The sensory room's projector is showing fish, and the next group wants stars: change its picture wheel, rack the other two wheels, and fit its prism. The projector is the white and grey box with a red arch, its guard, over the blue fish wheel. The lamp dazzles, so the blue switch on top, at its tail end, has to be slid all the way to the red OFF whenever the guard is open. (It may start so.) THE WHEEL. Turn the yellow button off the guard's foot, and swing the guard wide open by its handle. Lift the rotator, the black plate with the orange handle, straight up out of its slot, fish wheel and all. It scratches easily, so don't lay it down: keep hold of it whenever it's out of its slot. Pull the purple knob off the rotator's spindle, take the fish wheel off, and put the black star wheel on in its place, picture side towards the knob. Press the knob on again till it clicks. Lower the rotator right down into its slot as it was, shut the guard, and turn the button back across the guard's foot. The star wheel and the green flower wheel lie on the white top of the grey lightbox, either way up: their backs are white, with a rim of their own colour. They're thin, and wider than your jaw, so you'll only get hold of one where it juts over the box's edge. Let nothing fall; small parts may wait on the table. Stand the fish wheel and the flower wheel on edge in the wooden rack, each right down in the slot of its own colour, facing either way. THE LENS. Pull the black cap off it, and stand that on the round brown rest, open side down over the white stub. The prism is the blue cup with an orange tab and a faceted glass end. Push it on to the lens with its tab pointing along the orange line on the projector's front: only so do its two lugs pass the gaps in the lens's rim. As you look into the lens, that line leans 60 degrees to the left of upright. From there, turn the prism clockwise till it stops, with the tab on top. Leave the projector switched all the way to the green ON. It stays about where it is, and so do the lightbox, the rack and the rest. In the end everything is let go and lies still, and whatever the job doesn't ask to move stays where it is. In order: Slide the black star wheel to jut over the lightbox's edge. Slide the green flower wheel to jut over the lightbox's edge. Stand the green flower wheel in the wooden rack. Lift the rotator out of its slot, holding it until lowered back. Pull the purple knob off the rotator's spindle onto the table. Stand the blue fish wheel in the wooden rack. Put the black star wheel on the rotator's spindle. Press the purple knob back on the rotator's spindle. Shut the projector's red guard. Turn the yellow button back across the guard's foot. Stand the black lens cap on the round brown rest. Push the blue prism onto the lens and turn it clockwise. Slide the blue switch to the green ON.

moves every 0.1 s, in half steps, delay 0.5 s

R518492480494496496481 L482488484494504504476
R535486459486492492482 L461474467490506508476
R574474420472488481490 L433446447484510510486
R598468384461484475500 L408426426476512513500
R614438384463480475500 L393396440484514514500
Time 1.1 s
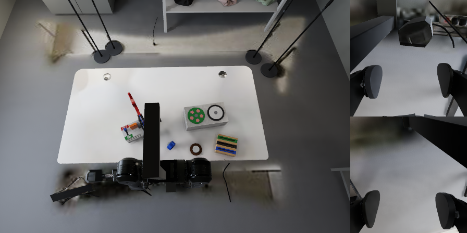C571 R521855261484595528402481509084e532752242 L455859246508599511401509492084e450755238

R620414392464478479500 L393374458492512510500
R623384431478484486500 L394360476498508506500
R625364457488488488500 L400354482e420394422
R604348480498492494500 L418346488504504502500e427386432
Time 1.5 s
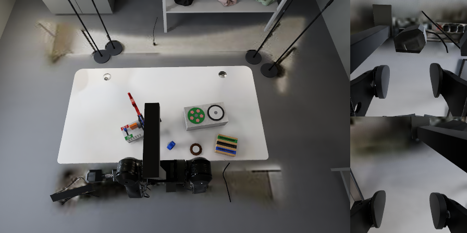C571 R531851251491599512401491504066e537747231 L446851239503600498400503497061e446748224

R584342486502494498500e587376438 L430340491506506502500
R550336483508496502500e569360439 L460330489514500500500
R530332479510496500500 L486324490520496498500
R512330488514500500500 L501352542540498505500
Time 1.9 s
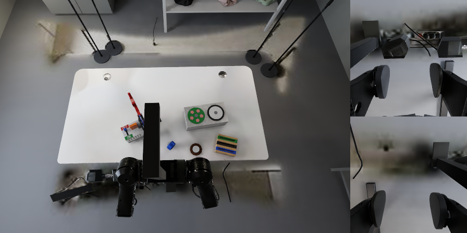C571 R553831240501600496400500495066e550734216 L429826235500600495400500500061e436732206

R504332500518502498500 L502384600558502513500e571462469
R506366584542502497500e463442461 L521436632580488508500e608534482
R505398658564504499500e468524487 L531470637592470502500
R492434674562502505500 L545480663598474500500
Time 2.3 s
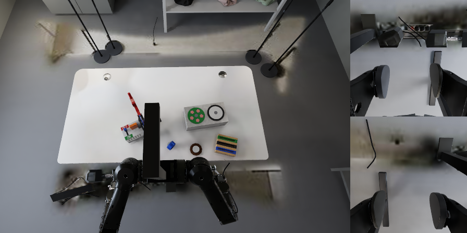C571 R564800242500600505400500494066e562713204 L421795236500600506400500498061e431713195

R479456656548498509500 L550474693604484506500
R494456670540498503500e545596571 L548458699596486508500e541630571
R516444700542500495500e568606611 L544452685582482504500e524620585
R515434716538498493500 L543428661560480501500
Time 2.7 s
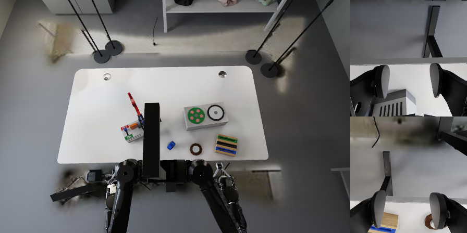C571 R565776252500597525400501495066e562698198 L422779256493589546400495494061e441707191

R506434704526494495500 L539410643542476499500
R500444690518492496500 L527376623528476501500e528570587
R502456680514496498500 L516358608518478502500e506568598
R502466676508500502500 L512396574502484502500
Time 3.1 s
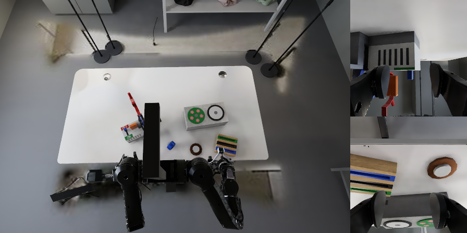C571 R565767283498584554400500497066e566711207 L430774290480544588402498478061e456728200

R502468680506502504500 L511450548490486500500
R502474696506496504500 L508486522492492498500e485522542
R500480712506492502500 L506486514e466514515
R498504702496486502500 L502490506
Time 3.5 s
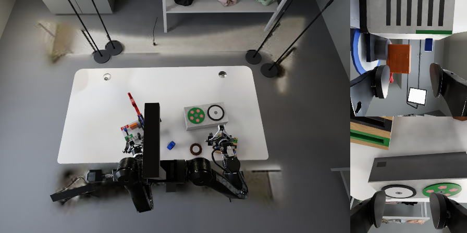C571 R566759317499577564400502496066e579723235 L436758315464526590407502462061e463743216

R492522684488482502500 L500496502
R499534640486484500500 L500496500e458506501
R506540600490488500500 L498496500e450506503
R503520554 L500494504
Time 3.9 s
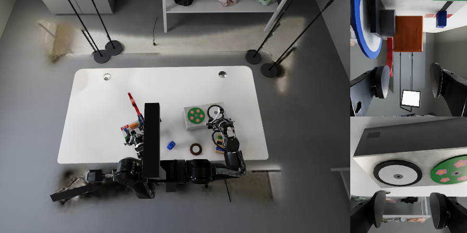C571 R568758346497577564400501494066e579726264 L437749323456530585411500454061e462750228

R498504520 L500494504
R496498506 L500496502
hold
hold
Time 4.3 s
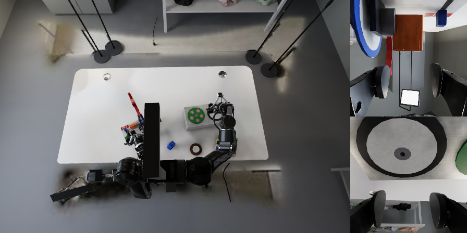C571 R570765368491582557401500485066e571725287 L437749322456530585411500454061e458751228

R498504500
R496504500
R498502500
hold
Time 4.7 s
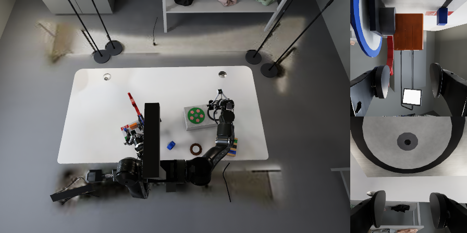C571 R570766372490582557401499485066e568723294 L437749323456529585411499455061e455751229

hold
hold
R498522498494500498500
R496542496490500498500
R494554494488500498500
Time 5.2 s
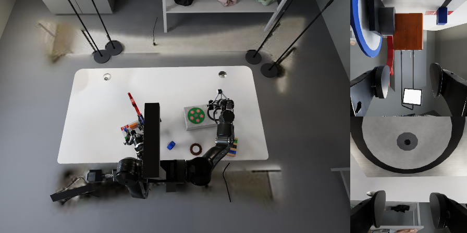C571 R570767372491582556401499485066e567723294 L437749323457529585411499455061e454751228

R498554496488500498500
R498532498492500500500
R500500500500500500500
R500500500500500500500
R498496500
R494492504
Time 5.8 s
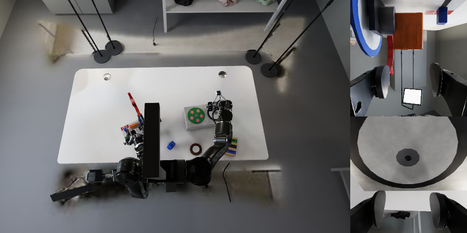C571 R570774371492585551401500485066e566723296 L437749323457529585411499455061e454751228

hold
hold
R500504498
R500510498496502502500
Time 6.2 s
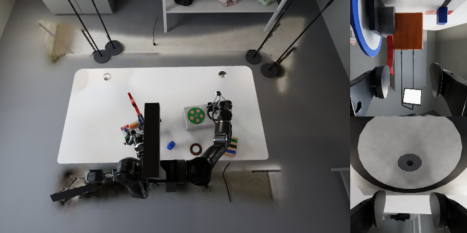C571 R570774372492586551401501484066e565723297 L437749323457529585411499455061e454751228

R502514496494504502500
R500514498496504502500
R498506500
R498506498
R498504498
hold
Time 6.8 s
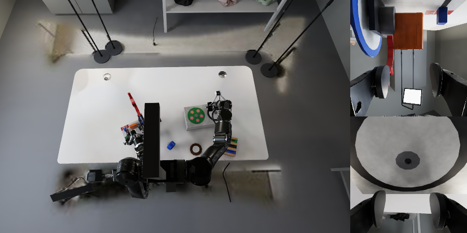C571 R570775371492586550401500485066e565723297 L437749323457529585411499455061e454751228

hold
hold
R498504498
hold
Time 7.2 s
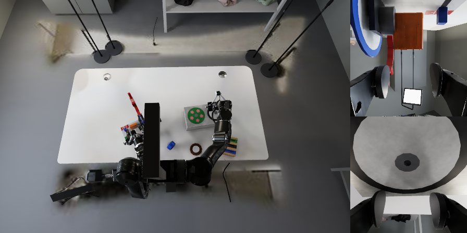C571 R570775372492586550401499486066e565723296 L437749323457529585411499455061e454751228

R502506482
R507510464498498498500
R513514448
R519514442
R517512440
R517512440494502498500
R513510446
R511510452496502500500
R509510466
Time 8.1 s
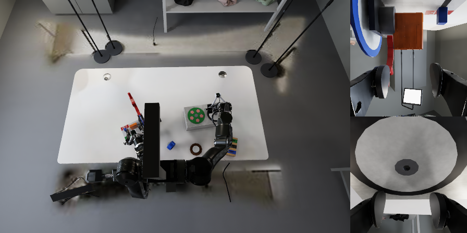C571 R570775366491585551401500484066e568726291 L437749323457529585411499455061e454751228

R508512478
R506490490494502500500
R504468496494502500500
R504470500
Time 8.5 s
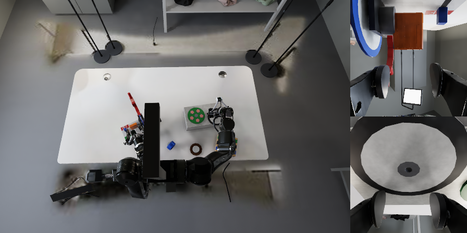C571 R571775360492585552401500484066e571728284 L437749323457529585411499455061e454751228

R504478506
R504492502
R502496500
R502496500
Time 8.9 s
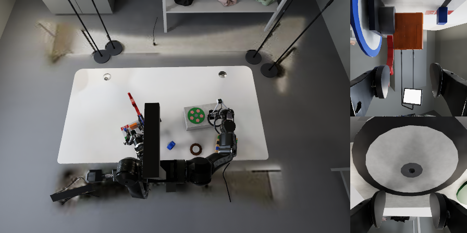C571 R572774356492587548401499485066e573728281 L437749323457529585411499455061e454751228

R502496500
R502496500
R504496500
R504496500
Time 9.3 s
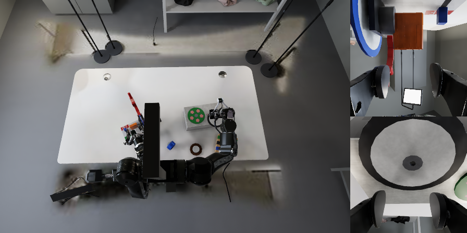C571 R572772357492587549401499485066e573727282 L437749323457529585411499455061e454751228

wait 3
R472492509498498500500
R442486519496496500500
R387476536492494502500
R351472543488494502500
R325452558492490502500
R319436566494490500500e414468602
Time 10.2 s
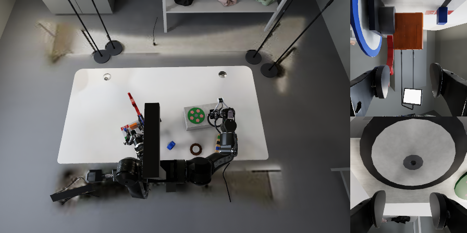C571 R572771357492587549401499486066e572727283 L437749323457529585411499455061e454751228

R387490540492494498500e445476563
R460554505490498496500
R506564486488504496500
R504538484492502496500
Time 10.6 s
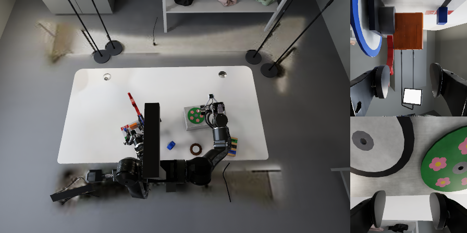C571 R553768361493591540401499486066e565728291 L437749323457529585411499455061e454751228

R496508496
hold
hold
hold
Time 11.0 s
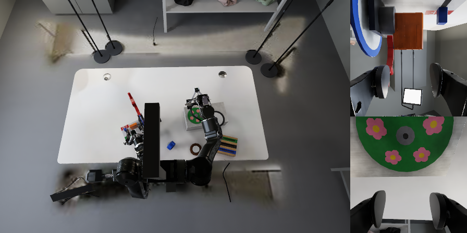C571 R535768367493593535401498484066e555725302 L437749323457529585411499455061e454751228

hold
hold
hold
hold
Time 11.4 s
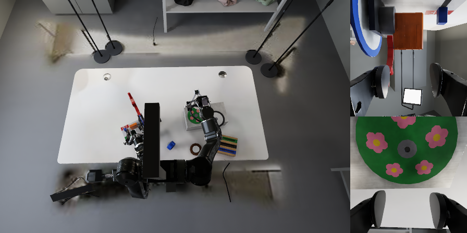C571 R536771366494594533401499485066e554726301 L437749323457529585411499455061e454751228

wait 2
R500516500498498500500
R498532498
R498532496
R500524496
R502516498
R502514498
R500512498e508496500
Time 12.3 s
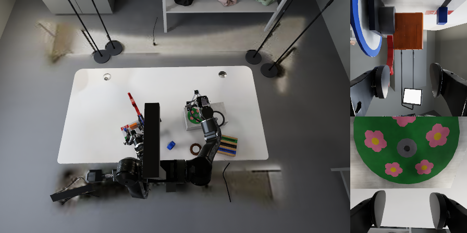C571 R535773366494594534401499484066e554727301 L437749323457529585411499455061e454751228

R500508496e508494500
R506510478
R511512460
R515512448
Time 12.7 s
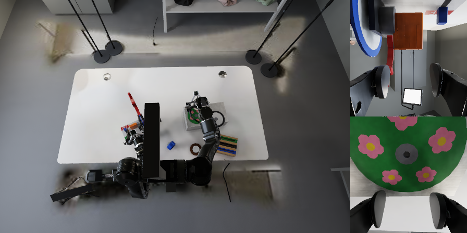C571 R535775366494594534401499484066e553727301 L437749323457529585411499455061e454751228

R519514442
R517512442
R515514442494500498500
R513512448494500500500e539496469
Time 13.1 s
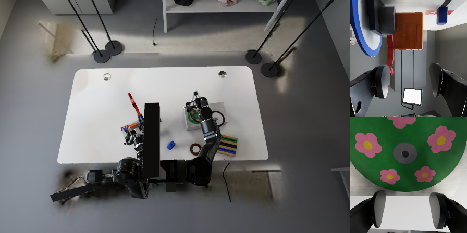C571 R535776365494593535401500483066e555728299 L437749323457529585411499455061e454751228

R511508454e539490473
R513508466494502498500
R510510480
R504488490
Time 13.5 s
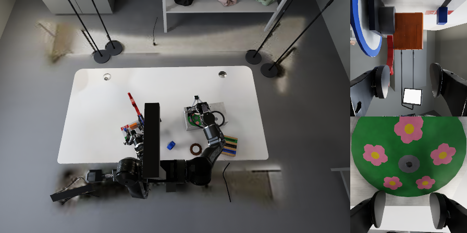C571 R536776358494593536402500483066e560730294 L437749323457529585411499455061e454751228

R504466496
R504470502
R504480508e512482508
R504494500e510488502
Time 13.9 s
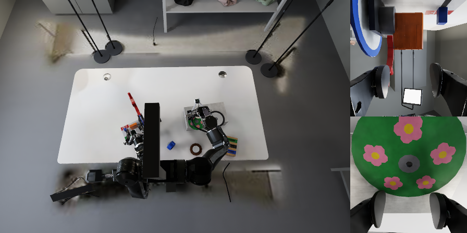C571 R537775353493593536401499483066e565729290 L437749323457529585411499455061e454751228

R506498500
R504496502
R504498502
hold
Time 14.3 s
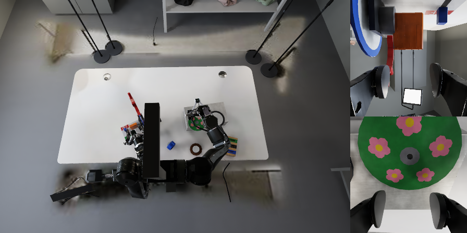C571 R537772352494594533401500484066e566728291 L437749323457529585411499455061e454751228

R504498500
hold
hold
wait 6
R504494480506490496460
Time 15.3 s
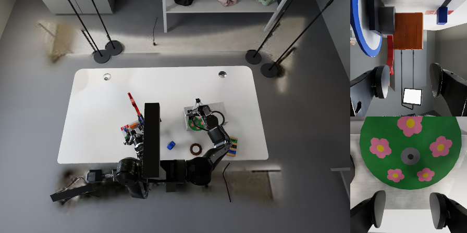C571 R537772351495594533401500484066e567727291 L437749323457529585411499455061e454751228

R509490460514482490460
R518486418524468481471
R524484386531458473491
R525482364535450469500e591446380
R525480358537448467500e587422378
R536504381535452463500
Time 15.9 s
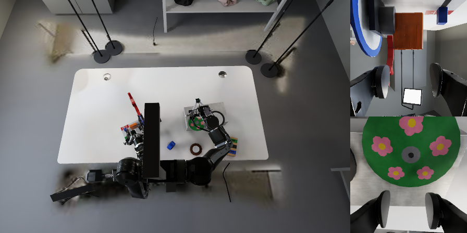C571 R537770350494593537402502480043e569726288 L437749323457529585411499455061e454751228

R546526409535458461500
R525540431537456465500
R497540444541452469500
R497544468545454467500
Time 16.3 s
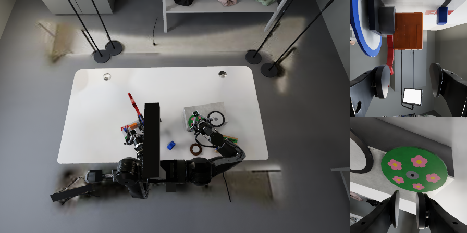C571 R540763330494578563417531454024e583719269 L437749323457529585411499455061e454751228

R508546484549458463500
R522542502555464461500e477544460
R528538511555468461500e469556459
R514562486539468467500
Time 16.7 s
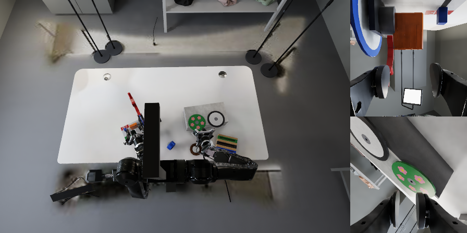C571 R544765321489557581442563448024e590710256 L437749323457529585411499455061e454751228

R491586460523464470500
R490544486528470477500
R508490522538482487500
R514482522526496495500
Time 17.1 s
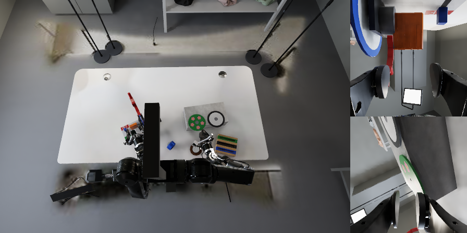C571 R547770322474527593476591467024e588715250 L437749323457529585411499455061e454751228

R510498506508504500500e470524479
R494510492
R498508494
R498506496
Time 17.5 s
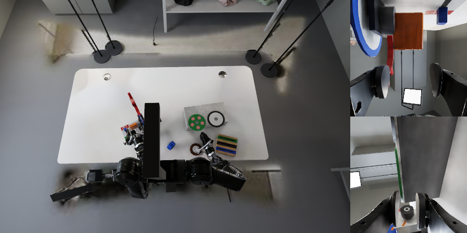C571 R547776322453508588502600492024e579727242 L437749323457529585411499455061e454751228

R498504496
R498504496
R498504496
R498504496
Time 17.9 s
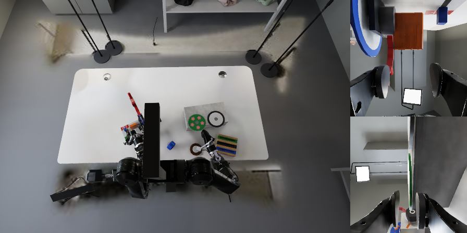C571 R548775323455503589501600497024e574732239 L437749323457529585411499455061e454751228

R498504496
R498504496
R498504496
R498504496
R498502496
R498502496
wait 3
R488498514
R477492526
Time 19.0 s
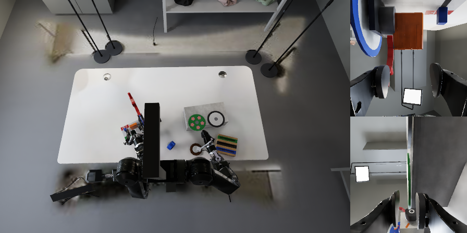C571 R549776323455504589501600496024e574732238 L437749323457529585411499455061e454751228

R475492535
R479496540e468532509
R487500526e470526501
R498496512
R498498502500500500475
R500500502500500500475
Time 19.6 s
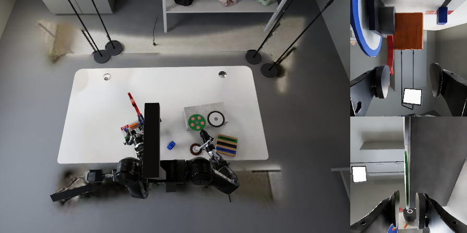C571 R546776325454505589502600495024e572733239 L437749323457529585411499455061e454751228

R500498502500500500488
hold
hold
R500504502
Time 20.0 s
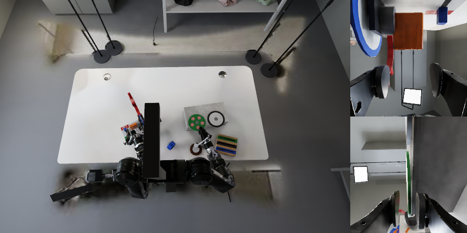C571 R544776328455505589501600495011e569736240 L437749323457529585411499455061e454751228

R500492502
R502478500
R502482500
R504488500e496500492
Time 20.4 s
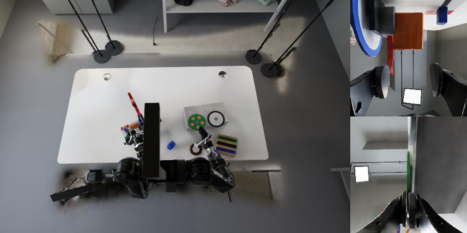C571 R544775329455504589501600497004e569736239 L437749323457529585411499455061e454751228

R504496500e492504494
R500494500
R496496498
R498496500
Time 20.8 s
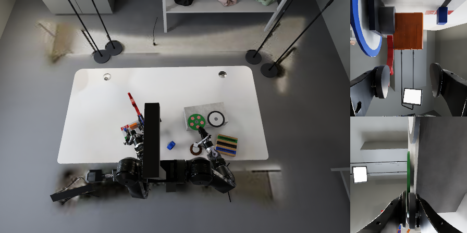C571 R543773329454505589501600495004e570736239 L437749323457529585411499455061e454751228

R498496500
R500496502
R500496502
R500496502
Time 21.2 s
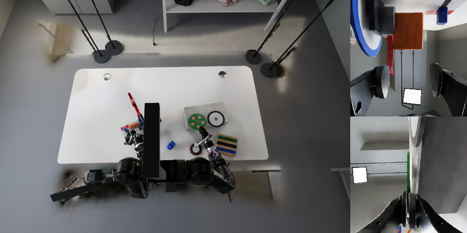C571 R544773329455506589502600494004e570736238 L437749323457529585411499455061e454751228

R500496502
R500496500
R500496500
R500496500
R500496502
R500496502
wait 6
R500474496
R498448494500498498497
R491416466482500492497
R485400440462506485497
R514410420453522475497e561376435
R552434415443538465497e547378447
R611464432455558461497
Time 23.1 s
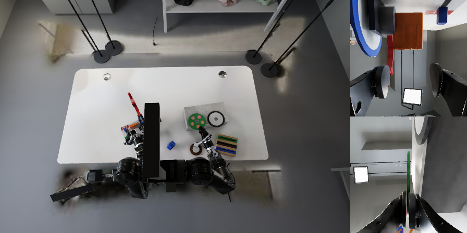C571 R543768329454505589501600495004e572732235 L437749323457529585411499455061e454751228

R653486455471568459497
R679498470473574457497
R675492478471570459497
R618498486461552475497
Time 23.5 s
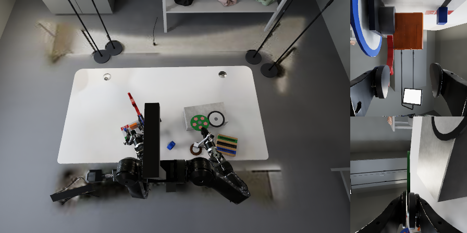C571 R549752318475537590512593465004e580717227 L437749323457529585411499455061e454751228

R566506493452538493497
R528494517464522509497e542484589
R523478532476516511497e548456589
R516490522474512509497
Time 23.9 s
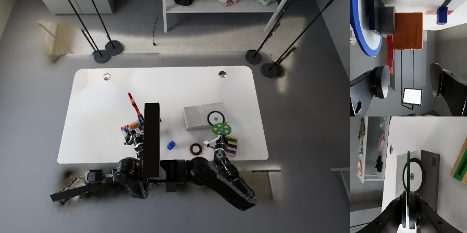C571 R577751310525555580514580441004e583710224 L437749323457529585411499455061e454751228

R510506508472508509497
R506510504474508509497e525448563
R512506506474510505497e521452562
R514500510478508500497
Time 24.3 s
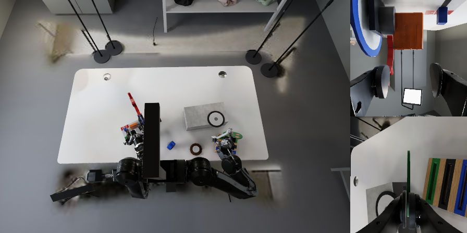C571 R589753307542576550495557418004e587711235 L437749323457529585411499455061e454751228

R510498518484506500497
R498504520486504504497e499504544
R492510520484504504497
R499506524486502496497
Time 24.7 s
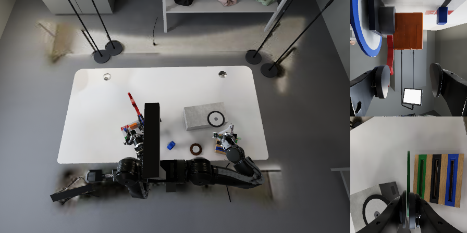C571 R590757306536588530483538409004e592704247 L437749323457529585411499455061e454751228

R505504528486500490497
R500512520482500492497
R496516516482502492497
R498504516492500494497
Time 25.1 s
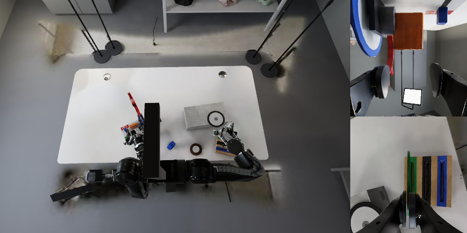C571 R590759306536592513478522405004e593703256 L437749323457529585411499455061e454751228

R500494518
R504492510
R504498500
R504498498
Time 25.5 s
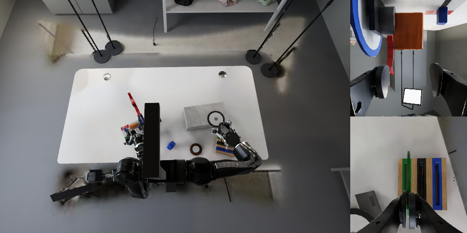C571 R590764307540592499477509403004e592703265 L437749323457529585411499455061e454751228

R504498498
hold
hold
hold
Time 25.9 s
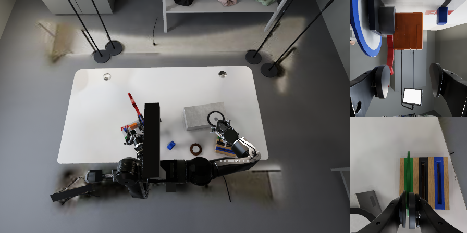C571 R590764309541591498477508403004e591702270 L437749323457529585411499455061e454751228

hold
R502508502498498500497
R500516504494496502497
R498524506494496502497
R494530504
R496536502e494500520
R496542498e494500522
R498528502
R500516506
R500510504
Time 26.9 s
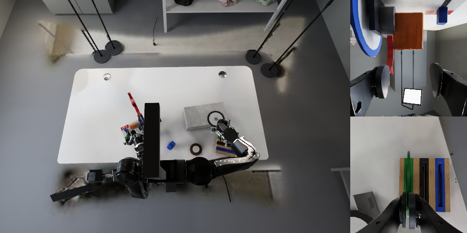C571 R590766310541591497479506402004e591703271 L437749323457529585411499455061e454751228

R500504502
R498502502500500498519
R498502502500500498519
R498502502500498500514
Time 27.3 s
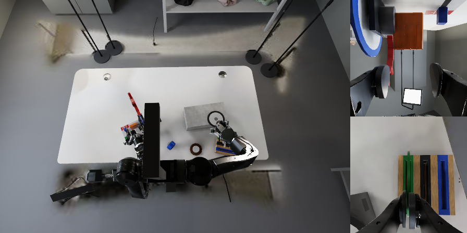C571 R590772310541591496479505402004e590703273 L437749323457529585411499455061e454751228

hold
hold
hold
hold
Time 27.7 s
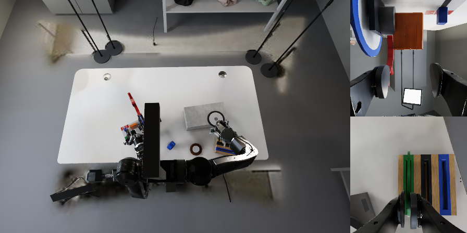C571 R590773310541591496479505402013e590704273 L437749323457529585411499455061e454751228

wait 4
L496514508506498502500
L492528514512498506500
L490544520510500508500
L488544524510500508500
L485536526506500504500
L485526528
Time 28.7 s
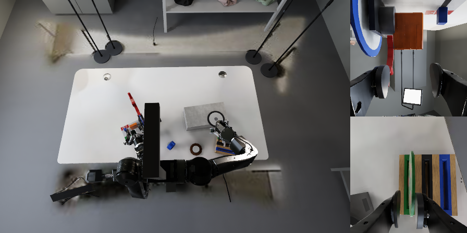C571 R590773310541591496479505402021e590704273 L437748324456526586411500455061e454751229

L488510518
L494502510e508504508
L498498504e510500502
hold
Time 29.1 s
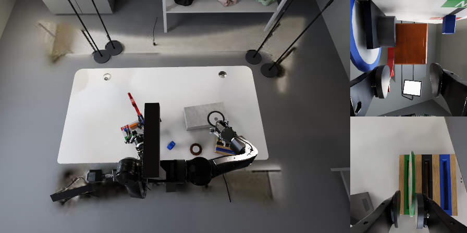C571 R590773310541591496479505402021e590704273 L436756328456519588411499455061e452752230

hold
hold
L500500500500498500460
L500500500500498500460
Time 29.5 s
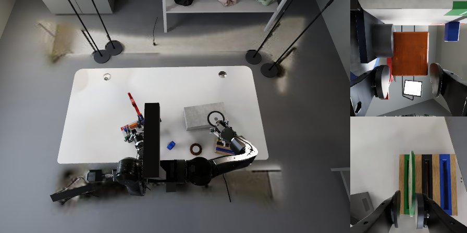C571 R590773310541591496479505402021e590704274 L434757330456518588410499455061e451753232

L500502500500500498460
L500502500500500498460
L500502500500500500460
L500480500
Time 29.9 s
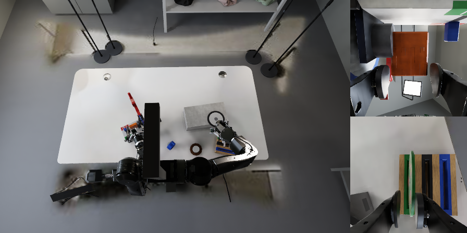C571 R590773310541591496479505402021e590704274 L434757330456518588411499455055e451753232

L500458500502500500490
L500436500
L498418500510498502490
L498412502510498502490
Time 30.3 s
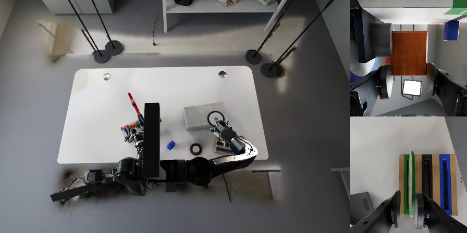C571 R590773310541591496479505402021e590704274 L434757330455518588411499455050e452753232

L498412502510498500490
L498422502508500502490
L500434502506500502490
L502460504e485506526
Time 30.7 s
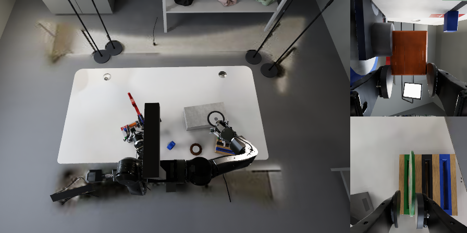C571 R590773310541591496479505402021e590704274 L434752330456521587411499455050e452753233

L502474504506500500490e484504516
L502484502
L500486500506500502490
L500486500506500502490
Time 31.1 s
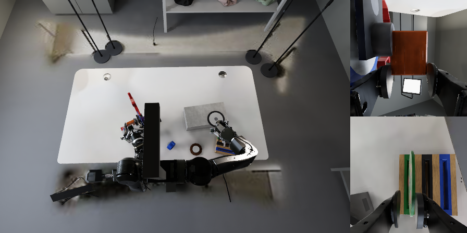C571 R590773310541591496479505402021e590704274 L434739329455521587411498455050e452755238

L500488502
L500488500
L500488500
L500488500
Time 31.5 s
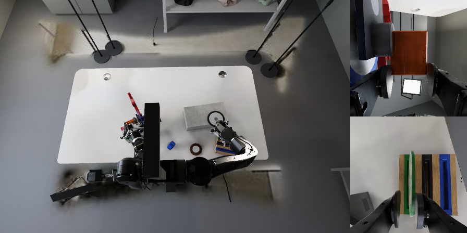C571 R590773310541591496479505402021e590704274 L434737330455521587411499455050e451755240

L500488500
L500488502
L502490502
L500494500
L500494500
L500496500
hold
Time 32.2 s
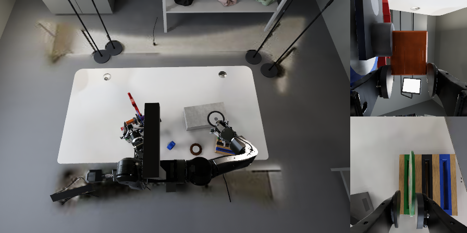C571 R590773310541591496479505402021e590704274 L434737330455520587411499454050e451755240

hold
hold
hold
hold
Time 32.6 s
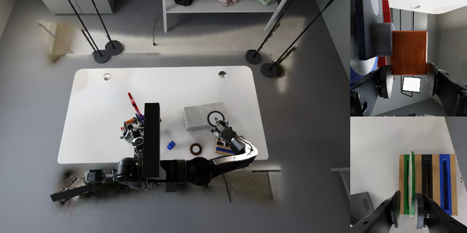C571 R590773310541591496479505402021e590704274 L434736330455519587411499454050e451755240

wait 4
R496478502502500498500 L508482512506502494490
R490454506 L516464522510504490490
R454444507506498510500 L543464543523510472490
R426440510512496522500 L569474555533514459490e527506547
R426472518521500538500 L593488570537520445490e537502543
R447500531527504547500 L602492576541524441490
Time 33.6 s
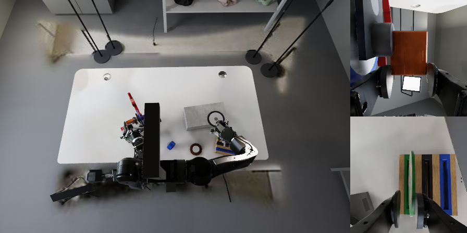C571 R590773310541591496479505402021e590703273 L434736330455519588411500455050e451755241

R427486552531498553526 L587490566541526445490
R389462570531490557526 L569494551537528451490
R380428578529484545515 L561500533533536453490
R388406574525482531500 L562506519527542451490e478502502
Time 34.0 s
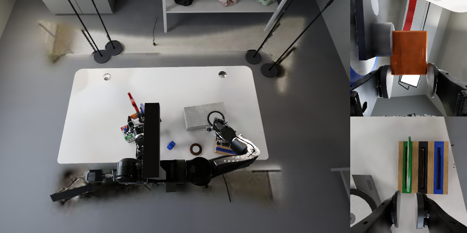C571 R579764311530595501481507402021e591701273 L443729338465511593411526463050e454756248

R392386574524480522500e481482564 L562500505527550453490e454504501
R390378576524480520500e474474575 L564492499531558461490
R399378560525480525500 L556490495531556467490
R405386542525482533500 L550498493525550469490
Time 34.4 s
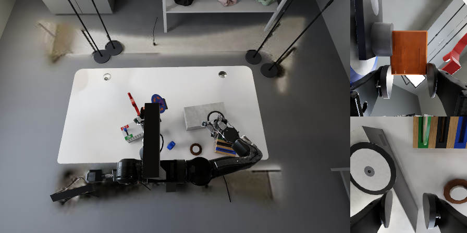C571 R559759324491597522479520404047e591698273 L462727350489490599426567499050e458756252

R418400512525480545500 L542496495521540474490e451498529
R422410494527476553500 L538492499516532478490e455498535
R429420469525476565500 L524490501510520492490
R435428453522478572500 L508494502504508498490
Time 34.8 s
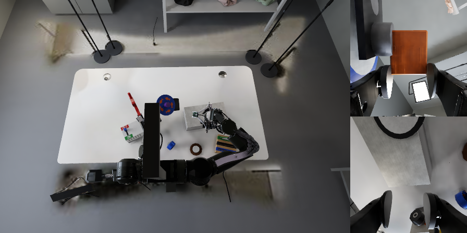C571 R541741335475592531486528405047e588697281 L473725350515472595454583532050e454757253

R431450445517474568500e519508444 L502496502
R425468446515472560500e507518472 L504496500
R428492487509486532500 L504496500
R434506523504500510500 L504496500e484498510
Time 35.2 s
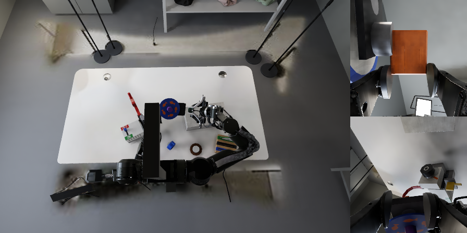C571 R523721337440570540489542410047e588695282 L480724348531457585478583551050e447757256

R456504523 L504496500e484498510
R478496506 L504498500
hold
hold
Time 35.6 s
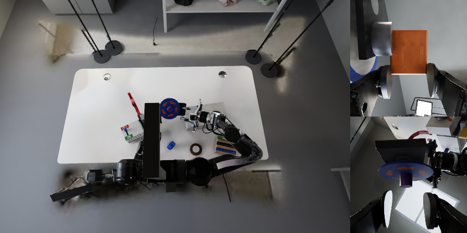C571 R508709329411530534484549414047e590698275 L480724349532456584479583551050e445757257

hold
L502498500
L502496500
hold
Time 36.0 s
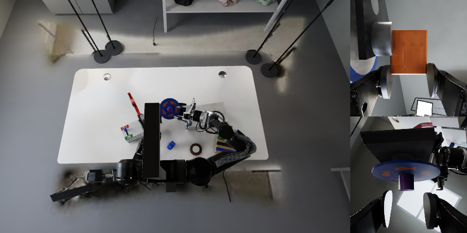C571 R501710331410527534483549415047e587702281 L481724349532456584479583552050e444756258

hold
hold
hold
hold
hold
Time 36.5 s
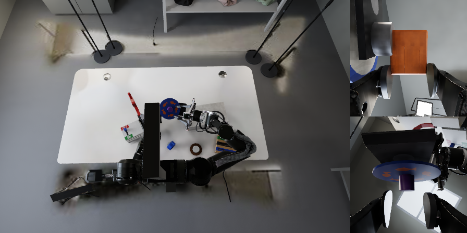C571 R501710332410527534483549415047e587702282 L481724349532455583480583552050e444756258

R480504510502494502500
R460506521504490504500
R448510519502492504500
R448510513
R468506505
R486500500e494496512
R496498500500500500460e502490504
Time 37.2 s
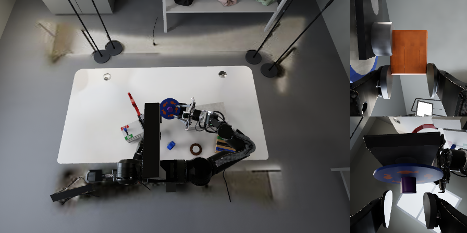C571 R499711334410527534483551415047e586703283 L481724349533455583480583552050e444756258

R500498500500500498460
R500498500500500500466
R500498500500500500474
R500498500500500502474
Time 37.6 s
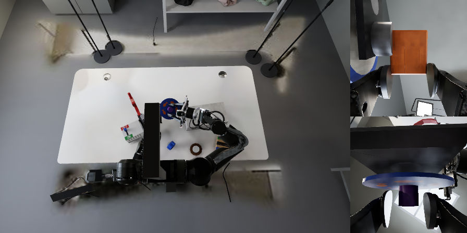C571 R492712336408526531485551415047e581707290 L481724349533455583480583552050e444756258

R500498498500500502474
hold
hold
hold
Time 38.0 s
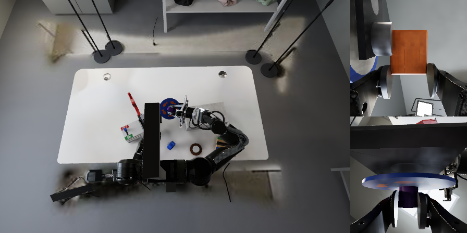C571 R491713336409526531486551415027e581706290 L481724349533455583480583552050e444756259

hold
R500484494504500500490
R498470486508500500490
R496460482512498502490
R494450480514496504490 L500506502
R492448480512498506490 L498510504
R492456480510498504490
R498478490506500500490 L500496496
R500490496 L502496496
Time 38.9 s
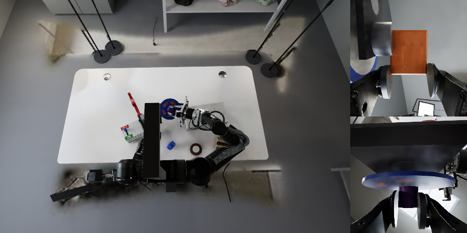C571 R492711335409527533485553416027e581705290 L481722348533453582481582555050e444756259

L500494496
L500496496
L500496496
L500496496
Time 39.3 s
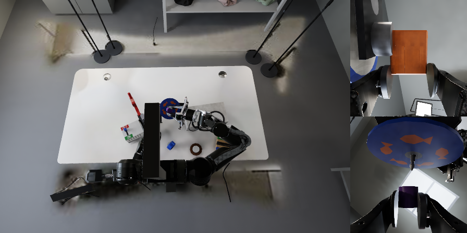C571 R490702331408521533485559420027e582703290 L481724349533456584480583552050e444756259

L502496496
L502494496
L500496498
L500496498
L500496498
L500496498
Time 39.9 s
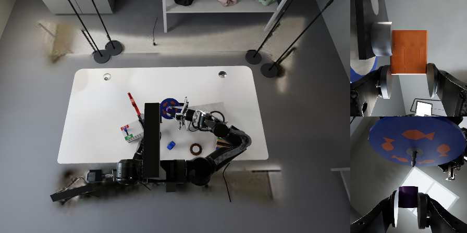C571 R490702331408521534485559421027e582703290 L481724349533456584480583552050e444756259

L500496498
L500496498
L500496498
hold
R516490490498502500490
R530480479496504498490
R553520457470510497490
R563566439444516499490
R575620442434526493490
R581648450434532487490
R549656449438528495490
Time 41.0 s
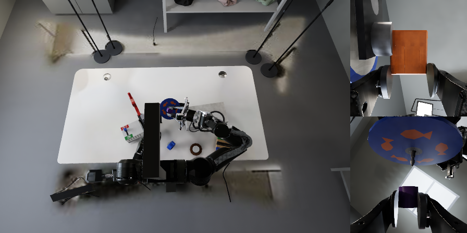C571 R493700329409522534484557419027e585701286 L481724349533455583480583552050e444756259

R517652446442524505490
R509656454460524501490
R517658468476528492490
R510658476482528492490
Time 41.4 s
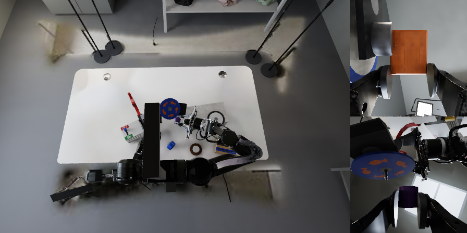C571 R505717318414537536473526407027e591697273 L481724349533455583480583552050e444756259

R498656480482528496490
R496654486484528496490e462602481
R494652486486528496490e455604473
R496644488486528498490
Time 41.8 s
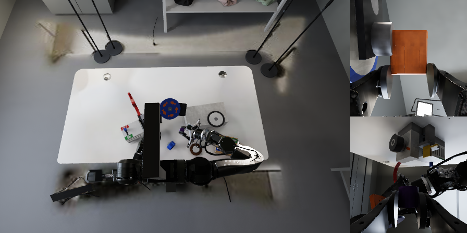C571 R509741313421546540457505410027e592700266 L481724349533455583480583552050e444756259

R494638482486524498490
R498602496494516498490
R500574504500508498490
R500542506502500500490
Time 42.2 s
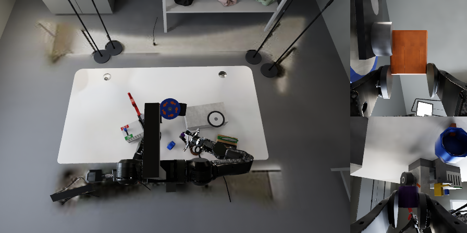C571 R512773314436554554436502423027e586716265 L481724349533455583480583552050e444756259

R498526502502494500490
R496514500e490514492
R498514500e488514490
R498510500
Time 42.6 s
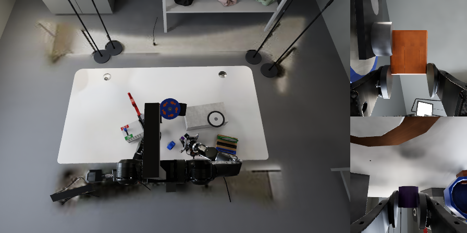C571 R513793314444558559427500432027e579728263 L481724349533455583480583552050e444756259

R496510492
R496504494500500500522
R496502494500500500522
R496502494500500500518
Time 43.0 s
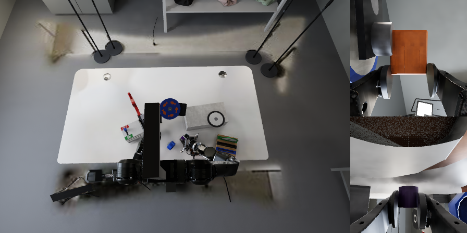C571 R514796316443557559429501430027e577730263 L481724349533455583480583552050e444756259

R496502496
R496502496
R496502496
R496502496
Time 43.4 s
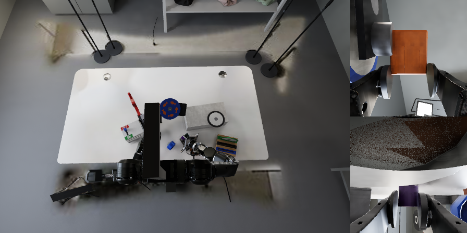C571 R514797315443557559428501430045e577731262 L481724349533455583480583552050e444756259

R496502496
hold
hold
hold
hold
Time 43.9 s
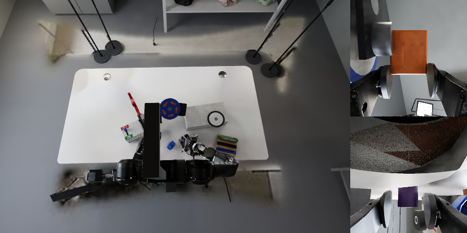C571 R514797315443557559428501430047e577731262 L481724349533455583480583552050e444756259

R510480492
R518458486500498498500
R516426486502500508500
R508406490502502518500
R496418498499514542500
R488440506497524562500
R484444504496524574471
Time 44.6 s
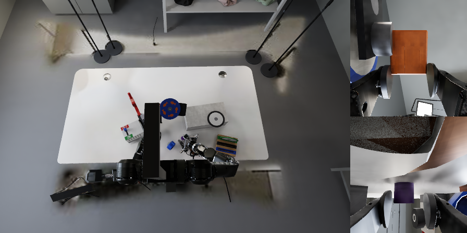C571 R513795314442557559429501430047e578730261 L481724349533455583480583552050e444756259

R478430500498522580471
R472424499500522580482
R466428499500520580500
R464430501500520582500e449556467
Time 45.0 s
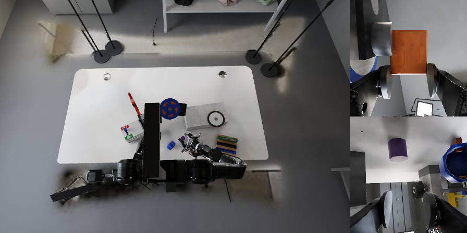C571 R512778314435542563427486433047e583724258 L481724349533455583480583552050e444756259

R464428505500520582500e437560467
R466424505498522584500
R464420503500520586500
R466418507500520586500
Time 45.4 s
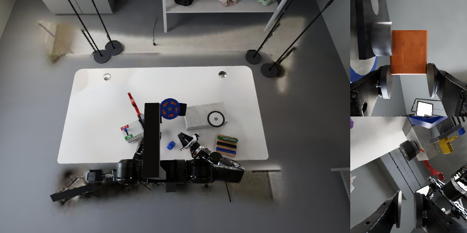C571 R507763314432503573437447443018e580728253 L481724349533455583480583552050e444756259

R468420509500520584500
R470416511502522584500
R470414513502522586500
R479434528501512554500
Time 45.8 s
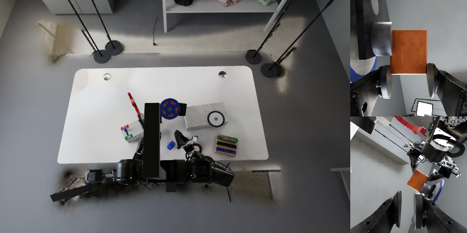C571 R500745315454464581473419449018e566740247 L481724349533455583480583552050e444756259

R491456540502502520500e477512546
R501480528e507502540
R502486512
R502496504
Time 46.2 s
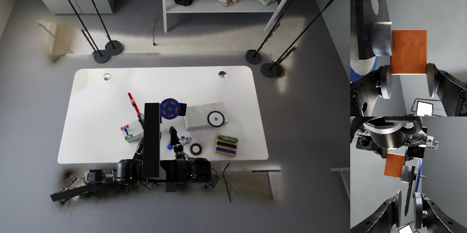C571 R496729318492447584513415448018e551748246 L481724349533455583480583552050e444756259

hold
hold
R500492516
R499482530500498502500
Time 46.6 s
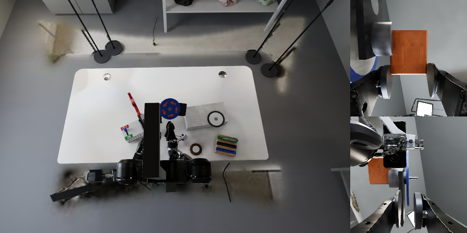C571 R494724322498446584520417447018e544751250 L481724349533455583480583552050e444756259

R499474536
R499476536502500500500
R500484522
R500490508
R500496502
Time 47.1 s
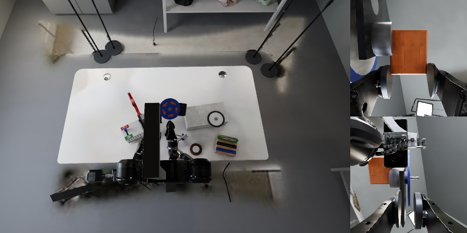C571 R494723325498447585520417449018e544751252 L481724349533455583480583552050e444756259

hold
hold
hold
hold
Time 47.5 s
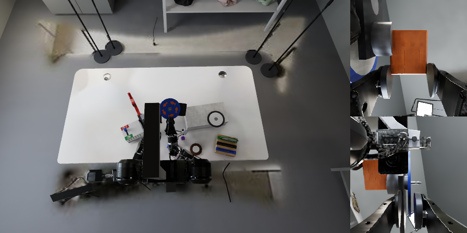C571 R495721329497447585520417448018e544751256 L481724349533455583480583552050e444756259

hold
hold
R500498500500500502482
R500500500500500502482
R500500500500500500493
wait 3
R506484488
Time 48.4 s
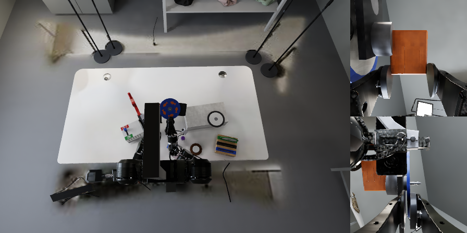C571 R494720329498447584521417448004e544751256 L481724349533455583480583552050e444756259

R510468478
R515456470
R513456470
R510468478 L500506502
R504488490 L500504502
hold
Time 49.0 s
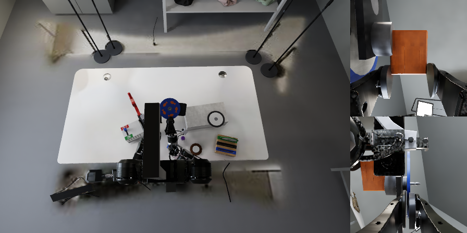C571 R495717328497447585520416449004e544751256 L481723349533455583480583553050e444756259

hold
hold
hold
hold
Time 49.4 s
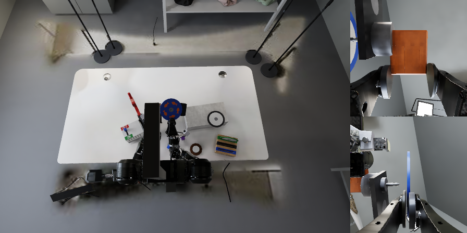C571 R496711324498446584521417448004e546751254 L481723349533455583480583553050e444756259

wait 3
R503504472500496498497
R505506444500494494497
R513502440511478474497
R521494450523466456497
R519496456533456441497
R509500454535450435497
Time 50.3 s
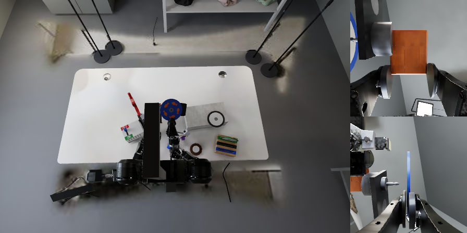C571 R496711323497446584520417448004e548750253 L481724349533455583480583553050e444756259

R499504456533452433497
R493504458533454435497
R493514462531456435497
R499524468529460435497
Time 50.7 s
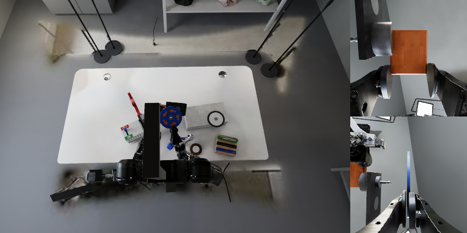C571 R498712311467441573513420441004e565740251 L481724349533455583480583553050e444756259

R509538474525464433497
R516546476523466430497
R532558485523472428497
R544564491522476426497
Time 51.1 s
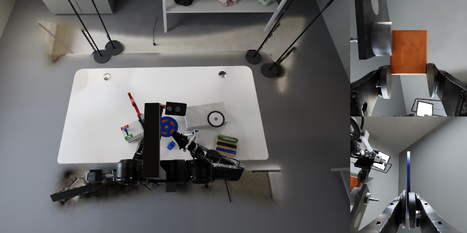C571 R496715302422454542501432427004e583723258 L481724349533455583480583553050e444756259

R560572495520478424497
R570574495516480426497
R588572500514482424497
R602572500512482422497
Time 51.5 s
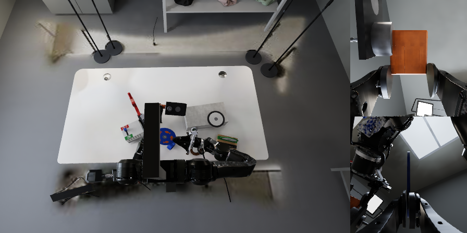C571 R499726296401494516490446417004e591708262 L481724349533455583480583553050e444756259

R616564504510484422497
R622560505508486424497
R632544507508488424497
R638532505506488422497
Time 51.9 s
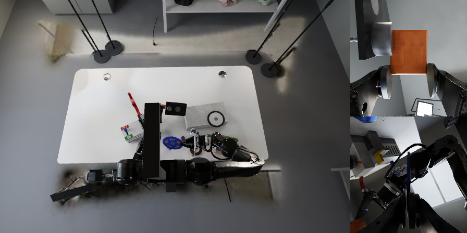C571 R512743293410544502480462410004e593697261 L481724349533455583480583553050e444756259

R646514503502488420497
R646502501500490422497
R624496501499490434497
R602494496497490446497
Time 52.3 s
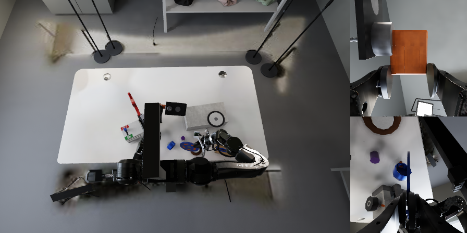C571 R534754292442581496475478406004e594692260 L481724349533455583480583553050e444756259

R576498498497494460497
R564500503499496468497
R556506499499496474497
R552510493497496476497
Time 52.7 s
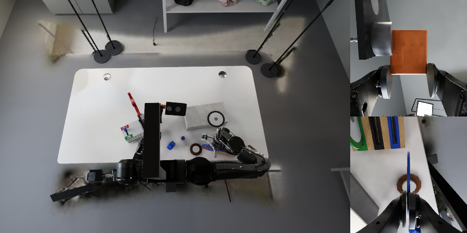C571 R566758292500600494475494403004e595689259 L481724349533455583480583553050e444756259

R538526489496498484497
R526536491498498490497
R508528492
R500514494
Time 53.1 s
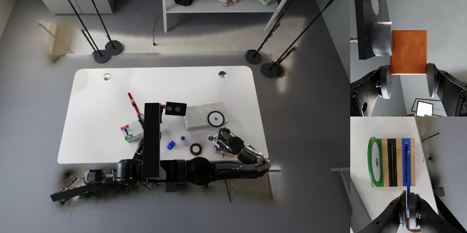C571 R580757293525597495478500403004e595689259 L481724349533455583480583553050e444756259

R498504498
hold
hold
hold
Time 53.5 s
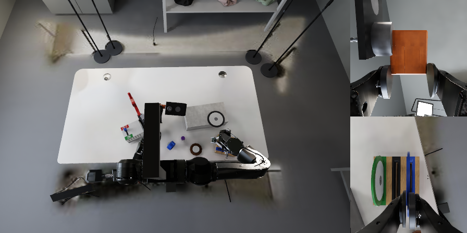C571 R587762292533594494479501402004e595690259 L481724349533455583480583553050e444756259

R496510498498500500497
R496518498496500502497
R494526498
R496530498496500502497
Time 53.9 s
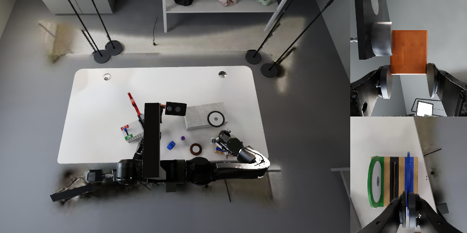C571 R587762291533594494479501402004e595691259 L481724349533455583480583553050e444756259

R496536496
R496538496
R496530496
R498522498500500500497
R498512498
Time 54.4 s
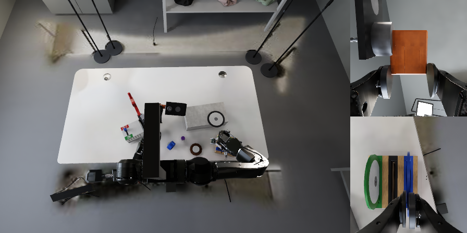C571 R587766291533594492479499402004e594693261 L481724349533455583480583553050e444756259

R498504498
R498502500498500500519
R498502500498500500519
R498502500500500502514
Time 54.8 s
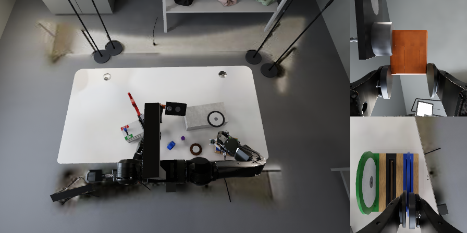C571 R587771291533594492479499402004e594696262 L481724349533455583480583553050e444756259

hold
hold
hold
hold
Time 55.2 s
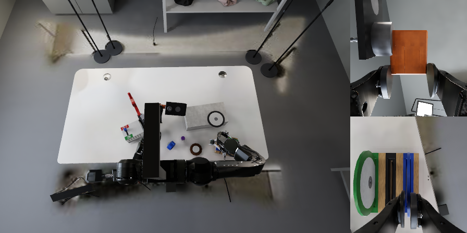C571 R587772291533594492479499402020e594697262 L481724349533455583480583553050e444756259

hold
hold
hold
hold
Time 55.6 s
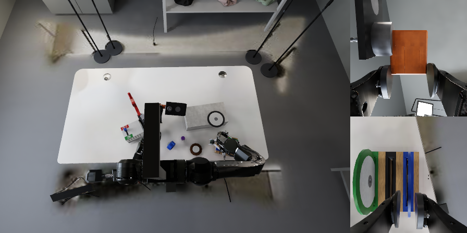C571 R586773291532594492479499402021e594697262 L481724349533455583480583553050e444756259

R496472506500502498500
R494444510502504496500
R462450519514494504500
R434470519526486513500
R445514545550490513500
R470546575570500509500
R467562571572494511500
R441568555568482517500
R449560537568484509500
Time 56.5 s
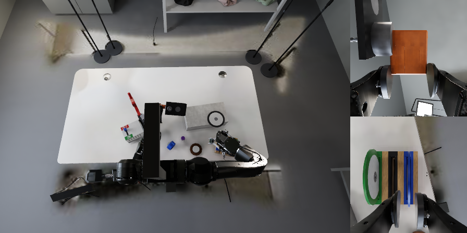C571 R580765293530595499482505402021e594695261 L481724349533455583480583553050e444756259

R471554527568494499500
R481530532574496496500
R481510544582496496500e455604461
R480520518562494493500e451596453
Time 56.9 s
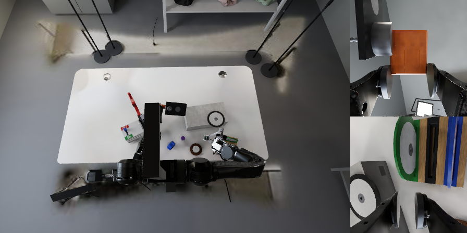C571 R574772309524586546484550415021e593698260 L481724349533455583480583553050e444756259

R478544484538494491500
R492524496534498493500
R511482534544502495500
R515478528528506499500
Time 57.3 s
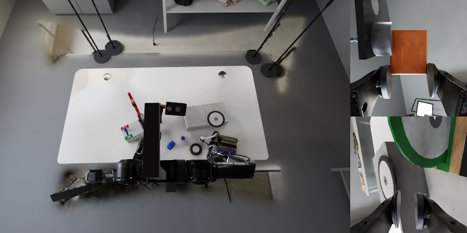C571 R570776321520546587491589455021e589712258 L481724349533455583480583553050e444756259

R510500500508510502500
R498510492
R498502500
hold
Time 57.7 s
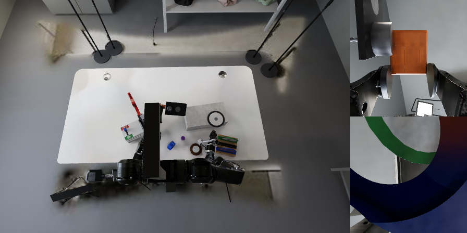C571 R568777325516512598499599488021e581727250 L481724349533455583480583553050e444756259

hold
hold
hold
hold
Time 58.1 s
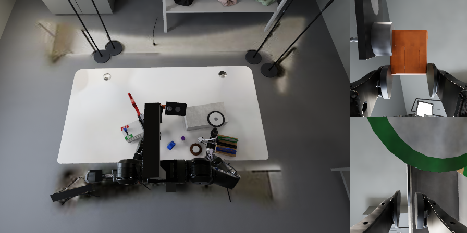C571 R570776327519504598499600496021e576732245 L481724349533455583480583553050e444756259

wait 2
R504496516
R507492530
R509494540
R507498540e480520504
R505500524e480518496
R502502506
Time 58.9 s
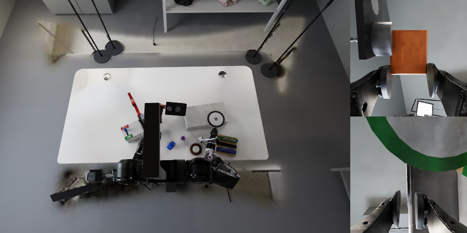C571 R570776327519504598499600496021e575733246 L481724349533455583480583553050e444756259

R496508496498500502478
R496504498498498500478
R498502498500498500490
hold
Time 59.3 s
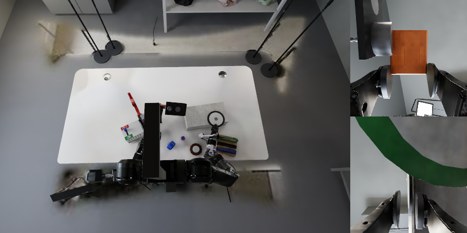C571 R572774335520503598499600497021e574734248 L481724349533455583480583553050e444756259

hold
R498502498
R498490498
R498478498
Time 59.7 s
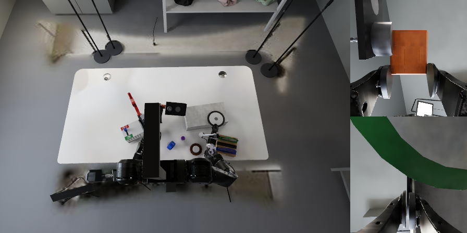C571 R572775335520503598499600497004e573735247 L481724349533455583480583553050e444756259

R500482498
R504488500e498500488
R502496500e494504490
hold
R496498500
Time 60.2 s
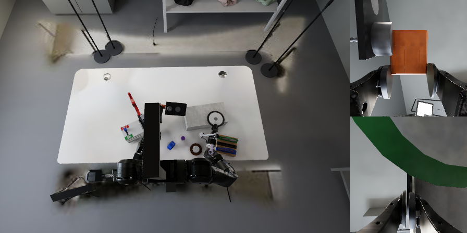C571 R571775334519504598498600496004e573735247 L481724349533455583480583553050e444756259

R498496502
R498496502
hold
hold
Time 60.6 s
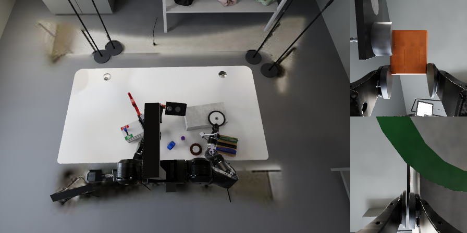C571 R572773334520504598499600496004e573734246 L481724349533455583480583553050e444756259

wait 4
R500476498
R500452496498498500497
R476404511512488512497
R451372525525478525497e522472486
R429364531533468535497e510486488
R425374524531468541497
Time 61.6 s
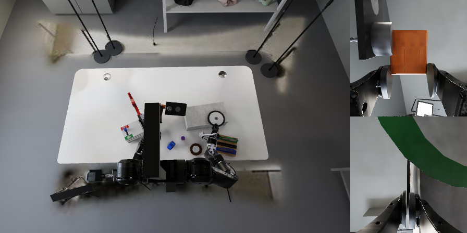C571 R571772334519504598498600496004e574734245 L481724349533455583480583553050e444756259

R422376516529464543497
R418362514533458545497
R414360502531450547497e500504508
R408368488525444547497e492510504
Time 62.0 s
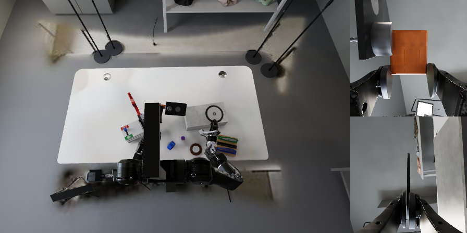C571 R564753338508495600487599506004e578729244 L481724349533455583480583553050e444756259

R419394470519446556497
R425418460513444562497
R437440461505446564497
R441458461499444562497e478526500
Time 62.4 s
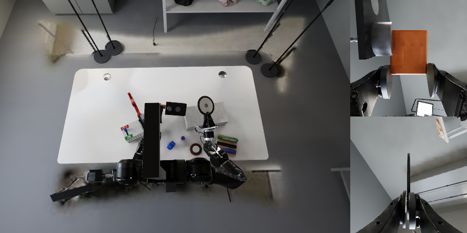C571 R544725341481472594450585515004e580727245 L481724349533455583480583553050e444756259

R451472465495448564497e468534497
R461478467495452570497
R465484469491454572497
R467488473489456572497
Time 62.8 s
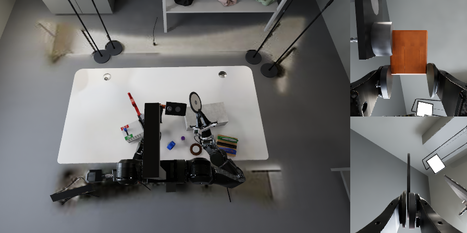C571 R530709335464454581420560499004e579728246 L481724349533455583480583553050e444756259

R470494479486458574497
R474500483484460574497
R474506487480462574497
R470508485478462574497
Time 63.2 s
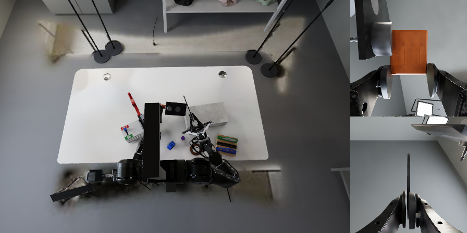C571 R519703326462437568409513461004e573735245 L481724349533455583480583553050e444756259

R460514487474462573497
R454520489472462573497
R446526489469460571497
R442530489467460569497
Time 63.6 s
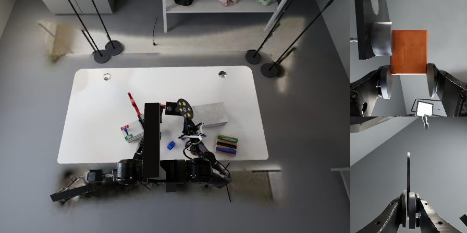C571 R515701322475429566425471440004e565741245 L481724349533455583480583553050e444756259

R440526491471460567497e426518480
R440522497473462567497e430516491
R459526527481478542497
R479530554490490516497
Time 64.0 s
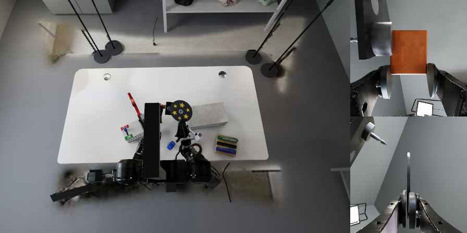C571 R508704320492433573467432434004e553747243 L481724349533455583480583553050e444756259

R493516544
R496498518
R496494502
R496496500
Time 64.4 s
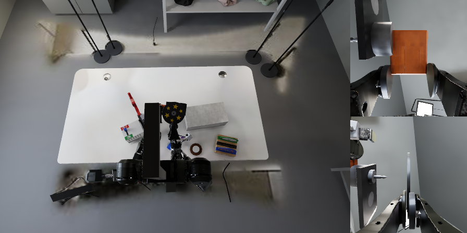C571 R497710320499448586520416449004e541750242 L481724349533455583480583553050e444756259

R496496500
R496498500
R496498500
R496498500
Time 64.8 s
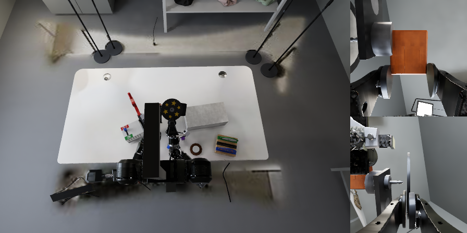C571 R497712325499450586520415451004e539752246 L481724349533455583480583553050e444756259

R496498500
R496498500
hold
hold
R494502502504500500497
R492506502506502498497
R494506502
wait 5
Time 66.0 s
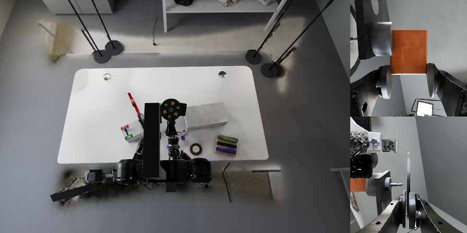C571 R496713325499448585520416449004e538752246 L481724349533455583480583553050e444756259

hold
R498504504
R498508506
R496512508
R496512508
R496516510e508500518
R496520512e510500522
R494524514
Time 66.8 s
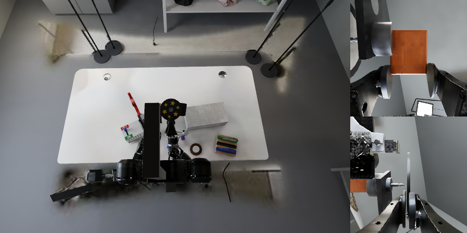C571 R495713326499447585520417448004e538752247 L481724349533455583480583553050e444756259

R494528516
R496518510
R498508506
R500500502
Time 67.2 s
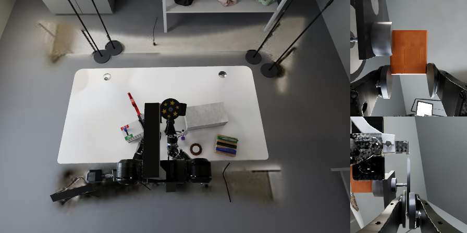C571 R495716327500446584521418447004e538752249 L481724349533456584480583552050e444756259

hold
hold
R500502500498498500514
R500502500498498500513
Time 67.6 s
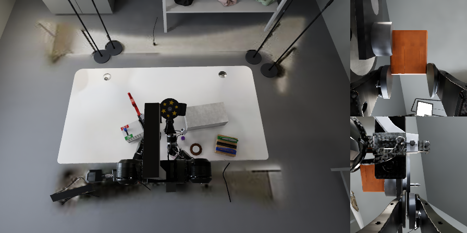C571 R494719329499447585519417448004e538752251 L481724349533455583480583552050e444756259

R500502500500500500510
R500506502
R500508502
R500508502
R498522482496500500500
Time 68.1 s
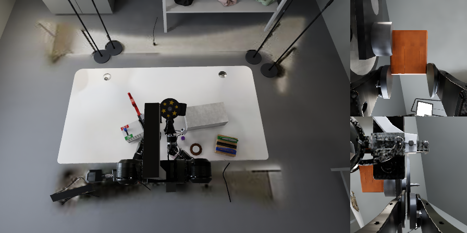C571 R494718329499446584521418447014e538752251 L481724349533456584480583552050e444756259

R499538462494500500500
R505562448490496482500
R511576442491492464500
R533584459493486438500e616462480
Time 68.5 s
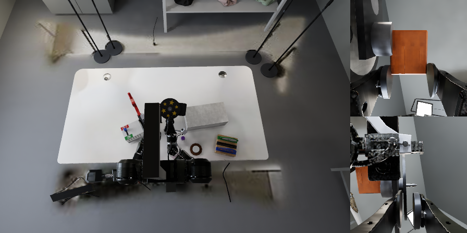C571 R494718329499445584521418447015e538752250 L481724349533456583480583552050e444756259

R544584477496480422500e638446503
R550580487498478412532
R546576491500480412532
R544574489498480416520
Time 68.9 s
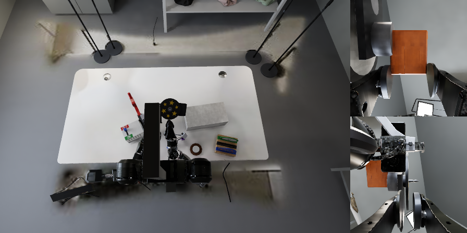C571 R494726321493447584514416448015e545750246 L481723349533455583480583553050e444756259

R542572489498480418500
R542572489498480418500
R542572489498480420500
R542570489500480422500
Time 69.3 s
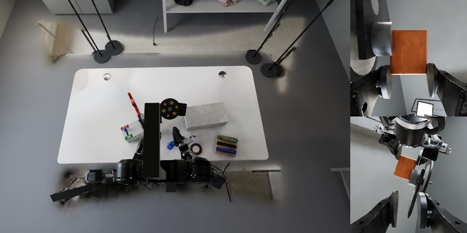C571 R501742317457463582475417450044e565740245 L481724349533455583480583553050e444756259

R542570491500480422500
R536568493500482422500
R532566493500482424500
R534580493496482424500
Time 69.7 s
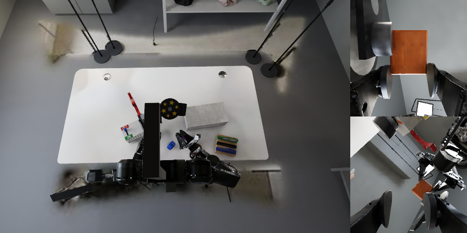C571 R508756315434496575442440445047e578729248 L481724349533455583480583553050e444756259

R540594495494484422500
R514580498497488454500
R484558504502492488500
R480534502e476532497
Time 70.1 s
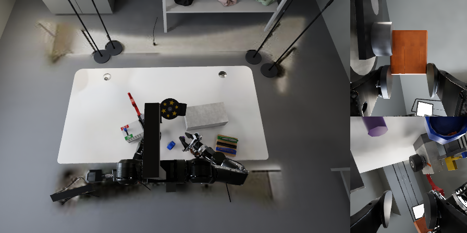C571 R514770313432529567427471438047e584723251 L481724349533455583480583553050e444756259

R490514500e488516494
hold
R502504496
R502504496
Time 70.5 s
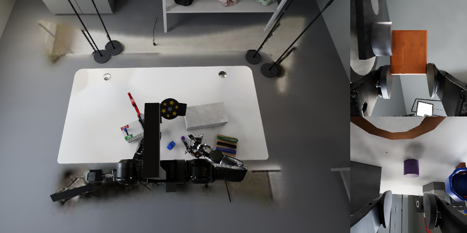C571 R519786312443557559428500431047e583724255 L481724349533455583480583553050e444756259

R502502496
R502502498
R502502498
hold
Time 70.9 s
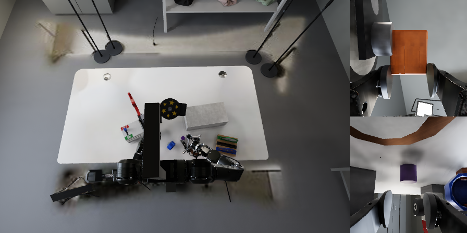C571 R516788313442556559429501430047e580727255 L481724349533455583480583553050e444756259

hold
R504502498
R502502498
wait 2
R494520506
R486538514
R484546518
R482542520
R490526512
R492508506
R496498504500500500460
R498498504500500500460
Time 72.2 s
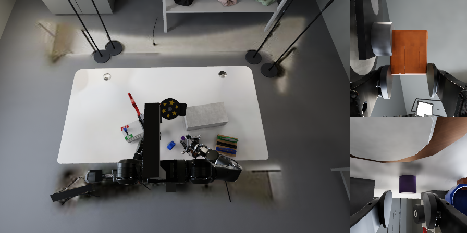C571 R515795313443557559429500430047e578730256 L481724349533455583480583552050e444756259

R498498502500500500466
R498498502500500500474
R498498502500500500474
R498498502502500500474
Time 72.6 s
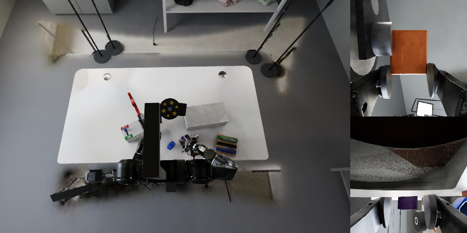C571 R514798315443557559428500430041e575734257 L481724349533455583480583552050e444756259

hold
hold
hold
hold
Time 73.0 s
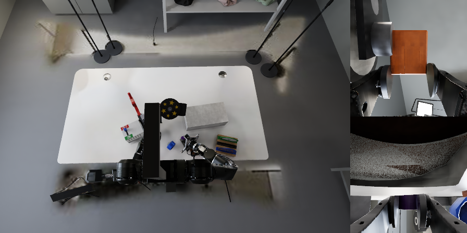C571 R514798315443558559428500430026e575734257 L481724349533455583480583552050e444756259

R500476500
R502454500498500500490
R504412496506492502490
R506382496518482502490
R506362494524476503490
R510360494526474501490
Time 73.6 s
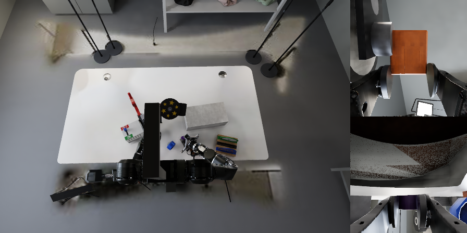C571 R514797315443557559428501430026e576733257 L481724349533455583480583552050e444756259

R508356494530470503490
R506352496532468503490
R504354502532468501490
R502356508532470497490
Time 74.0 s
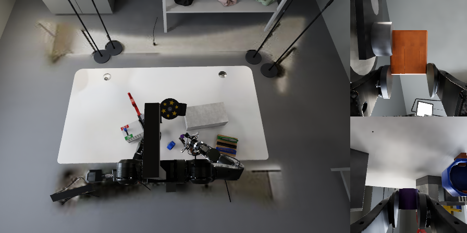C571 R512776313435550557436505423026e583723257 L481724349533455583480583552050e444756259

R476342521536472507490
R449324531540472519490
R449338553536480509490
R459358571532490497490e470546595
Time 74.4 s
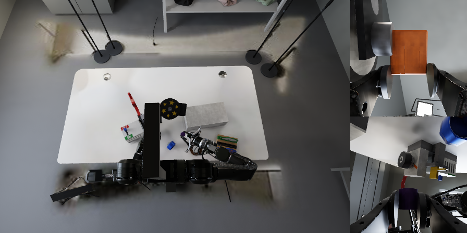C571 R511748311422537550454519413026e591709258 L481724349533455583480583552050e444756259

R440350573536488495490e447542637
R419338566540484499490
R439426555520490502490
R469522549496498504490
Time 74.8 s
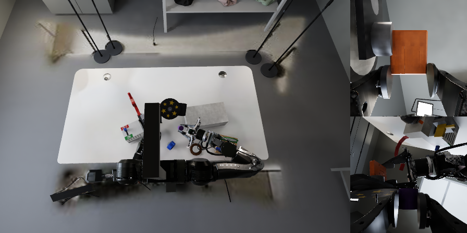C571 R506723315413525542467532411026e592702263 L481724349533455583480583552050e444756259

R491554530486502500490
R498532508490500500490
R498504498
hold
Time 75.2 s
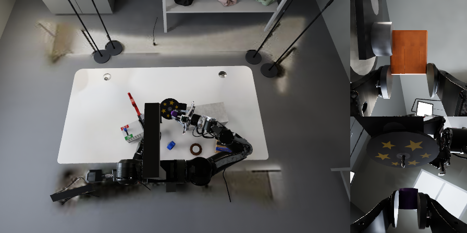C571 R494698329410519540474550417026e584709283 L481724349533455583480583552050e444756259

hold
hold
R502504504498502498490
R504510504
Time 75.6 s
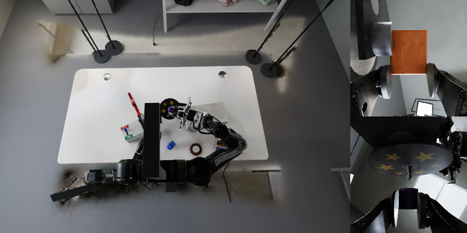C571 R493706333411523539474545415026e580712287 L481724349533455583480583552050e444756259

R502508504
R502506502
hold
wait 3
R502504502
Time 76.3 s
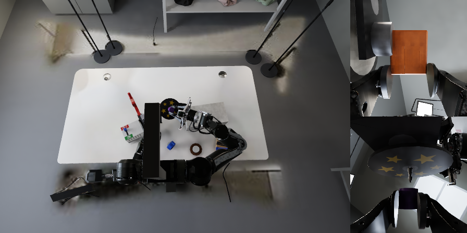C571 R494706333411523540474545415026e580712287 L481724349533455583480583552050e444756259

R502506502
R502504502
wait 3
R500506502
R498514504498502498490
R496520508
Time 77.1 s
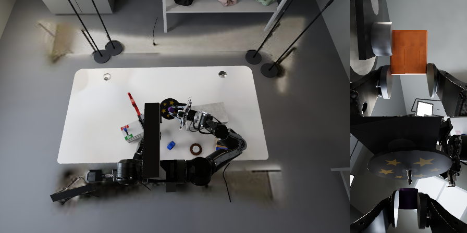C571 R494707333411524540473545415026e580712287 L481724349533455583480583552050e444756259

R494518510
R494522512
R494524514
R496528514496500500490
R500528514
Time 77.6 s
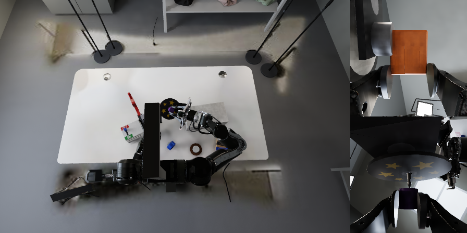C571 R494709334412524540474545415026e580713287 L481724349533455583480583552050e444756259

R504532514492502498490 L502498498
R506532514490502498490
R506526512492502496490e504492502 L502494496
R506520508496504496490e506490500 L502488494
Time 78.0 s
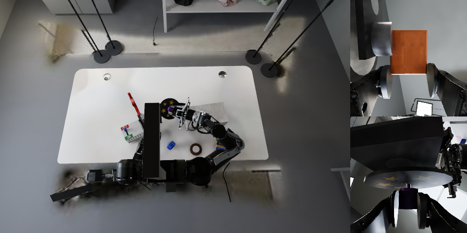C571 R493712336411524540474545414026e578715288 L481724349532456584480583552050e443756259

R506504500500502494490 L502484494508502498490
R504492496504502494490 L504482494508502498490
R502484494506504496490 L504484494506502498490
R502480494508504498490 L502488496
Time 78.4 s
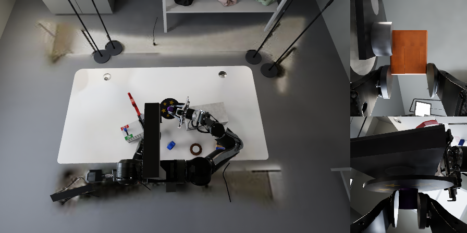C571 R492715338410523538474541413026e578716288 L480726350532458585478584549050e443756258

R502488496 L502490498
R502492498 L502494500
R502494500
R502496502
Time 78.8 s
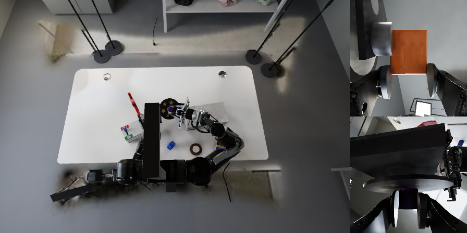C571 R492715337411524538474543413026e578715288 L480725349533457584479583551050e443756258

R502496502
R502496502
R502496502
R502496502
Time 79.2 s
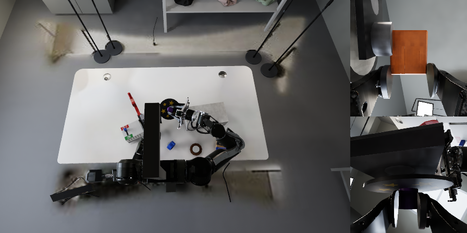C571 R492714336411524540474544414026e579714288 L481724348533455583480583553050e443756258

R502496502
hold
hold
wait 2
R500494498
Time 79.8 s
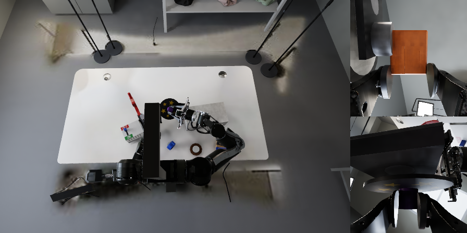C571 R492713336412524540474545415027e579714288 L481724349533455583479582553050e443756258

R500488496502500502490
R500490496
R500494498
R498496500 L498506502
R498496500 L498506502
R498496500 L498504502
R498494500
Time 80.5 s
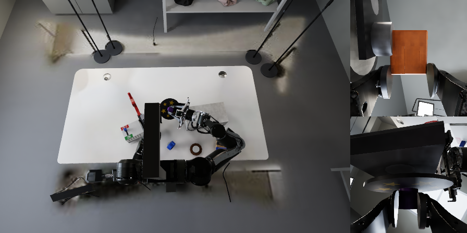C571 R492713336412525540474546415027e579714288 L481723348533454583480582553050e443756259

R498496500 L500504502
R498496500 L500504502
R498496500 L498504502
R498496500 L498504502
R498496500 L498504502
R498496500 L500506500
L500506500
L498506502
L498506502
L500506500
L500506500
L498506502
L498506502
L500506500
L500506500
L500508502
L498508502
L498508500
L500506500
R502500500500500500520 L500506500
R502500500500500500520 L500506500
R500502500500500500517 L500508500
R500512496
R500514496
R502514498498500494500
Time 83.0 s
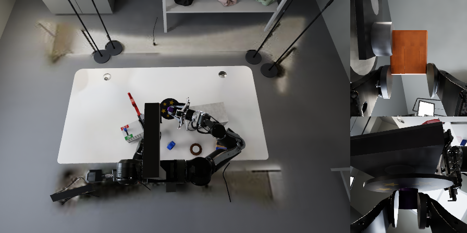C571 R492712336412524540473546415028e579714288 L481723349533454583480582554050e443756259

R502514498498500494500
R522504488498500494500
R542492479498502494500
R571496457496500488500
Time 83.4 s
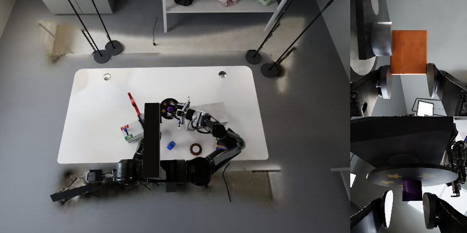C571 R492710336411521541472546416045e580713286 L481724349533455583480583553050e443756259

R583508438492498486500
R558566401476482484500 L490500502496492506490
R525618370462464481500 L480500502492484514490
R491648380454468479500 L462496501486470524490
R474646405454484477500 L448492503481458530490e484498492
R465656439457498463500 L440492505479452536490e486498502
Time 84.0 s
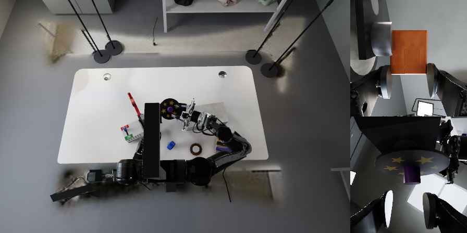C571 R502705329411522539474547415045e586708279 L481724349533455583480583553050e444756258

R465664459459506451500 L444488505479450542490
R457656469461512449500e433586567 L436494501471448543490
R447646469461514451500e415592566 L426498496467446543490
R470620487471514459500 L444482483479462544490
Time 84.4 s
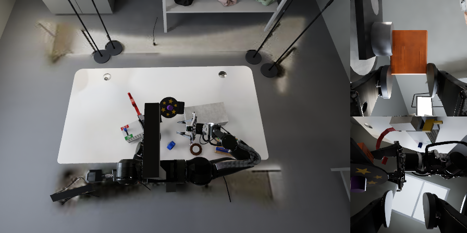C571 R502727309410539518493527404045e589707270 L475725350521470593458583536050e443756257

R494598506481516466500 L465470473487478542490
R512560508490510478500 L429498445469470547490e533504463
R504528494494500490500 L384532420447456553490e509500450
R502510488496496496500 L376528409451456553490
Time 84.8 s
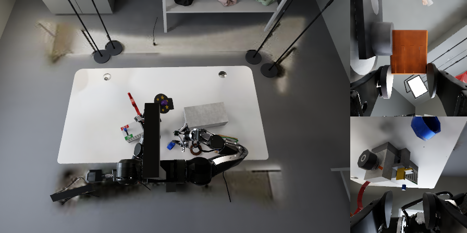C571 R497757304431571512486503401045e581719278 L461728351491496600425566496050e443756257

R504510488496496496500 L402504414461470553490
R504510488498496496500 L441512445479486536490e493494446
R506510488498496496500 L473536469490496516490e501492436
R506510488498496496500 L490536486494500504490
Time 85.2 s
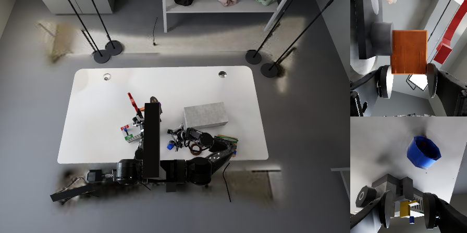C571 R496768307442580513477499403045e573727283 L451728344475508597411537474050e447757255

R506512490496496494500 L494518492
R506512490496496496500 L492494498
R506510490498496496500 L494492498
R506510488498496496500 L494492498
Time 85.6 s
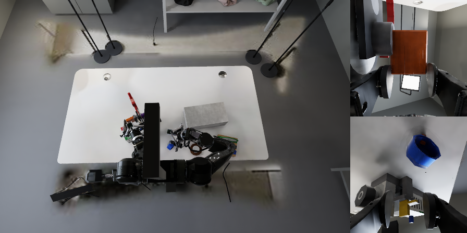C571 R495768307441580512477498403045e573727283 L435732331456519588411501455050e445756246

R504510488498496496500 L494492498
R506510490498498494500 L494492498
R506510490498498494500 L494492498
R506510488498496496500 L494492498
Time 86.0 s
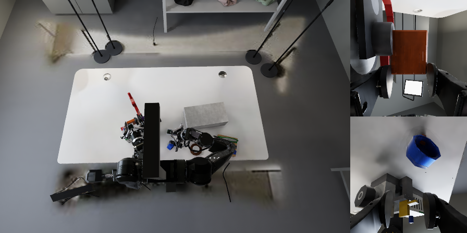C571 R495768307441580512477498403045e573727283 L435737330457523587410499456050e445755242

R506510488498496496500 L494494500
R506512488496496494500 L496496500
R506510490498496496500
R506510490498496496500
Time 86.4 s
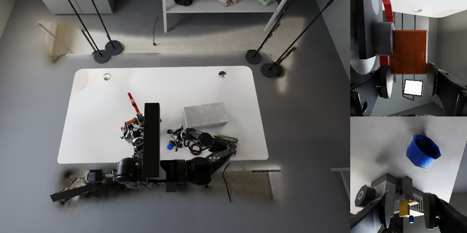C571 R495768307441580513477498403045e573727283 L435737330457522587410499456050e445755241

R506510488498496494500
R506512488496496494500
R506512490498496496500
R506510490498496496500
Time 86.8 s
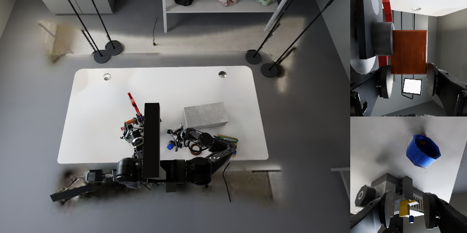C571 R495768307441580513477498403045e573727283 L435736329456521587411500455050e445755241

R506510490498496494500
R506510488496496494500
R506512490496496496500
R506512488498496496500
R506512488498496496500
R506510490498496496500
R506510490496496496500
R506510490496496494500
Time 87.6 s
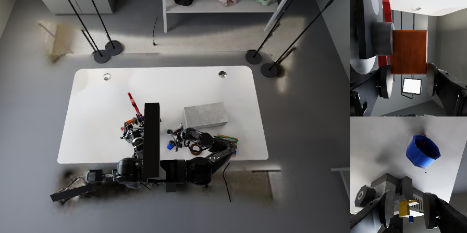C571 R495768307442580512477498403045e573727283 L434736329456521587411500455050e445755241

R508516482498496494500
R512522476
R510520478
R510518480496498496500
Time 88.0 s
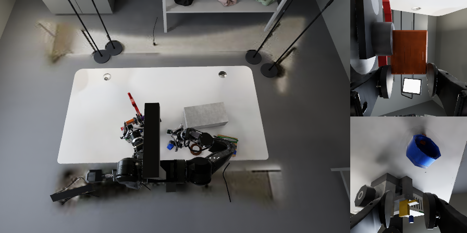C571 R495768307441580512477498403045e573727283 L434736330456521587411500455050e445755242

R506510488
R506508492496498494500
R504506494496496494500
R504504496498496496500
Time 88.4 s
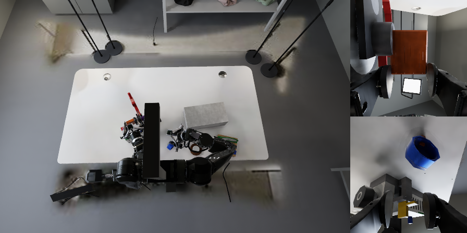C571 R496769306441580512478499403045e573727282 L434736330456521587411500455050e445755242

R502502498
R504502498
R504504496498496496500
R504506494498496496500
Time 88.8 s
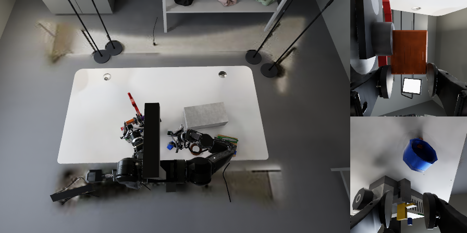C571 R496770305442580512477498403045e573727282 L434736330456521587411500455050e445755242

R504508492496496496500
R504510492496496496500
R506510492498496494500
R506508492498496494500
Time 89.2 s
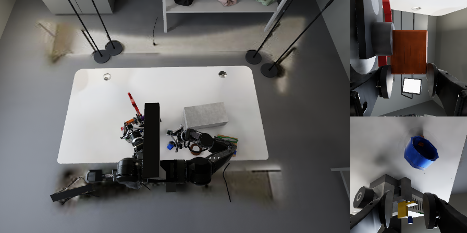C571 R495769306441580512477498403045e573727282 L434736330456521587411500455050e445755242

R506508492
R504508492
R504510490
R504508490
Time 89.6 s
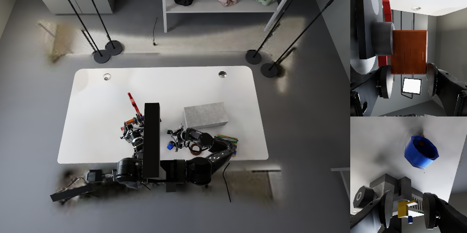C571 R495769306441580512477497403045e573727283 L434736330456521587411500455050e445755242

R506508490
R506510492
R506510492
R506510490
R504508490
R504508490
R506510490
R506510490
R506510490
R506510492
R506510492
R506508490
R506508490
R504508490
R506510492
R506510490
R504508490
R508514486
R510520480
R510518482
R510516482496498496500
R506506492
R504502498498496496500
R502502498498496496500
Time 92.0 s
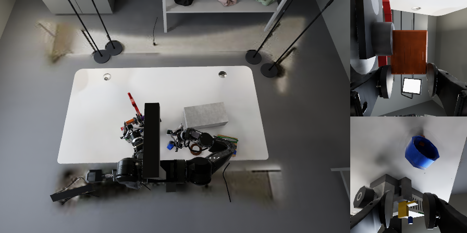C571 R495769306441580512477499403045e573727283 L434736330456521587411500455050e445755242

R504504496498496494500
R504508492498496494500
R504508492
R504508492
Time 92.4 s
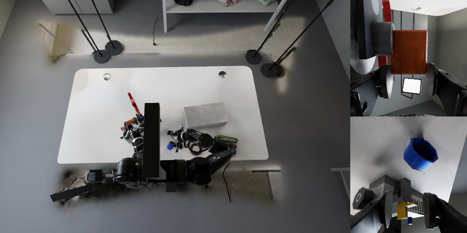C571 R496769305441580512477498403045e573727282 L434736330456521587411500455050e445755242

R504508492
R504508492
R506510492
R506510492
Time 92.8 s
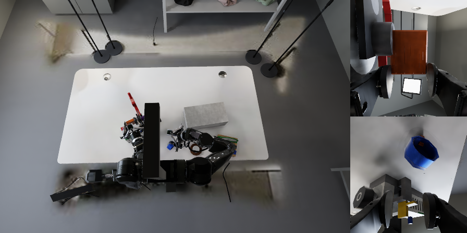C571 R495769306442580512478498403045e573727283 L434736330456521587411500455050e445755242

R504508492
R504506492
R504506492
R504508494
R504508494
R504506492
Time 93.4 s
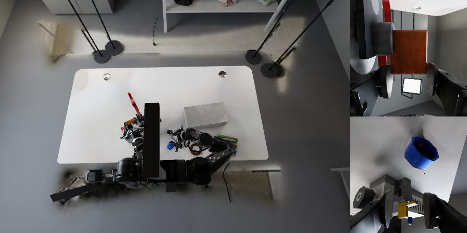C571 R496769306442581511478498402045e573727283 L434736330456521587411500455050e445755242

R504506492
R504508492
R504508494
R504508494
R504506492
R504506492
R504506494
R504508494
R504508494
R504506492
R504506492
R504506492
R504508494
R504508494
R502506494
R502504494
R502504496
R502506496
R502506496
R502504496
R502504496
R502504496
R502504496
R502504496
R502504496
R502504498
R500502498
hold
L498508500
L494516498
L496524498e518496478
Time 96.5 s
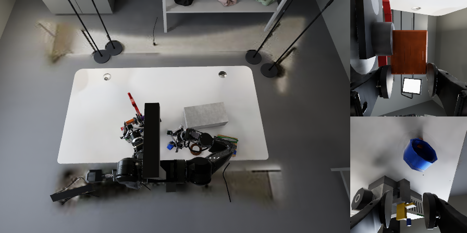C571 R496769305443581510479497402045e573727283 L434736330456521587411500455050e445755241

L498528496e526498479
L500530496
L502530498
L502532500
L502536500e518496482
L502528498e518498486
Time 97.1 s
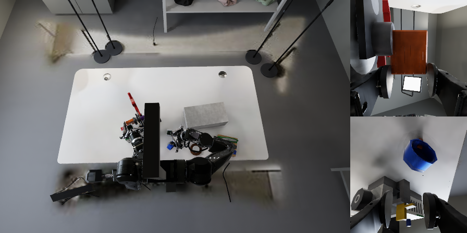C571 R496769305443581510479498402045e573727283 L433737330456519588411499455050e445755240

L500520498
L500514498
L502506498
L502506498
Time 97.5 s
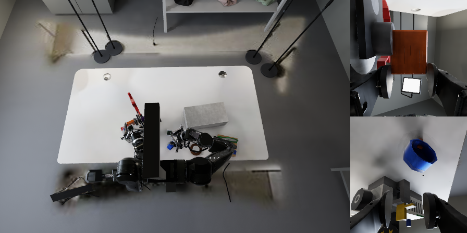C571 R496769305443581510479498402045e572727283 L434741330456519588411500455050e447754237

L502506498
L502506498
L502506498
L500504498
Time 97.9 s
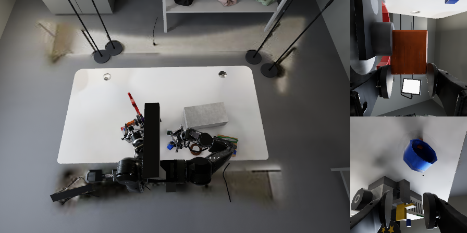C571 R496769305443582510479498402045e572727283 L434744330455520587411500455050e449754236

L500504500
hold
L500524498
L498544498498498500490
L500558496
L500562498
L500542498e518496488
L500528500e520498492
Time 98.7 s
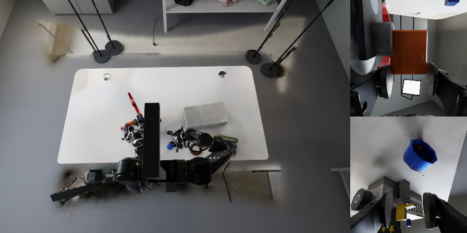C571 R496769305443582510479498402045e572727283 L434744330456519588411500455050e449754235

L498520500
L500518500500500498490
L500510500
L500504500
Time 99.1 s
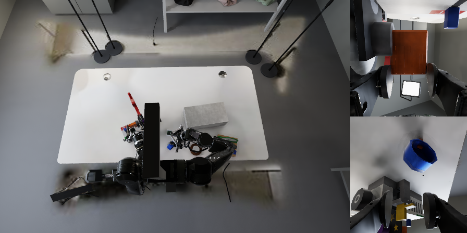C571 R496769305443582510479498402045e572727283 L434754330455520587411499455050e449753233

L500504500
L500504500
L500504500
hold
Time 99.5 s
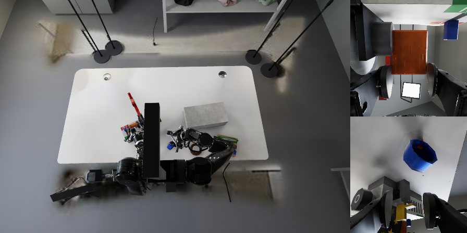C571 R496769305443582510479498402045e572727283 L434757330455520587411500454050e451753232

hold
L500502500500500500514
L500502498500500500510
L500500500500500500508
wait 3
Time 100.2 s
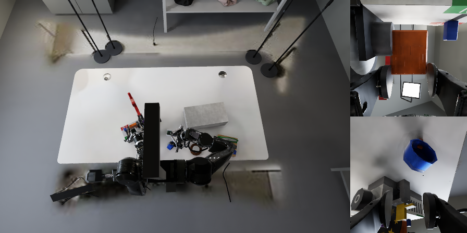C571 R496769305443582510479498402045e572727283 L434757330455520587411500454050e451753232

L498474498502500502500
L496444498504498506500
L476412515500510496500
L459400533494524484500
L407400568484534482500
L376418597472542479500
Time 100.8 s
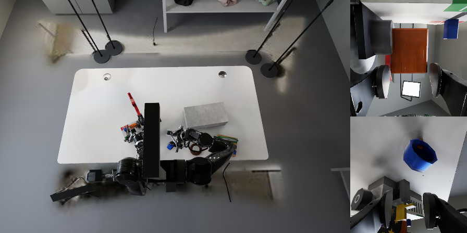C571 R496769305443582510479498402045e572727283 L434756330455520587411499454059e451753233

L398410610472550479481
L442400609475558473481
L510398610481564462489
L546398613483562452500
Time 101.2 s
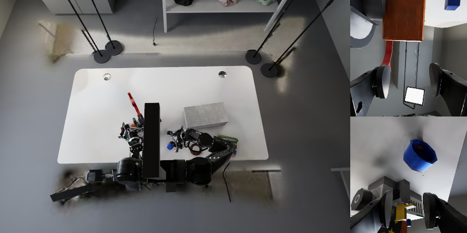C571 R496769305443582510479498402045e572727283 L429745333468531590407507465059e442753241

L558474585485542472500e480430594
L543548559484518496500e491466538
L522564520484508508500
L506532502490502504500
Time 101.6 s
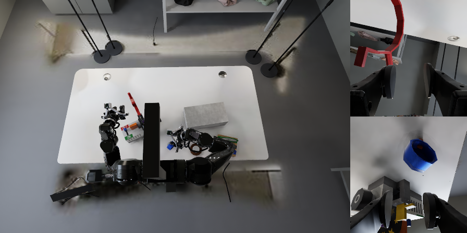C571 R496769305443582510479498402045e572727283 L419731355521555581404529505041e414742272

hold
hold
L506514516496502500500
L513526532492502498500
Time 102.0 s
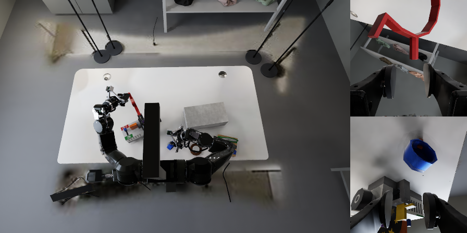C571 R496769305443582510479498402045e572727283 L429734367543559568411542519041e410732287

L519534538494500498500
L525534537e512494520
L520524520e502494508
L508512504
L500502500498502500469
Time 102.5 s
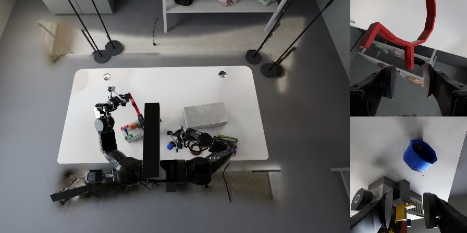C571 R496769305443582510479498402045e572727283 L429735368542561567411542519041e410732287

L500502500500502500469
L500502500500500500481
L500504498498500502495
L500504498498500502495
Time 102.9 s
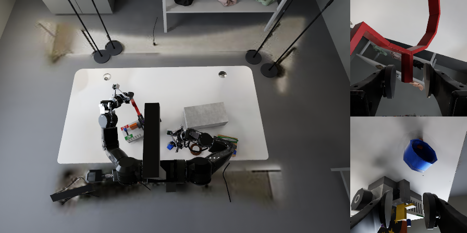C571 R496769305443582510479498402045e572727283 L432740374543561566411542518041e413731291

L500504498498500500495
L500504500498500500505
hold
hold
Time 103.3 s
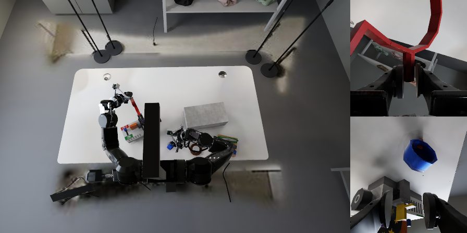C571 R496769305443582510479498402045e572727283 L432740374544561566412543519016e412732289

hold
L508494480510500508500
L517486460522502514500
L531476431540504521500
L540474413548504523500
L548480401549504525500
L550488399549504525500
L554502397548506523500
L558514395546506521500
L540536403544500523500
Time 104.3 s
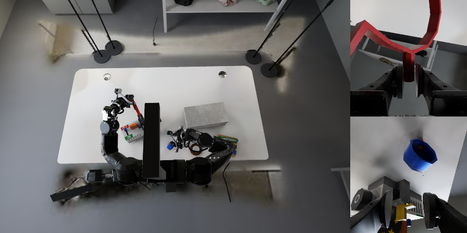C571 R496769305443582510479498402045e572727283 L437734364536548580407525527016e411737278

L528554411540496523500
L542554409544500521500
L554546405548504521500
L552554417550504521500
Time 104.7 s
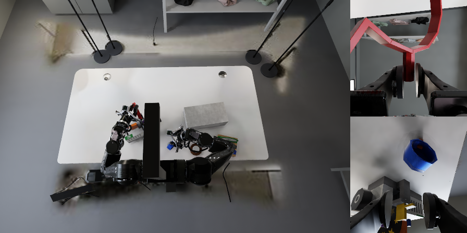C571 R496769305443582510479498402045e572727283 L445732349531526591405499532016e412743259

L543560429552502521500
L535560447550500519500
L527558461546500519500
L516546476534500515500
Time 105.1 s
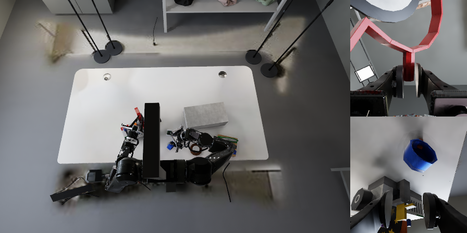C571 R496769305443582510479498402045e572727283 L454738331530493595410465526016e421746235

L508532488524498508500
L504518496516498506500
L502510500514498504500
L504508498512500504500e526512511
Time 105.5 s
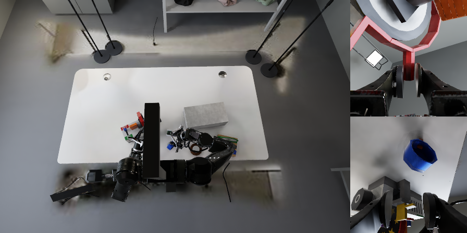C571 R496769305443582510479498402045e572727283 L459748321533468589417446511016e429747227

L504512496510500504500e530510507
L504512496506500504500
L502510498
L502510498498500502520
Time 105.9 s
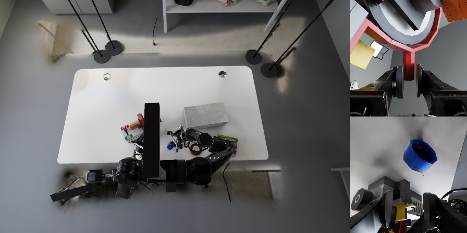C571 R496769305443582510479498402045e572727283 L461753318535454582421439500016e434750230

L504510496496500502520
L502506498496500500513
hold
hold
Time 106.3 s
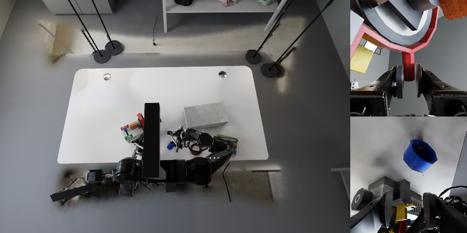C571 R496769305443582510479498402045e572727283 L461753318536449578421438496016e437751231

hold
hold
hold
hold
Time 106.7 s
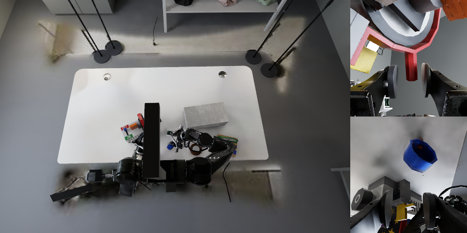C571 R496769305443582510479498402045e572727283 L461754317536451579422437497035e437751231

hold
hold
R480492510502490498500 L492516480
R460484519504478496500 L483532462498500502500
R417468536508458494500 L457528447496498508500
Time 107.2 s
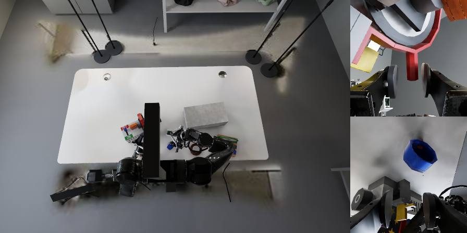C571 R496769305443582510479498402045e571727285 L461754317537451579422437497035e437751230

R391456548512446490500 L435510441498500514500e473472457
R375450551512440488500 L397488456497500528539e439458457
R375450547512438486500 L373472473493498540539
R413472534506452488500 L392464488497498534525
R450488523500468492500 L426470494500500522506
R484500510498486494500 L468486497500500510500
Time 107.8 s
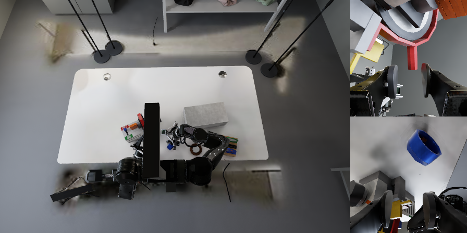C571 R488768308447585500498499400045e562727293 L457758310538452579423436498035e435748227

R494500504e490482512 L486494500
R496498500e498486508 L496496500
R500496502 L496498500
R500496502 L496498500
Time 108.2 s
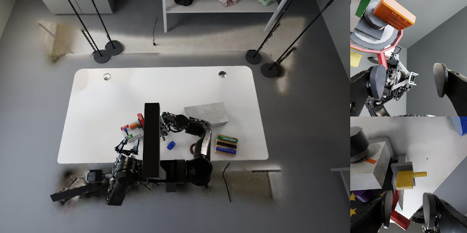C571 R469761315456589486534502406045e540721311 L437753305545462581437423498072e423741221

L496498502
L496498502
L496498502
L496498502
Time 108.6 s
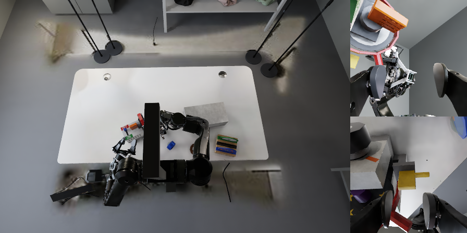C571 R468762316459590484538501407045e537719313 L435752305546463581439421499072e421739221

L496498502
L496498500
hold
hold
hold
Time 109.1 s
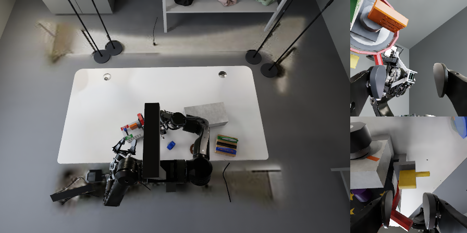C571 R468762316459590484538501407045e537718313 L435752305546463581439421499072e421739221

hold
R496520498
R494538494498498500500
R492548494
R488548492498496500500
R492528494
R496512494
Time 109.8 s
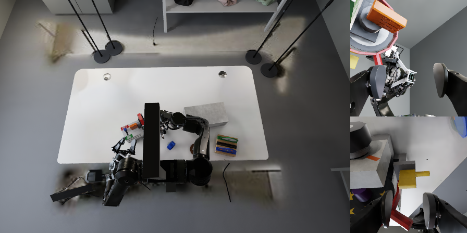C571 R468762316459590484537501407045e537719313 L435752305546464581439421499072e420739221

R498504496500498500478
R498502498500498500478
R500502498500500500487
R500504498500500500494
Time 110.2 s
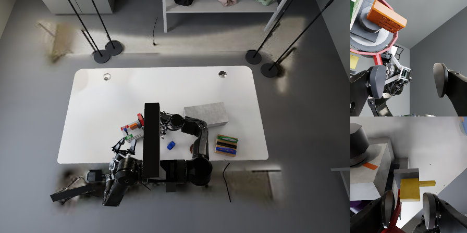C571 R467770316459590484539501408045e535722311 L435752305546464581439421499072e420739221

R500504498500500500494
R500504498500500500494
R498502498500500500504
hold
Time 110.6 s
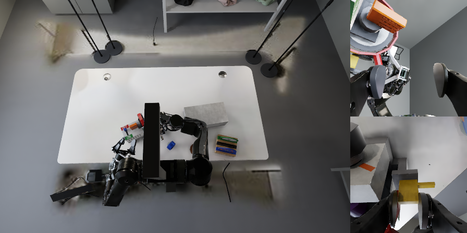C571 R467770316459590483539501408030e535722311 L435752305546464581439421499072e420739221

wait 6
R500504498500510502500
R500504498498522504500
R502506496496538510500
R504506494494550514500
R504506494494556516500
R504506492496556516500e527556443
R502506492498556516500e521556438
R502506490498556516500
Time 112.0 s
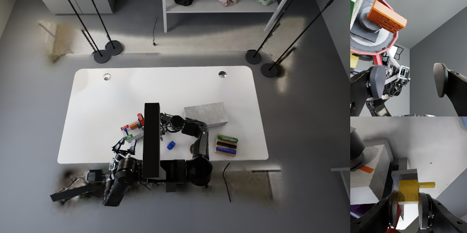C571 R466770316455589489526501403030e537725308 L435752305546464581439421499072e420739221

R498504488498554516500
R492502486500554518500
R496504486502554516500
R500506488502554514500
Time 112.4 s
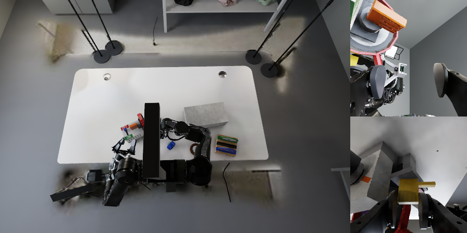C571 R466770316446584506491501400030e542732301 L435752305546464581439421499072e420739221

R500506490504556514500
R498504492504558512500
R494506486504554510500e448544413
R490508480504550508500e436542401
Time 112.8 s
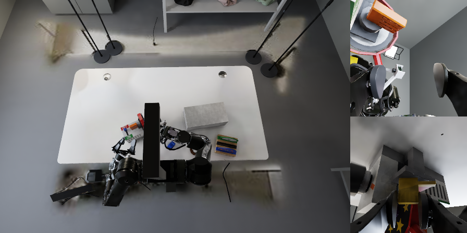C571 R465770317445576534448500415030e542741290 L435752305546464581439421499072e420739221

R496504492506546506500
R502500506508538504500
R502500506504520502500e471508463
R500502502502506500500e485504476
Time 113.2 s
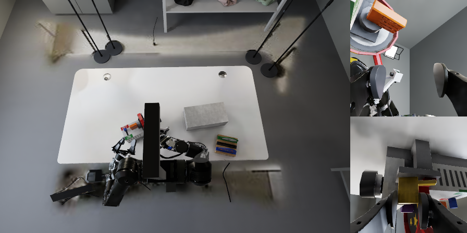C571 R465769318455570556422500437030e538747280 L435752305546464581439421499072e420739221

R500502502500502500514
R502502502500502500511
R502500502500500500506
hold
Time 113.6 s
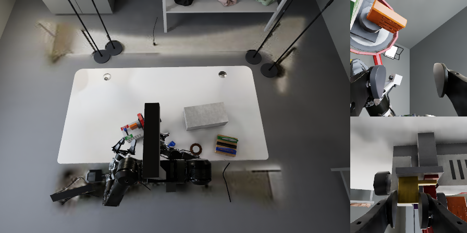C571 R466769318472564571407501463030e529752268 L435752305546464581439421499072e420739221

hold
hold
hold
hold
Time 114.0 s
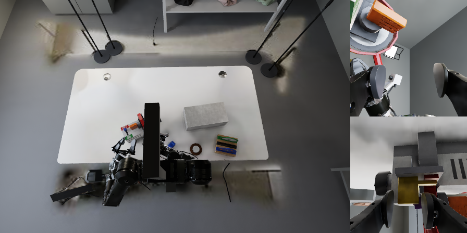C571 R465770318473564572407500464041e528752265 L435752305546464581439421499072e420739221

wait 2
R508486480
R508486480e500502490 Le500500502
R509476468498500498500e498502484
R522464480490502514500
R526446497485504534500
R560494523461516543500e542500481
R581544534439524547500e545500469
R575532546439522557500
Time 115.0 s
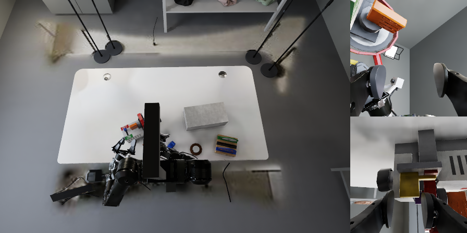C571 R467767316473564572407501464041e529752264 L435752305546464581439421499072e420739221

R551498547451516565500
R541506553447524561537
R543536551433532553537
R517532562433530547524
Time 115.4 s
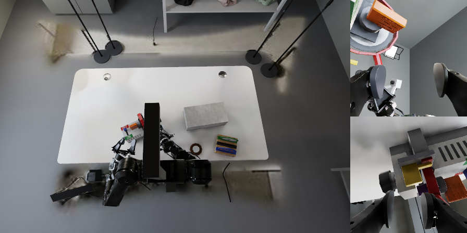C571 R475764317457571555410465474041e533752263 L435752305546464581439421499072e420739221

R488510574441524547505e482488578
R474494587445528545500e478480590
R484498596441536537500
R475522563460524523500
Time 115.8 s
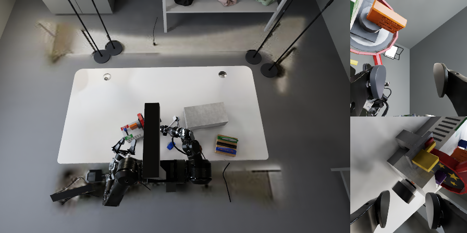C571 R483766324436567537429430503063e536752263 L435752305546464581439421499072e420739221

R457544529480508510500
R464534503492500504500
R480512498
R494498500
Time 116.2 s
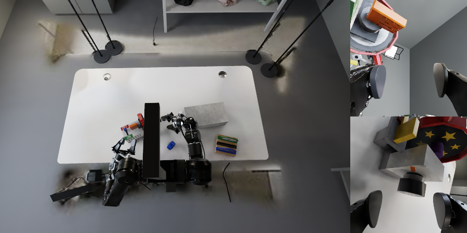C571 R483770338422558524458424549077e532750273 L435752305546464581439421499072e420739221

hold
hold
hold
hold
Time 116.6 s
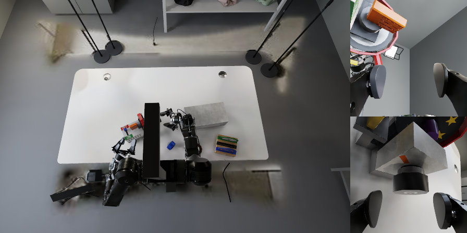C571 R478776344420556522468429563077e526748280 L435752305546464581439421499072e420739221

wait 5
R482506506
R464512509
R456520509
R460524509
R478518506
R492506502
R500502502500500498460
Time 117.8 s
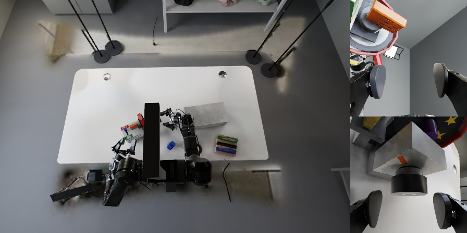C571 R476777344420556523468429563077e525748281 L435752305546464581439421499072e420739221

R502502502500500498460
R500502500500500498460
R500500500500500500460
R500500500500500500460
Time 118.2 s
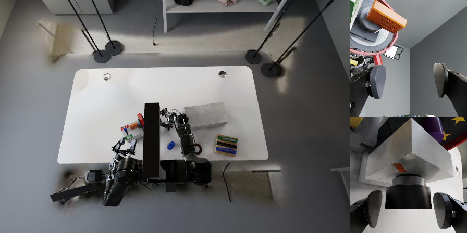C571 R470780346419555522468429563077e521746283 L435752305546464581439421499072e420739221

R500500500500500500460
hold
hold
hold
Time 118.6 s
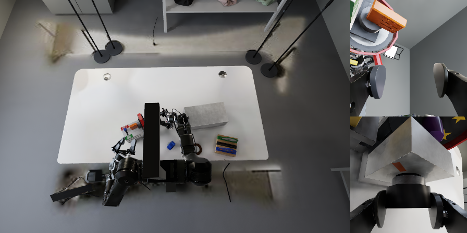C571 R470780346420556522468429563060e521746283 L435752305546464581439421499072e420739221

hold
R516500508
R532500517
R540498523
R542498523
R526498515
R512498506
R514480492504498498490
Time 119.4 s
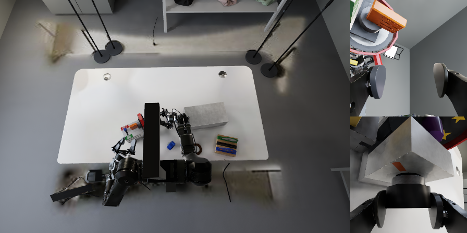C571 R471780346420555521468429563060e521746284 L435752305546464581439421499072e420739221

R520464484506496494490
R547470445527486475490
R568488403543476459490
R585510372547472449490
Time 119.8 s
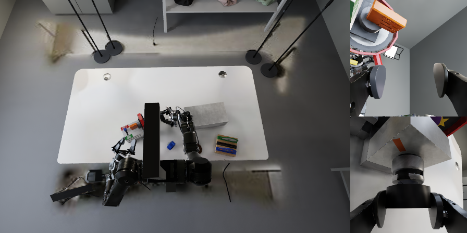C571 R477780350420556522467429563060e525745286 L435752305546464581439421499072e420739221

R591520362547472443490
R599520368547472445490
R607518376545472447490
R612526382545468447490
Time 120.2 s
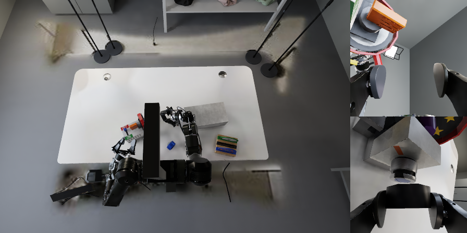C571 R483772343426562527453424545060e532748277 L435752305546464581439421499072e420739221

R608530382545462449490
R625552379539462449490
R643568377533464449490
R625556381535464455490
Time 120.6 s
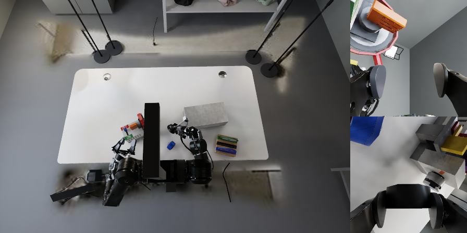C571 R500773320446573541422438508060e549748254 L435752305546464581439421499072e420739221

R598532388543462461490
R561542449532480477490
R542570503516502486490
R517546530512508494490
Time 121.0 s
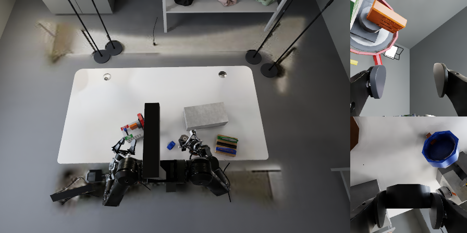C571 R522779303458570557410472468060e565735230 L435752305546464581439421499072e420739221

R500512522506504500490
R498500506
hold
hold
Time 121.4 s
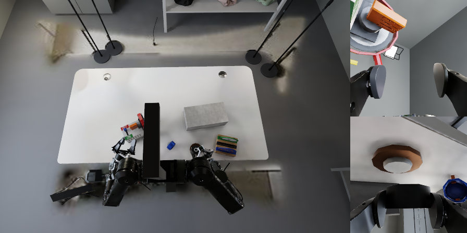C571 R537787292461564566413498451060e571721218 L435752305546464581439421499072e420739221

hold
R502506500504500502490
R502512498506500502490
R502518498
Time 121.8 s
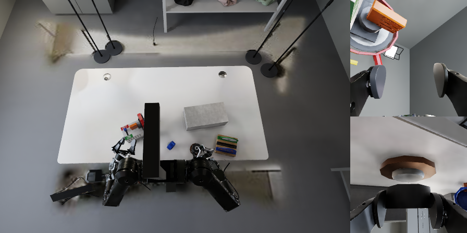C571 R538790296464562570412501453060e569726219 L435752305546464581439421499072e420739221

R498518498
R498514502
R498514502
R498514502
R498516500
R498508500
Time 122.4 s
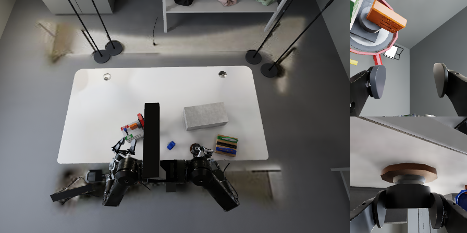C571 R538792296463560571411501454060e568727220 L435752305546464581439421499072e420739221

hold
R500504500500500500517
R500504500500498500517
R500504498500500498514
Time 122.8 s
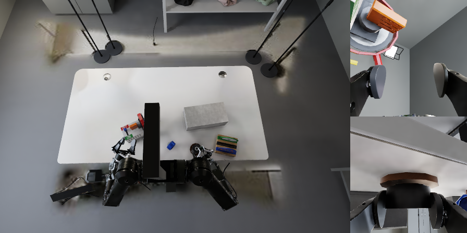C571 R538795296463559572411501454060e567728220 L435752305546464581439421499072e420739221

hold
hold
hold
hold
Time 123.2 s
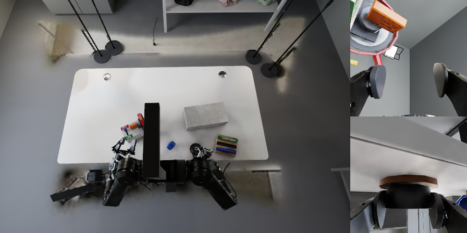C571 R538796296463559572411500454067e567729221 L435752305546464581439421499072e420739221

hold
hold
hold
hold
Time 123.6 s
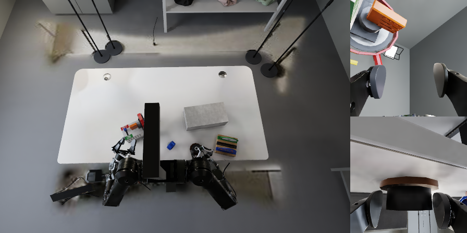C571 R538796296463559572411501454075e567729221 L435752305546464581439421499072e420739221

R500482500
R500464498500498500500
R506444492
R514436488496498498500
R460430497496488498500
R406428510498476498500
R366436505496464496500
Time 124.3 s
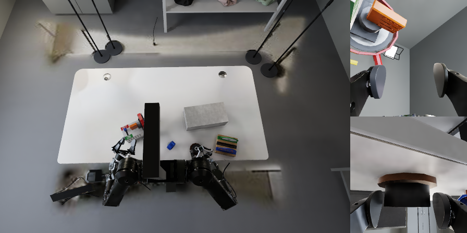C571 R537793296462558572412501453075e568727220 L435752305546464581439421499072e420739221

R364444501494458490500
R368462505490460488500
R376476517488466488500
R416510520494482494500
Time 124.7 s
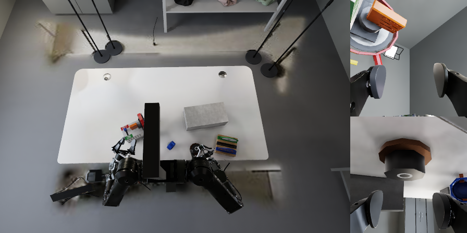C571 R533782295461561568414501449075e570723219 L435752305546464581439421499072e420739221

R452532519502494502500
R490538502
R496518496
hold
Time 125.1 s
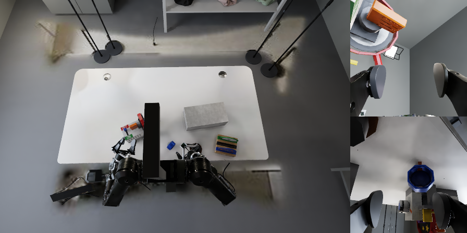C571 R507776292452575545432501426075e566734228 L435752305546464581439421499073e420739221

hold
hold
hold
R496514504
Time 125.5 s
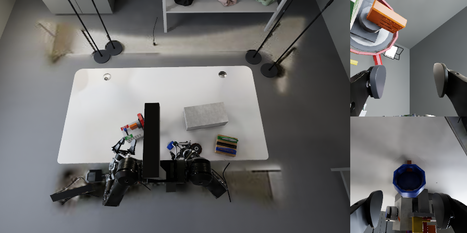C571 R501780294450574545434501425075e560741233 L435752305546464581439421499073e420739221

R490526508
R486534512
R482534518
R482530520
R482526520
R488514514
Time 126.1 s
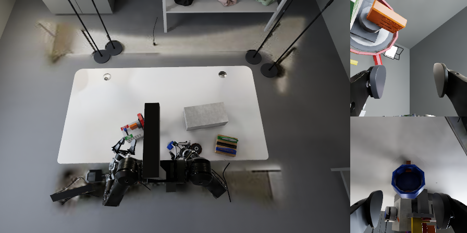C571 R500782294450574545434501425075e559741233 L435752305546464581439421499073e420739221

R496504508
R500500504500500502460
R500500502500500500460
R502500502500500500460
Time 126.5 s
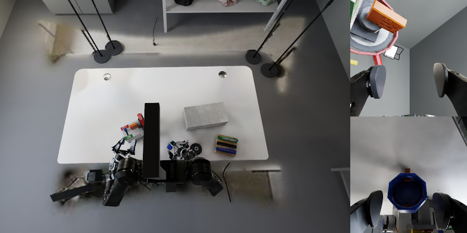C571 R497788297450574544434501425075e556744235 L435752305546464581439421499073e420739221

R502500502500500500460
R502500502500500500460
R502500502500500500460
hold
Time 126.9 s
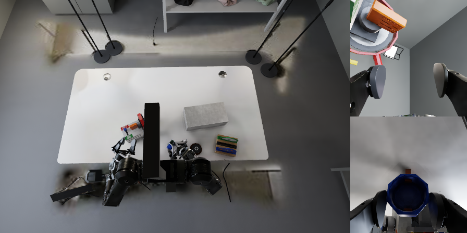C571 R496790298450574545434501425060e554745237 L435752305546464581439421499073e420739221

hold
hold
hold
R500486500
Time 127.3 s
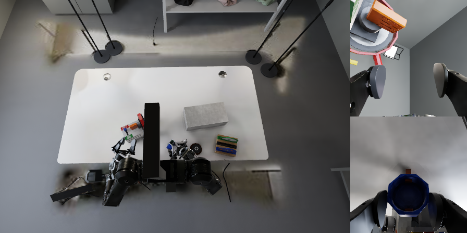C571 R496790298450574545434501425060e554745237 L435752305546464581439421499073e420739221

R500472500
R500464502
R500462504
R500476504
R500488504
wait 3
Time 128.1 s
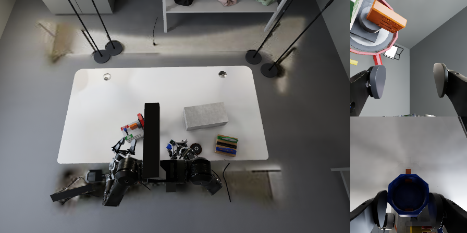C571 R496785297450575543435500424060e555745237 L435752305546464581439421499073e420739221

hold
hold
hold
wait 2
R500490498508490500490
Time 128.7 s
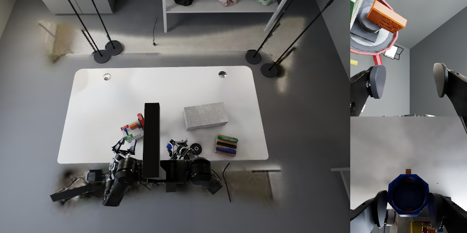C571 R496783298449574544435501424060e555745237 L435752305546464581439421499073e420739221

R502478496518482500490
R504456496534464503490
R504442492546452503490
R506436488552444501490
R506436486552442501490
R506434490554442501490
R508432500556442503490
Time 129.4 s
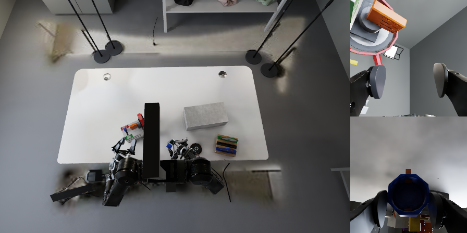C571 R495778299442567547444510418060e561742238 L435752305546464581439421499073e420739221

R504426506560442503490 L512490502506510506500
R502424510562442503490 L524478503514522510500
R502424508562442505490 L546456503526540521500
R502424510562442505490 L562442503535554529500
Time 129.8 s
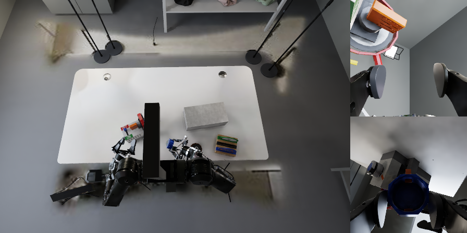C571 R495766297425549543473537411060e572734240 L435752305546464581439421499073e420739221

R500422512564444505490 L570430503541562533500
R494416514566446509490 L574426504543564535500
R494416514566444509490 L576424504545566537500
R498420514566444507490 L576424504547566537500e444482615
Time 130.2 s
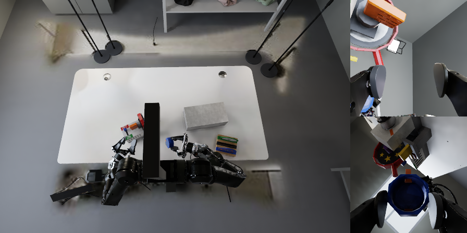C571 R495748297406528521506574433060e582725250 L439749304558462572445417500073e417739225

R498420514564448507490 L580420504549566533500e457482633
R494422512560450509490 L584420502549566531500
R492442504544458509490 L580416506553566533500
R494462500528468507490 L576410512557564535500
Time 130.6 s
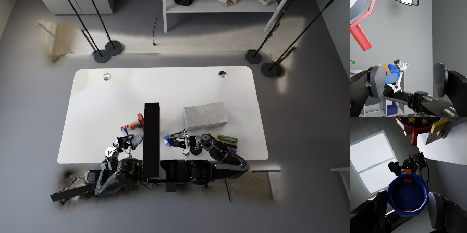C571 R494735298402519495520593469060e584722261 L452738304586464535462407497073e409738236

R496484498514484504490 L576448494532544521500e513470624
R496494504506496502490 L579484472508526508500e513484564
R498500504 L547506471496512504500
L518504486
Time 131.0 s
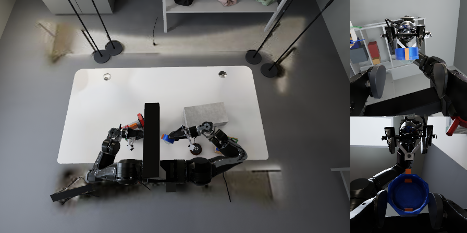C571 R493719298409521465516597518060e582720275 L469723303597486479482403481073e403736262

L504500498
hold
hold
hold
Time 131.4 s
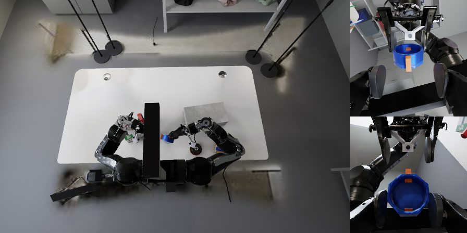C571 R493717298411522460513596524060e580719280 L480718301591498459486404474073e405733278

hold
hold
hold
hold
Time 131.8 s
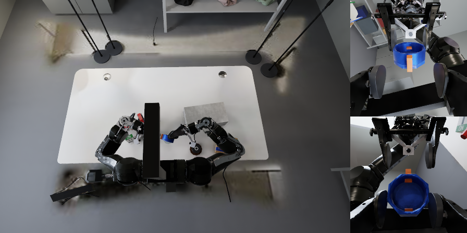C571 R493717298411522460513596524060e580719280 L481718300591498458486404475073e406733278

hold
L520496488498498498508
L541492475496496496508
L551492467496500496505
L551494469
L540498481
L528500489502500500500
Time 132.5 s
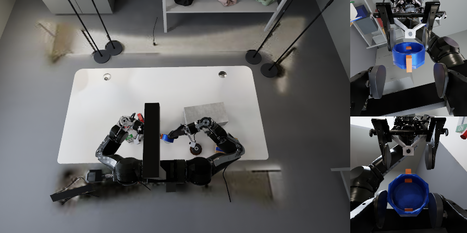C571 R493717298411522460513596524060e580720280 L483718300591498459486404475076e407734278

L514502496e502498506
L504498498
L500500500500500500460
L498498502500500500460
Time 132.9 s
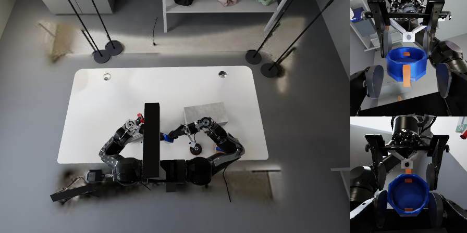C571 R493717298411522460513596524060e580720280 L492717294591496460485404476080e410737279

L498500502500500500460
L498498502500500500460
L498498502500500498460
L498498502500500498460
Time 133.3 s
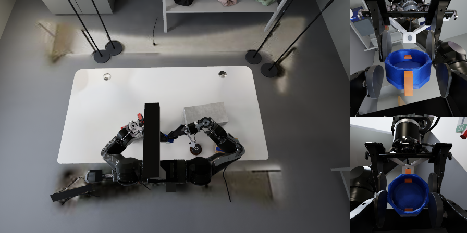C571 R493717298411522460513596524060e580720280 L494718294592496460486404476074e411738280

hold
hold
hold
hold
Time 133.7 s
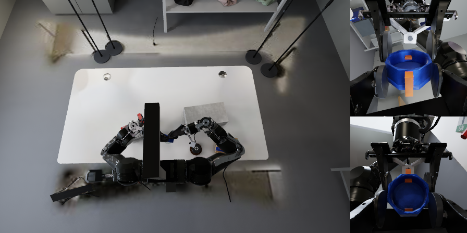C571 R493717298411522460513596524060e580720281 L495718294592497460486404476060e411738280

hold
hold
R500500500500500500518
R500500500500500500518
R500500500500500500516
L500504502
L500504500
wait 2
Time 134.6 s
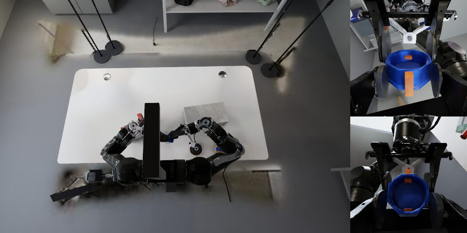C571 R493717298411522460513596524068e580720281 L494717294592495460485404476060e411738280

R522496508498500500500
R546490517496498498500
R579512538502518492500
R597534552510538490500
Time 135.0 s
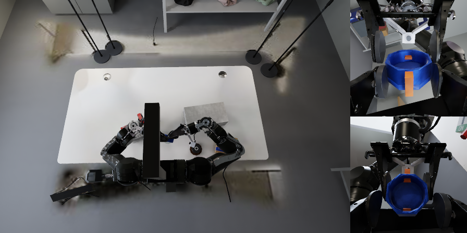C571 R493717298411522460513596524077e580719280 L494717294592495460485404476060e411738280

R604586510504546484500
R599624464496544484500
R567612471498540490500
R544584505512544500500
R522548504506526500500
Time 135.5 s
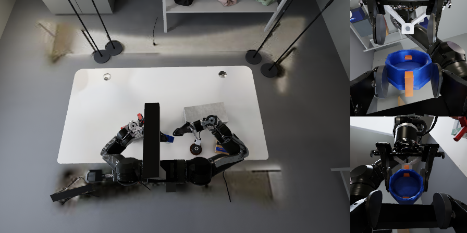C571 R502717303409523465514595526077e584715276 L494718294592496460485404476060e411737279

R508522496496508500500
R502506496
hold
hold
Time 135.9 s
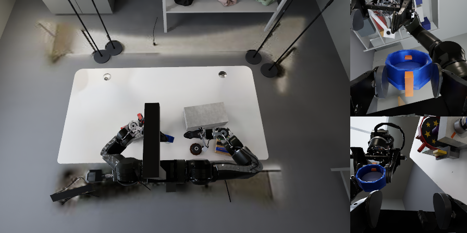C571 R517733305404528496526592529077e592704258 L494718294592496460485404476060e411737279

hold
L510484502490498494490
L518470502478496488490
L534440505461492471490
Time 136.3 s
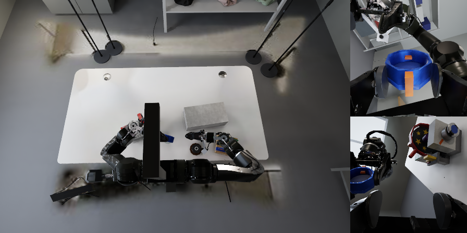C571 R518737305404528503527592528077e593703255 L494718294592496460485404476060e411738279

L548420505445488461490
L561444535439474471490
L569478563436462487490
L562522595442448503490
L552548605450444513490
L536578615457438525490
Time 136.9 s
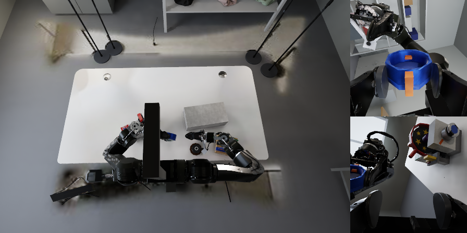C571 R518737305404528503527592528077e593703255 L500707296592474471472404499060e416742278

L524592617463436529490
L506602610467434531490
L498606604469436533490
L484608590473436531490
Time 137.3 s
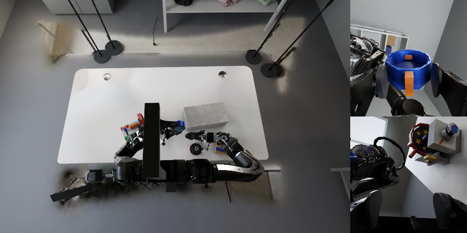C571 R518737305404528503527592528077e593703255 L511710314594472517468409525060e428749275

L476606582475434529490e554508503
L469612563475434531490e552504501
L467616549475436535490
L471604527477434532490
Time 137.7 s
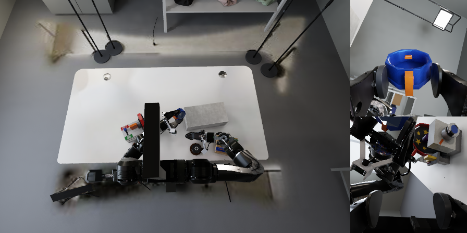C571 R518737305404528503527592528077e593703255 L511728336581499559476408532060e437752273

L482600508475434525490e582498500
L450618485473430531490e560496501
L408634478471428543490
L426584480488456524490
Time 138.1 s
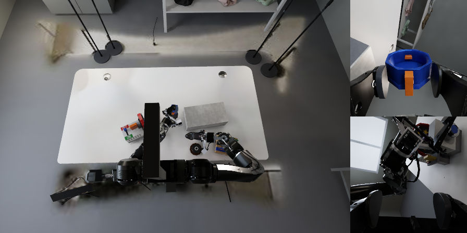C571 R518737305404528503527592528077e593703255 L502751353539528588482409537060e447754272

L466528485502486498490
L496494494508500492490e476502501
L496500496e482500508
hold
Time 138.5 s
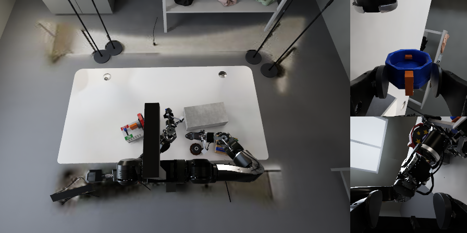C571 R518737305404528503527592528077e593703255 L489774354484546587482412543060e459754272

L502492506
L502494504
L502496502
L504496502
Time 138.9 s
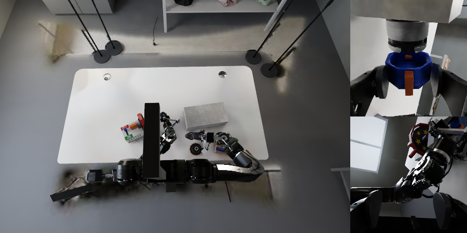C571 R518737305404528503527592528077e593703255 L482782351471548583479412543060e459754271

L504496502
L504496502
L504496502
L504496502
L502496502
L502496502
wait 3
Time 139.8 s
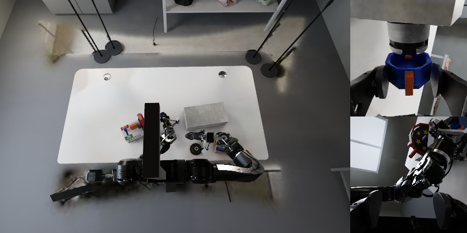C571 R518737305404528503527592528077e593703255 L482781351471548583479412543060e458754271

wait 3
L504498502e498498506
L512492506504502498490e488496520
L518486508508504494490e475490537
L514486508506504496490e463484553
L502492508e457478563
L488498506502502506490e457472563
L474506503500500510490e457470557
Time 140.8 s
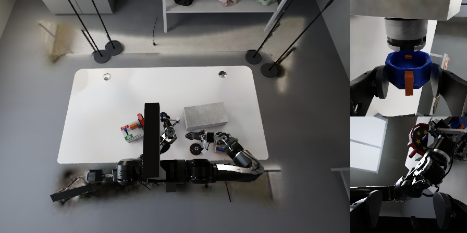C571 R518737305404528503527592528077e593703255 L483781352472547584479412542060e458754273

L466510501498498510490e463474547
L472506503498498508490e475480531
L482500504e488490514
L494498504
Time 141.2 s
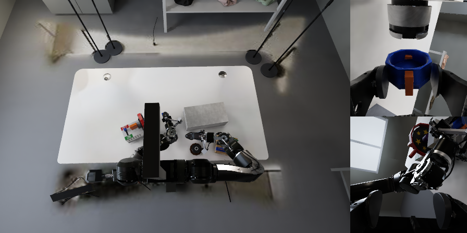C571 R518737305404528503527592528077e593703255 L486780352475547585477412542060e452751282

hold
hold
hold
hold
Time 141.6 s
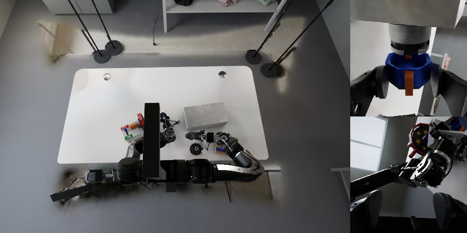C571 R518737305404528503527592528077e593703255 L481782351472547584481412543060e446747289

L496500498
L496500496
L494502496
L494502496e503518470
L494502496e507522462
L494510488
L500510488
L500502494
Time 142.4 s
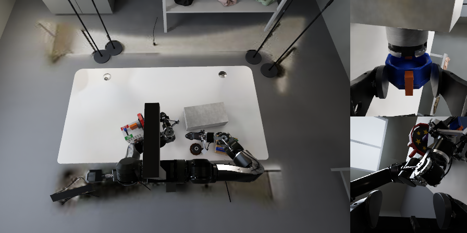C571 R518737305404528503527592528077e593703255 L481781351471547584481412543060e446747289

L496500496e507512474
L496500496e507514470
L494508490
L500506488
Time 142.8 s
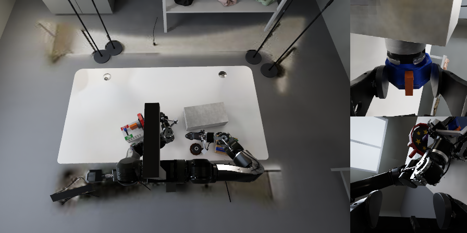C571 R518737305404528503527592528077e593703255 L479782351470546583482411542060e446749285

L498502494
L496502494
L494502496
L494502494e502508480
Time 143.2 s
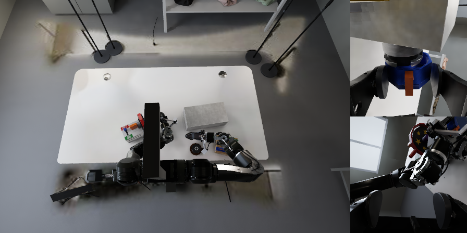C571 R518737305404528503527592528077e593703255 L478781351471545584482411542060e446751283

L492502496e504510478
L492504494
L492502494
L492500494
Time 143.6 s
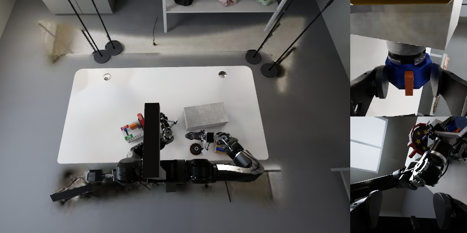C571 R518737305404528503527592528077e593703255 L479781350472546584481411542060e446751281

L494500496
L490502496
L488502496
L488500496e500506482
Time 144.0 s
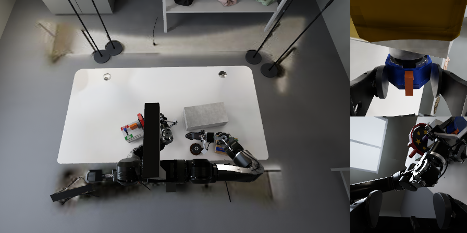C571 R518737305404528503527592528077e593703255 L477782350472546584482412543060e446752279

L486500496e502506482
L488500494
L496502494
L494500496
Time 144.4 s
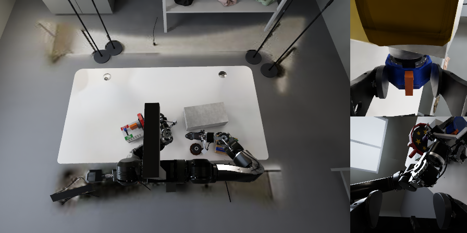C571 R518737305404528503527592528077e593703255 L477781349473547584481412543060e446752278

L492500496
L492500496
L492500496
L492500496
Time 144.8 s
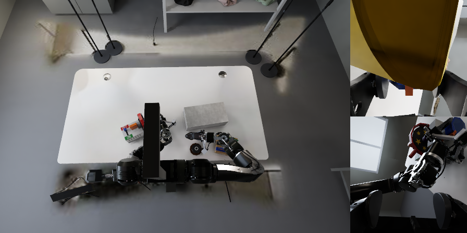C571 R518737305404528503527592528077e593703255 L476782349472547584481412543060e445753276

L492500496e502506484
L492500496e502506484
L490500496
L492502496
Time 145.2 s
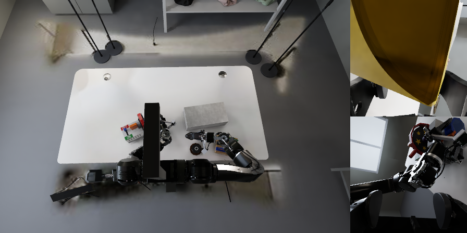C571 R518737305404528503527592528077e593703255 L475782348472547584481412543060e445753276

L494500496
L492500496
L492500496
L490500496
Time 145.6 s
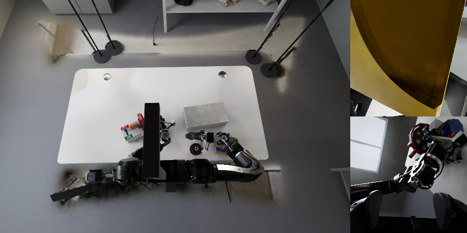C571 R518737305404528503527592528077e593703255 L474782348472547584482412543060e444754274

L488500496
L500500500500500500490
hold
hold
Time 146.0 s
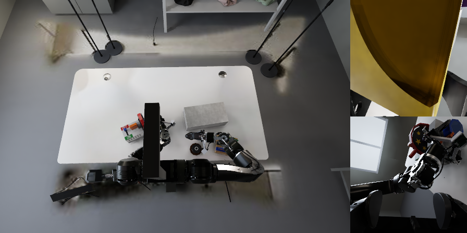C571 R518737305404528503527592528077e593703255 L474782348473547584481412543060e444754274

hold
L496502498e484492522
Le469480545
Le465470561
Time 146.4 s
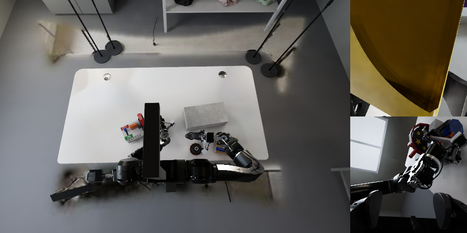C571 R518737305404528503527592528077e593703255 L474782348473547584481412543060e443753275

L498498502
L496498504
L496500502
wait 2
L496500500490498496490
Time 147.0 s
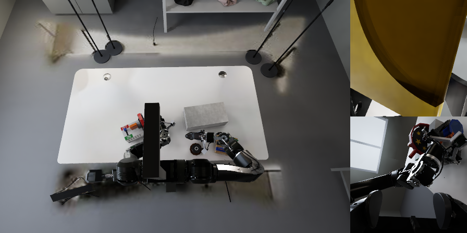C571 R518737305404528503527592528077e593703255 L474782347473547584480412543060e440751281

L494498500480496492490
L496492502468496481490
L498488504462498477490e500500500
L496490506459498475490e504500504
L494494504459494475490
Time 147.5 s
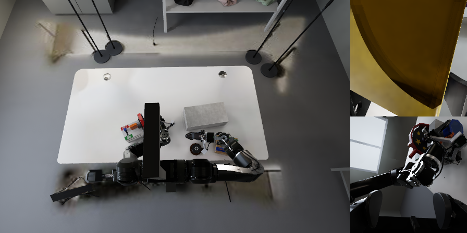C571 R518737305404528503527592528077e593703255 L474782347473548583481413545060e439749283

L498492504459496475490
L500486506459498475490
L496486508458496477490
L490488510456494479490
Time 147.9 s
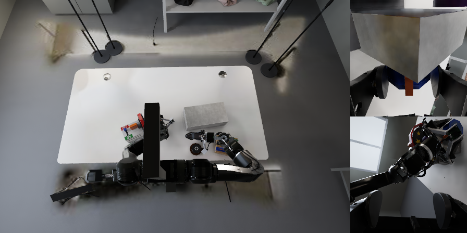C571 R518737305404528503527592528077e593703255 L474782347482573566470432567060e438748285

L494490510460496481490e487462552
L500492508466500483490e481456554
L494492510474500489490
L490492510478498492490
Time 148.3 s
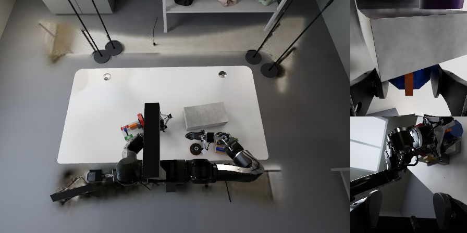C571 R518737305404528503527592528077e593703255 L475782346494590543461459582060e438746288

L496496504480500490490
L498500500480502490490
L498500500488500494490e490478518
L498498502494498498490e490484514
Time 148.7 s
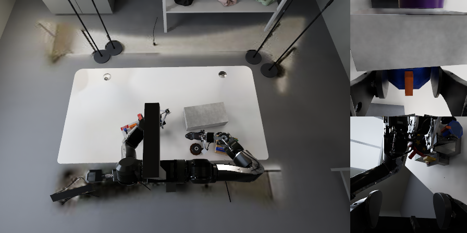C571 R518737305404528503527592528077e593703255 L475783345506599515457489589060e437741296

L496498500
hold
hold
hold
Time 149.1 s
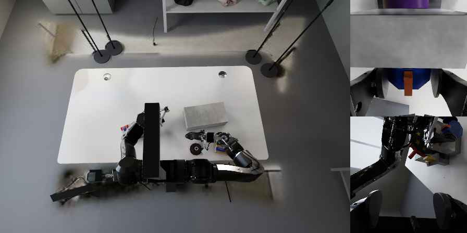C571 R518737305404528503527592528077e593703255 L475782344513599502458503591060e436737300

hold
hold
hold
hold
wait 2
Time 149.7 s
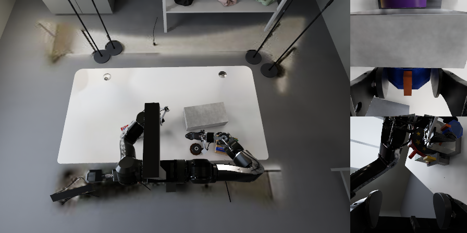C571 R518737305404528503527592528077e593703255 L475782344513599501458505591060e436735301

L498500498504500502490
L498502496508502506490
L496502496508502506490
L498502496504502504490e488494502
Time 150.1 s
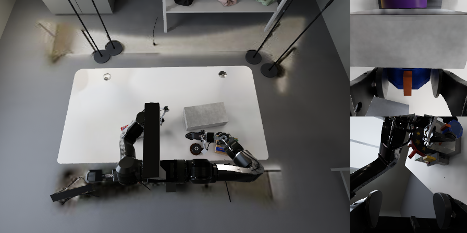C571 R518737305404528503527592528077e593703255 L475782345514599501458505590060e435735301

L498502498502502502517e490492504
L494500500502502504517
L496502500502500504514
L506502500
L508502500
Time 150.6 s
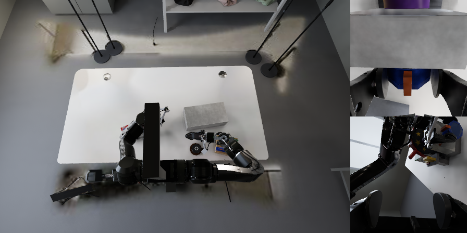C571 R518737305404528503527592528077e593703255 L475782344513599503457503590060e434735301

L508502500
L508502500
L508502498
L506500498
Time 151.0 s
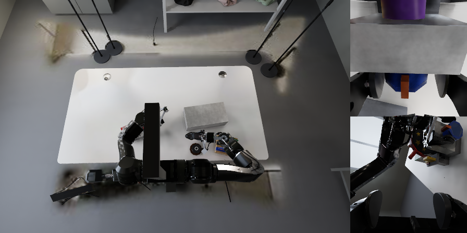C571 R518737305404528503527592528077e593703255 L473782344512599503456503590075e433735301

L504500498
hold
hold
hold
L502476502502502502500
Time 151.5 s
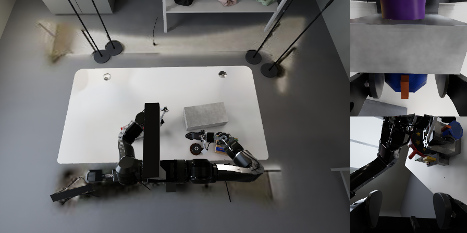C571 R518737305404528503527592528077e593703255 L473782344511599503457502590075e433735301

L502450506502504504500
L500406522510498496500
L489370540518490494500
L439410545526464491500e416430506
L403466542532442485500
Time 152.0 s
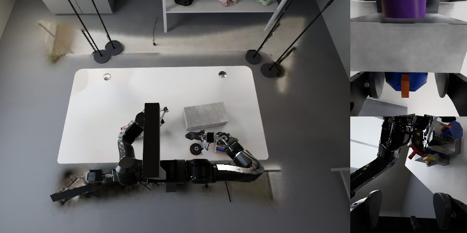C571 R518737305404528503527592528077e593703255 L474782344510599504457501590075e432732303

L375488539536430481500
L377476543542430477500
L379458537544432481460e420492426
L376456521540430485460e431490429
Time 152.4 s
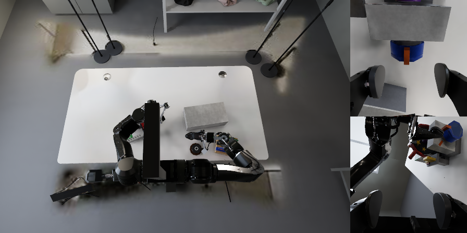C571 R518737305404528503527592528077e593703255 L475762348517597514449497586075e424725305

L372456497538432489466
L376460479538432487485
L395480454532438487495
L413494438528442489500
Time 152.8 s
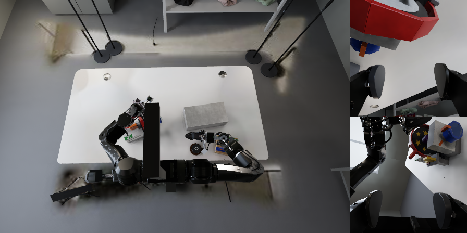C571 R518737305404528503527592528077e593703255 L453758358516586549414488549062e408723294

L446524403516456488500e533596377
L473554373504464482500
L467542335510458488500
L446508309522444498500
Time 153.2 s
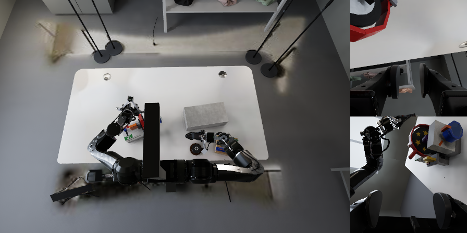C571 R518737305404528503527592528077e593703255 L431748357494567574400491500029e400725279

L472566307502452496500e633558279
L506640308476464490500e644530289
L516630384484478494500
L515584466502490500500
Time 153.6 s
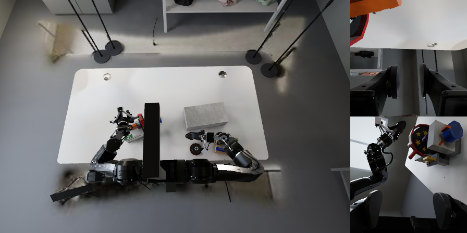C571 R518737305404528503527592528077e593703255 L422749342478557579403497476029e405736258

L506532508508498504500e560518485
L502510508e538514499
L496504500
L496500500
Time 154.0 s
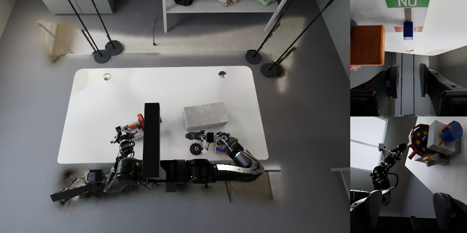C571 R518737305404528503527592528077e593703255 L421762317464557574410500456029e421745233

L496500500
L496500500
L496500502
L496500500
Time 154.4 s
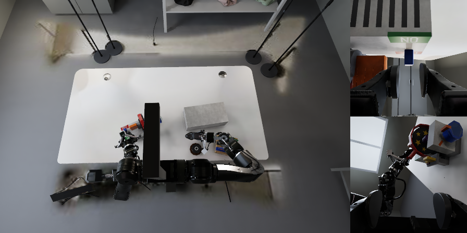C571 R518737305404528503527592528077e593703255 L422766318463553576410499456029e430747227

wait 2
L490510516
L481518532
L479522538e525522533
L481520538502502500500e533522531
L490516522
L494506510
L500500504500498500482
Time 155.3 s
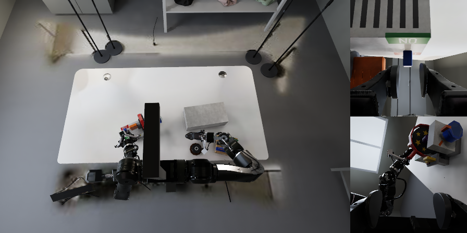C571 R518737305404528503527592528077e593703255 L420768320462554575410499456029e431748228

L500500502500500500482
L500500502500500498490
L498500500500498500495
L496498500500498500495
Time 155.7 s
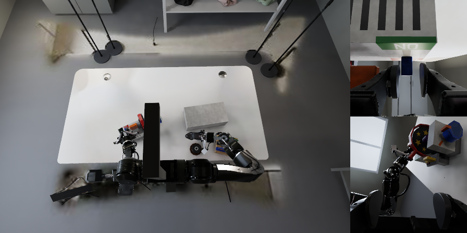C571 R518737305404528503527592528077e593703255 L418771325463553576410499457029e434751232

L498500500500498500495
L498500500500498500505
hold
hold
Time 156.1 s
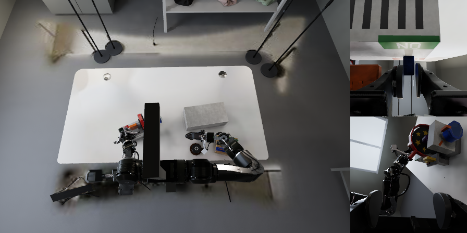C571 R518737305404528503527592528077e593703255 L419771325463553576410499457016e435751232

hold
L506502482
L515504464498500498500
L521504454
L519502454500500500500e541488455
L511502470e537494471
L504504484
L502502494498498498514
L500502494498498500509
L500500496500500500505
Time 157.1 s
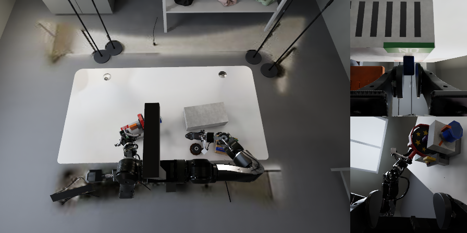C571 R518737305404528503527592528077e593703255 L421771320464554576410499457016e436750228

hold
hold
hold
hold
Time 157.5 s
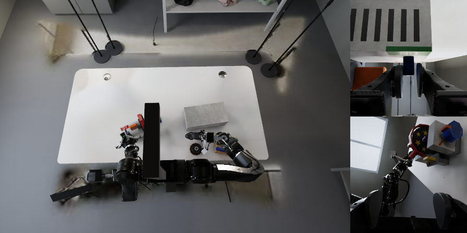C571 R518737305404528503527592528077e593703255 L422771318463553576410500456022e441749225

hold
hold
hold
L506482484
L513464468
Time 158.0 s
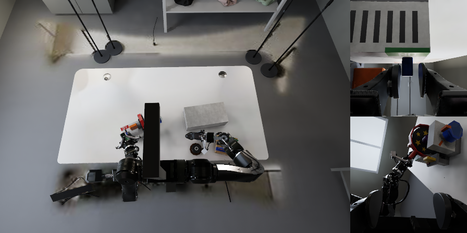C571 R518737305404528503527592528077e593703255 L422771317462554576410499456025e441749224

L483450462500500502500
L449446465498502504500
L430460479498500504500
L432476491e458484493
L460492495
L480500498
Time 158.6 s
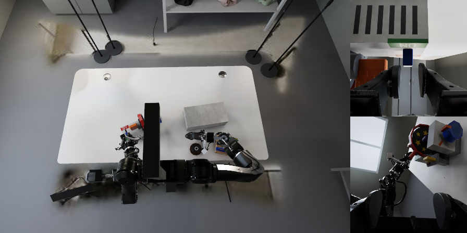C571 R518737305404528503527592528077e593703255 L423766314463553577410500457025e440747222

L498504498
L498504500
hold
hold
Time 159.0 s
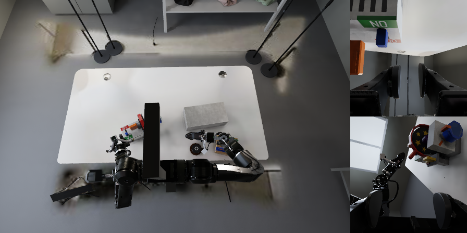C571 R518737305404528503527592528077e593703255 L412759310463552577410500456025e434743218

hold
hold
hold
hold
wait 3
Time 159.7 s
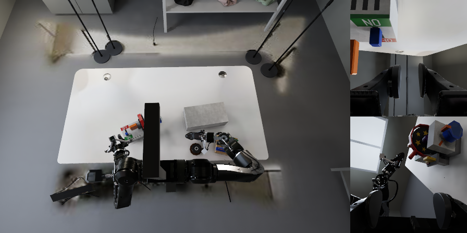C571 R518737305404528503527592528077e593703255 L411759310462552576410499456025e433743218

hold
hold
hold
hold
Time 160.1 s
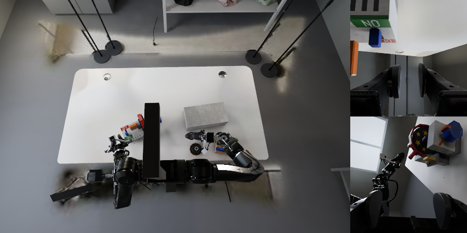C571 R518737305404528503527592528077e593703255 L411759310462553576410499456025e433743218

hold
hold
hold
hold
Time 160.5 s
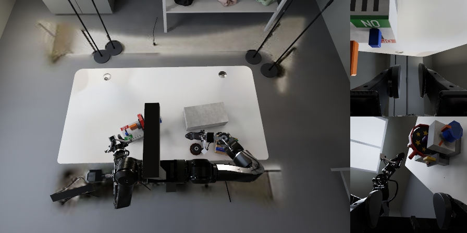C571 R518737305404528503527592528077e593703255 L411759310462553576410499456025e433743218

hold
hold
hold
hold
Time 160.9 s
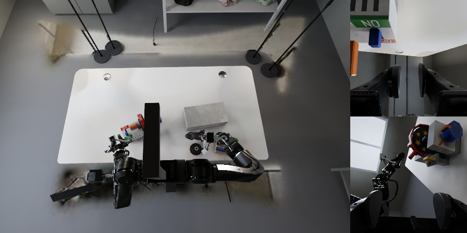C571 R518737305404528503527592528077e593703255 L411759310462553576410499456025e433743218

done
